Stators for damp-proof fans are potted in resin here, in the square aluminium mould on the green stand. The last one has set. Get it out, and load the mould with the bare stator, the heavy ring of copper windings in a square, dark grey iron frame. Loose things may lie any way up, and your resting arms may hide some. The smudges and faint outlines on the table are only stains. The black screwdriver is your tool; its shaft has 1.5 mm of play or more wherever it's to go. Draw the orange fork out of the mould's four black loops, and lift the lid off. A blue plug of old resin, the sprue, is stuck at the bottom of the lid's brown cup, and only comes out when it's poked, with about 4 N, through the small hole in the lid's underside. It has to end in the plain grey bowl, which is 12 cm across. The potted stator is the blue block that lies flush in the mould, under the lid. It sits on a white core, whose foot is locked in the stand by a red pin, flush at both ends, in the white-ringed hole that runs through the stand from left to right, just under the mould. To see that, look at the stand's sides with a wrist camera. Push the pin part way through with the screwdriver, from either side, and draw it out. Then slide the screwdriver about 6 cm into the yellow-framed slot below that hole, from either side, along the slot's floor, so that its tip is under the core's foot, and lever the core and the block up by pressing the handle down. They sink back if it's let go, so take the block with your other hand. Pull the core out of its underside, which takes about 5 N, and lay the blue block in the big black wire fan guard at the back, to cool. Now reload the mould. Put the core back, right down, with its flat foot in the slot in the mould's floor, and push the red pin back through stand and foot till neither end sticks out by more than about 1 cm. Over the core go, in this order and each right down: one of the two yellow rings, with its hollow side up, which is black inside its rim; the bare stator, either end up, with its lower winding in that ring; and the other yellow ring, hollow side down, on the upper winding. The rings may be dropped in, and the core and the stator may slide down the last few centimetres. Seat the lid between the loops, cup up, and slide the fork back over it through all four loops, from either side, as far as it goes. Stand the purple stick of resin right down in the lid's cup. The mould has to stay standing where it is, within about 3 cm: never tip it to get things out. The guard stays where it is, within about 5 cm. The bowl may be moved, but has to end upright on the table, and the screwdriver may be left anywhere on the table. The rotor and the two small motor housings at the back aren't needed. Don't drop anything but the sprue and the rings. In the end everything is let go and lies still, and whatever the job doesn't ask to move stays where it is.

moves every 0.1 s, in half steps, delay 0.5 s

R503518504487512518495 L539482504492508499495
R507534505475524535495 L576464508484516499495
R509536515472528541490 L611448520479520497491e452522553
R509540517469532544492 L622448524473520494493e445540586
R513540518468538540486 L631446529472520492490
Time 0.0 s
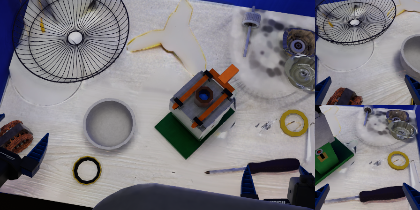C574 R559694273500558582600502499102e573626156 L431696297535556575591498459102e422642183

R513536518468540538490 L628448535474516492493
R507534517470546538484 L633454541476512490490
R511530516471550531488 L633458543476510490493e498530683
R502524512468552530482 L635462542476510488489e496504681
R500518512468554528487 L629468541480510491492
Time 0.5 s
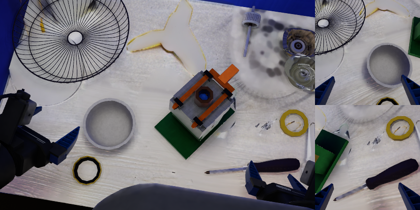C574 R560704273495576565589532469089e580634166 L453688299546569556585483451091e415647196

R496510515467554524482 L631474541484508490488
R498508512463552520488 L632476539488508492492e557480622
R496504515463546518487 L635480534500510498487e564476601
R496502515464540516492 L635482532512512502490
R496498513479522510500e528498556 L622490514537518512485
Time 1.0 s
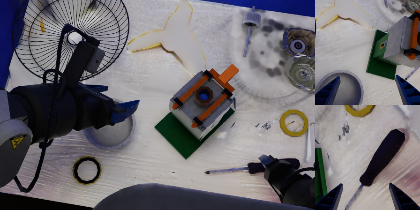C574 R561713274493591541553538424062e578647182 L486678308557575534579462452075e416657237

R498498511494506503500e542486519 L606496501557522523489e544480543
R506502499 L572500482557524527490e516478536
L539502479555522527494
L516504485531512515500
Re516494497 L509502490507506503500e497494507
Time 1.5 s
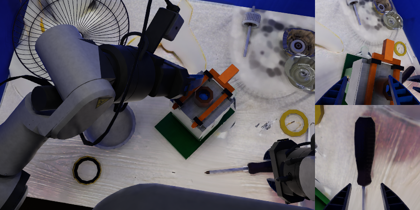C574 R560715276489598513510515402041e573656202 L519673318560574531575462446055e430653263

Re516494497 Le495494509
hold
hold
hold
R494520503 L510518509
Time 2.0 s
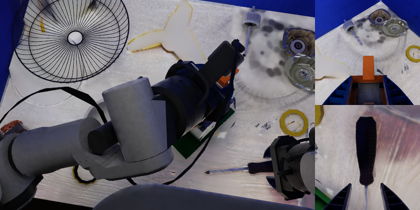C574 R560715276488599512509513401040e577654204 L532674315554568550569500427042e436651269

R491542506 L519536519
R490546502 L521540519
R492540499e502500498 L519534515e505486519
R494536501e504498497 L518530513e504482526
R498536500 L515528518
R498522500500500500460 L510516509502500502460
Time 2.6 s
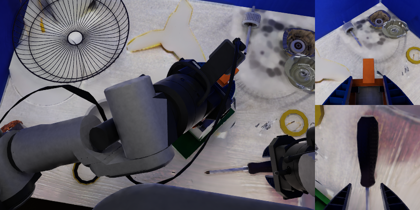C574 R560718277489599513509514401040e579654204 L533676317554568550568499427042e436650270

R498508498500500502460 L504504501502500502460
R498500500500500500475 L502500498500500500472
R500500498500500500477 L500500500500500500481
R500502498500500500477 L500500500500500500481
R500500498500500500477 L500500500500500500481
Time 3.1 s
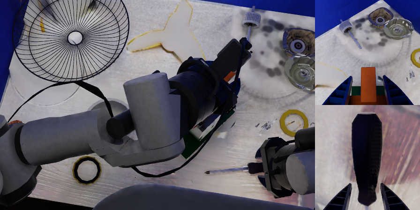C574 R559727278489599512509513401033e578654205 L538684321554568550568500427035e438648272

R500500500
hold
R500500498
R500500498
R498480498500504500490 L517500515
R495460497498506502490 L534500533
R486458490497524505490 L541500540
R477466484495540507490 L541498540e538468534
R469474475494544511490 L541498540e538462536
R473478474492544512490e490500477 L543496539
R477486471490544512490e502496475 L543496539
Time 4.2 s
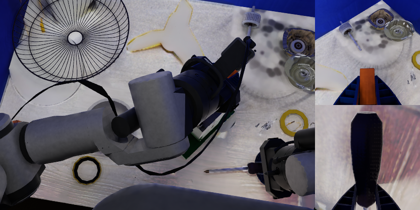C574 R558725277488599512508513401023e577654204 L540684323554568551568500427020e440647273

R480490467490542512490 L543496539
R484498466489544510490 L540488532498502500490e541456526
R487502474491544506490e489496471 L536480522494504501490e538448530
R490504479492546501490e498496478 L509448478483516505490
R493506483493544497490 L482424430469526509490
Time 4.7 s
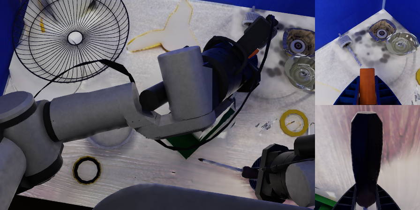C574 R552717272484598511470506405023e573655200 L550685333553568550568500427020e450640280

R490508489493544495490 L464420407466534502490
R487508492493544495490e481504495 L457434390465542496490
R487506494495544495490e491502497 L446460383468546489490
R493508497496542490490 L436480385471546487490
R489524498497530494490 L428508382473546484481
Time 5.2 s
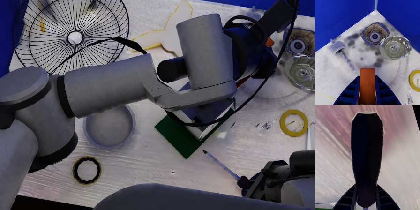C574 R550717266484598510434497425023e570655194 L556679333554575538563495422020e456631286

R485540496498518498490e502500500 L437510389480546477500
R500500500500500500490 L500500500500500500500
R500500500500500500490 L500500500500500500500
R501504508502506500490 L498488474501516492500
R495510497 L483512485496504499500
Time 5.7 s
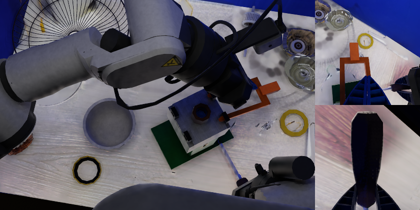C574 R548720265495599511410500457023e564656192 L544667304566575492525468409000e439629289

hold
Re487502496
Re489502496
hold
hold
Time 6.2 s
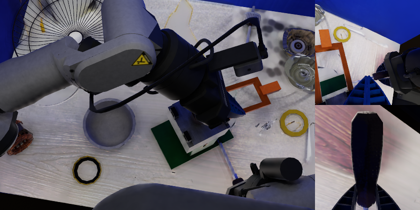C574 R547723266496599511407500462023e565656193 L539668295568570479510462408000e432632286

hold
R538488500501520508490 L522516525513490506515
R573474502503540516490 L547532549526482510515
R594476507498556502490 L561536549530482511526
R590486507493564493490e525498514 L561538551531480513517
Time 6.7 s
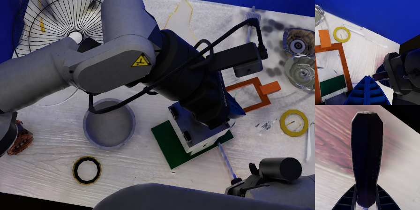C574 R547723266495599511408499462023e564656192 L539668295569570479510462408000e433632286

R546514509497544492490e526498512 L561538551531480513524
R525540504498520488490 L559536549530482511516
R500542498497506494490 L535522525517490507508
R493532497e518496501 L512508500
R496516501500500500519e522494500
R502504500500498498519
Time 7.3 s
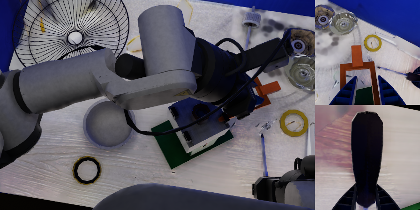C574 R563720266496599511400496503023e566655192 L550676308563577509529487405032e443632287

R500500502500498500516
hold
hold
hold
hold
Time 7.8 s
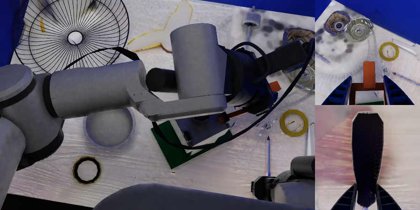C574 R565727266501600510400500509032e569655192 L556680313559578521536498407043e452632286

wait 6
L509520503
L517542505500502500500
L517548503
L515542504
L509522503498500500460
L502506500498500500460e503492504
L500500500500500500470
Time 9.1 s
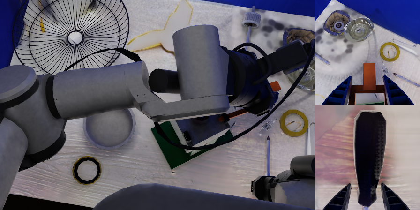C574 R565727266501600510400500508042e569655192 L558682314559578521536498407043e453632286

L500498502502500500481
L500498502500500500481
L500498500500500500481
hold
hold
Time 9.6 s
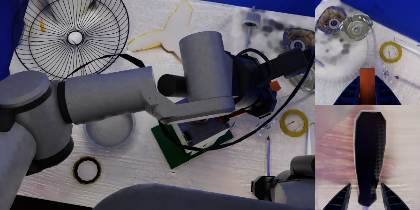C574 R565727266501600510400500508042e569655192 L560689314558579520535498406020e456633285

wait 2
R500468500 L501490508505496493490
R498436500 L500484514508490485490
R477432518510490511506 L499482516509488482490
R454448530518480523506e533486492 L496484515510486484490
R448464531522474525510e531482479 L505490515506490489490
R452474528526472522508 L513496514503496493490e503496504
R448484527530472519513 L519500515e516484510
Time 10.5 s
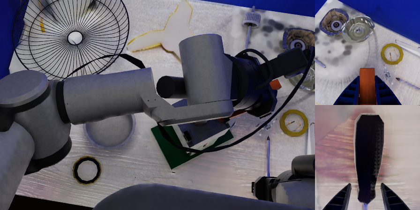C574 R564723266500600509400500508042e570654192 L560688315560576523537499407020e455634284

R453492524531474513509 L522500512
R451498522534476509515 L526500512
R449504523535476504511 L528500510
R441510522536480498518 L515500508
R435514525537486494513 L507498503
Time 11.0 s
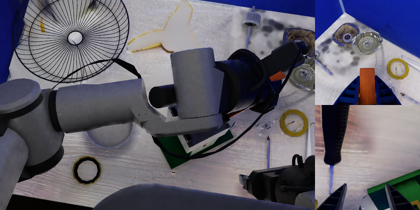C574 R551712274478594526403481484056e575652189 L562684319566568533545500411020e452637283

R425512523527494493516 L498484512e495476517
R425510523521500492510 L496468523e494466525
R448500515512502498505 L492460536
R477502498 L491462534
Re523498504 L492462536
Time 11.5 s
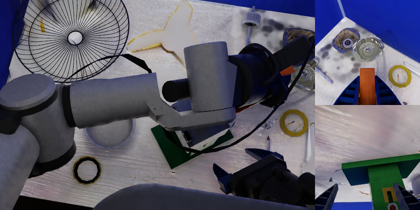C574 R539711283468580550410490458081e571649180 L567685321565568533545500411020e457634284

Re530498507 L492462536
L496474523
L496490511
hold
hold
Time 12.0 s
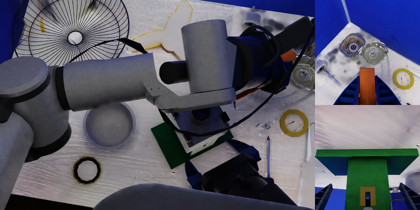C574 R528713287470574560410499457094e561650177 L566677327566568532544500410020e456628288

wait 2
R495508509
R491518518
R487522520
R485522521
R486522523e511512531
R486524523e516512534
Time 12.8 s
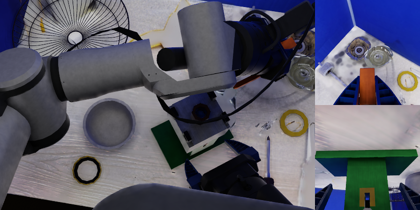C574 R527713287471574560410499456094e564650178 L565673331566568533545500410020e456625290

R492514512500496498460
R496506503500498498460
R500502500500500500460
R500502498500500500460
R500502498500500500460
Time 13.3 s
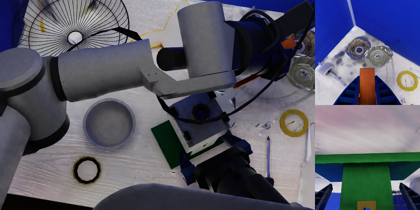C574 R525718292471574560410499457094e563653184 L565673331566568533545500410020e456625290

R500502500500500500460
hold
hold
hold
hold
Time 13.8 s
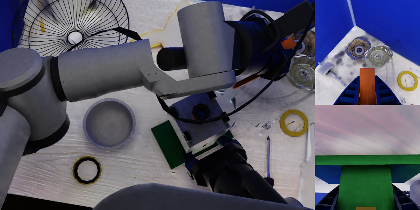C574 R524719293470574560410500456064e565654186 L565673331566568533545500410020e456625290

R501500506500494500490
R504500512500490500490
R505500519500488498490
R506498523502488498490
R500500500500500500490
R500500500500500500490
R495502495498496502460
R497500492500498500460
R497500492500500500460
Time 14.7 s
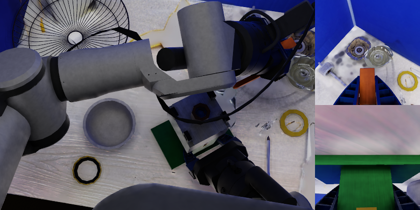C574 R524719293466575557413499451065e569654189 L565673331566568533545500410020e456625290

R497500494
R497500494
R497500494
R497500496498498502490
R498498498
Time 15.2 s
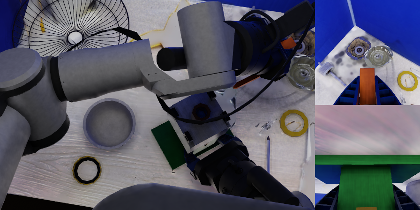C574 R524719293466575558413499450065e570654189 L565673331566568533545500410020e456625290

R498496502498496500490
R497496505
R498496512500492502490
R501496518500490502490
R504494524502490500490
R505494530504490499490
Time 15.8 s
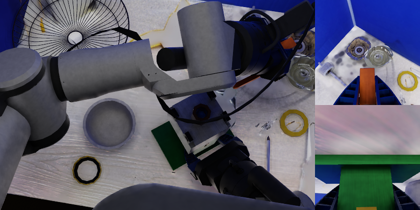C574 R524719293466575557414499449065e571653189 L565673331566568533545500410020e456625290

R500500500500500500490
R500500500500500500490
hold
hold
hold
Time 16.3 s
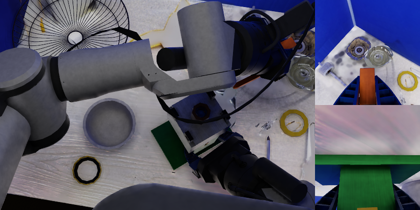C574 R524720294461576552418497443067e576653194 L565673331566568533545500410020e456625290

hold
R500500500500500500514
R500500500500500500510
R500500500500500500508
hold
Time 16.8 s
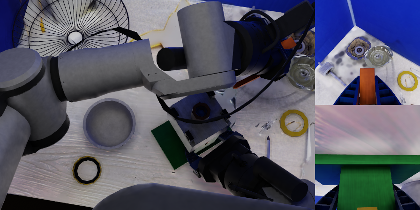C574 R524719294461576552418498443067e576653194 L565673331566568533545500410020e456625290

hold
hold
R502500498502512500500
R505500495506524499500
R499500492504518501460
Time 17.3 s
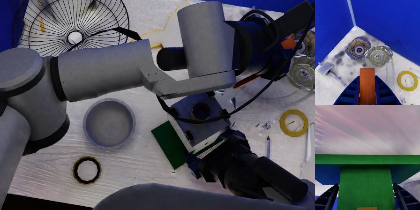C574 R524719294461576552418498443076e576653194 L565673331566568533545500410020e456625290

R497500494500506502460
R500498500500500502460
R498498500500500502460
R498498500500502500460
R498496502
R497494505
R495492507
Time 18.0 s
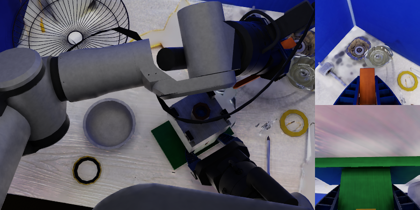C574 R525720293468575558413500451065e569654188 L565673331566568533545500410020e456625290

R495490507
R495490509e510500509
R494488511e510500509
R492486512
R492484513
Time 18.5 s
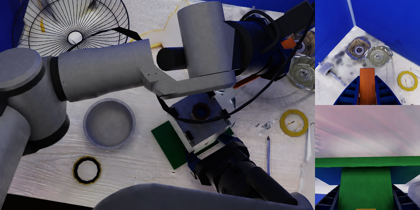C574 R525720293468575558412500452065e569654188 L565673331566568533545500410020e456625290

R492484513
R492484513
R492484513
R492484513
R492484513505498503490
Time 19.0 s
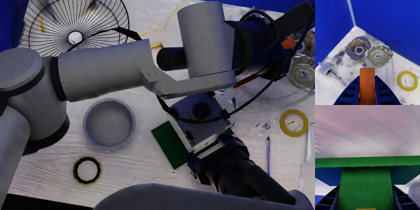C574 R525720293469576557412499452065e570654189 L565673331566568533545500410020e456625290

R492484513505498503490
R492484513
R492484513506500501490
R492484513506500501490
R492482515
R491478518
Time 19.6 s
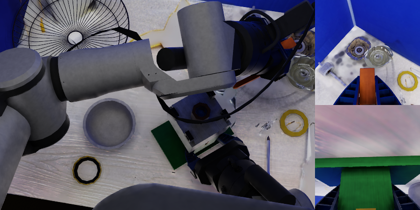C574 R525720293468576556412499452064e570654190 L565673331566568533545500410020e456625290

R489476518
R487472520507500503490
R489474520507500503490
R489474520507500503490
R489474520507500503490
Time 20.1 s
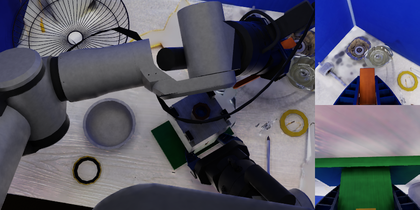C574 R525720293469576556412499452065e570654190 L565673331566568533545500410020e456625290

R489474520507500503490
R489474520509500505490
R489474520509498505490
R489474520509498505490
R489474520509500503490
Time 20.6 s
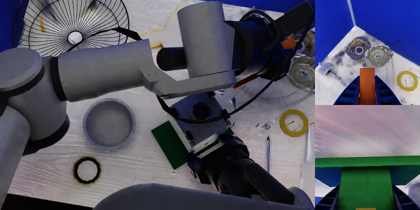C574 R525720293469577555412499452065e570654190 L565673331566568533545500410020e456625290

R489474520509500503490
R489474520509500503490
R489474520507500503490
R489474520507500503490
R489474520509500505490
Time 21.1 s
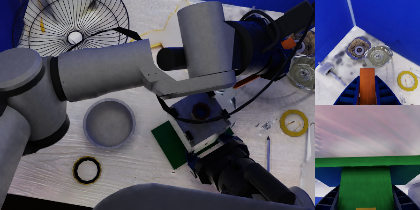C574 R525720293469577555413499452064e570654190 L565673331566568533545500410020e456625290

R489474520509500505490
R489474520509500505490
R489474520509500505490
R489474520509500505490
R490472524509500503490
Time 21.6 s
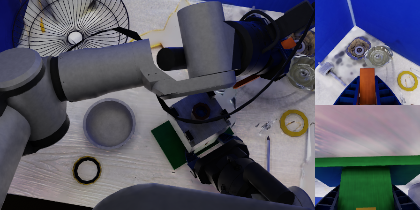C574 R525720293469578555412499452064e570654190 L565673331566568533545500410020e456625290

R490470526507500503490
R491468530507500505490
R491466532509500505490
R492466536511498504490
R492466538511498504490
R493466542511496504490
R495466541511494504490
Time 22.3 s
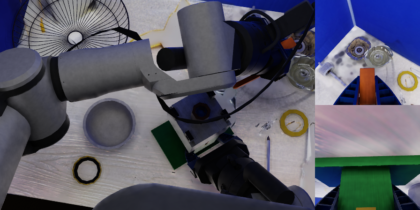C574 R525720293469578554413499452064e570654191 L565673331566568533545500410020e456625290

R495466543511494504490
R495466541511496504490
R495466541513496504490
R495466541513496504490
R495468543511494504490
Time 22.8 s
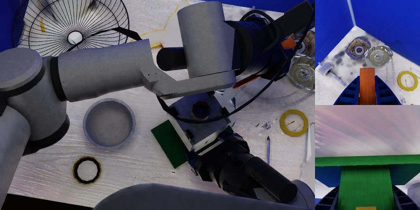C574 R525720294467578553414498449064e572654193 L565673331566568533545500410020e456625290

R495468543511494504490
R496468539511498502490
R493468534511502504490
R493468532511502504490
R493468532511502504490
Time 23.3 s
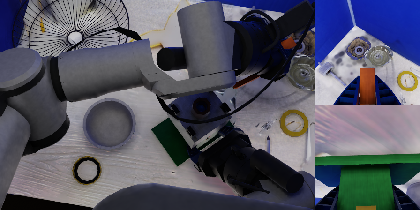C574 R525719297464578551417498444065e576654197 L565673331566568533545500410020e456625290

R493468532511502504490
R493468532511502504490
R493468532511502504490
R493468532511502504490
R494468536511498504490
R496468539511496504490
R497468543511494504490
R497468543511494504490
R497468545511494504490
R497468543511496504490
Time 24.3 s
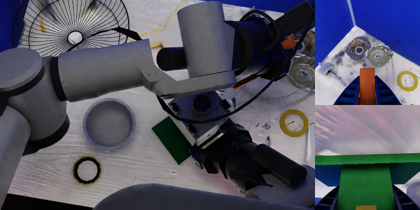C574 R525719298462578550419498442065e578654200 L565673331566568533545500410020e456625290

R497470543511496504490
R497470543511494504490
R497470541511498502490
R496470535511500502490
R495470531511502504490
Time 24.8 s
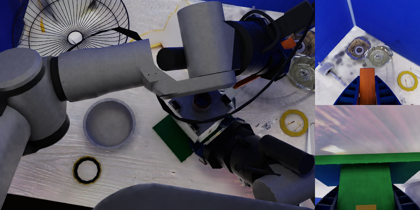C574 R526719300459578547423497437065e582652205 L565673331566568533545500410020e456625290

R495470531511502504490
R495470531511502504490
R495470531511502504490
R495470531511502504490
R495470529511502502490
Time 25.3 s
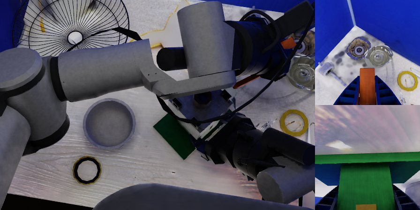C574 R526719302457578546425498434065e584652208 L565673331566568533545500410020e456625290

R496478523507502503490
R498488514505500503490
R501494506502500502490
R502502500500500500490
R502500500500500500528
R502500502500500500528
R500500502500500500523
R500500502500500500505
hold
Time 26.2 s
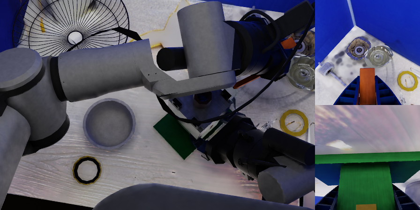C574 R526719302457577546425498434065e584652208 L565673331566568533545500410020e456625290

hold
hold
R509486490500510500500
R519470481500520500500
R520462474500524502500
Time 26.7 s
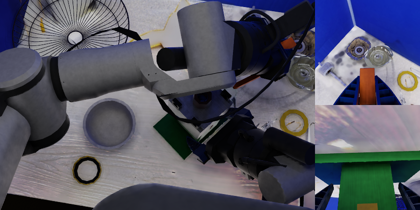C574 R526719303457577546425498434091e584651207 L565673331566568533545500410020e456625290

R518460477500524502500 Le497486507
R513470469520502499500 Le497486509
R506476464540480495500
R513492445546468486496 L482498463499512504490
R514490441553464479500 L461496425499524506490
R518496438552468471494e548442460 L444496398500532510490
R518498438551470467500 L436498383498538511490
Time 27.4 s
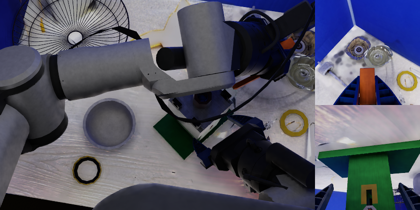C574 R531711299464575555416500445091e582650197 L564673331566568533545500411020e455624290

R519498442550474459494 L433496379497542509490
R523502445549478453500 L432502382497542507490e432506493
R524502451544484450494 L430512382497544505490e433516485
R527504455539490445500 L428518384494546501490
R530504461535494441494 L428540398493544497490
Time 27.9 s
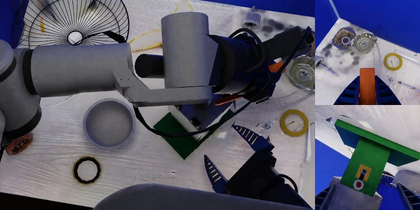C574 R534705288457550575438544435086e593638183 L556672315567572520528501404020e445622292

R532508462530498436495e440492445 L428564407495544495490
R535510466523502433493 L428592423495538495490
R533512468517504434495 L433604438495532493490e451548449
R536512474510504429493 L436618454495526495490e464556445
R536514476502506429495 L441622461493520497490
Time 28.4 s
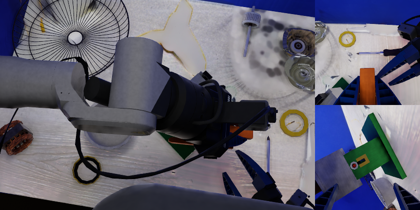C574 R539704276461535585483588457076e586634171 L538674285567574490486500401020e427623290

R537516478494504430493 L446624466495516497490
R539518479488504431495 L450622468495516497490
R540518483481500432493 L464604478496510501490
R538518484473496436495 L481584485
R536516486464488441492 L496556490e520534472
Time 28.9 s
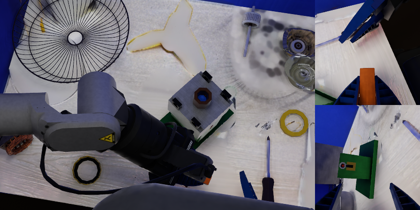C574 R547707269483537591544586473066e567632158 L521699268564569468454501411020e415632279

R531518489457482448495 L499538494e516526477
R526512496453470459492 L504516499500500498517
R522510498449462472494 L502504500500500498517
R517502503455458487493 L504500497498500500513
R513498506461460498500
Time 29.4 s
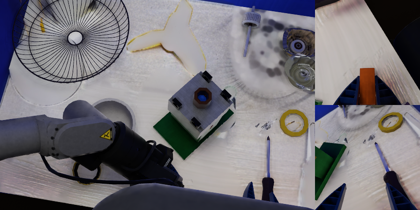C574 R557713263509556582586537465055e551630154 L512725263561568460446500416020e416642271

R513496508479476497500
R513492516499492496500
hold
hold
hold
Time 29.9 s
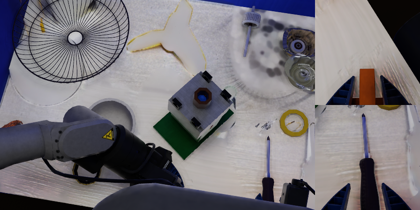C574 R563718258506585553599502485043e579633164 L512728263562568460446500416035e418646268

hold
hold
hold
Le498518476
Le502534451
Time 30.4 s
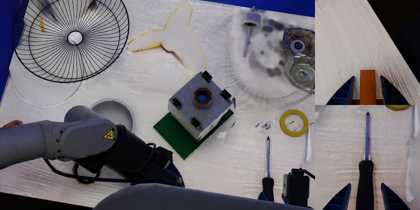C574 R564718260503587549600501492042e588633170 L512728263562568460446499416035e418646267

Le506542438
Le514540437
Le520536438
Le526534439
Le533530440
Le537528443
Le536522451
hold
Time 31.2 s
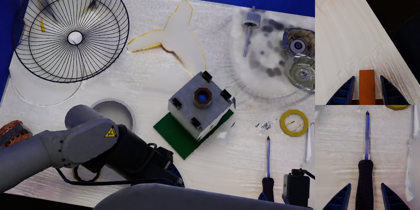C574 R564718260503587549600501492042e588632170 L512728263561568459445499417035e421654257

hold
hold
hold
hold
hold
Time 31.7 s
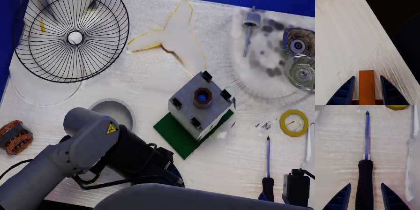C574 R564718260503587549600501492042e588633170 L512728263561568459445499416035e429660244

R500526510498504500500 L486464511501494496500
R500552522498508500500 L473428523503490491500
R496554527 L474404541509464480506e415482451
R494546527 L486392549511440470506e415480405
R497524517500500500460 L483386545512446474508
R495506507500500500460 L489380553513456482506
R494500501500500502473 L495382568512470488508
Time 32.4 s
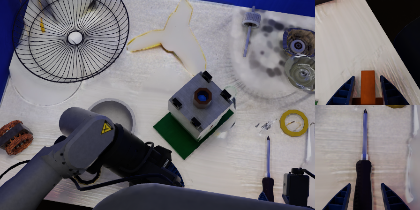C574 R565721261505587548599500490042e588634172 L511723264564566461448501415035e427660240

R494500501500500502476 L500386575507478491505
R494500501500500502476 L510402596497488496507
R496500501500500500476 L518418608490496500505
L525446613480502501507
R496500501 L528470607474504502500e526462654
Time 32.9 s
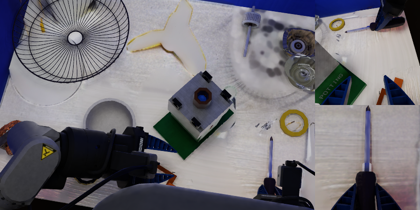C574 R565728265506587548599500488025e585640176 L508694278585553499488516402046e413657227

R496500499 L519486564484502501500e510468594
R496500499 L506494523
R496500501
R496500501
R496500501
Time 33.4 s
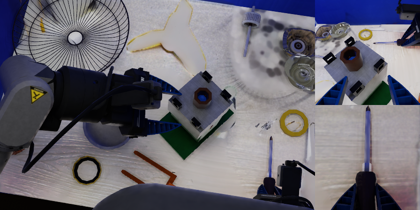C574 R565728265506587549599500488025e585640176 L511676302585552499495505400056e417656247

R496500501
R496500501
hold
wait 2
L518512497
L536522496
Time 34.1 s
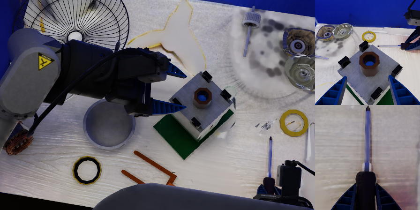C574 R565728265506587548599500488025e585640176 L513674308585552496495501400057e418652258

L541522493
L538518496e510498512
L532518497e508496513
L528520497
L518512499500502500460
L508502499500502500460
L502498500500500500460
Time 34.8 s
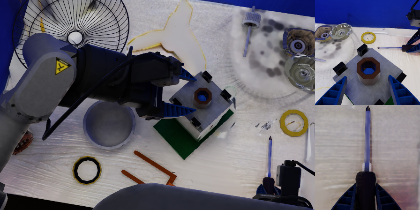C574 R565728265506587548599500488025e585640176 L519678307585552496495500400057e421653258

L502498500500500500467
L502498500500500500467
L502498500500500500467
hold
hold
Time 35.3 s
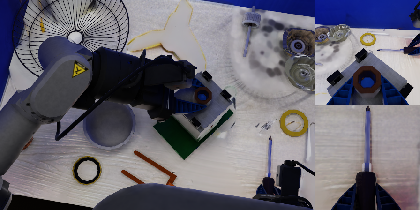C574 R565728265506587548599500488025e585640176 L524681307585552495494500400034e423653260

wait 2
R502470498504498497490 L500490498
R504440497505496495490 L500480498
R515444493523482478490 L500476502
R527460491538472461490 L500474502
R521486468521466456490 L500474500
R525494467508464450490 L500474500
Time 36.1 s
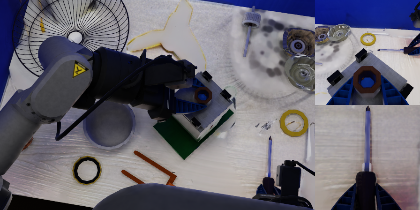C574 R564727265506587549599500488025e584639175 L524681307585553495495500400034e423653260

R526490484493462448490 L492460501488490492490
R519496483477464449490 L484446503473478486490e474496488
R507488503468462457490 L464456504456464481490e461504462
R493486509460462464490 L450466502447458476490
R467476524456460477490 L437482500441456475490
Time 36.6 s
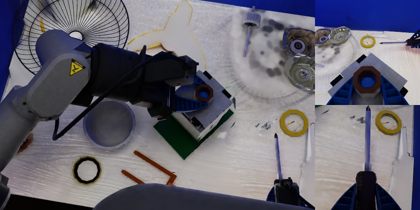C574 R570716264516572567595471508025e581632165 L524676306585553495495500400034e422652260

R444470532453458488490e520562608 L431490499439456476490
R416460544462458504490 L424504494438456478490
R395456550471462521490 L421512491438458480490
R391452551485468529490 L425528486436458480490
R393452550497472533490 L426540484436458480490
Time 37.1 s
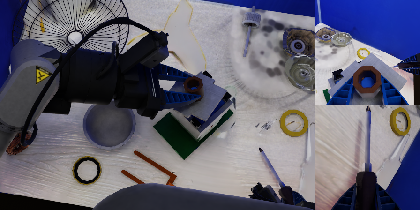C574 R572716260525582552569448551025e587635173 L517665306592538503518464408034e416653252

R392458542504476536490 L432558479434460481490
R391458541511480539490 L436570478434462481490
R400462535512484536490e501502516 L447592474434462481490
R412466529512486533490e502500512 L455606471432462481490
R454482518509492517490 L470606468438468482490
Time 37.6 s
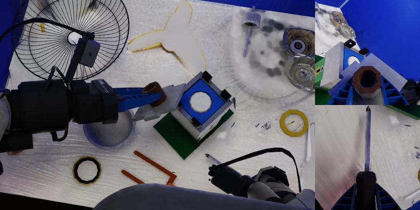C574 R548708267499596529549475584025e588647198 L498668304594527520533417455034e410655230

R491496506 L485602470445474485490
L495558483468486491490
L499516494491496497490
hold
hold
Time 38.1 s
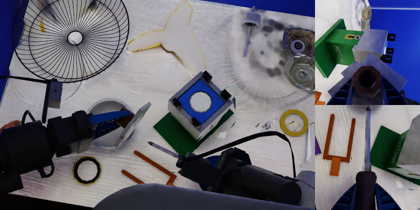C574 R523699274465588533541483590025e587649204 L485690298589528535522405521034e412654211

hold
hold
R496500503
R491500506
R490500504
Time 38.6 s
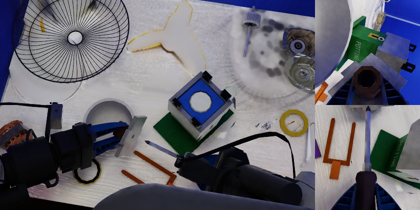C574 R522698275464587533541482590025e587649203 L483700294588531537514410540034e415654209

R490502504498500502490
R488502504
R490500504
R490500504500500502490
R490502504
R488502504
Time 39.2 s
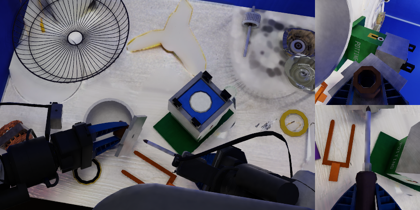C574 R521698275464587534540482590025e586650204 L483700295588530538514410540034e415654209

R488502504
R489502506500500502490
R490500504
R490500504
R489500506
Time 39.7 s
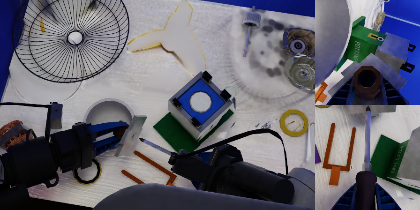C574 R519699276463587534541483590025e585651205 L483700295588530538514410540034e415654209

R487500506
R490500504
R490502504
R490502504
R488500504
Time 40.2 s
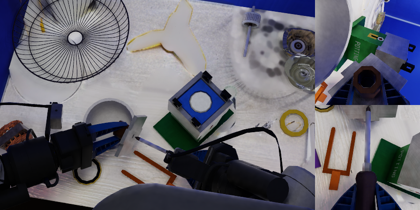C574 R517699277462586534540482590025e584652206 L483700295588530538514410540034e415654209

R490500504
R494500503
R496500501 L502500498
R496498501
R496498501
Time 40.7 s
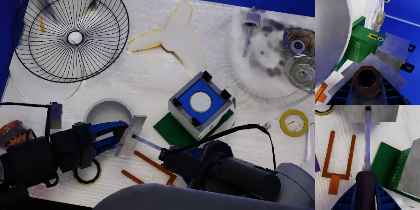C574 R515699278462586534541482590025e582653208 L483700295587530538514410540034e415654209

R496500501
R496500501
R496498501
R496498501
R487500504
R479500510
R474500513
R476500512
R475500510
R475500510
R485500507
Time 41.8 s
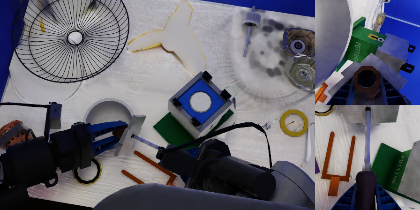C574 R513700279463586534541482590025e580653209 L483700295588530538514410541034e415654209

R494500503
R526498487
R552496473
R567496466
R569496466 Le488496502
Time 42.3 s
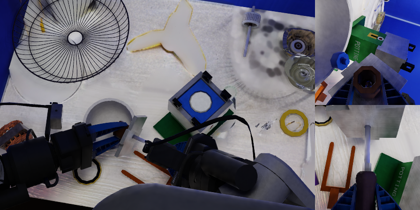C574 R508700282462586534541482590025e577655212 L483700294588530537514410541034e415654209

R568512472506504499490 L473480482510506521490e455470483
R567528479512508498490 L449460464519514539490
R570538472510510496490 L428464471531514554490
R574538471509510494490 L416478486542512560490
R578534471509512492490 L418494497547508561490
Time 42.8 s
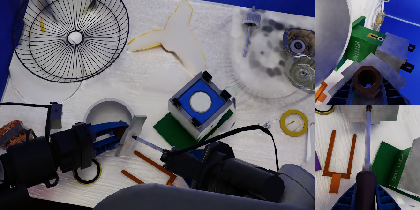C574 R517699277462586534540483590025e584651205 L483700295587530538514410540034e413653208

R578530469507514491490 L421504503546508559490
R579520475508522488490 L428514508546508557490
R581508484510530488490 L431522512548508559490
R562500510515534495490e454492445 L439532512548508557490
R547494537520536499490e437514460 L447540511546508555490
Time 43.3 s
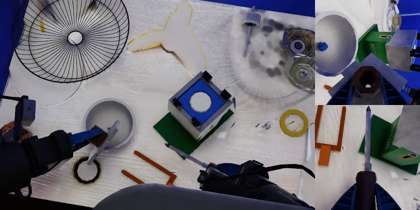C574 R534705272466582545545472585025e592640186 L468694291573554542554417513034e402642200

R525498526512522500490 L455552510545512553490
R505500507502508502490 L461560509545514551490
L476572502530510535490
L491576497515506518490
L500570500505504507490
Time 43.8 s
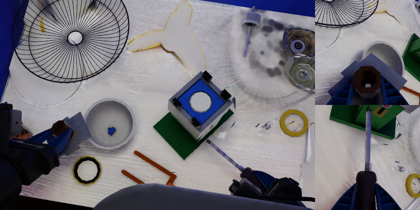C574 R552707271485578561560458568025e588633170 L449698295544562565589461477034e404636189

L502566500
L502548500
L502536500
L502518500500500500522
L502506500500500500522
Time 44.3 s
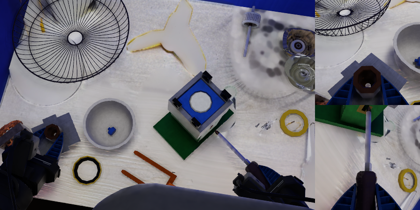C574 R554707273489576564564456563025e583635168 L442715297531553579593500464034e406638189

L502500500500500500518
hold
hold
L500504498
L500504498
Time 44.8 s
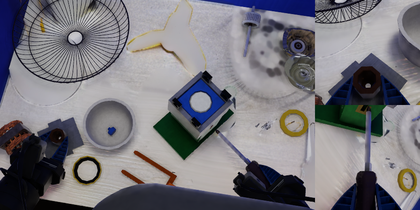C574 R554707273489576564564456563025e583635168 L442724297531553579593501463043e405642195

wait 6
R498500502
R495500507
R493498507
R491500506
R491500508
R489500508
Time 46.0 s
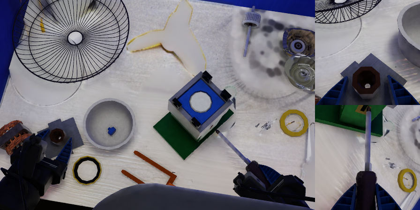C574 R554707273489576564564456563025e583635168 L442724297531553579593501463054e405642195

R493500505
R493502505
R491502508
R489500510
R493500507
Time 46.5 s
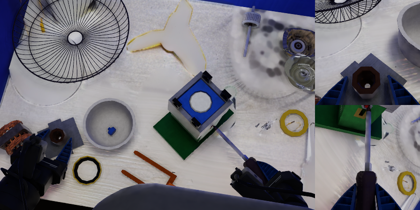C574 R553706275489576564565457562025e582637170 L442724297531553579593501463054e405642195

R496500503
hold
hold
hold
R493500507 L499470492
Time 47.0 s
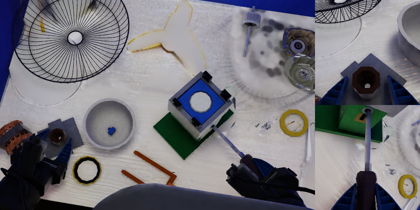C574 R551707277489576564565457563025e581639171 L442724297531553579593501463054e405642195

R486500514 L495442485
R483502517 L524424496494510511500
R483502517 L558418509487520520500
R483502517 L583414535482528513494
R485502517 L592428543473534509494
R489502510 L604442562479546495493
R496502503 L613454568483554483500
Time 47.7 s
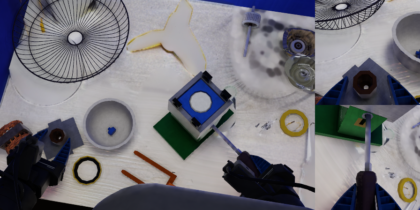C574 R549707279489576564565456563025e579641173 L444717295532555577592502461054e406640193

R515502481 L602480566497562480494
R533502464 L602488564512566474495
R543502452 L582504551525560478494
R545502452 L569504547540556483500e530510592
R527502469 L556508531545552490500
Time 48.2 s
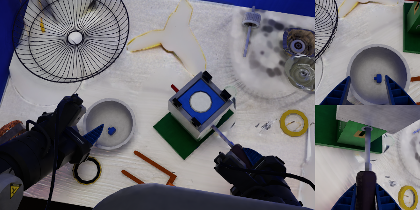C574 R546707282489576564565456563025e577644176 L468701303551570550574493433047e411650205

R512502488 L553506526549550492500
R500510498 L544506521552548497500
R502520500 L537504518553546501500
R502528498 L533500515556544505495
R500526498 L530502511558542509495
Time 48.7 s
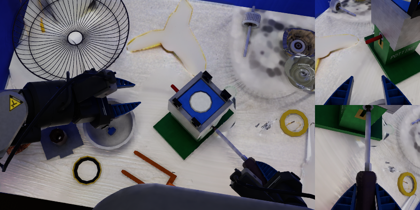C574 R553707274489576564564456563025e582636169 L490700315583551523524504403039e408653239

R498516498 L527502506559540510500
R500506498 L523502504559540512500
L519500503551534514500
L517500503545528513500
L509498503526516508500
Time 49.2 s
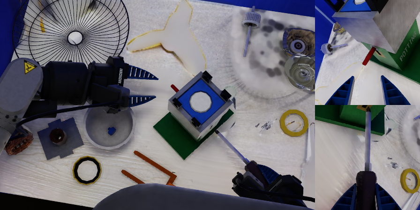C574 R554710273489576564565456563025e582636168 L500702320589545509482553417036e417654253

L502498502507504503500
hold
hold
hold
L512510502
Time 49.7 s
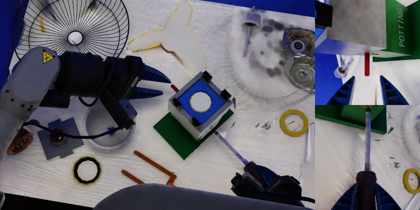C574 R554712273489576564565456563025e581636169 L505703321586551504455579458034e420653258

L527518502
L534518498
L530516499
L516508501500500498466
L506502501500500498466
L500500500500500498480
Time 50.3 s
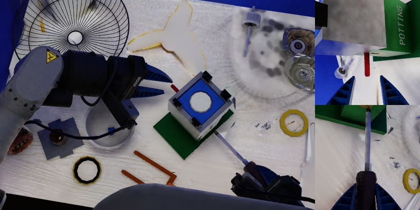C574 R554712273489576564565456563025e581636169 L507704321585552504454579459034e421653259

L500500500500500500493
L500500500500500500493
L500500500500500500493
hold
hold
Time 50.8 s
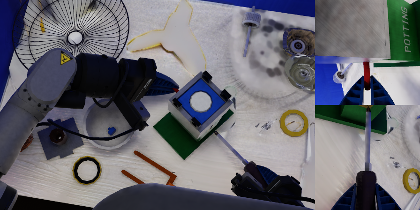C574 R554712273489576564565456563025e581636169 L512706321586552504454579459008e425654260

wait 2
L485498517
L469498536
L459500547
L459498547
L459498547
L459498547
L475496531
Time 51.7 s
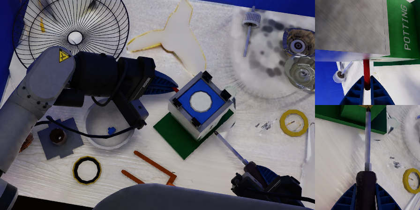C574 R554712273489576564565456563025e581636169 L510706323586551504454579459008e426653262

L492496513
L478506504496498523493
L454518504491496546493
L439502498483502558493
L435488487469506560493
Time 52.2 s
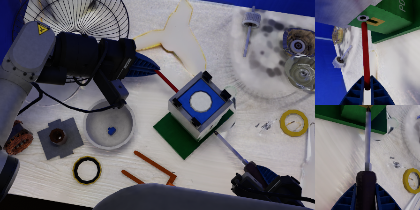C574 R554712273489576564565456563025e581636169 L500707333585552504454579459008e427647270

L473486448465498544493
L510500405463488531493
L532524375465486520493
L539532382472484515493e485514480
L545538381473484511493e485512480
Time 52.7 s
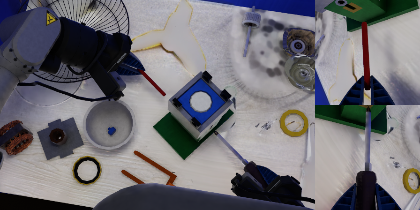C574 R554712273489576564565456563025e581636169 L490709333564577496433554449008e422643274

L539540384475484510493
L542540386477482510493
L548540387477482508493
L533546421485488505493
L519552456492494501493e512512490
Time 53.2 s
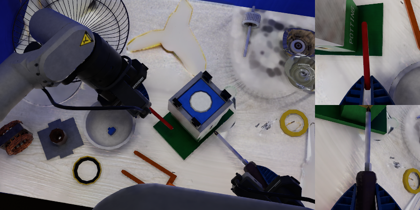C574 R554712273489576564565456563025e581636169 L495711309547585478432519429008e421642274

L505544483e508502501
L499532492
L500516500500500500517
L502504498500500500517
L502500500500500500513
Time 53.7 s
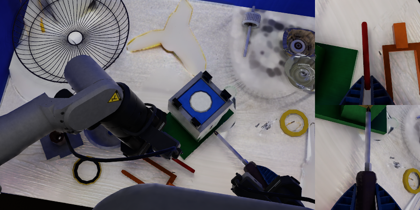C574 R554712273489576564565456563025e581636169 L505722285545584470443502418008e422648267

hold
hold
hold
hold
hold
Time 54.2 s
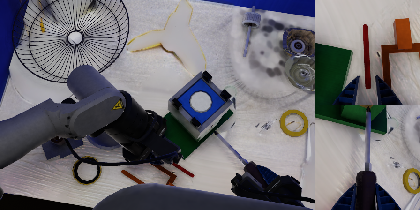C574 R554712273489576564565456563025e581636169 L505728284545584470444501417022e424649267

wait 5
R497500505
R493500507
R493500509
R491500510
R491500510
R492500512
R495500509
R495498509
R493498509
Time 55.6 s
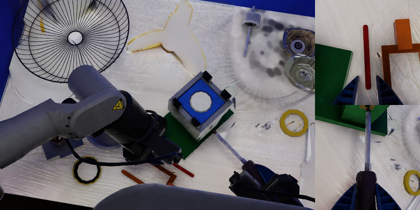C574 R553712274489576564564456563025e581637169 L505728284545584470443501418023e424649267

R490498512
R493500509
R497500505
hold
hold
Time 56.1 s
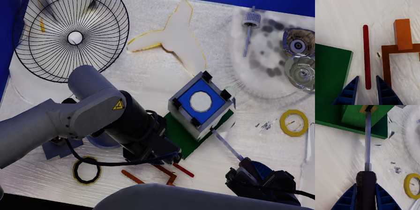C574 R551712276489576564564457563025e580639171 L505728284545584470443501418023e424649267

hold
R493502509500500498490 L490464502500506498507
R488504514497500496490 L480428503499510494507
R481502521 L479428493503526479525
R478502526 L481444473503542469522
R476502526 L481454461501544467534
R476502526 L484452464501544467524e478478514
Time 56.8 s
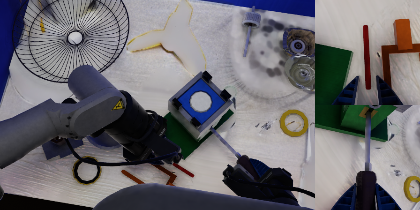C574 R550712277489576564564456563025e579641172 L505727283545584469443500418024e423648267

R476502526502500502490 L485456468501542469531e483474519
R478502526 L483462472504538473520
R486508514512500512490 L489480484502520486511
R493516507522500521490 L495496497
R505526495522502521490 Le493480517
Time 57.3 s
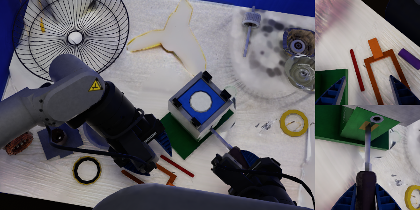C574 R546713283490577563564456563025e575646177 L501711277551573454422517440066e416645269

R506526497522502521490 Le493476519
R506528497522502521490 L492502501
R506528497522502521490
R507522495510502512490
R507516493
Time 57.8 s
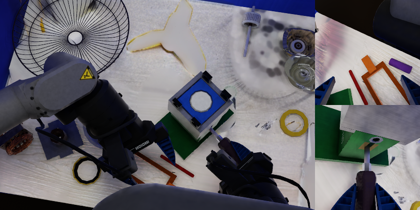C574 R541714288482567572568456558025e574647177 L499705272552565445415531457091e414641271

R507512493
R507510495
R507510495
R507512493
R507512493
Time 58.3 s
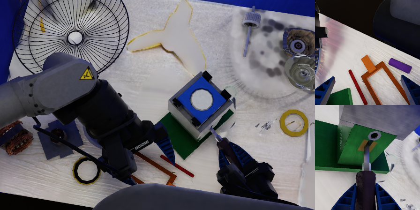C574 R540717288473550583575457550025e575645175 L499705272551566445415530457091e413639273

R507510495
R507510495 L506496501e503500504
R507512493 L519484503499498494500e503498506
R507512493 L539468504498496486500e503494508
R507510495 L558454505499492480500e504492510
R507510495 L572438506498490474500e504490512
R507510493 L581420509495488470500e504488513
R507512493 L585406512493484469500e505486515
R507510495 L587394514490480467500e503482518
R507510495 L585386514488478467500e503480520
R507510493 L582382517485478468500e505480519
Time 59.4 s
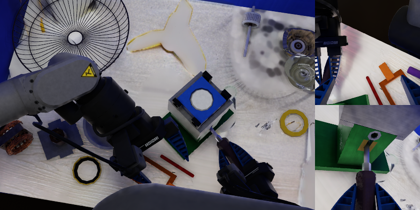C574 R540717288473550582575457550025e575645175 L508697273561558446421539453091e414637275

R507512493 L577380522481476471500e508478521
R507510495 L568384529478472475500e506476521
R507510495 L558390533476472480500e505474519
R507510493 L551406536473470484500e505474519
R507512493 L543422537470470489500e505474519
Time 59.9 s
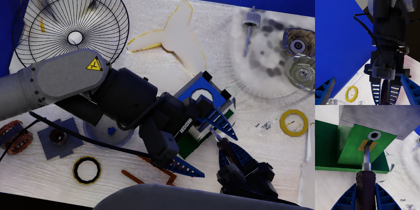C574 R540717288473550582575457550025e575645175 L531670277584532456446554436091e414633279

R507510495 L535444537467472497500e505474517
R507510495 L526464536468472503500e505474517
R507510493 L520482533469472509500e505472515
R507512493 L513504526468476515500e505472515
R507510495 L505518519470478517500e504476513
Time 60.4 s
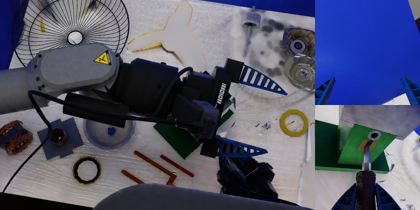C574 R540717288473550582575457550025e575645175 L547642286597505477477544413091e416627284

R507510495 L498532512473480521500e504480510
R507510493 L493540505475482522500e504480510
R507512493 L488544500480486524500e504480510
R507510495 L485544494482488523500e503482508
R507510493 L484540490483490521500e503484508
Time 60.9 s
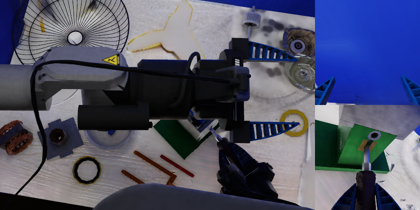C574 R540717288473550582575457550025e575645175 L552637296600509501500515401091e418620288

R507510493 L484534490489494516500e503488506
R507510495 L487526492492496513500e501490504
R507510495 L491514495495498509500e500494502
R507510493 Le500498502
R507510493
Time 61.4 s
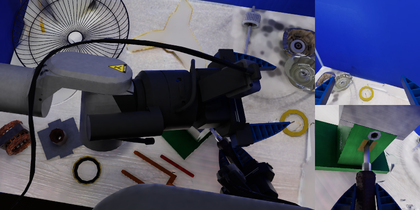C574 R540717288473550582575457550025e575645175 L550648297594531512514496401091e418616290

R507510495
R507510495
R507510493
R507510493
R507510495
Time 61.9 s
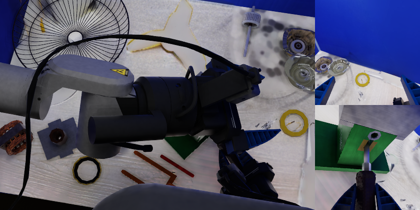C574 R540717288473550582575457550025e575645175 L547653295591540512516492402091e419614291

R507510493
R507510493
R507510495 L485516509496490511500
R507510495 L470534515490480524500
R507510493 L459544519488474535500
R507510493 L453550520486472539500
R507510493 L452552518487472541500
R507510493 L452552518485470541500
R507510495 L453552522486470539500
R507510495 L453552522487470541500
R507510493 L457548519486474537500
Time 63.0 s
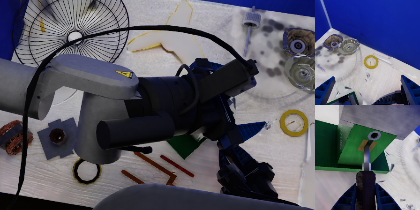C574 R540717288473550582575457550025e575645175 L540660300578558522534490406091e421610293

R507510493 L466538518489478530500
R507510493 L480524512495486517500
R507510493 L498508500
R507510495
R507510495
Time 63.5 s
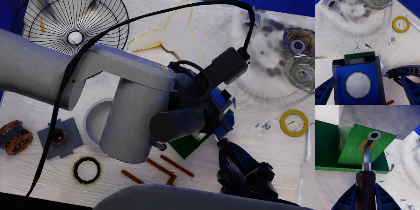C574 R540717288473550582575457550025e575645175 L526674305544585530561496421091e432605297

R507510493
R507510493
R507510493
R507510493
R507510495
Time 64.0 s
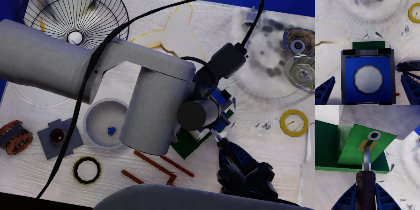C574 R540717288473550582575457550025e575645175 L523678307533590529567500426091e438604297

R507510495 L498516500
R507510493 L498534502
R507510493 L498540498
R507510493 L497534496
R507510493 L499520496500502498460
R507510495 L500508498500502498460
R507510495 L500502498498500500460
R507510493 L498500500498500500460
R507510493 L498500500500500500460
R507510493 L498500500500500500460
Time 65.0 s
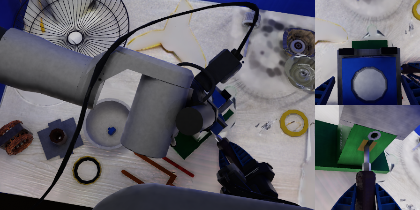C574 R540717288473550582575457550025e575645175 L523685307533590530567500426085e438607297

R507510493
R507510495
R505510495
R505510495
R505510495
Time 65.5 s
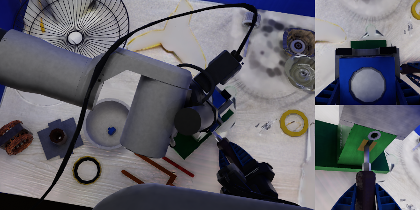C574 R540718288473550582575457550025e575645175 L523685307533590529567500426071e438608297

R505510495
R505510495
R505510495
R505510495 L500498500
R505510495 L500494500
R505510495 L500492500
R505508495 L502490500
R505508495 L502490502
R504504497 L502488502
L502484502
L502480502
R502494498490500489490 L502476502
R503486495481500481490 L502476502
R500474498478500479490 L502476502
R498472502479498481490 L502476502
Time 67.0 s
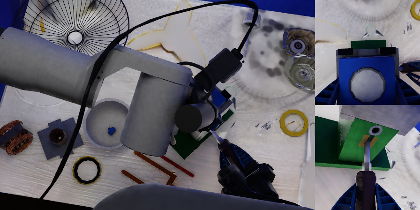C574 R541719288474551582575458551025e575645175 L523684307533590529567499426071e438607297

R496470503481498481490 L504476501
R498468500483498481490 L505476503
R510474486490500489490 L505476503
R520482476 L505476503
R532492462 L505474503
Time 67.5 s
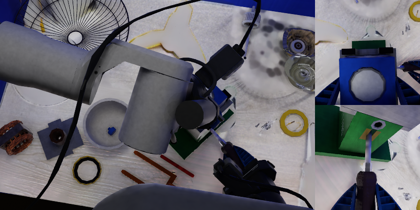C574 R543718286482566573570456557025e574645175 L523679307533590529567499426071e437604297

R536494460 L507472503
R536492462 L507472503
R536492462 L509470503
R521492480 L509468503
R505494495 L509466505
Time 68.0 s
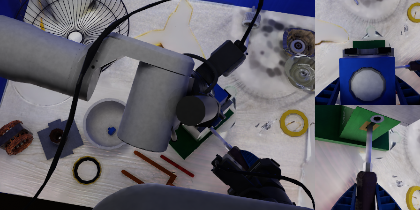C574 R547714281489576564565456562025e575645175 L522675307532590528567499426071e437602298

R501494506496516515490 L509464505
R505496505489532528490 L509464503
R513500520483544533490 L511464502
R518506534481552534490 L509464503
R515518544481554532490 L509464505
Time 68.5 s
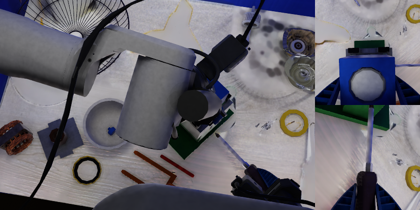C574 R555714272490576564564456563025e580637168 L522670307532590528567500426071e437599298

R510530545479552532490e472556565 L509464505
R504538534487534520490e484538549 L509464503
R502542524497516509490 L509462503
R497538509499506504490 L509464503
R495526507 L509464503
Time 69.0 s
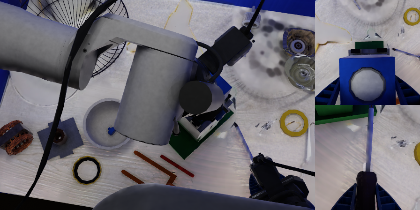C574 R557717273491584554591485539025e577642173 L522664307532591528567500426071e437595298

R495510509504500501520 L509474503
R495502507502500502520 L509484505
R494498503500500502516 L509490503
R495496505 L509492503
R497496507 L509492503
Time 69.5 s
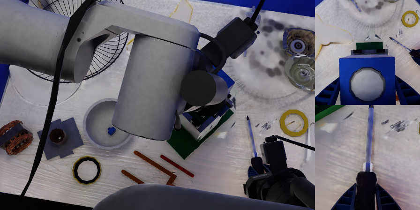C574 R559727277491588547598500519025e573649181 L522657307532591528567500426071e436592298

R497496507 L509492503
R497496507 L509492503
R497496505 L509492503
R497496505 L506492501
R497496505 L504494499
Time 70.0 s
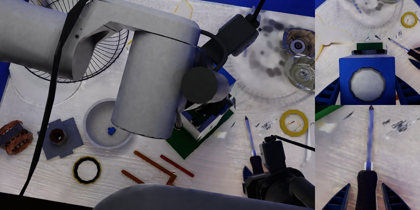C574 R559729278491587548598500519043e573650182 L522656307532590529567500426071e436591298

R497496505
R497496505
R497496505
R497496505
R499498504
hold
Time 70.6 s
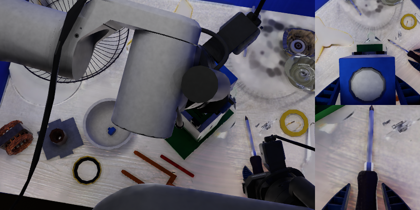C574 R559728278491587548598500519043e573649182 L523655307533590529567500426071e436590298

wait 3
R498466490504498499500 L494500487496502501490
R499432480504496501500 L486498476490504504490
R468410479523488514500 L481498471488504504490
R437404486541482526500 L479496473490504504490
R422410483543480529500 L479498473490506504490
R419412489543480529500 L477498473488504504490
R417412500543482529500 L477498473488504504490
R417414504543482529500 L479498471490504504490
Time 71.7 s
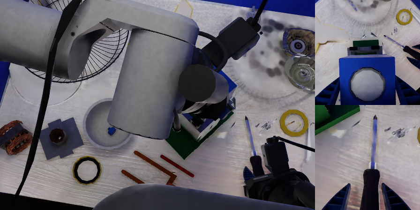C574 R556719277486584553598502522043e575646178 L521654303532591525565497424071e436590298

R418412506543482529500 L479498471488504504490
R420410507543482527500 L479498471488504504490
R428416506539484526500 L485500484494502503490
R440424504534484523500 L493502495
R468460501518490511500 L496502501
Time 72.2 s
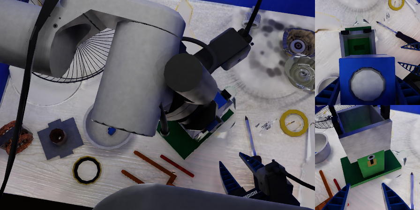C574 R535693278457547577590514541043e587631168 L517653296531594515562492422071e432589297

R490492500505496503500 L496502501
R500504498 L496502501
L498502500
L498502500
hold
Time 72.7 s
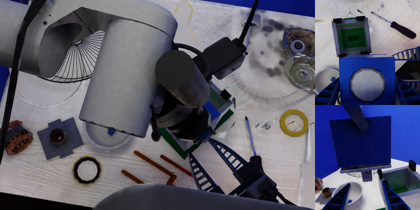C574 R518671281441507580580517557043e601629183 L514653292529595509560489421071e430588297

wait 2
R491504520505498493500
R482506539508494487500
R479502544508496488500
R480498540505498493500
R481500532
R481498532
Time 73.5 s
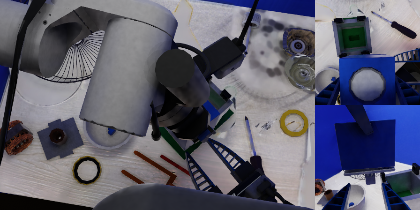C574 R517671281440506580579516559043e601630185 L514653292529595509560489421071e430588297

R489500518502502500460
R497498509502502502460
R500500502500500500471
R498500500500500500485
R500500500500500500485
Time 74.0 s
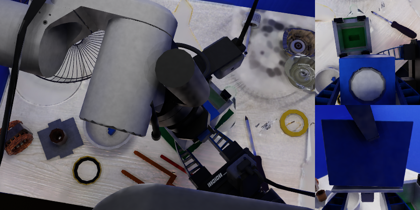C574 R512672290438507578578508562043e598636189 L514653292529595509560489421071e430588297

R500498502500500500485
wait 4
R500506500 L500490500
R500512498 L500480502
R499520496 L501474504
R501530496 L501470506
R501522496 L501472506
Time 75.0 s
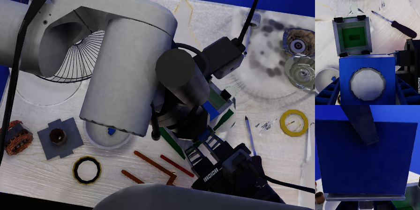C574 R511672291438507578579508561016e596638190 L514653292529595509561489421071e430588297

R500514498 L499472506
R498516498 L499472506
R498516498 L499472506
R497516496 L499474506
R497516496 L499474506
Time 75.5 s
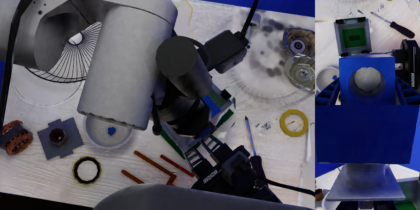C574 R512676291438507578579508561016e596639191 L514648292529595508560489421071e430586297

R498508498 L477474534502494500490
L455472560504490499490
L441498583505478503490
L442524587505474507490
L441548585506470509490
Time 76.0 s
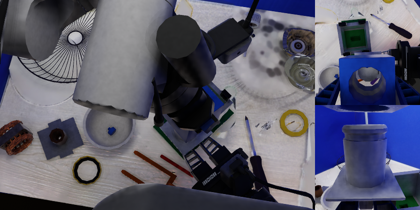C574 R512680290438507578579508561016e596640192 L514642293529595508560489421071e430583296

L443556581508468509490
L443564574508466509490
L445568572506466509490
R503492495496502513490 L445572570505466507490
R507482493494504523490 L444574568505464505490
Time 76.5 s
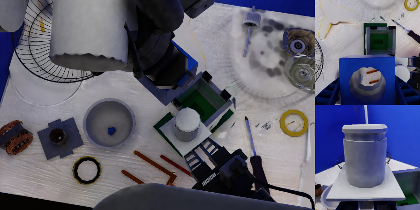C574 R512681290438507578579508561016e596640193 L503642310525595516571493430071e422583294

R507476505485508521490 L443576560505462503490
R505472519479512518490 L443578560505462503490
R505474515489510510490 L442578556505462503490
R503488506 L440578555505460503490
L438578553504458501490
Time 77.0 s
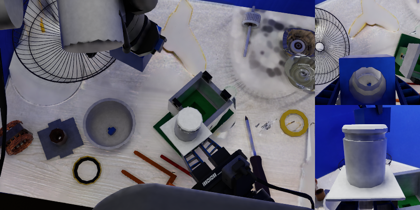C574 R512679290439504579579514560016e596640192 L489658330512595529589502455071e419589294

L436578551502458500490
L433578548502458498490
L431578546501456496490
L437578537501462496490
L446576529502466498490
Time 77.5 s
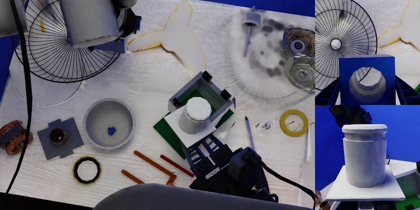C574 R513675292443506582580528553016e594640188 L475677346499593536599505489071e419599294

L470572513500480500490
L488568502498494500490
L498564498
L496560499
L495546497
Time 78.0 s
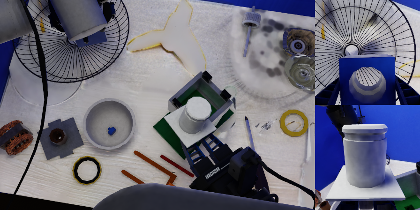C574 R513675292443506582580527553016e594640188 L460696358490593536597501525071e421609293

L497534496
L496516501500500502520
L496506499500500502520
L498500498500500502517
L497502496
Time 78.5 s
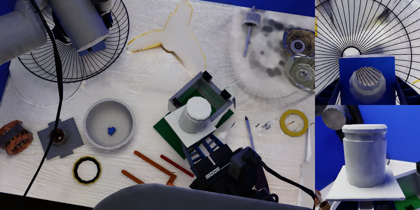C574 R513675292443506582580527553016e594640188 L458712359489593535595500531071e426618292

L498502498
L495502497
L497502496
L497504496
L495504497
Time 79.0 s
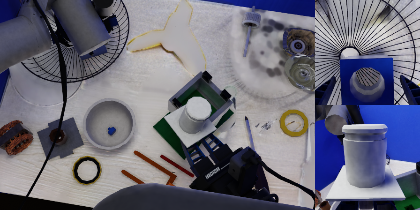C574 R513675292443506582580527553016e594640188 L458715359489593535595500531089e428620292

L497502496
L497502496
L497502496
L497504496
L497504496
L497504494
L497502494
L497502496
L495504497
L495504497
L495502497
L497502496
L497504494
L497504496
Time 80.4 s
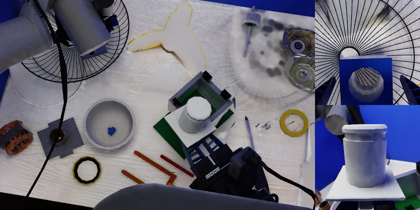C574 R513675292443506582580527553016e594640188 L458715359489593535595500530089e428620292

L497502496
L497502494
L497502496
L495504497
L493504497
L495502495
L495502497
L495502497
L495504497
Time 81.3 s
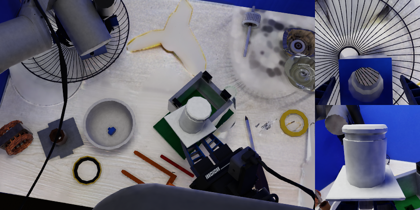C574 R513675292443506582580527553016e594640188 L458715359489593535595500530089e428620292

L495504497
L495504497
L497502494
L497502494
L497504496
L493504497
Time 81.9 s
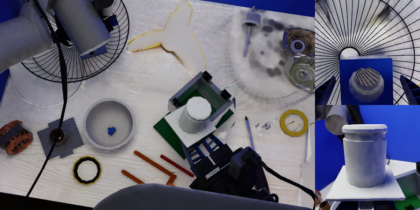C574 R513675292443506582580527553016e594640188 L458715359489593535595500531089e428620292

L495504497
L497502494
L497502494
L497504496
L493504497
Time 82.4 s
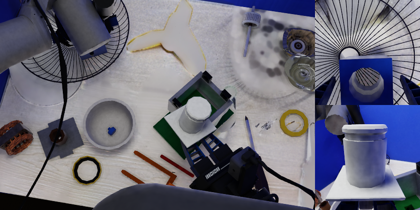C574 R513675292443506582580527553016e594640188 L458715359489593535595500531089e428620292

L495502497
L497502494
L497504494
L495504497
L495502497
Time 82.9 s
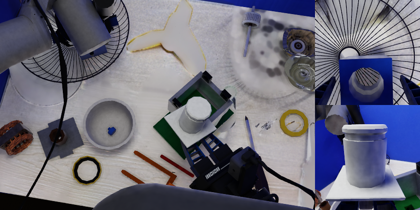C574 R513675292443506582580527553016e594640188 L458715359489593535595500530089e428620292

L495502497
L495504497
L495504497
L495502495
L497502494
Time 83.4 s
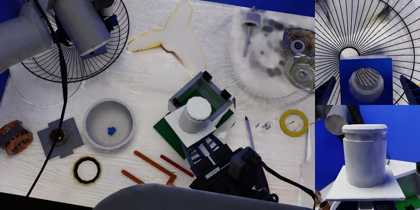C574 R513675292443506582580527553016e594640188 L458715359489593535595500530089e428620292

L497504496
L495504497
L495502497
L497502494
L497504494
L497504496
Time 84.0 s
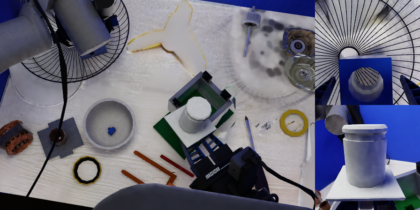C574 R513675292443506582580527553016e594640188 L458715359489593535595500530089e428620292

L495502497
L495502497
L497504494
L497504494
L497502496
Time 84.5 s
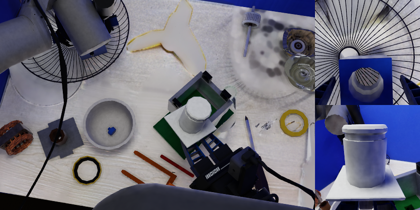C574 R513675292443506582580527553016e594640188 L458715359489593535595500530089e427619292

L495502497
L495504497
L502468488498502500500
L507434479496504501500
L534414462484522499500
L559414443469540499500
L571412437471550495496
L566410436474552490500
L557412430476554490495
L557412430480556487500
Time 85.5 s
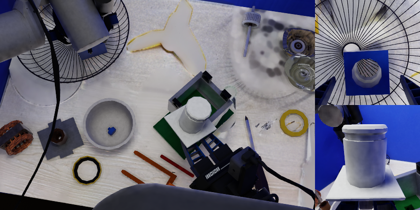C574 R513675292443506582580527553016e594640188 L460707356490594532597501526089e424615292

L557412428483558483500
L555412426487558482500
L554414424491558481494
L556416422494560479494
L556420420498562476494
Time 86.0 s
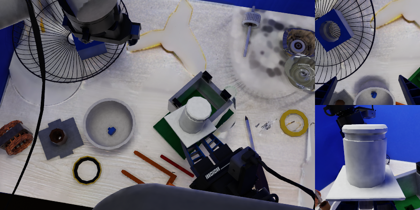C574 R513675292443506582580527553016e594640188 L477684338507599508597495478085e422603294

L557424417502564473500
L565436416510564472495
L573444413515562469500
L574466421520554472495
L572486431522544474500
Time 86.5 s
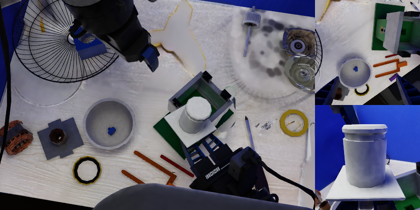C574 R513675292443506582580527553016e594640188 L492662319525596490568475431078e419597294

L540498461514524486500
L508502487504506497500
L496504499
L495504497
L496504499
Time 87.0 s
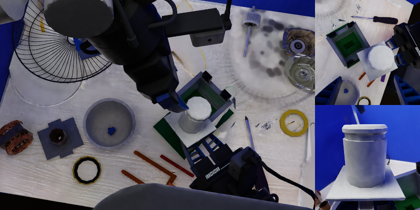C574 R513675292443506582580527553016e594640188 L511648299543589485516476404071e419596294

L496504501
L496504501
L496504499
L496504499
L496504499
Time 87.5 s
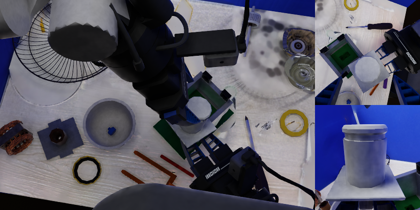C574 R513675292443506582580527553016e594640188 L514648295545588486508480402070e420597295

L498504498
L498504500
L496504499
L496504499
L498504498
L498504498
L496504499
L496504499
L498504498
L498504498
L496504499
L496504499
L498504498
L498504498
L496504499
L501526496498498498500
L509550492495498497500
L508556488
L512548486
L507528491498500502460
L499514494498500502460
L498504498498500502460
L498504498498500502460
L498504498498500502460
L498504498500500502460
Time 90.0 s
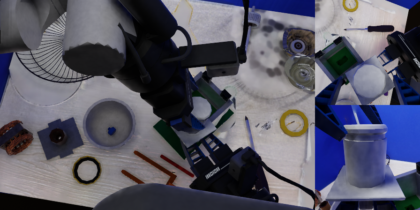C574 R513675292443506582580527553016e594640188 L517656294548587485509478403063e421602294

L498504498
L496504499
L496504499
L498504498
L498504498
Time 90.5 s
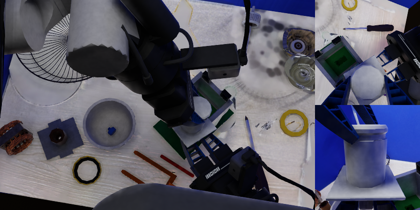C574 R513675292443506582580527553016e594640188 L518657294547587485509478403044e421602294

L498504498
L496504499
L496504499
L498504498
L498504498
L496504499
L496504499
L498504498
L498504498
L496504499
L496504499
L498504498
L498504498
L498504498
L496504499
L496504499
L498504498
L498504498
L498504498
L498504498
R500500500500500500530 L498504498
R500500500500500500530 L498504498
R502502500500500500523 L498504498
R502502500500500500505
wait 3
R518500473
R536498447
R545516430492502487500 L511478527517500491490
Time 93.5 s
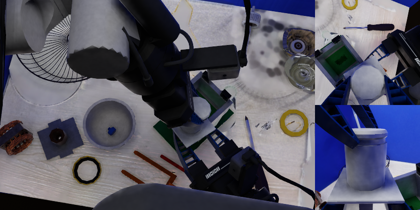C574 R513674292444505582580527553045e594639188 L517657294547587485509478403044e421602294

R547532427487504474500 L521456555533500480490
R534562448484502454494 L527486564535484478490
R521588466482500438494 L527530562527470481490
R512600486480490439493 L510562525511484492490
R507610495476482443495 L503564504
R510612496472466454494 L500538498
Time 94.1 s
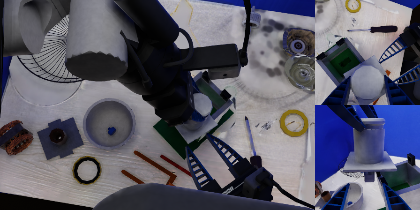C574 R520676282445511583582523552045e597633182 L519655297550586491508485401044e420603294

R509612492464458467500 L498512500
R517596491464456478500
R514576487466458489500e586502640
R515542495483474493500e555494588
R513514504497490494500
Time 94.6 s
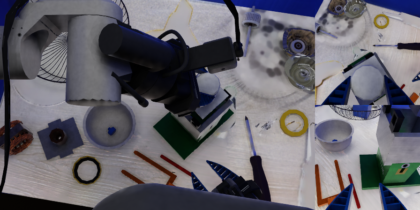C574 R523702274451554569578491562035e583635170 L523663307558580511520500402044e417607292

R497502496
hold
hold
hold
hold
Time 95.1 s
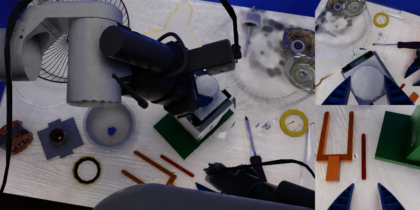C574 R525721271444574537555500584032e596640194 L523664307558581511520499402044e417608292

R485518507 L500508500
R470538515 L502518500502498498490
R466538518 L500530498
R473532519 L499534492
R484516513500502500468 L499534494
R493504505500502500468 L499536496
R500500500500500500500 L500500500
R500500500500500500511 L500500500
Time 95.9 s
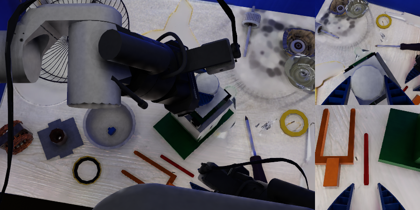C574 R522726272444575536554500584032e593643196 L523666308559579513521501402044e417609292

R502502500500500500511 L503500504
R498502500500500500509 L498508500
L500504498
L499504496
L500504498
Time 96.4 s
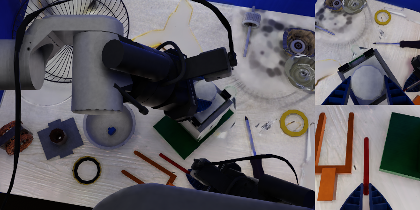C574 R519727274443574537554500584008e591646198 L523671307559580512521500402044e417612291

R494498503500502500500 L499504496
R491498506500504500500 L499506494
R492500503 L499506492
L500506490
R502502502500500500482 L499506492
R500500502500500500482 L499506494
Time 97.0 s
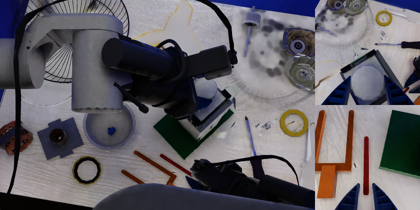C574 R520728274444574537554500584017e591646197 L523671308559580513521500402044e417612291

R500500502500502500493 L499504496
R500500502500502500493 L499504496
R502500502500500500493 L499504496
L499504496
L499504496
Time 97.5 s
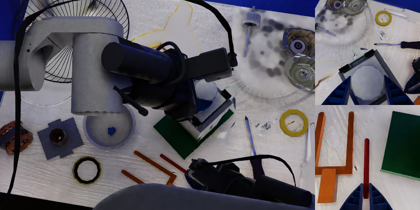C574 R518728274444574537555500583008e589647197 L523671307559579513521501402044e417612291

L499504496
L499504496
hold
hold
hold
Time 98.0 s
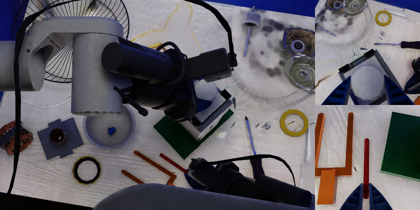C574 R518728275444574537555500583008e589647197 L523671307559579513521501402044e417612291

hold
L500504500
L500510500
L500514500
L500514502
L500518502
L500524500
L500532498
L500534500
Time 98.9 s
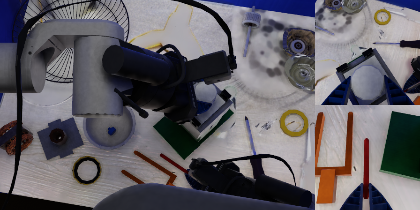C574 R519728275444574537555500583008e589647197 L523673306559580513521500402044e417613291

L500536500
L500536500
L500522500500500500514
L498508498500502500510
L500502500500502500508
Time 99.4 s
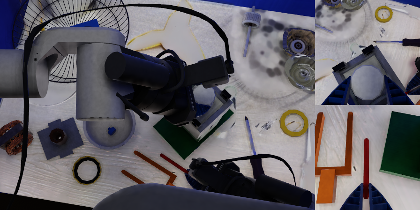C574 R519728275444574537555500583008e589647197 L523679307559580513521500402044e417616290

hold
hold
hold
L498476500
L498450500
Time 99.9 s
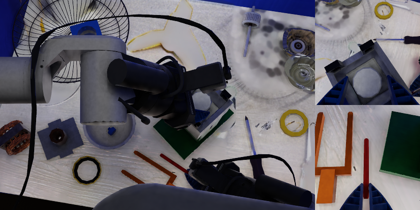C574 R519728275444574537555500583008e589647197 L523684306560579512520500402053e418619289

L501434504
L501434504
L501460504
L499486506
hold
hold
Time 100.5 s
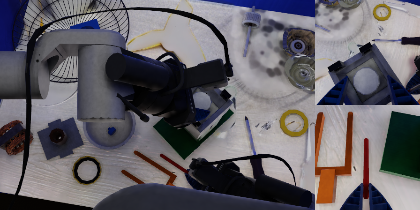C574 R519728275444574537555500583008e589647197 L523678306559580512520500402053e417616290

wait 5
L526502520496480487500
L550506542489462473500
L547510549488450465506
L531508552490442463506
L503508542490438463507
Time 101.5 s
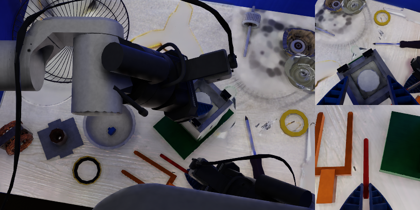C574 R519728275444574537555500583008e589647197 L523672306559579512520500402053e417613290

L484506535490436465500
L456510528490436467505
L440508520491436469500
L414516508489432471506
L401516500489432469500
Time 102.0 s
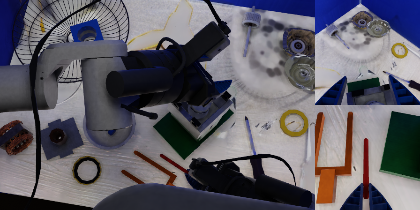C574 R519728275444574537555500583007e589647197 L531673319569564535556483419059e418627284

L388528484484440474506
L380532475482446479500
L382536463479454485505
L387542452476462490500
L393548443473472496505
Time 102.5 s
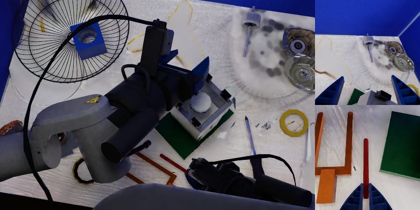C574 R519728275444574537555500583007e589647197 L515675326553550569584458466066e416648262

L398554436470480503500
L413560427467488510505
L422564420464494514500
L435568414459502519500
L445570412455508524500
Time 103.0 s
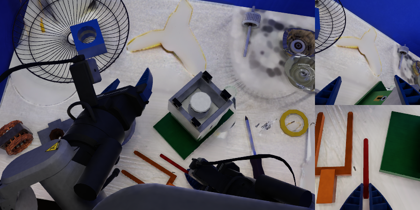C574 R519728275444574537555500583007e589647197 L486684317529557577582444511074e408653238

L459572410454516528505
L468576408453520532505
L482568416457520532500
L494558428462520529500
L500532462480512515500
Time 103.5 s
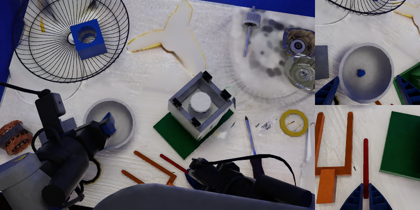C574 R519728275444574537555500583007e589647197 L465701296515583553587463532079e398647231

L505508491496504503500
hold
hold
hold
L501522506500498500500
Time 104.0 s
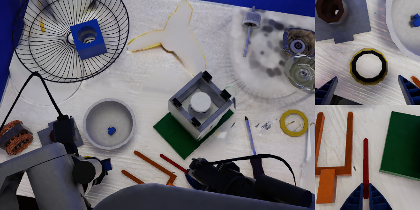C574 R519728275444574537555500583007e589647197 L458718275496598518597499525084e401649238

L502546510500494500500
L499550508
L501542504
L500524502500500500460
L502508500500500500460
L502500500500500500460
L502500500500500500460
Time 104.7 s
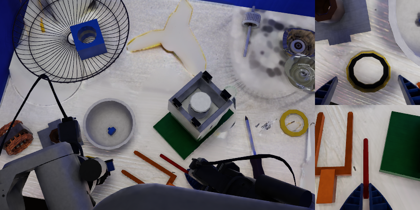C574 R519728275444574537555500583007e589647197 L459724276496598517597500526084e403650239

L502500500500500500460
L502500500500500500460
hold
hold
hold
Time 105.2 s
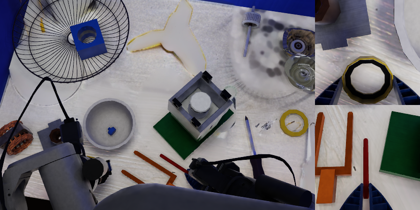C574 R519728275444574537555500583008e589647197 L459728276495598517597500526066e404651238

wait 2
R502468500 L512466496497498494490
R506436499502502500493 L521432490496496490490
R532432497513508496493 L564428485493486473490
R557446486523512492493 L603442473489478459490
R572460480523516490493 L616436481490480455490
R574466482522518486493 L612428491495486456490e518508509
R575470498521520482493 L599416520502494465490e519504539
R571472512517520481493 L587406538508504472490
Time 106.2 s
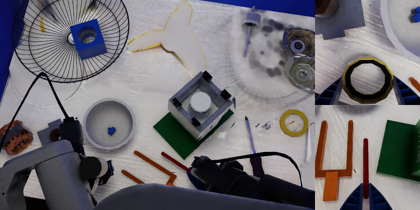C574 R520720275445574540556497582008e591644194 L463720274501599514596495529066e404651239

R553466538511518482493 L569402563513516484490
R541462552507516483493 L556402578517524493490
R516472538507510491493 L542404596523532502490e534446644
R503486516 L535408602526540510490e528416654
Re505498503 L524418609530552519490
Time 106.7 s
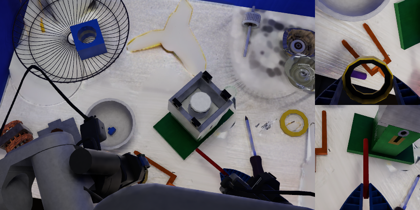C574 R539711274462570561565473571008e589635175 L490702272533594511585465540066e409652243

Re509498503 L526426605529560526490
L529446590525562528490e549386601
R496498501 L536462571521564531490e553384584
L544490545517566532490
L562508520513566530490
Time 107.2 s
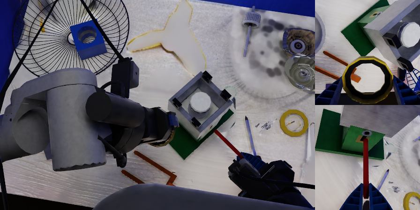C574 R546705281475569568568462563008e582639172 L502679293537592515592462507066e420643272

L573530486506558525490e593452523
L576540469501548520490e589460511
L541526481500526510490
L511508494500506502490
L498500502
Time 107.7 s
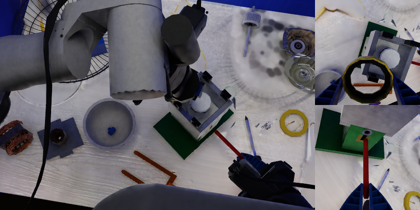C574 R546705281475570567568463563008e583638172 L511671310521597515584491446066e435620293

hold
hold
hold
R499500504500502502493
R495500509
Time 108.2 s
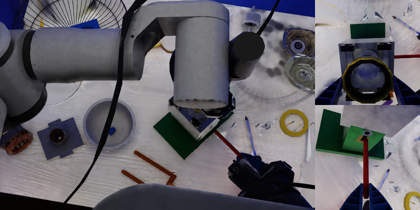C574 R546705281475569568568463563008e583638172 L523676306514598512567500425066e450614295

R493500509
R493502507498502502493
R493504507
R493502509
R495502505
R495502507
R493502507
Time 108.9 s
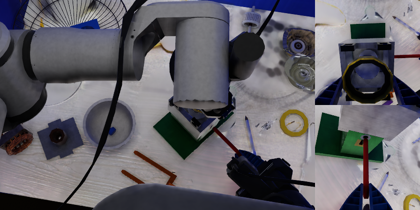C574 R545705283475569568569463563008e582639173 L523676306514598512567500426066e450614295

R491500510
R493500507
R493500507
R493500509
R491500510
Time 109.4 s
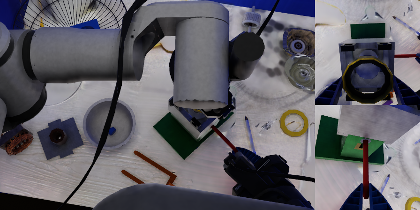C574 R543705284475569568569464562008e581641175 L523676306514598512567500426066e450614295

R493500507
R493500507
R491500510
R491500510
R493500507
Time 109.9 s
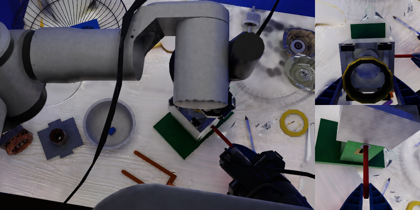C574 R541705286475569568569464562008e580643177 L523676306514598512567500426066e450614295

R493500507
R491500510
R491500510
R493500507
R497500505
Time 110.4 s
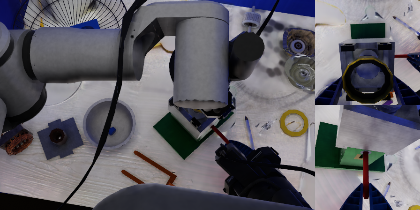C574 R540705288475569568569464562008e578645179 L523676306514598512567500426066e450614295

hold
hold
hold
R491500510
R485500517
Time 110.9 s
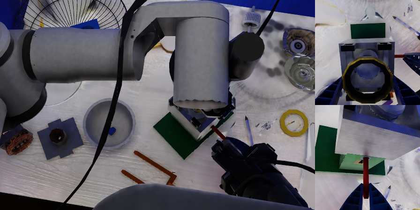C574 R538705290475569568569464562008e577647180 L523676306514598512567500426066e450614295

R481500521
R481500521
R481500521
R481500521
R488500512500500500514
R495500505500500500513
R500502500500500500510
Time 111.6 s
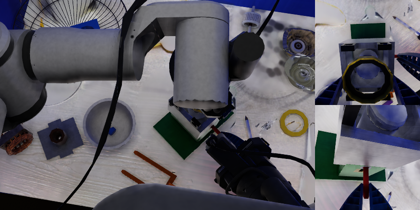C574 R535705293475569568569464562008e575649183 L523676306514598512567500426066e450614295

hold
hold
hold
R511506490
R517510483
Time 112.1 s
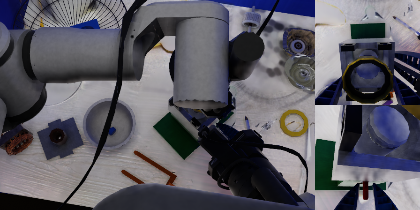C574 R532705296475569568569464562019e572652187 L523676306514598512567500426066e450614295

R525512480
R527512479
R518508487500500498480
R509504494500500498480
R504502499500500498493
hold
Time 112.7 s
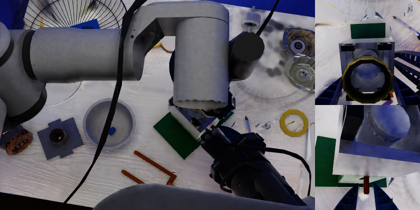C574 R534706295475569568570464562019e574651185 L523676306514598512567500426066e450614295

hold
hold
R497502507
R490500514
R483498517
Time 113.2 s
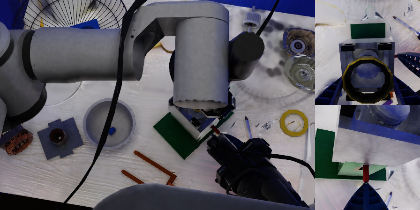C574 R536707293475569568569464562000e575649183 L523676306514598512567500426066e450614295

R483498517
R483500517
R483500517
R488500510
R494500503
R500500498500500500518
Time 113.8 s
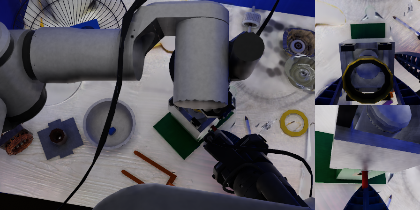C574 R535707295476569568569463562000e574651185 L523676306514598512567500426066e450614295

R501500496500500500518
R510498484500500500515
R518494477
R527488465500500500506
R530482459500500500505
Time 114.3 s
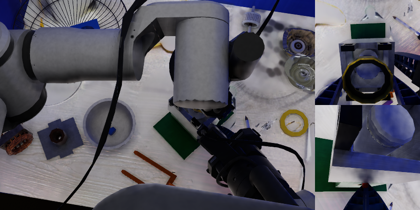C574 R533707298476569568569463562002e572652187 L523676306514598512567500426066e450614295

R520488472
R509496490
hold
hold
hold
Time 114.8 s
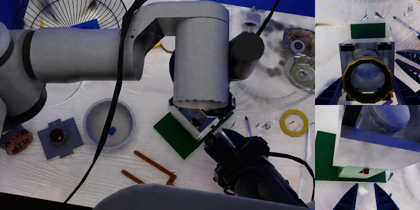C574 R536706292475569568569463562023e575650183 L523676306514598512567500426066e450614295

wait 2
L498510500498500498490
L498522500495500497490
L498530500
L498530500496498501490
L498530498e496502501
L500532498e496502501
L498520500
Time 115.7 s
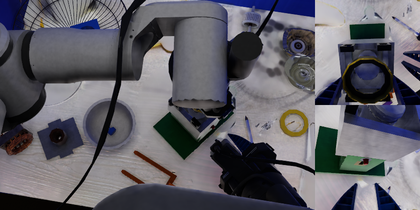C574 R538705290475569568569463562024e577647180 L523677306515598511567498426066e449615295

L498506500
L500502500500500500514
L500502500500500500513
L500502500500500500510
hold
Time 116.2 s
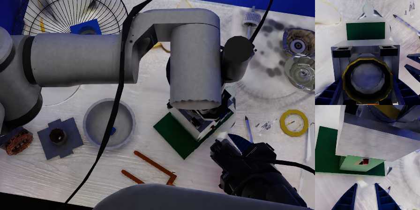C574 R538705290475569568569463562024e577647180 L523685306515598509567497426066e448617294

hold
hold
L500478498
L500454498
L503438504
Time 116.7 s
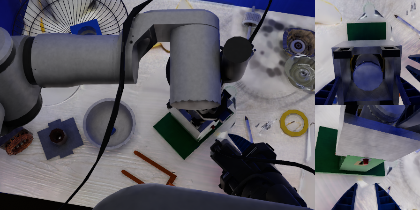C574 R538705290475569568569463562024e577647180 L522685306515598509567497426077e448617294

L503440504
L502464502
L502486502e497482505
Le496488503
hold
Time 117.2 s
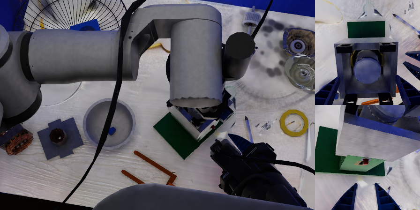C574 R538705290475569568569463562024e577647180 L522680306515599509567497426077e448615295

hold
hold
L500498500500502498500e496504499
L504500499499504494500e489518496
L509504503498504486500e482536491
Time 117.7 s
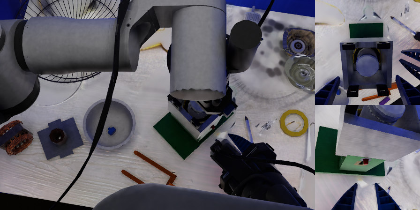C574 R538705290475569568569463562024e577647180 L522674306515598509567497426077e448610296

L509506505495504483500e473554484
L504508513494504479500e466566477
L494512523496500474500e458578466
L478518536500496474500e450586454
L454524550502490477500e446588442
L425534559505484481500e444586430
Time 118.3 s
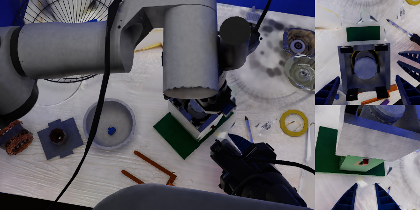C574 R538705290475569568569463562024e577647180 L524674307521597508565492424077e445616294

L393548563506478487500e440582419
L360560560507474495500e440574409
L332568550507470503500e443564402
L311576532506468511500e446554397
L301576511505470517500e451542399
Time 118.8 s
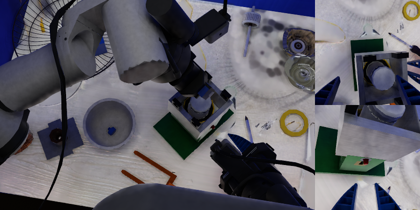C574 R538705290475569568569463562024e577647180 L517678317540591510563481425077e434635284

L302570491501474520500e458530404
L315558474500476522500e465520415
L341546468497480521500e474512427
L381532467497486517500e481506446
L430518479500490510500e488502467
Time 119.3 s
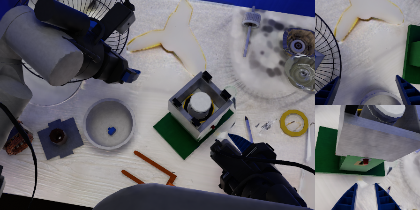C574 R538705290475569568569463562024e577647180 L477694330534590527579488440077e420651261

L474506490e495502485
L494500499
hold
hold
hold
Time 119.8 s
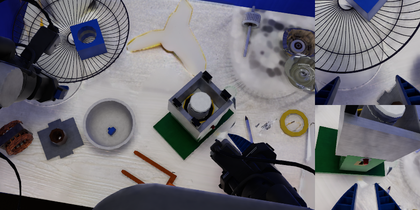C574 R538705290475569568569463562024e577647180 L438706325513594531589503454077e413655244

L481502473495510505500
L465504447490520512500
L447508428487524518500
L444508420485528521500
L443510414483528521500e431456465
L445508414483528521500e429448465
L446508422485528521500
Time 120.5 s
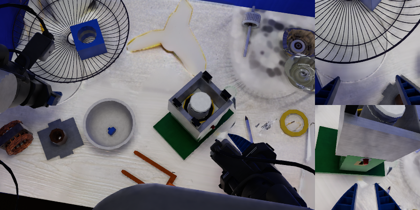C574 R538705290475569568569463562024e577647180 L434707320511595528586505450077e410654240

L456508428487524516500
L475504458493512509500
L493502483e485484496
Le488490504
hold
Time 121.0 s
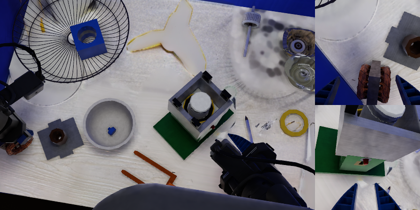C574 R538705290475569568569463562024e577647180 L420708301499599515570511429077e397646233

hold
hold
hold
hold
L498524502
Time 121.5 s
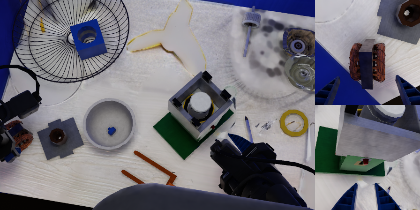C574 R538705290475569568569463562024e577647180 L416709294494599511563513423077e392642229

L499548504
L498554502
L500548502498498500500
L499542504
L501538504e505504505
L499536504e503504506
L497534505
L498520502500500500460
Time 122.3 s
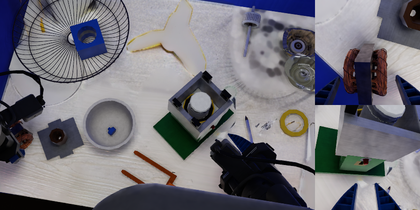C574 R538705290475569568569463562024e577647180 L415717294494599511563512424077e393643228

L502506502500500498460
L500500502500500500460
L498500502500500500460
L500500502500500500460
L500500502500500500460
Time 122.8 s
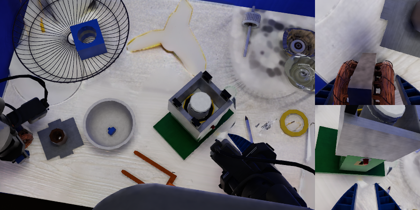C574 R538705290475569568569463562024e577647180 L415726295494599510564512424070e395645229

hold
hold
hold
hold
R470492479488492500506 L502472500
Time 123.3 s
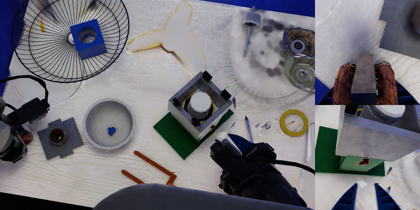C574 R538705290475569568569463562024e577647181 L415727295494599510564512424054e395645230

R442484457474482500506 L504444499500498498490
R418470457470476503509 L535432504496484487490
R414468460470476505507 L563434504490470475490
R404466469471480507511 L584438504488464467490
R403468478471482507508 L584440504488464467490e503500528
R395464493473482511513 L585444502488464465490e496494525
R399464503474484513510 L582444503486466466490
R404458518478482514515e472502634 L585446498484466464490
R412452531480480513511e483484641 L589448499486466462490e507506503
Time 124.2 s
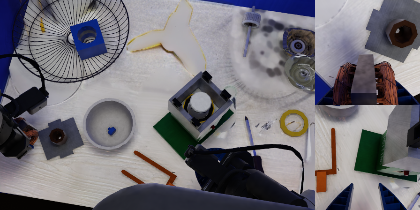C574 R522701278466583543559483579037e576652193 L425714293506600503575498434054e396645232

R439442547485470507516 L589448497485466460490e499500494
R450428555489464506512 L584450494484466462490
R478418561492456503515e493426649 L588454491483466460490
R497412557494448499509e506402647 L592452493483466458490e517516469
R526416559500446490511 L590452493483464458490e518516463
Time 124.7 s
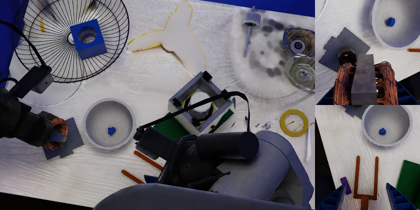C574 R497692276451586515546511588059e566657222 L447701292538593496586463465054e399648236

R530418546500444490507 L587454489483466460490
R535424537498448488508 L591454487483466458490
R540432534500454486505e505360576 L591452489485466458490
R526462522502474489500 L587454489487466462490
R513490514503496493500 L583456488488468465490
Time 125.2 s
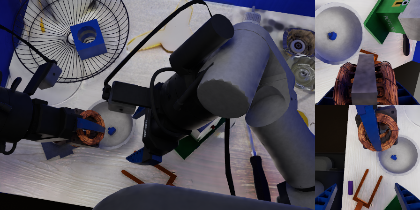C574 R490673287449585484507522597082e563641256 L470688291569572500572431500054e403651231

R502504500 L549472492494482479490
Re509484505 L517488495499496492490e502498486
Re509484505 L500496500e488496500
R505502503 L502496498
L502494500
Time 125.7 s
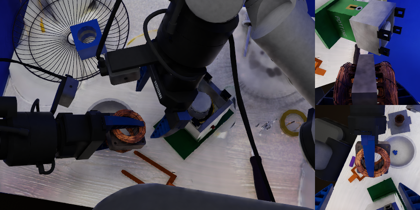C574 R496658294464587467473524593091e563615275 L493678289587546517540413529054e416657217

L502494500
L502494500
L502496500
L502496500
L502496500
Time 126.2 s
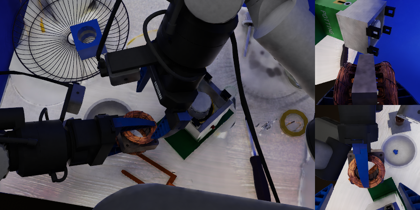C574 R496659293465588467473524593091e565614275 L496676288589541520534412533054e419657212

L502496500
R492526491500498500500 L502496500
R483552483502496502500 L502496500
R482558477 L502496500
R482548477e510504496
R483542481e510492500
R491542485
R494524489500498500460
R497508494500498500460
R498500498500498500460
R498500500500500500460
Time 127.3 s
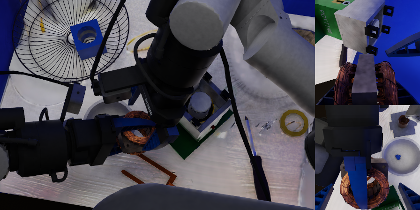C574 R492669290464587467471523593091e565617274 L497675288589541520533411532054e419657212

R498500498500500500460
R498500498500500500460
hold
hold
hold
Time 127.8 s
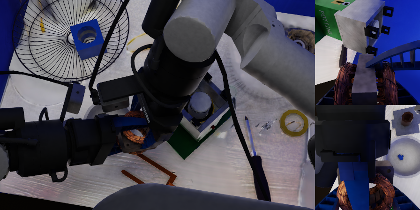C574 R492673288465588467471523593061e566617273 L497675288589541520533411532054e419657212

hold
L500500500500500500517
L500500500500500500517
L500500500500500500514
R496498499 L496506503
L498506502
L498504502
L498504500
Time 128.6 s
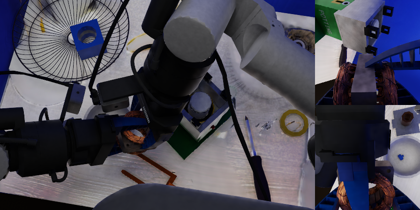C574 R492674288465588467471523593061e566617273 L497674288589540520533411532061e419657212

L471490495
L441478490
L419472487
Re509482505 L415470486e447466476
Re509478507 L421494491510496509500e464468465
R507502505 L430518495519494515500
R516496510498518490490 L451542500526492520500
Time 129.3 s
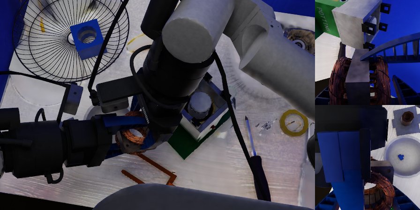C574 R491674288465588467471523593061e566617273 L494672286590539519532411532069e417656211

R523490514493538481490 L469558507532490523500
R530486519494546479490 L482558503531492525500
R532486519494548477490e523468504 L488554500529492528500
R532486519496550478490e523466504 L490548500529492530500e519472446
R532488521498550478490 L491546497527494530500e510466448
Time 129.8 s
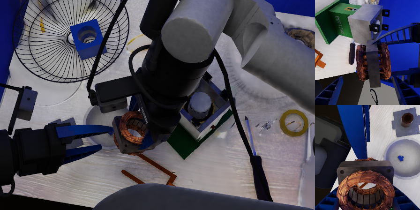C574 R491673288465588467474524593061e567614274 L476670284586543525538411523069e410650203

R532490519497548480490 L490546491528498532496
R532490519497548480490 L491542493528496532500
R534490519499550480490 L491540493525496530500e515466459
R534490519499552480490 L489538494526498532500e500464465
R532492519499550482490 L484540490526500534500
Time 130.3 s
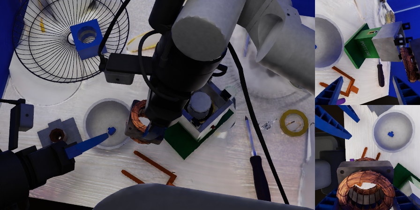C574 R497670292469592476522531592061e571609275 L471684286572553545559419501069e418645189

R532492519501550482490e514468502 L482540491526500532500
R531492517501552484490e514466500 L474544492525500530500e491476483
R531492517501552484490 L468546493526500532500e473478494
R531496517501552484490 L458550491526504532495
R531498517502552486490 L450550494527506530495
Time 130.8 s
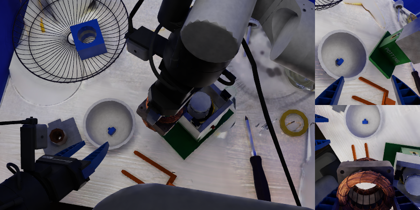C574 R504667297476596486567527569061e574604275 L469693286554557562580443482066e421638180

R531498515500552486490 L441552498527506526500
R529500513500552486490 L443550499524506520500
R527500516502552488490 L441548502521506517500
R529502513502554488490e506478499 L440546504518506513500
R528504511502554489490e506478499 L438544504518506511500
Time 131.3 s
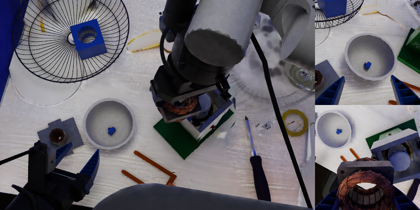C574 R510666301485599495595516527061e576599275 L460703285538552576592474471063e417633178

R524504512502552489490 L438542506518506509500
R522508512501552492490 L466526504509504505500
R522510511501554494490 L492508501
R521516507501554494490 L502500498
R521518507499554496490
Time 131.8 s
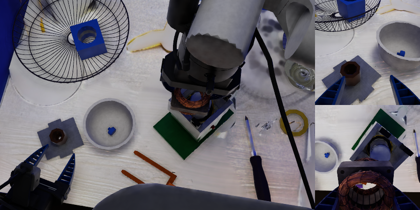C574 R516666303494600500597505477061e577596275 L444715286534541585594495465061e400634191

R515538504500534498490
R511556504502512498490
R508540499
R504514497
hold
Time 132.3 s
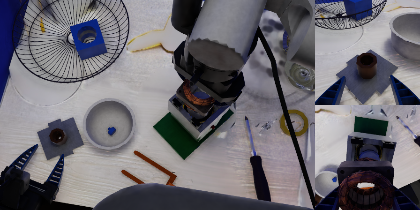C574 R520669305500600501574501433061e578596275 L438719287534537586593499463061e397636198

R502500502
hold
hold
R502506502
R504514501498500500490
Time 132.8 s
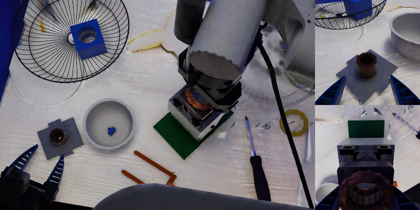C574 R521676306501600502566501425061e578599274 L438719287534537586593500463061e397636198

R502520500
R502520498
R500520498
R502520500
R502520500
R502520500
R502520498
R502522498
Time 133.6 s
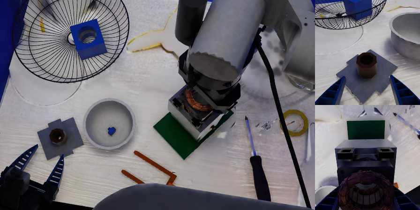C574 R522679306501600501566500425061e578601274 L438719287534536586593500463061e397636198

R500514498
R500506500
hold
hold
hold
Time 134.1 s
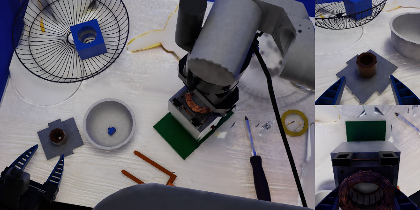C574 R522684306501600501566500425061e578603274 L438719287534537586593500463061e397636198

hold
R502500500498500500520
R502500500498500500520
R500500498500500500517
hold
hold
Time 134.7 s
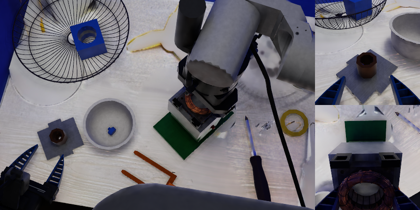C574 R522685306501600501566500425061e578604274 L438719287534537586593500463061e397636198

hold
hold
R502470500
R502442500
R511434527
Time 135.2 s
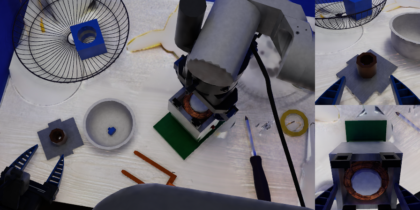C574 R522685306501600501567500425079e578604274 L438719287534537586593500463061e397636198

R522444545500500498500
R532458558499500496506
R530468560501500496506
R516484534
R504494510
hold
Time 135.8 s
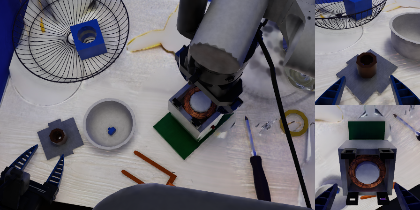C574 R523676308501600500567499426079e578599274 L438719287534537586593500463061e397636198

hold
hold
hold
R498502500e498502500
R497506507502500500500e496508501
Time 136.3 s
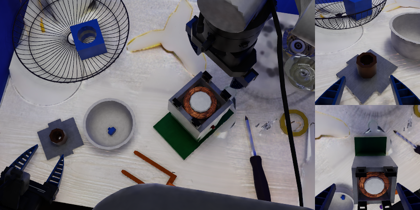C574 R528670317503600501567498426085e575596276 L438719287534537586593500463061e397636198

R496510513506500499500e496518501
R497516519508500499500e496528499
R496522523508502501500e493536497
R494526527511502502500e493544495
R497530531512504502500e493550493
R499532533512508500500e488556490
R503534532512510500500e486560486
R507538531512514502500e487564482
R519542529512518502500e488566478
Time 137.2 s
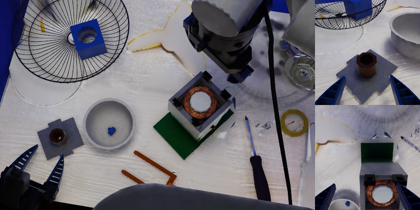C574 R527674322504600508567503426085e574602275 L438719287534537586593500463061e397636198

R528544524512522500500e485568472
R539548518510524498500e483568468
R548554508506528497500e480566465
R562558496503532495500e480564463
R570560482501534494500e481562459
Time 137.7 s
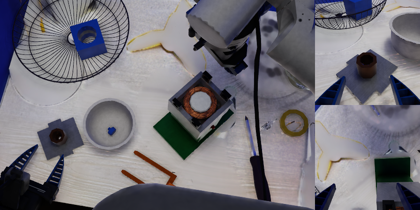C574 R529682332506598521560513421085e571616272 L438719287534537586593500463061e397636198

R576564469499534492500e480558455
R580566456494534491500e480554455
R582568444492534489500e480548455
R580564434490534489500e480544455
R577562424488532490500e480538455
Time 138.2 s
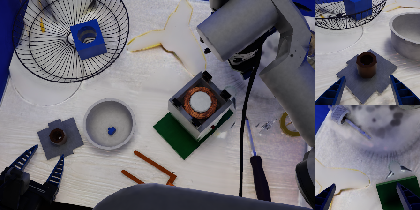C574 R543693336517595527540518410085e566633264 L438719287534537586593500463061e397636198

R570556421488528488500e483534458
R560548423488526488500e486528462
R549540429488522492500e487522468
R540532438491518493500e489518473
R531524452493512493500e492512479
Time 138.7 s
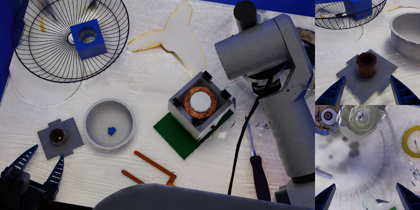C574 R564708325534593515513511401085e561645253 L438719287534537586593500463061e397636198

R515512471495506497500e494506489
R504504489e497502496
hold
hold
hold
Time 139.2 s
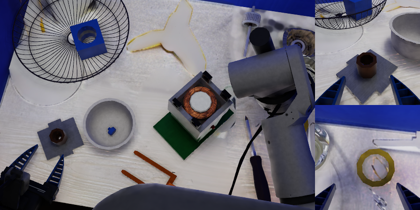C574 R578718308544590499494502400085e558651245 L438719287534537586593500463061e397636198

hold
R512520498500492498500
R521542494500482498500
R526548487498486498500
R523540490e536496494
R514520498500498500460e529494503
R514502502499498496460
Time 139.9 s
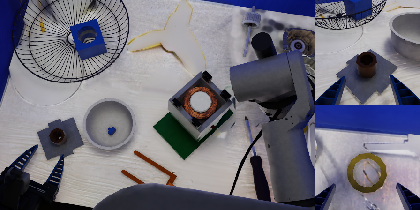C574 R579720306544590498494500400085e558652243 L438719287534537586593500463061e397636198

R503500504500500498460
R502500502502500500460
R500500502502500500460
R500500500500500500460
hold
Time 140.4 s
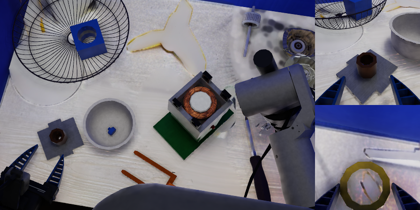C574 R583728304545590500501500400069e563652241 L438719287534537586593500463061e397636198

hold
hold
hold
R498472502500498500490
R496446503498496502490
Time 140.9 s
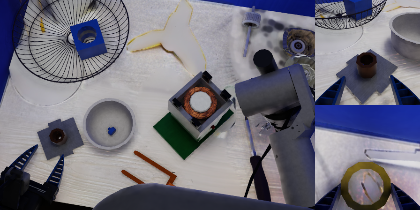C574 R583728304545589500501500400067e563652242 L438719287534537586593500463061e397636198

R476452524494486513490
R456470542488476522490e520468547
R451478549488474524490e518460560
R461480545487474520490
R478490526492486512490
R496494513
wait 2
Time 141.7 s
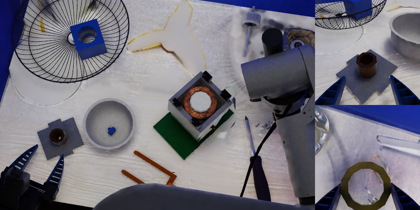C574 R576720309533594499514494401067e565649246 L438719287534537586593500463061e397636198

hold
hold
R491494510504498501490e500500500
R471474533511496502490e502492510
R442446564519490503490e500480524
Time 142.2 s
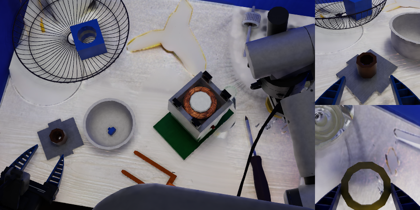C574 R572718313527596497523490403067e565644253 L438719287534537586593500463061e397636198

R416416589525484504490e498466539
R388394596529480505490e498454549
R368382583529474505490e499444553
R354380559527470504490e497436555
R353388529522468500490e495428554
R365404494518466497490e494424550
R389426464511468492490e495420545
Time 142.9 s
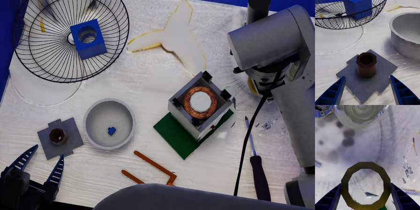C574 R557706326522597512530504405067e565639258 L438719287534537586593500463061e397636198

R423450438504472485490e494416539
R459470426501478480490e493416534
R495486424498484476490e496420525
R526494427495488472490e495426519
R544498436495494472490e496434515
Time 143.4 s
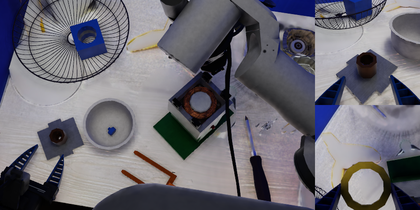C574 R520680333512594533552522418067e564622271 L438719287534537586593500463061e397636198

R550498449496500476490e497444509
R547498464497502480490e499458504
R534498482500500488490e500476502
R517498493e502490500
R508500499
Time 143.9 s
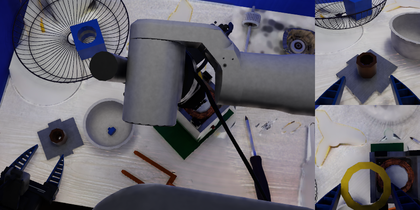C574 R514676313523592531566509426067e562604278 L438719287534537586593500463061e397636198

hold
hold
hold
hold
hold
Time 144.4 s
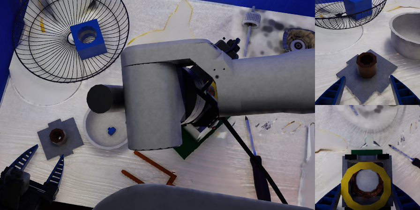C574 R521675306533589530567500426067e561596279 L438719287534537586593500463061e397636198

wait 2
R500510500498500498490 L505508519
R500520500 L511516539
R500526498496500499490e486486502 L516514546
R500526498e484480503 L513512540
R503520506 L512510533
R500522500 L512510533
R498524498 L508506521500500500460
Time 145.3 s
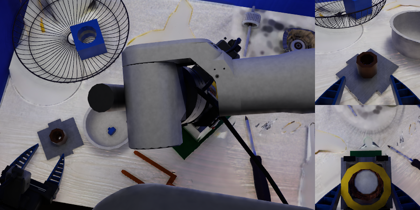C574 R522676306534589529566499425067e561596280 L439720289535537586593500463061e397637199

R498526498e486498502 L502500510500500500460
R498516498e488494502 L500500502500500500460
L500500502502500500467
R498500500500500498514 L500498502502500500467
R498500500500500498512 L500500502500500500467
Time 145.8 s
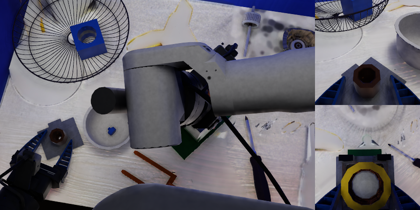C574 R522682306534590528566498425067e559595280 L442723297535537586593500463054e400643203

R500500500500500500510
hold
hold
hold
R498476500
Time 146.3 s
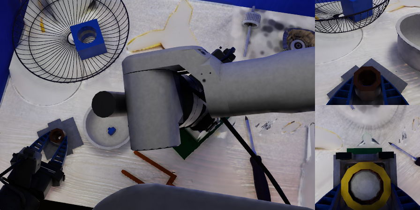C574 R522685306535590528566498425072e558595280 L442724297535536586593500463034e400643204

R498454500
R497440505
R499440504
R499464504e498462498
R498486502e494476499
hold
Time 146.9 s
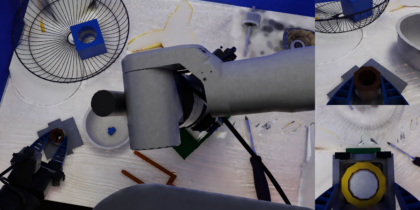C574 R522683305535590527566497425077e558593280 L442724297535536586593500463034e400643204

hold
hold
R494498475488478500496 L500466500502502500490
R489496449476454502500 L498434498504504499490
R485502438471440507491 L487412494519516491490
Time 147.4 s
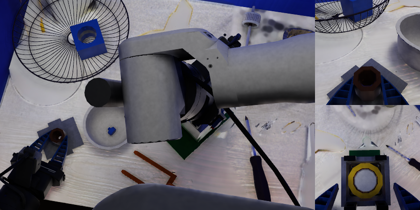C574 R522674306534590528566498425077e559586280 L442724298535536586593500463034e400643204

R485510434469432507493 L480410487532530483490
R486528431468430505490 L488452490521522492490
R487540433470430505493 L499490496506508499490
R489556437472430505491 L506500497
R490566439472428505494 L502496500
R488580441474428504491 L502496500
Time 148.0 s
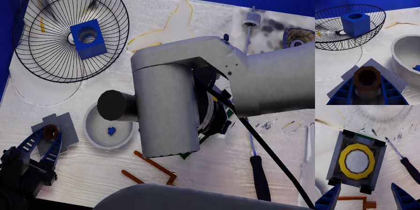C574 R520674296524594522588488454069e564585279 L441710297543526586590498456034e394637204

R484588442478428504493 L502496500
R480600440480426503491 L502496500
R478606439482426503494 L502496500
R479600445486434500493 L502496500
R477594449488440500495
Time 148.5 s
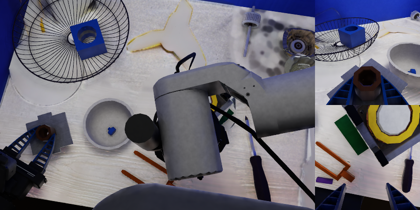C574 R517687280510599508597489523055e569592278 L439707296549521585587499450034e389634209

R485556470494466499500
R496520488498492498500e495524495
Re505512495
R496500499
hold
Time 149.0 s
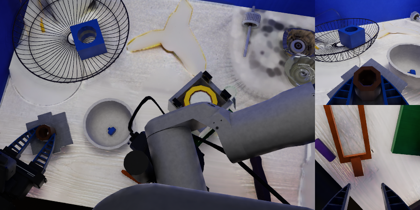C574 R512711267506600498562498579042e563606278 L439707296549521585587499450034e389634209

hold
hold
hold
hold
hold
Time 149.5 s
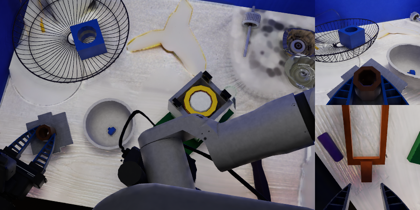C574 R510716264506600496554500584040e559611277 L440706296549521585586499450034e389634209

L504496501e500500498
L511488506504502497490e502502502
L523478514507506495490e505508505
L535466525511508490490e508514509
L546454531514510486490e510518512
L556442533517514483490e513522516
L564434532519518483490e515526520
L570428531521522482490e518528523
L575424526521524480490e521530527
L579424521519526481490e523530529
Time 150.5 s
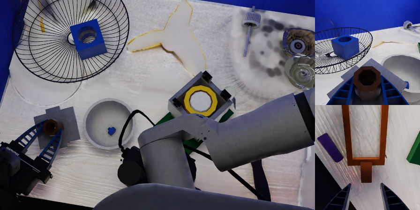C574 R510716264506600496554500584040e559611277 L446701299555513583584497445034e391636210

L582424515519530483490e526530532
L583424509520532485490e526530536
L582430503518534489490e529530538
L581438497517534491490e531528537
L578444495515534495490e533528541
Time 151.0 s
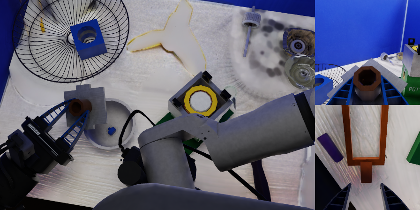C574 R510716264506600496554500584040e559611277 L464684305570490570570494429034e395643216

L576454491512534500490e533526541
L572462492511534502490e536522543
L568470493509532507490e536520543
L560480498508528511490e535518541
L555486501506524513490e535514539
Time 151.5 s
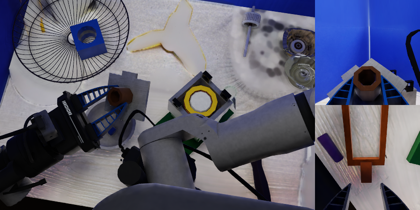C574 R510716264506600496554500584040e559611277 L486667304587473542543499410034e402650225

L551492504502520514490e535512537
L546496507501516516490e534510535
L540498511501514516490e532508535
L535500516501510516490e532506533
L530502519501508516490e529504530
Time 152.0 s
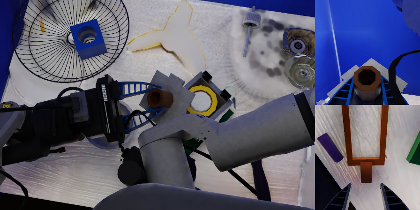C574 R510716264506600496554500584040e559611277 L504661301597478512514506401034e411655236

L525502518500506514490e525502526
L519502519500502510490e520502521
L515502516497500509490e516502513
L510500512497500507490e512500510
L506496509e507500507
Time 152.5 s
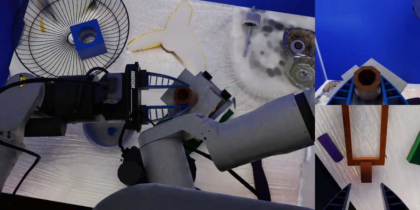C574 R510716264506600496554500584040e559611277 L515663302600494498498506400034e419657244

L503496508e505500503
L501498506
L499498504
L499498504
L501498504
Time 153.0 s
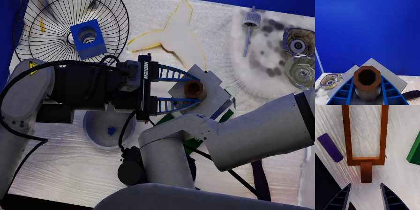C574 R510716264506600496554500584040e559611277 L519664305600503495495505400034e423658248

L501498504
L501496504
L501496504
L500496502
L498496502
L499498504
L499498504
L499498504
L499498504
L499498504
L499498504
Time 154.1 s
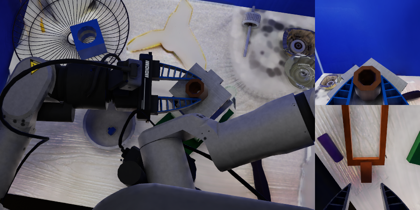C574 R510716264506600496554500584040e559611277 L519664305600503495495505400034e423657250

L499498504
L499498504
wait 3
L509508503499500518490
L517518503498500535490
L520520501501502540490
L522524500499502543490
L516530499501502530490
L510534500503502516490
L502526498499500506490
L500508500
hold
hold
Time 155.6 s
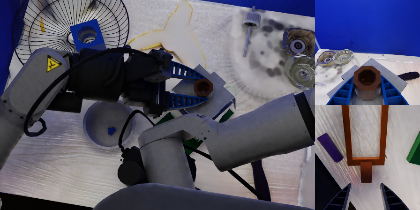C574 R510716264506600496554500584040e559611277 L523669307595532495495500400034e419653257

L500506500
L500512500500500502490
L500512498
L500510498
L498508498
L498506498
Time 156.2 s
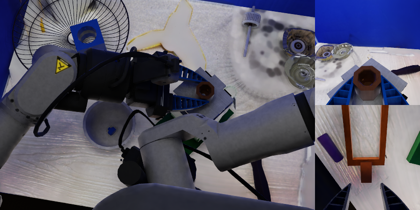C574 R510716264506600496554500584040e559611277 L524673307593536495494500400034e419653258

L502504498
L504502497
L504502499
L502502502
L498502502
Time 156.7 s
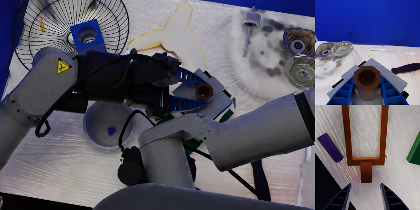C574 R510716264506600496554500584040e559611277 L524675307593537495495500400034e420653258

L496502501
L498502498
L497502496
L500504498
L500506502
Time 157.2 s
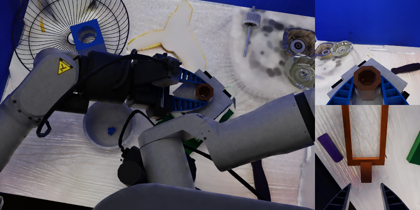C574 R510716264506600496554500584040e559611277 L524675307593537495495500400034e420653258

L500512502
L502514500
L500508500
hold
hold
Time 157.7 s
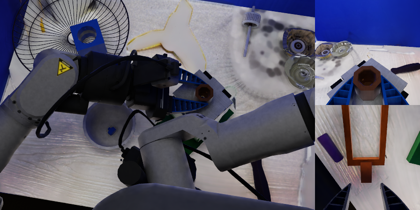C574 R510716264506600496554500584040e559611277 L524676306593537495495500400034e420653257

hold
R502528500 L500508498
R506556497 L500514498
R507562493 L502518498
R505554491e512556474 L502518500
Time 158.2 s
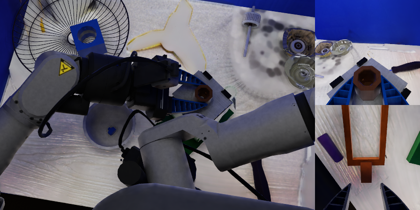C574 R510716264506600496554500584040e559612277 L524678307593537495495500400034e420653257

R501530496498500500460e515542479 L502512500498500500522
R500510490496502503460 L500504498498500500522
R500500500500502502475 L500502498500502500518
R500500500500500500481
R498500498500500500481
R498500498500500500481
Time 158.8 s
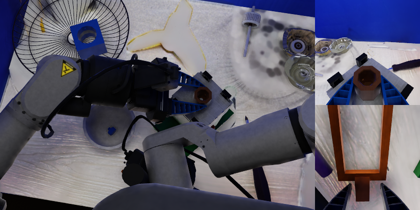C574 R511727264506600497553499585033e559619274 L524681307593537495495500400035e421654257

hold
L474490500
L446476503
L424474509500494500500
Re512518488 L420476505500488500500
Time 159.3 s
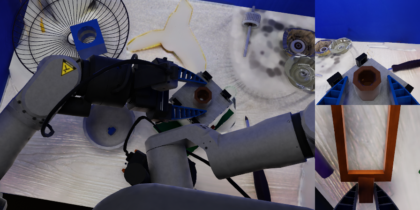C574 R511728264506600496554500584020e560622273 L524681307593537495494500400054e420654256

Re514522486 L415494500500472498500
L413508498499456494500
L409526491498452498500
L411532489498454502500
L415532488497462505500
Re509512492 L419532487497466505500
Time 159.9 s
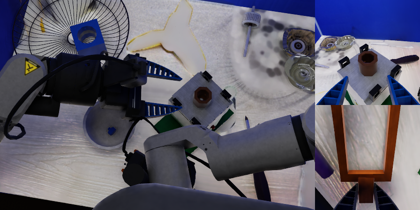C574 R511728264506600497554499584020e561623272 L509675307593536500500501400054e411652250

Re509512490 L453518496498480502500
L485508496498494502500
hold
hold
hold
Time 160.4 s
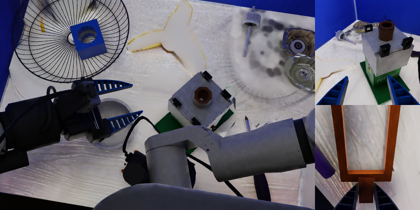C574 R511728264506600497554500584020e562624271 L488681306587536535537500407054e403651223

hold
R500468500500508500490
R502434498498514502490
R495434495497538505490
R493450493495562505490
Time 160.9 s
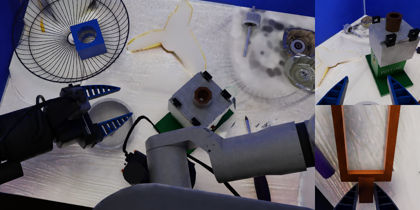C574 R511728264506600496554500584020e563626270 L484683305584537539542500409054e402649217

R483452485493570505490
R475446482493570505490
R459436483495568505490
R451430484494568503490
R440426494496568503490
R433426501498568500490
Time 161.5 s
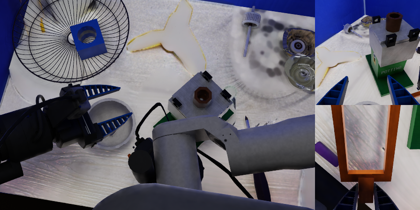C574 R511715262502600492580503560020e569622270 L484682305584537539542500409054e402649217

R436432517500566498490
R440438528501566496490
R453450544503568493490e454464526
R460456553503568493490e458454525
R473468559505560491490
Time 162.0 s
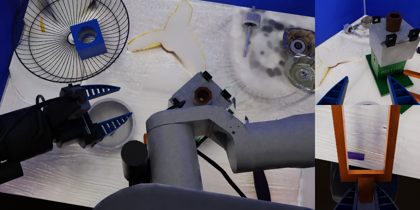C574 R500698259494599489600505497020e569621271 L484682305584537539542500409054e402649217

R478476552505552493490
R488488526501528496490
R493496507500508500490e493482507
Re499484506
hold
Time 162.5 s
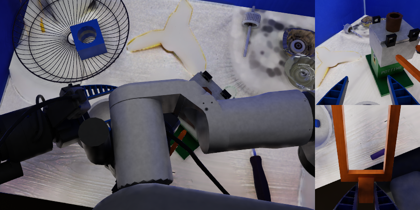C574 R488685269495600494579501439020e559616275 L484682305584537539542500409054e402649217

hold
hold
hold
hold
R505500503500498500490
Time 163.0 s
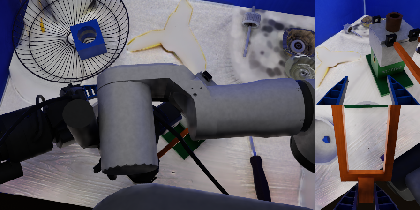C574 R486683274496600497566500425020e555612277 L484682305584537539542500409054e402649217

R509500507500496500490
R509500507
R507500505e509482505
R507500505e509480505
R510500512
R507500507
R507500507
R507500507
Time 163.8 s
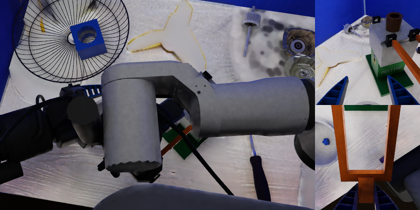C574 R488683275496600496568500426020e557612277 L484682305584537539542500409054e402649217

R508500509
R507500507
R505500505
hold
hold
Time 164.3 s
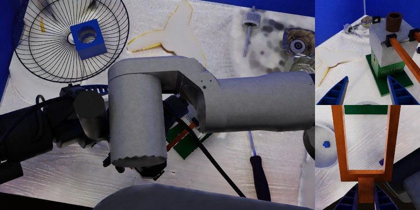C574 R490683277496600496568500426020e558609278 L484682305584537539542500409054e402649217

hold
R508500509 L498520474498506502500
R519500517 L496540450499512506500
R524500524 L495556434496516511500
R524500524502500502490 L497556432496516511500
R524500522 L496556430496516511495
R524500522 L496556430496516513495
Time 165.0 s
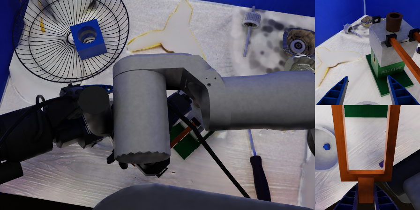C574 R491683278496600496568500427020e560609277 L484683305584537539542500409054e402649216

R522500523 L499556431496518515495
R522500525 L501556431496520515500
R522500523 L500554429497522517500
R522500521 L498554429495522517500
R519500519 L499554431495524519494
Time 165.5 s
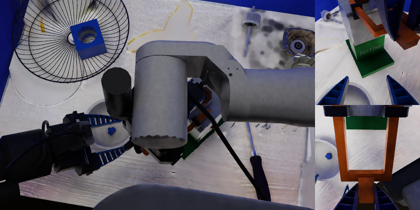C574 R497683283496600497568501427020e565608277 L483695290585545527529503404051e401647212

R517500517 L499556431495526521494
R515500516 L499552433495528521494
R513500514 L499550433494530523500
R513500514 L500528462496518513500
R513500514 L504506487498506502500
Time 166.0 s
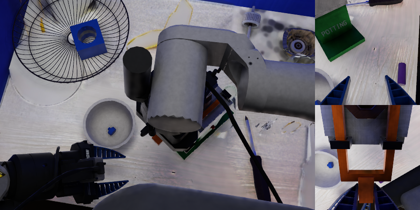C574 R503683289496600497568501427020e570607276 L482709273580559510510503401047e399645211

R515498516
R513498514
R508500509 L501500496
R503500504 L501500496
R503500504
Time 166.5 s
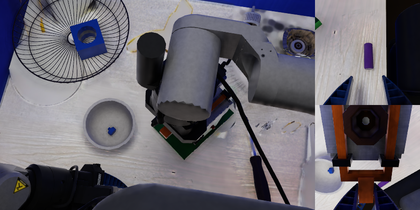C574 R506683292496600497568501427020e572607275 L482719260570571493490500400040e398646214

R503500504
R503500504
R503500504
R503500504
hold
R501500504500500500521 L518520497
R501500504500500500521 L537540494
R500464500502500500517 L544540495
R499428496502496500500 L538534498
R505428491515476491500 L522520500500498500460
R513448484528460483500 L508504501500498498460
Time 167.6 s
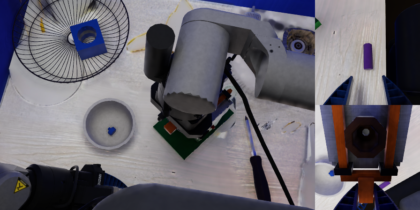C574 R508683294495600497568501427021e574606275 L482720260570571493490500400040e399646214

R519466468527450481500 L501500504502498498475
R525474467525448482500e503444504 L500500502502500500485
R527482467525450482500e502442502 L498502502500500500485
R527484469526450484500 L500500502500500500485
R516492477512470490500
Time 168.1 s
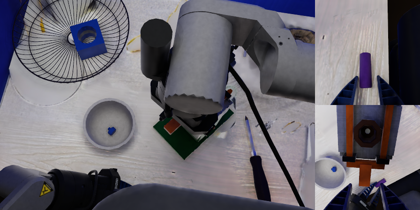C574 R510672293500600504575503434039e574599276 L490728258570571493490499400021e405651215

R509498490503490495500
hold
hold
hold
hold
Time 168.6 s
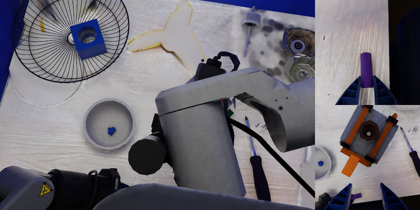C574 R515666286507596527596501471039e574589276 L490728258571570493491500400016e405651215

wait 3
L497462507504500497490
L494426513507502495490
L483410545530512485490
L474408573549518476490
L472408588556518472490
L480406586556520472490
L492406588559522474490
L501406591562522473490
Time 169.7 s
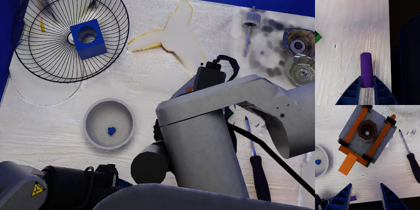C574 R516666285508596528596500474039e574588276 L490718261573568496488507401016e402649215

L518408586564522473490
L530410582565522475490
L545414576565524477490
L554422568566524481490
L564432556566524485490
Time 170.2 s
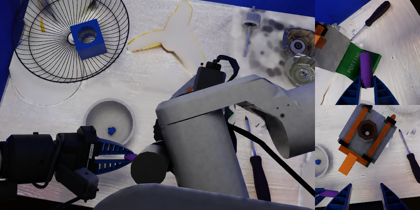C574 R516666285508596528596500474039e574588276 L486693283589545509478560423016e396645220

L569440547569526486490
L571454535568528493490
L571462527566528497490
L564474518567530503490
L559480510568532505490
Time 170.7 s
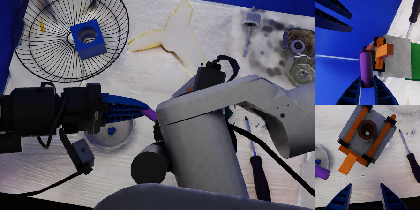C574 R516666285508596528596500474039e574588276 L497672301598521507481596477016e406652235

L550486506564532509490
L543492503565532511490
L534496498565534513490e505460568
L528500495564536518490e499452567
L517504495562536522490
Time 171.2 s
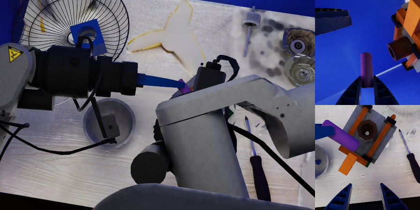C574 R516666285508596528596500474039e574588276 L513662308598518492487589543016e418654254

L513504494560538520490
L507504495561540522490
L503506495559540525490e500434559
L501504494552538522490e495432554
L495506495546534523490
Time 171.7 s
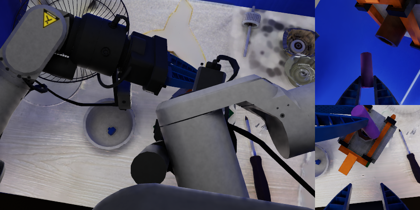C574 R516666285508596528596500474039e574588276 L523661308590539479499548587016e422645271

L495506497527518514490
L500500498507506503490
L498504500
hold
hold
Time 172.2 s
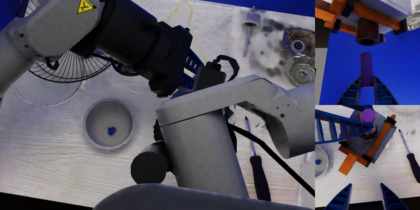C574 R516666285508596528596500474039e574588276 L524662307572566478527502596016e424633283

hold
L499508496500500498490
L501514496499500496490
L499522496
L500524498e486492500
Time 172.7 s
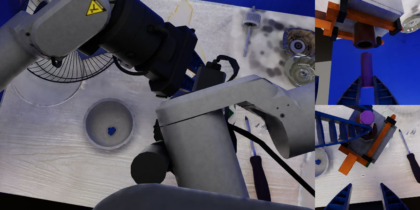C574 R516666285508596528596500474039e574588276 L524663307568570479532497595016e424630285

L500526498e486488502
L496526501
L496530501
L494538501
L492546499
L488554498499498506490
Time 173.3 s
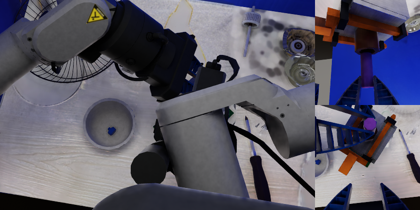C574 R516666285508596528596500474039e574588276 L524666306570568479533496594016e423631285

L483552497497498509490
L479550495498500511490
L477548496498500511490
L475548496498498512490
L475548496496498513490
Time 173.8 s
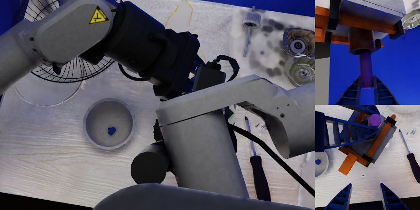C574 R516666285508596528596500474039e574588276 L527666307573566479533493594016e423631285

L475548496498500512490
L475548496498500512490
L475548496498500512490
L500500500500500500490
hold
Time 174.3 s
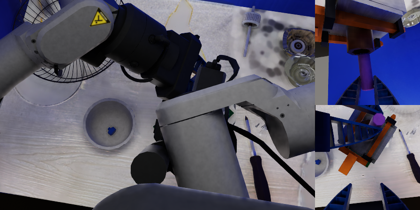C574 R516666285508596528596500474039e574588276 L527667306574565480533493594016e423632284

L496506501
L496506501
L496506501e514524487
L496506501e530546475
L498504500e539552469
L498504500e531538477
L498504500
L498504500
L498506498
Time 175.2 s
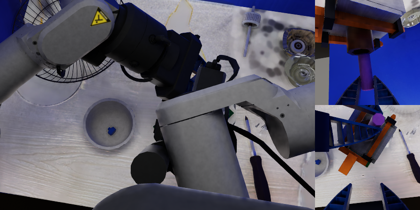C574 R516666285508596528596500474039e574588276 L527667306573565480533492594016e425634283

L498506498
L498504500
L498504500
L498504498
L498504498
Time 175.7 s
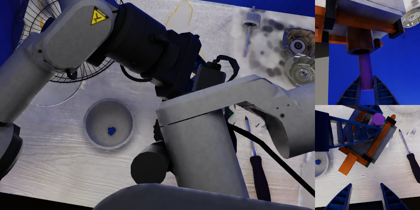C574 R516666285508596528596500474039e574588276 L527667307573565480533493594016e430640279

L498496498
L500488498
L500490500
L503492504e488486510
L500496502e487486508
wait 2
L502496500
L502496500
hold
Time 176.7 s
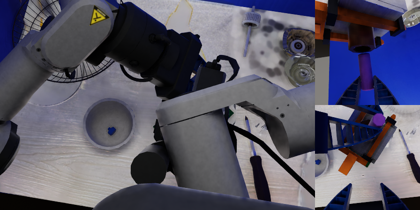C574 R516666285508596528596500474039e574588276 L527666306573565479533493594016e430639280

hold
hold
Le509508494
hold
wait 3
R510494498505516503500 L496498501501492492490
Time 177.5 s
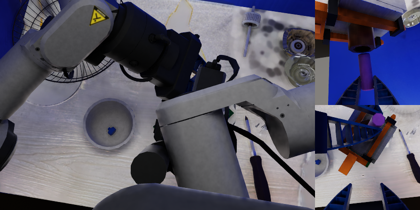C574 R516666285508596528596500474039e574588276 L527666306573566480533493594016e429639280

R522486496509532505500 L492494501500482486490
R530482497513540504500 L486498502499476484490e441516463
R530480499515542504500e501456496 L486498502499476484490e441512461
R530478497513542506500e499446494 L485504496500478486490
R535476500515542504500 L488502498500478486490
R534480498513540504500 L490504500498486490490
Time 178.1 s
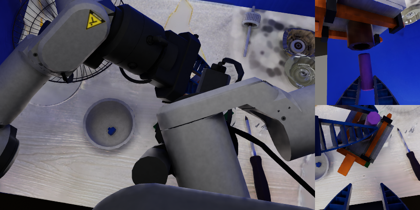C574 R517666285509595530594502466039e575588276 L527665306576563483529492595016e428641277

R530484495511536504500e497460492 L494508499499494496490
R516490497507520503500e497464494 L498504502
R507494503
hold
hold
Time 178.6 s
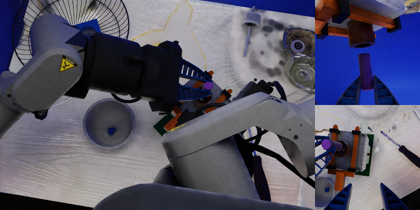C574 R525661284518592536573512433039e575580275 L525664306586551499508489599016e418647267

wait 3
L498504502499500508490
L499508504497500517490
L500504500498502511490
hold
L498506498
L500508498
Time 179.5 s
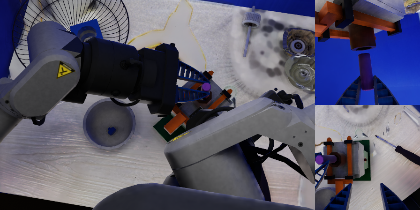C574 R528659284521590537564516425039e575576275 L524665307586551500506489599016e417647265

L500510498
L500510498
L499512496
L501512496
L501512496
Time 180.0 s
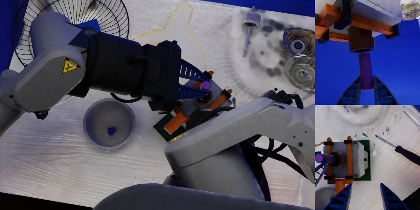C574 R528659284521590537564516425039e575576275 L524666307583556500507490599016e418646268

L500512498e492494501
L500512498e490494502
L498510498
L500510498
L500510498
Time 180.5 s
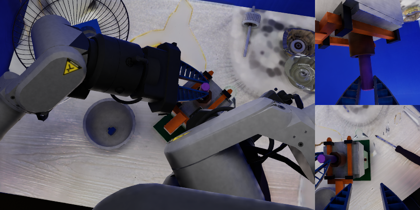C574 R528659284521590537564516425039e575576275 L524668307583556499507490599016e417646267

L500512498
L500510498
L500512498
L500512500
L500512498e492494503
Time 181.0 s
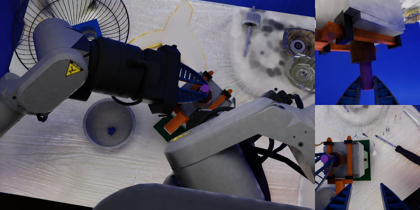C574 R528659284521590537564516425039e575576275 L524670307583556499507490599016e417646267

L500510498e490492504
L498508498
hold
hold
hold
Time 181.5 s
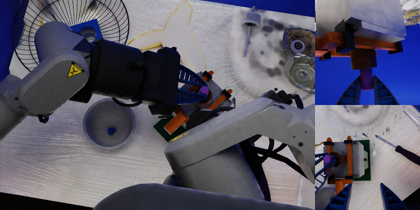C574 R528659284521590537564516425039e575576275 L524672307583556499507491599016e417646267

L500500500500500500530
L500500500500500500530
L500500500500500500523
L500500498500500502505
hold
hold
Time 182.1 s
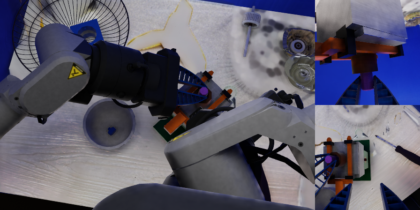C574 R528659284521590537564516425039e575576275 L524673307583556499507491599019e416645267

hold
hold
hold
L500476500
L500452502
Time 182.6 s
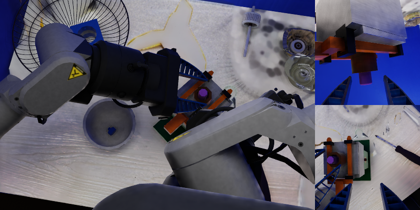C574 R528659284521590537564516425039e575576275 L524673307583556500507490599044e416645268

L502436514
L504434522
L503458518
L501484508
hold
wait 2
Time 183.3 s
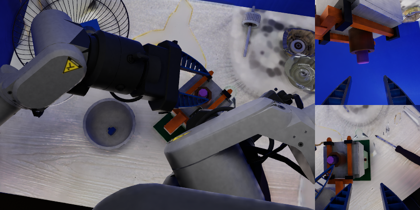C574 R528659284521590537564516425039e575576275 L524664308582557499507491599044e416642271

hold
hold
hold
hold
hold
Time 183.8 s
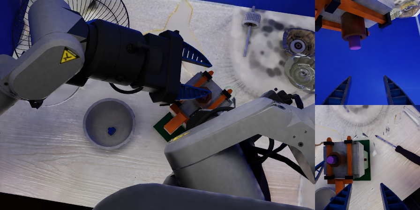C574 R528659284521590537564516425039e575576275 L524660310583556500507490599044e416641273

hold
hold
hold
hold
hold
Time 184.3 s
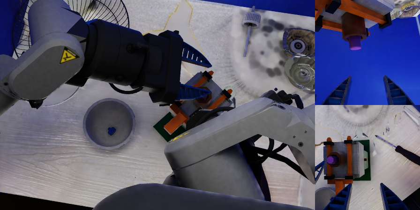C574 R528659284521590537564516425039e575576275 L524660309583556500507490599044e416641273

done
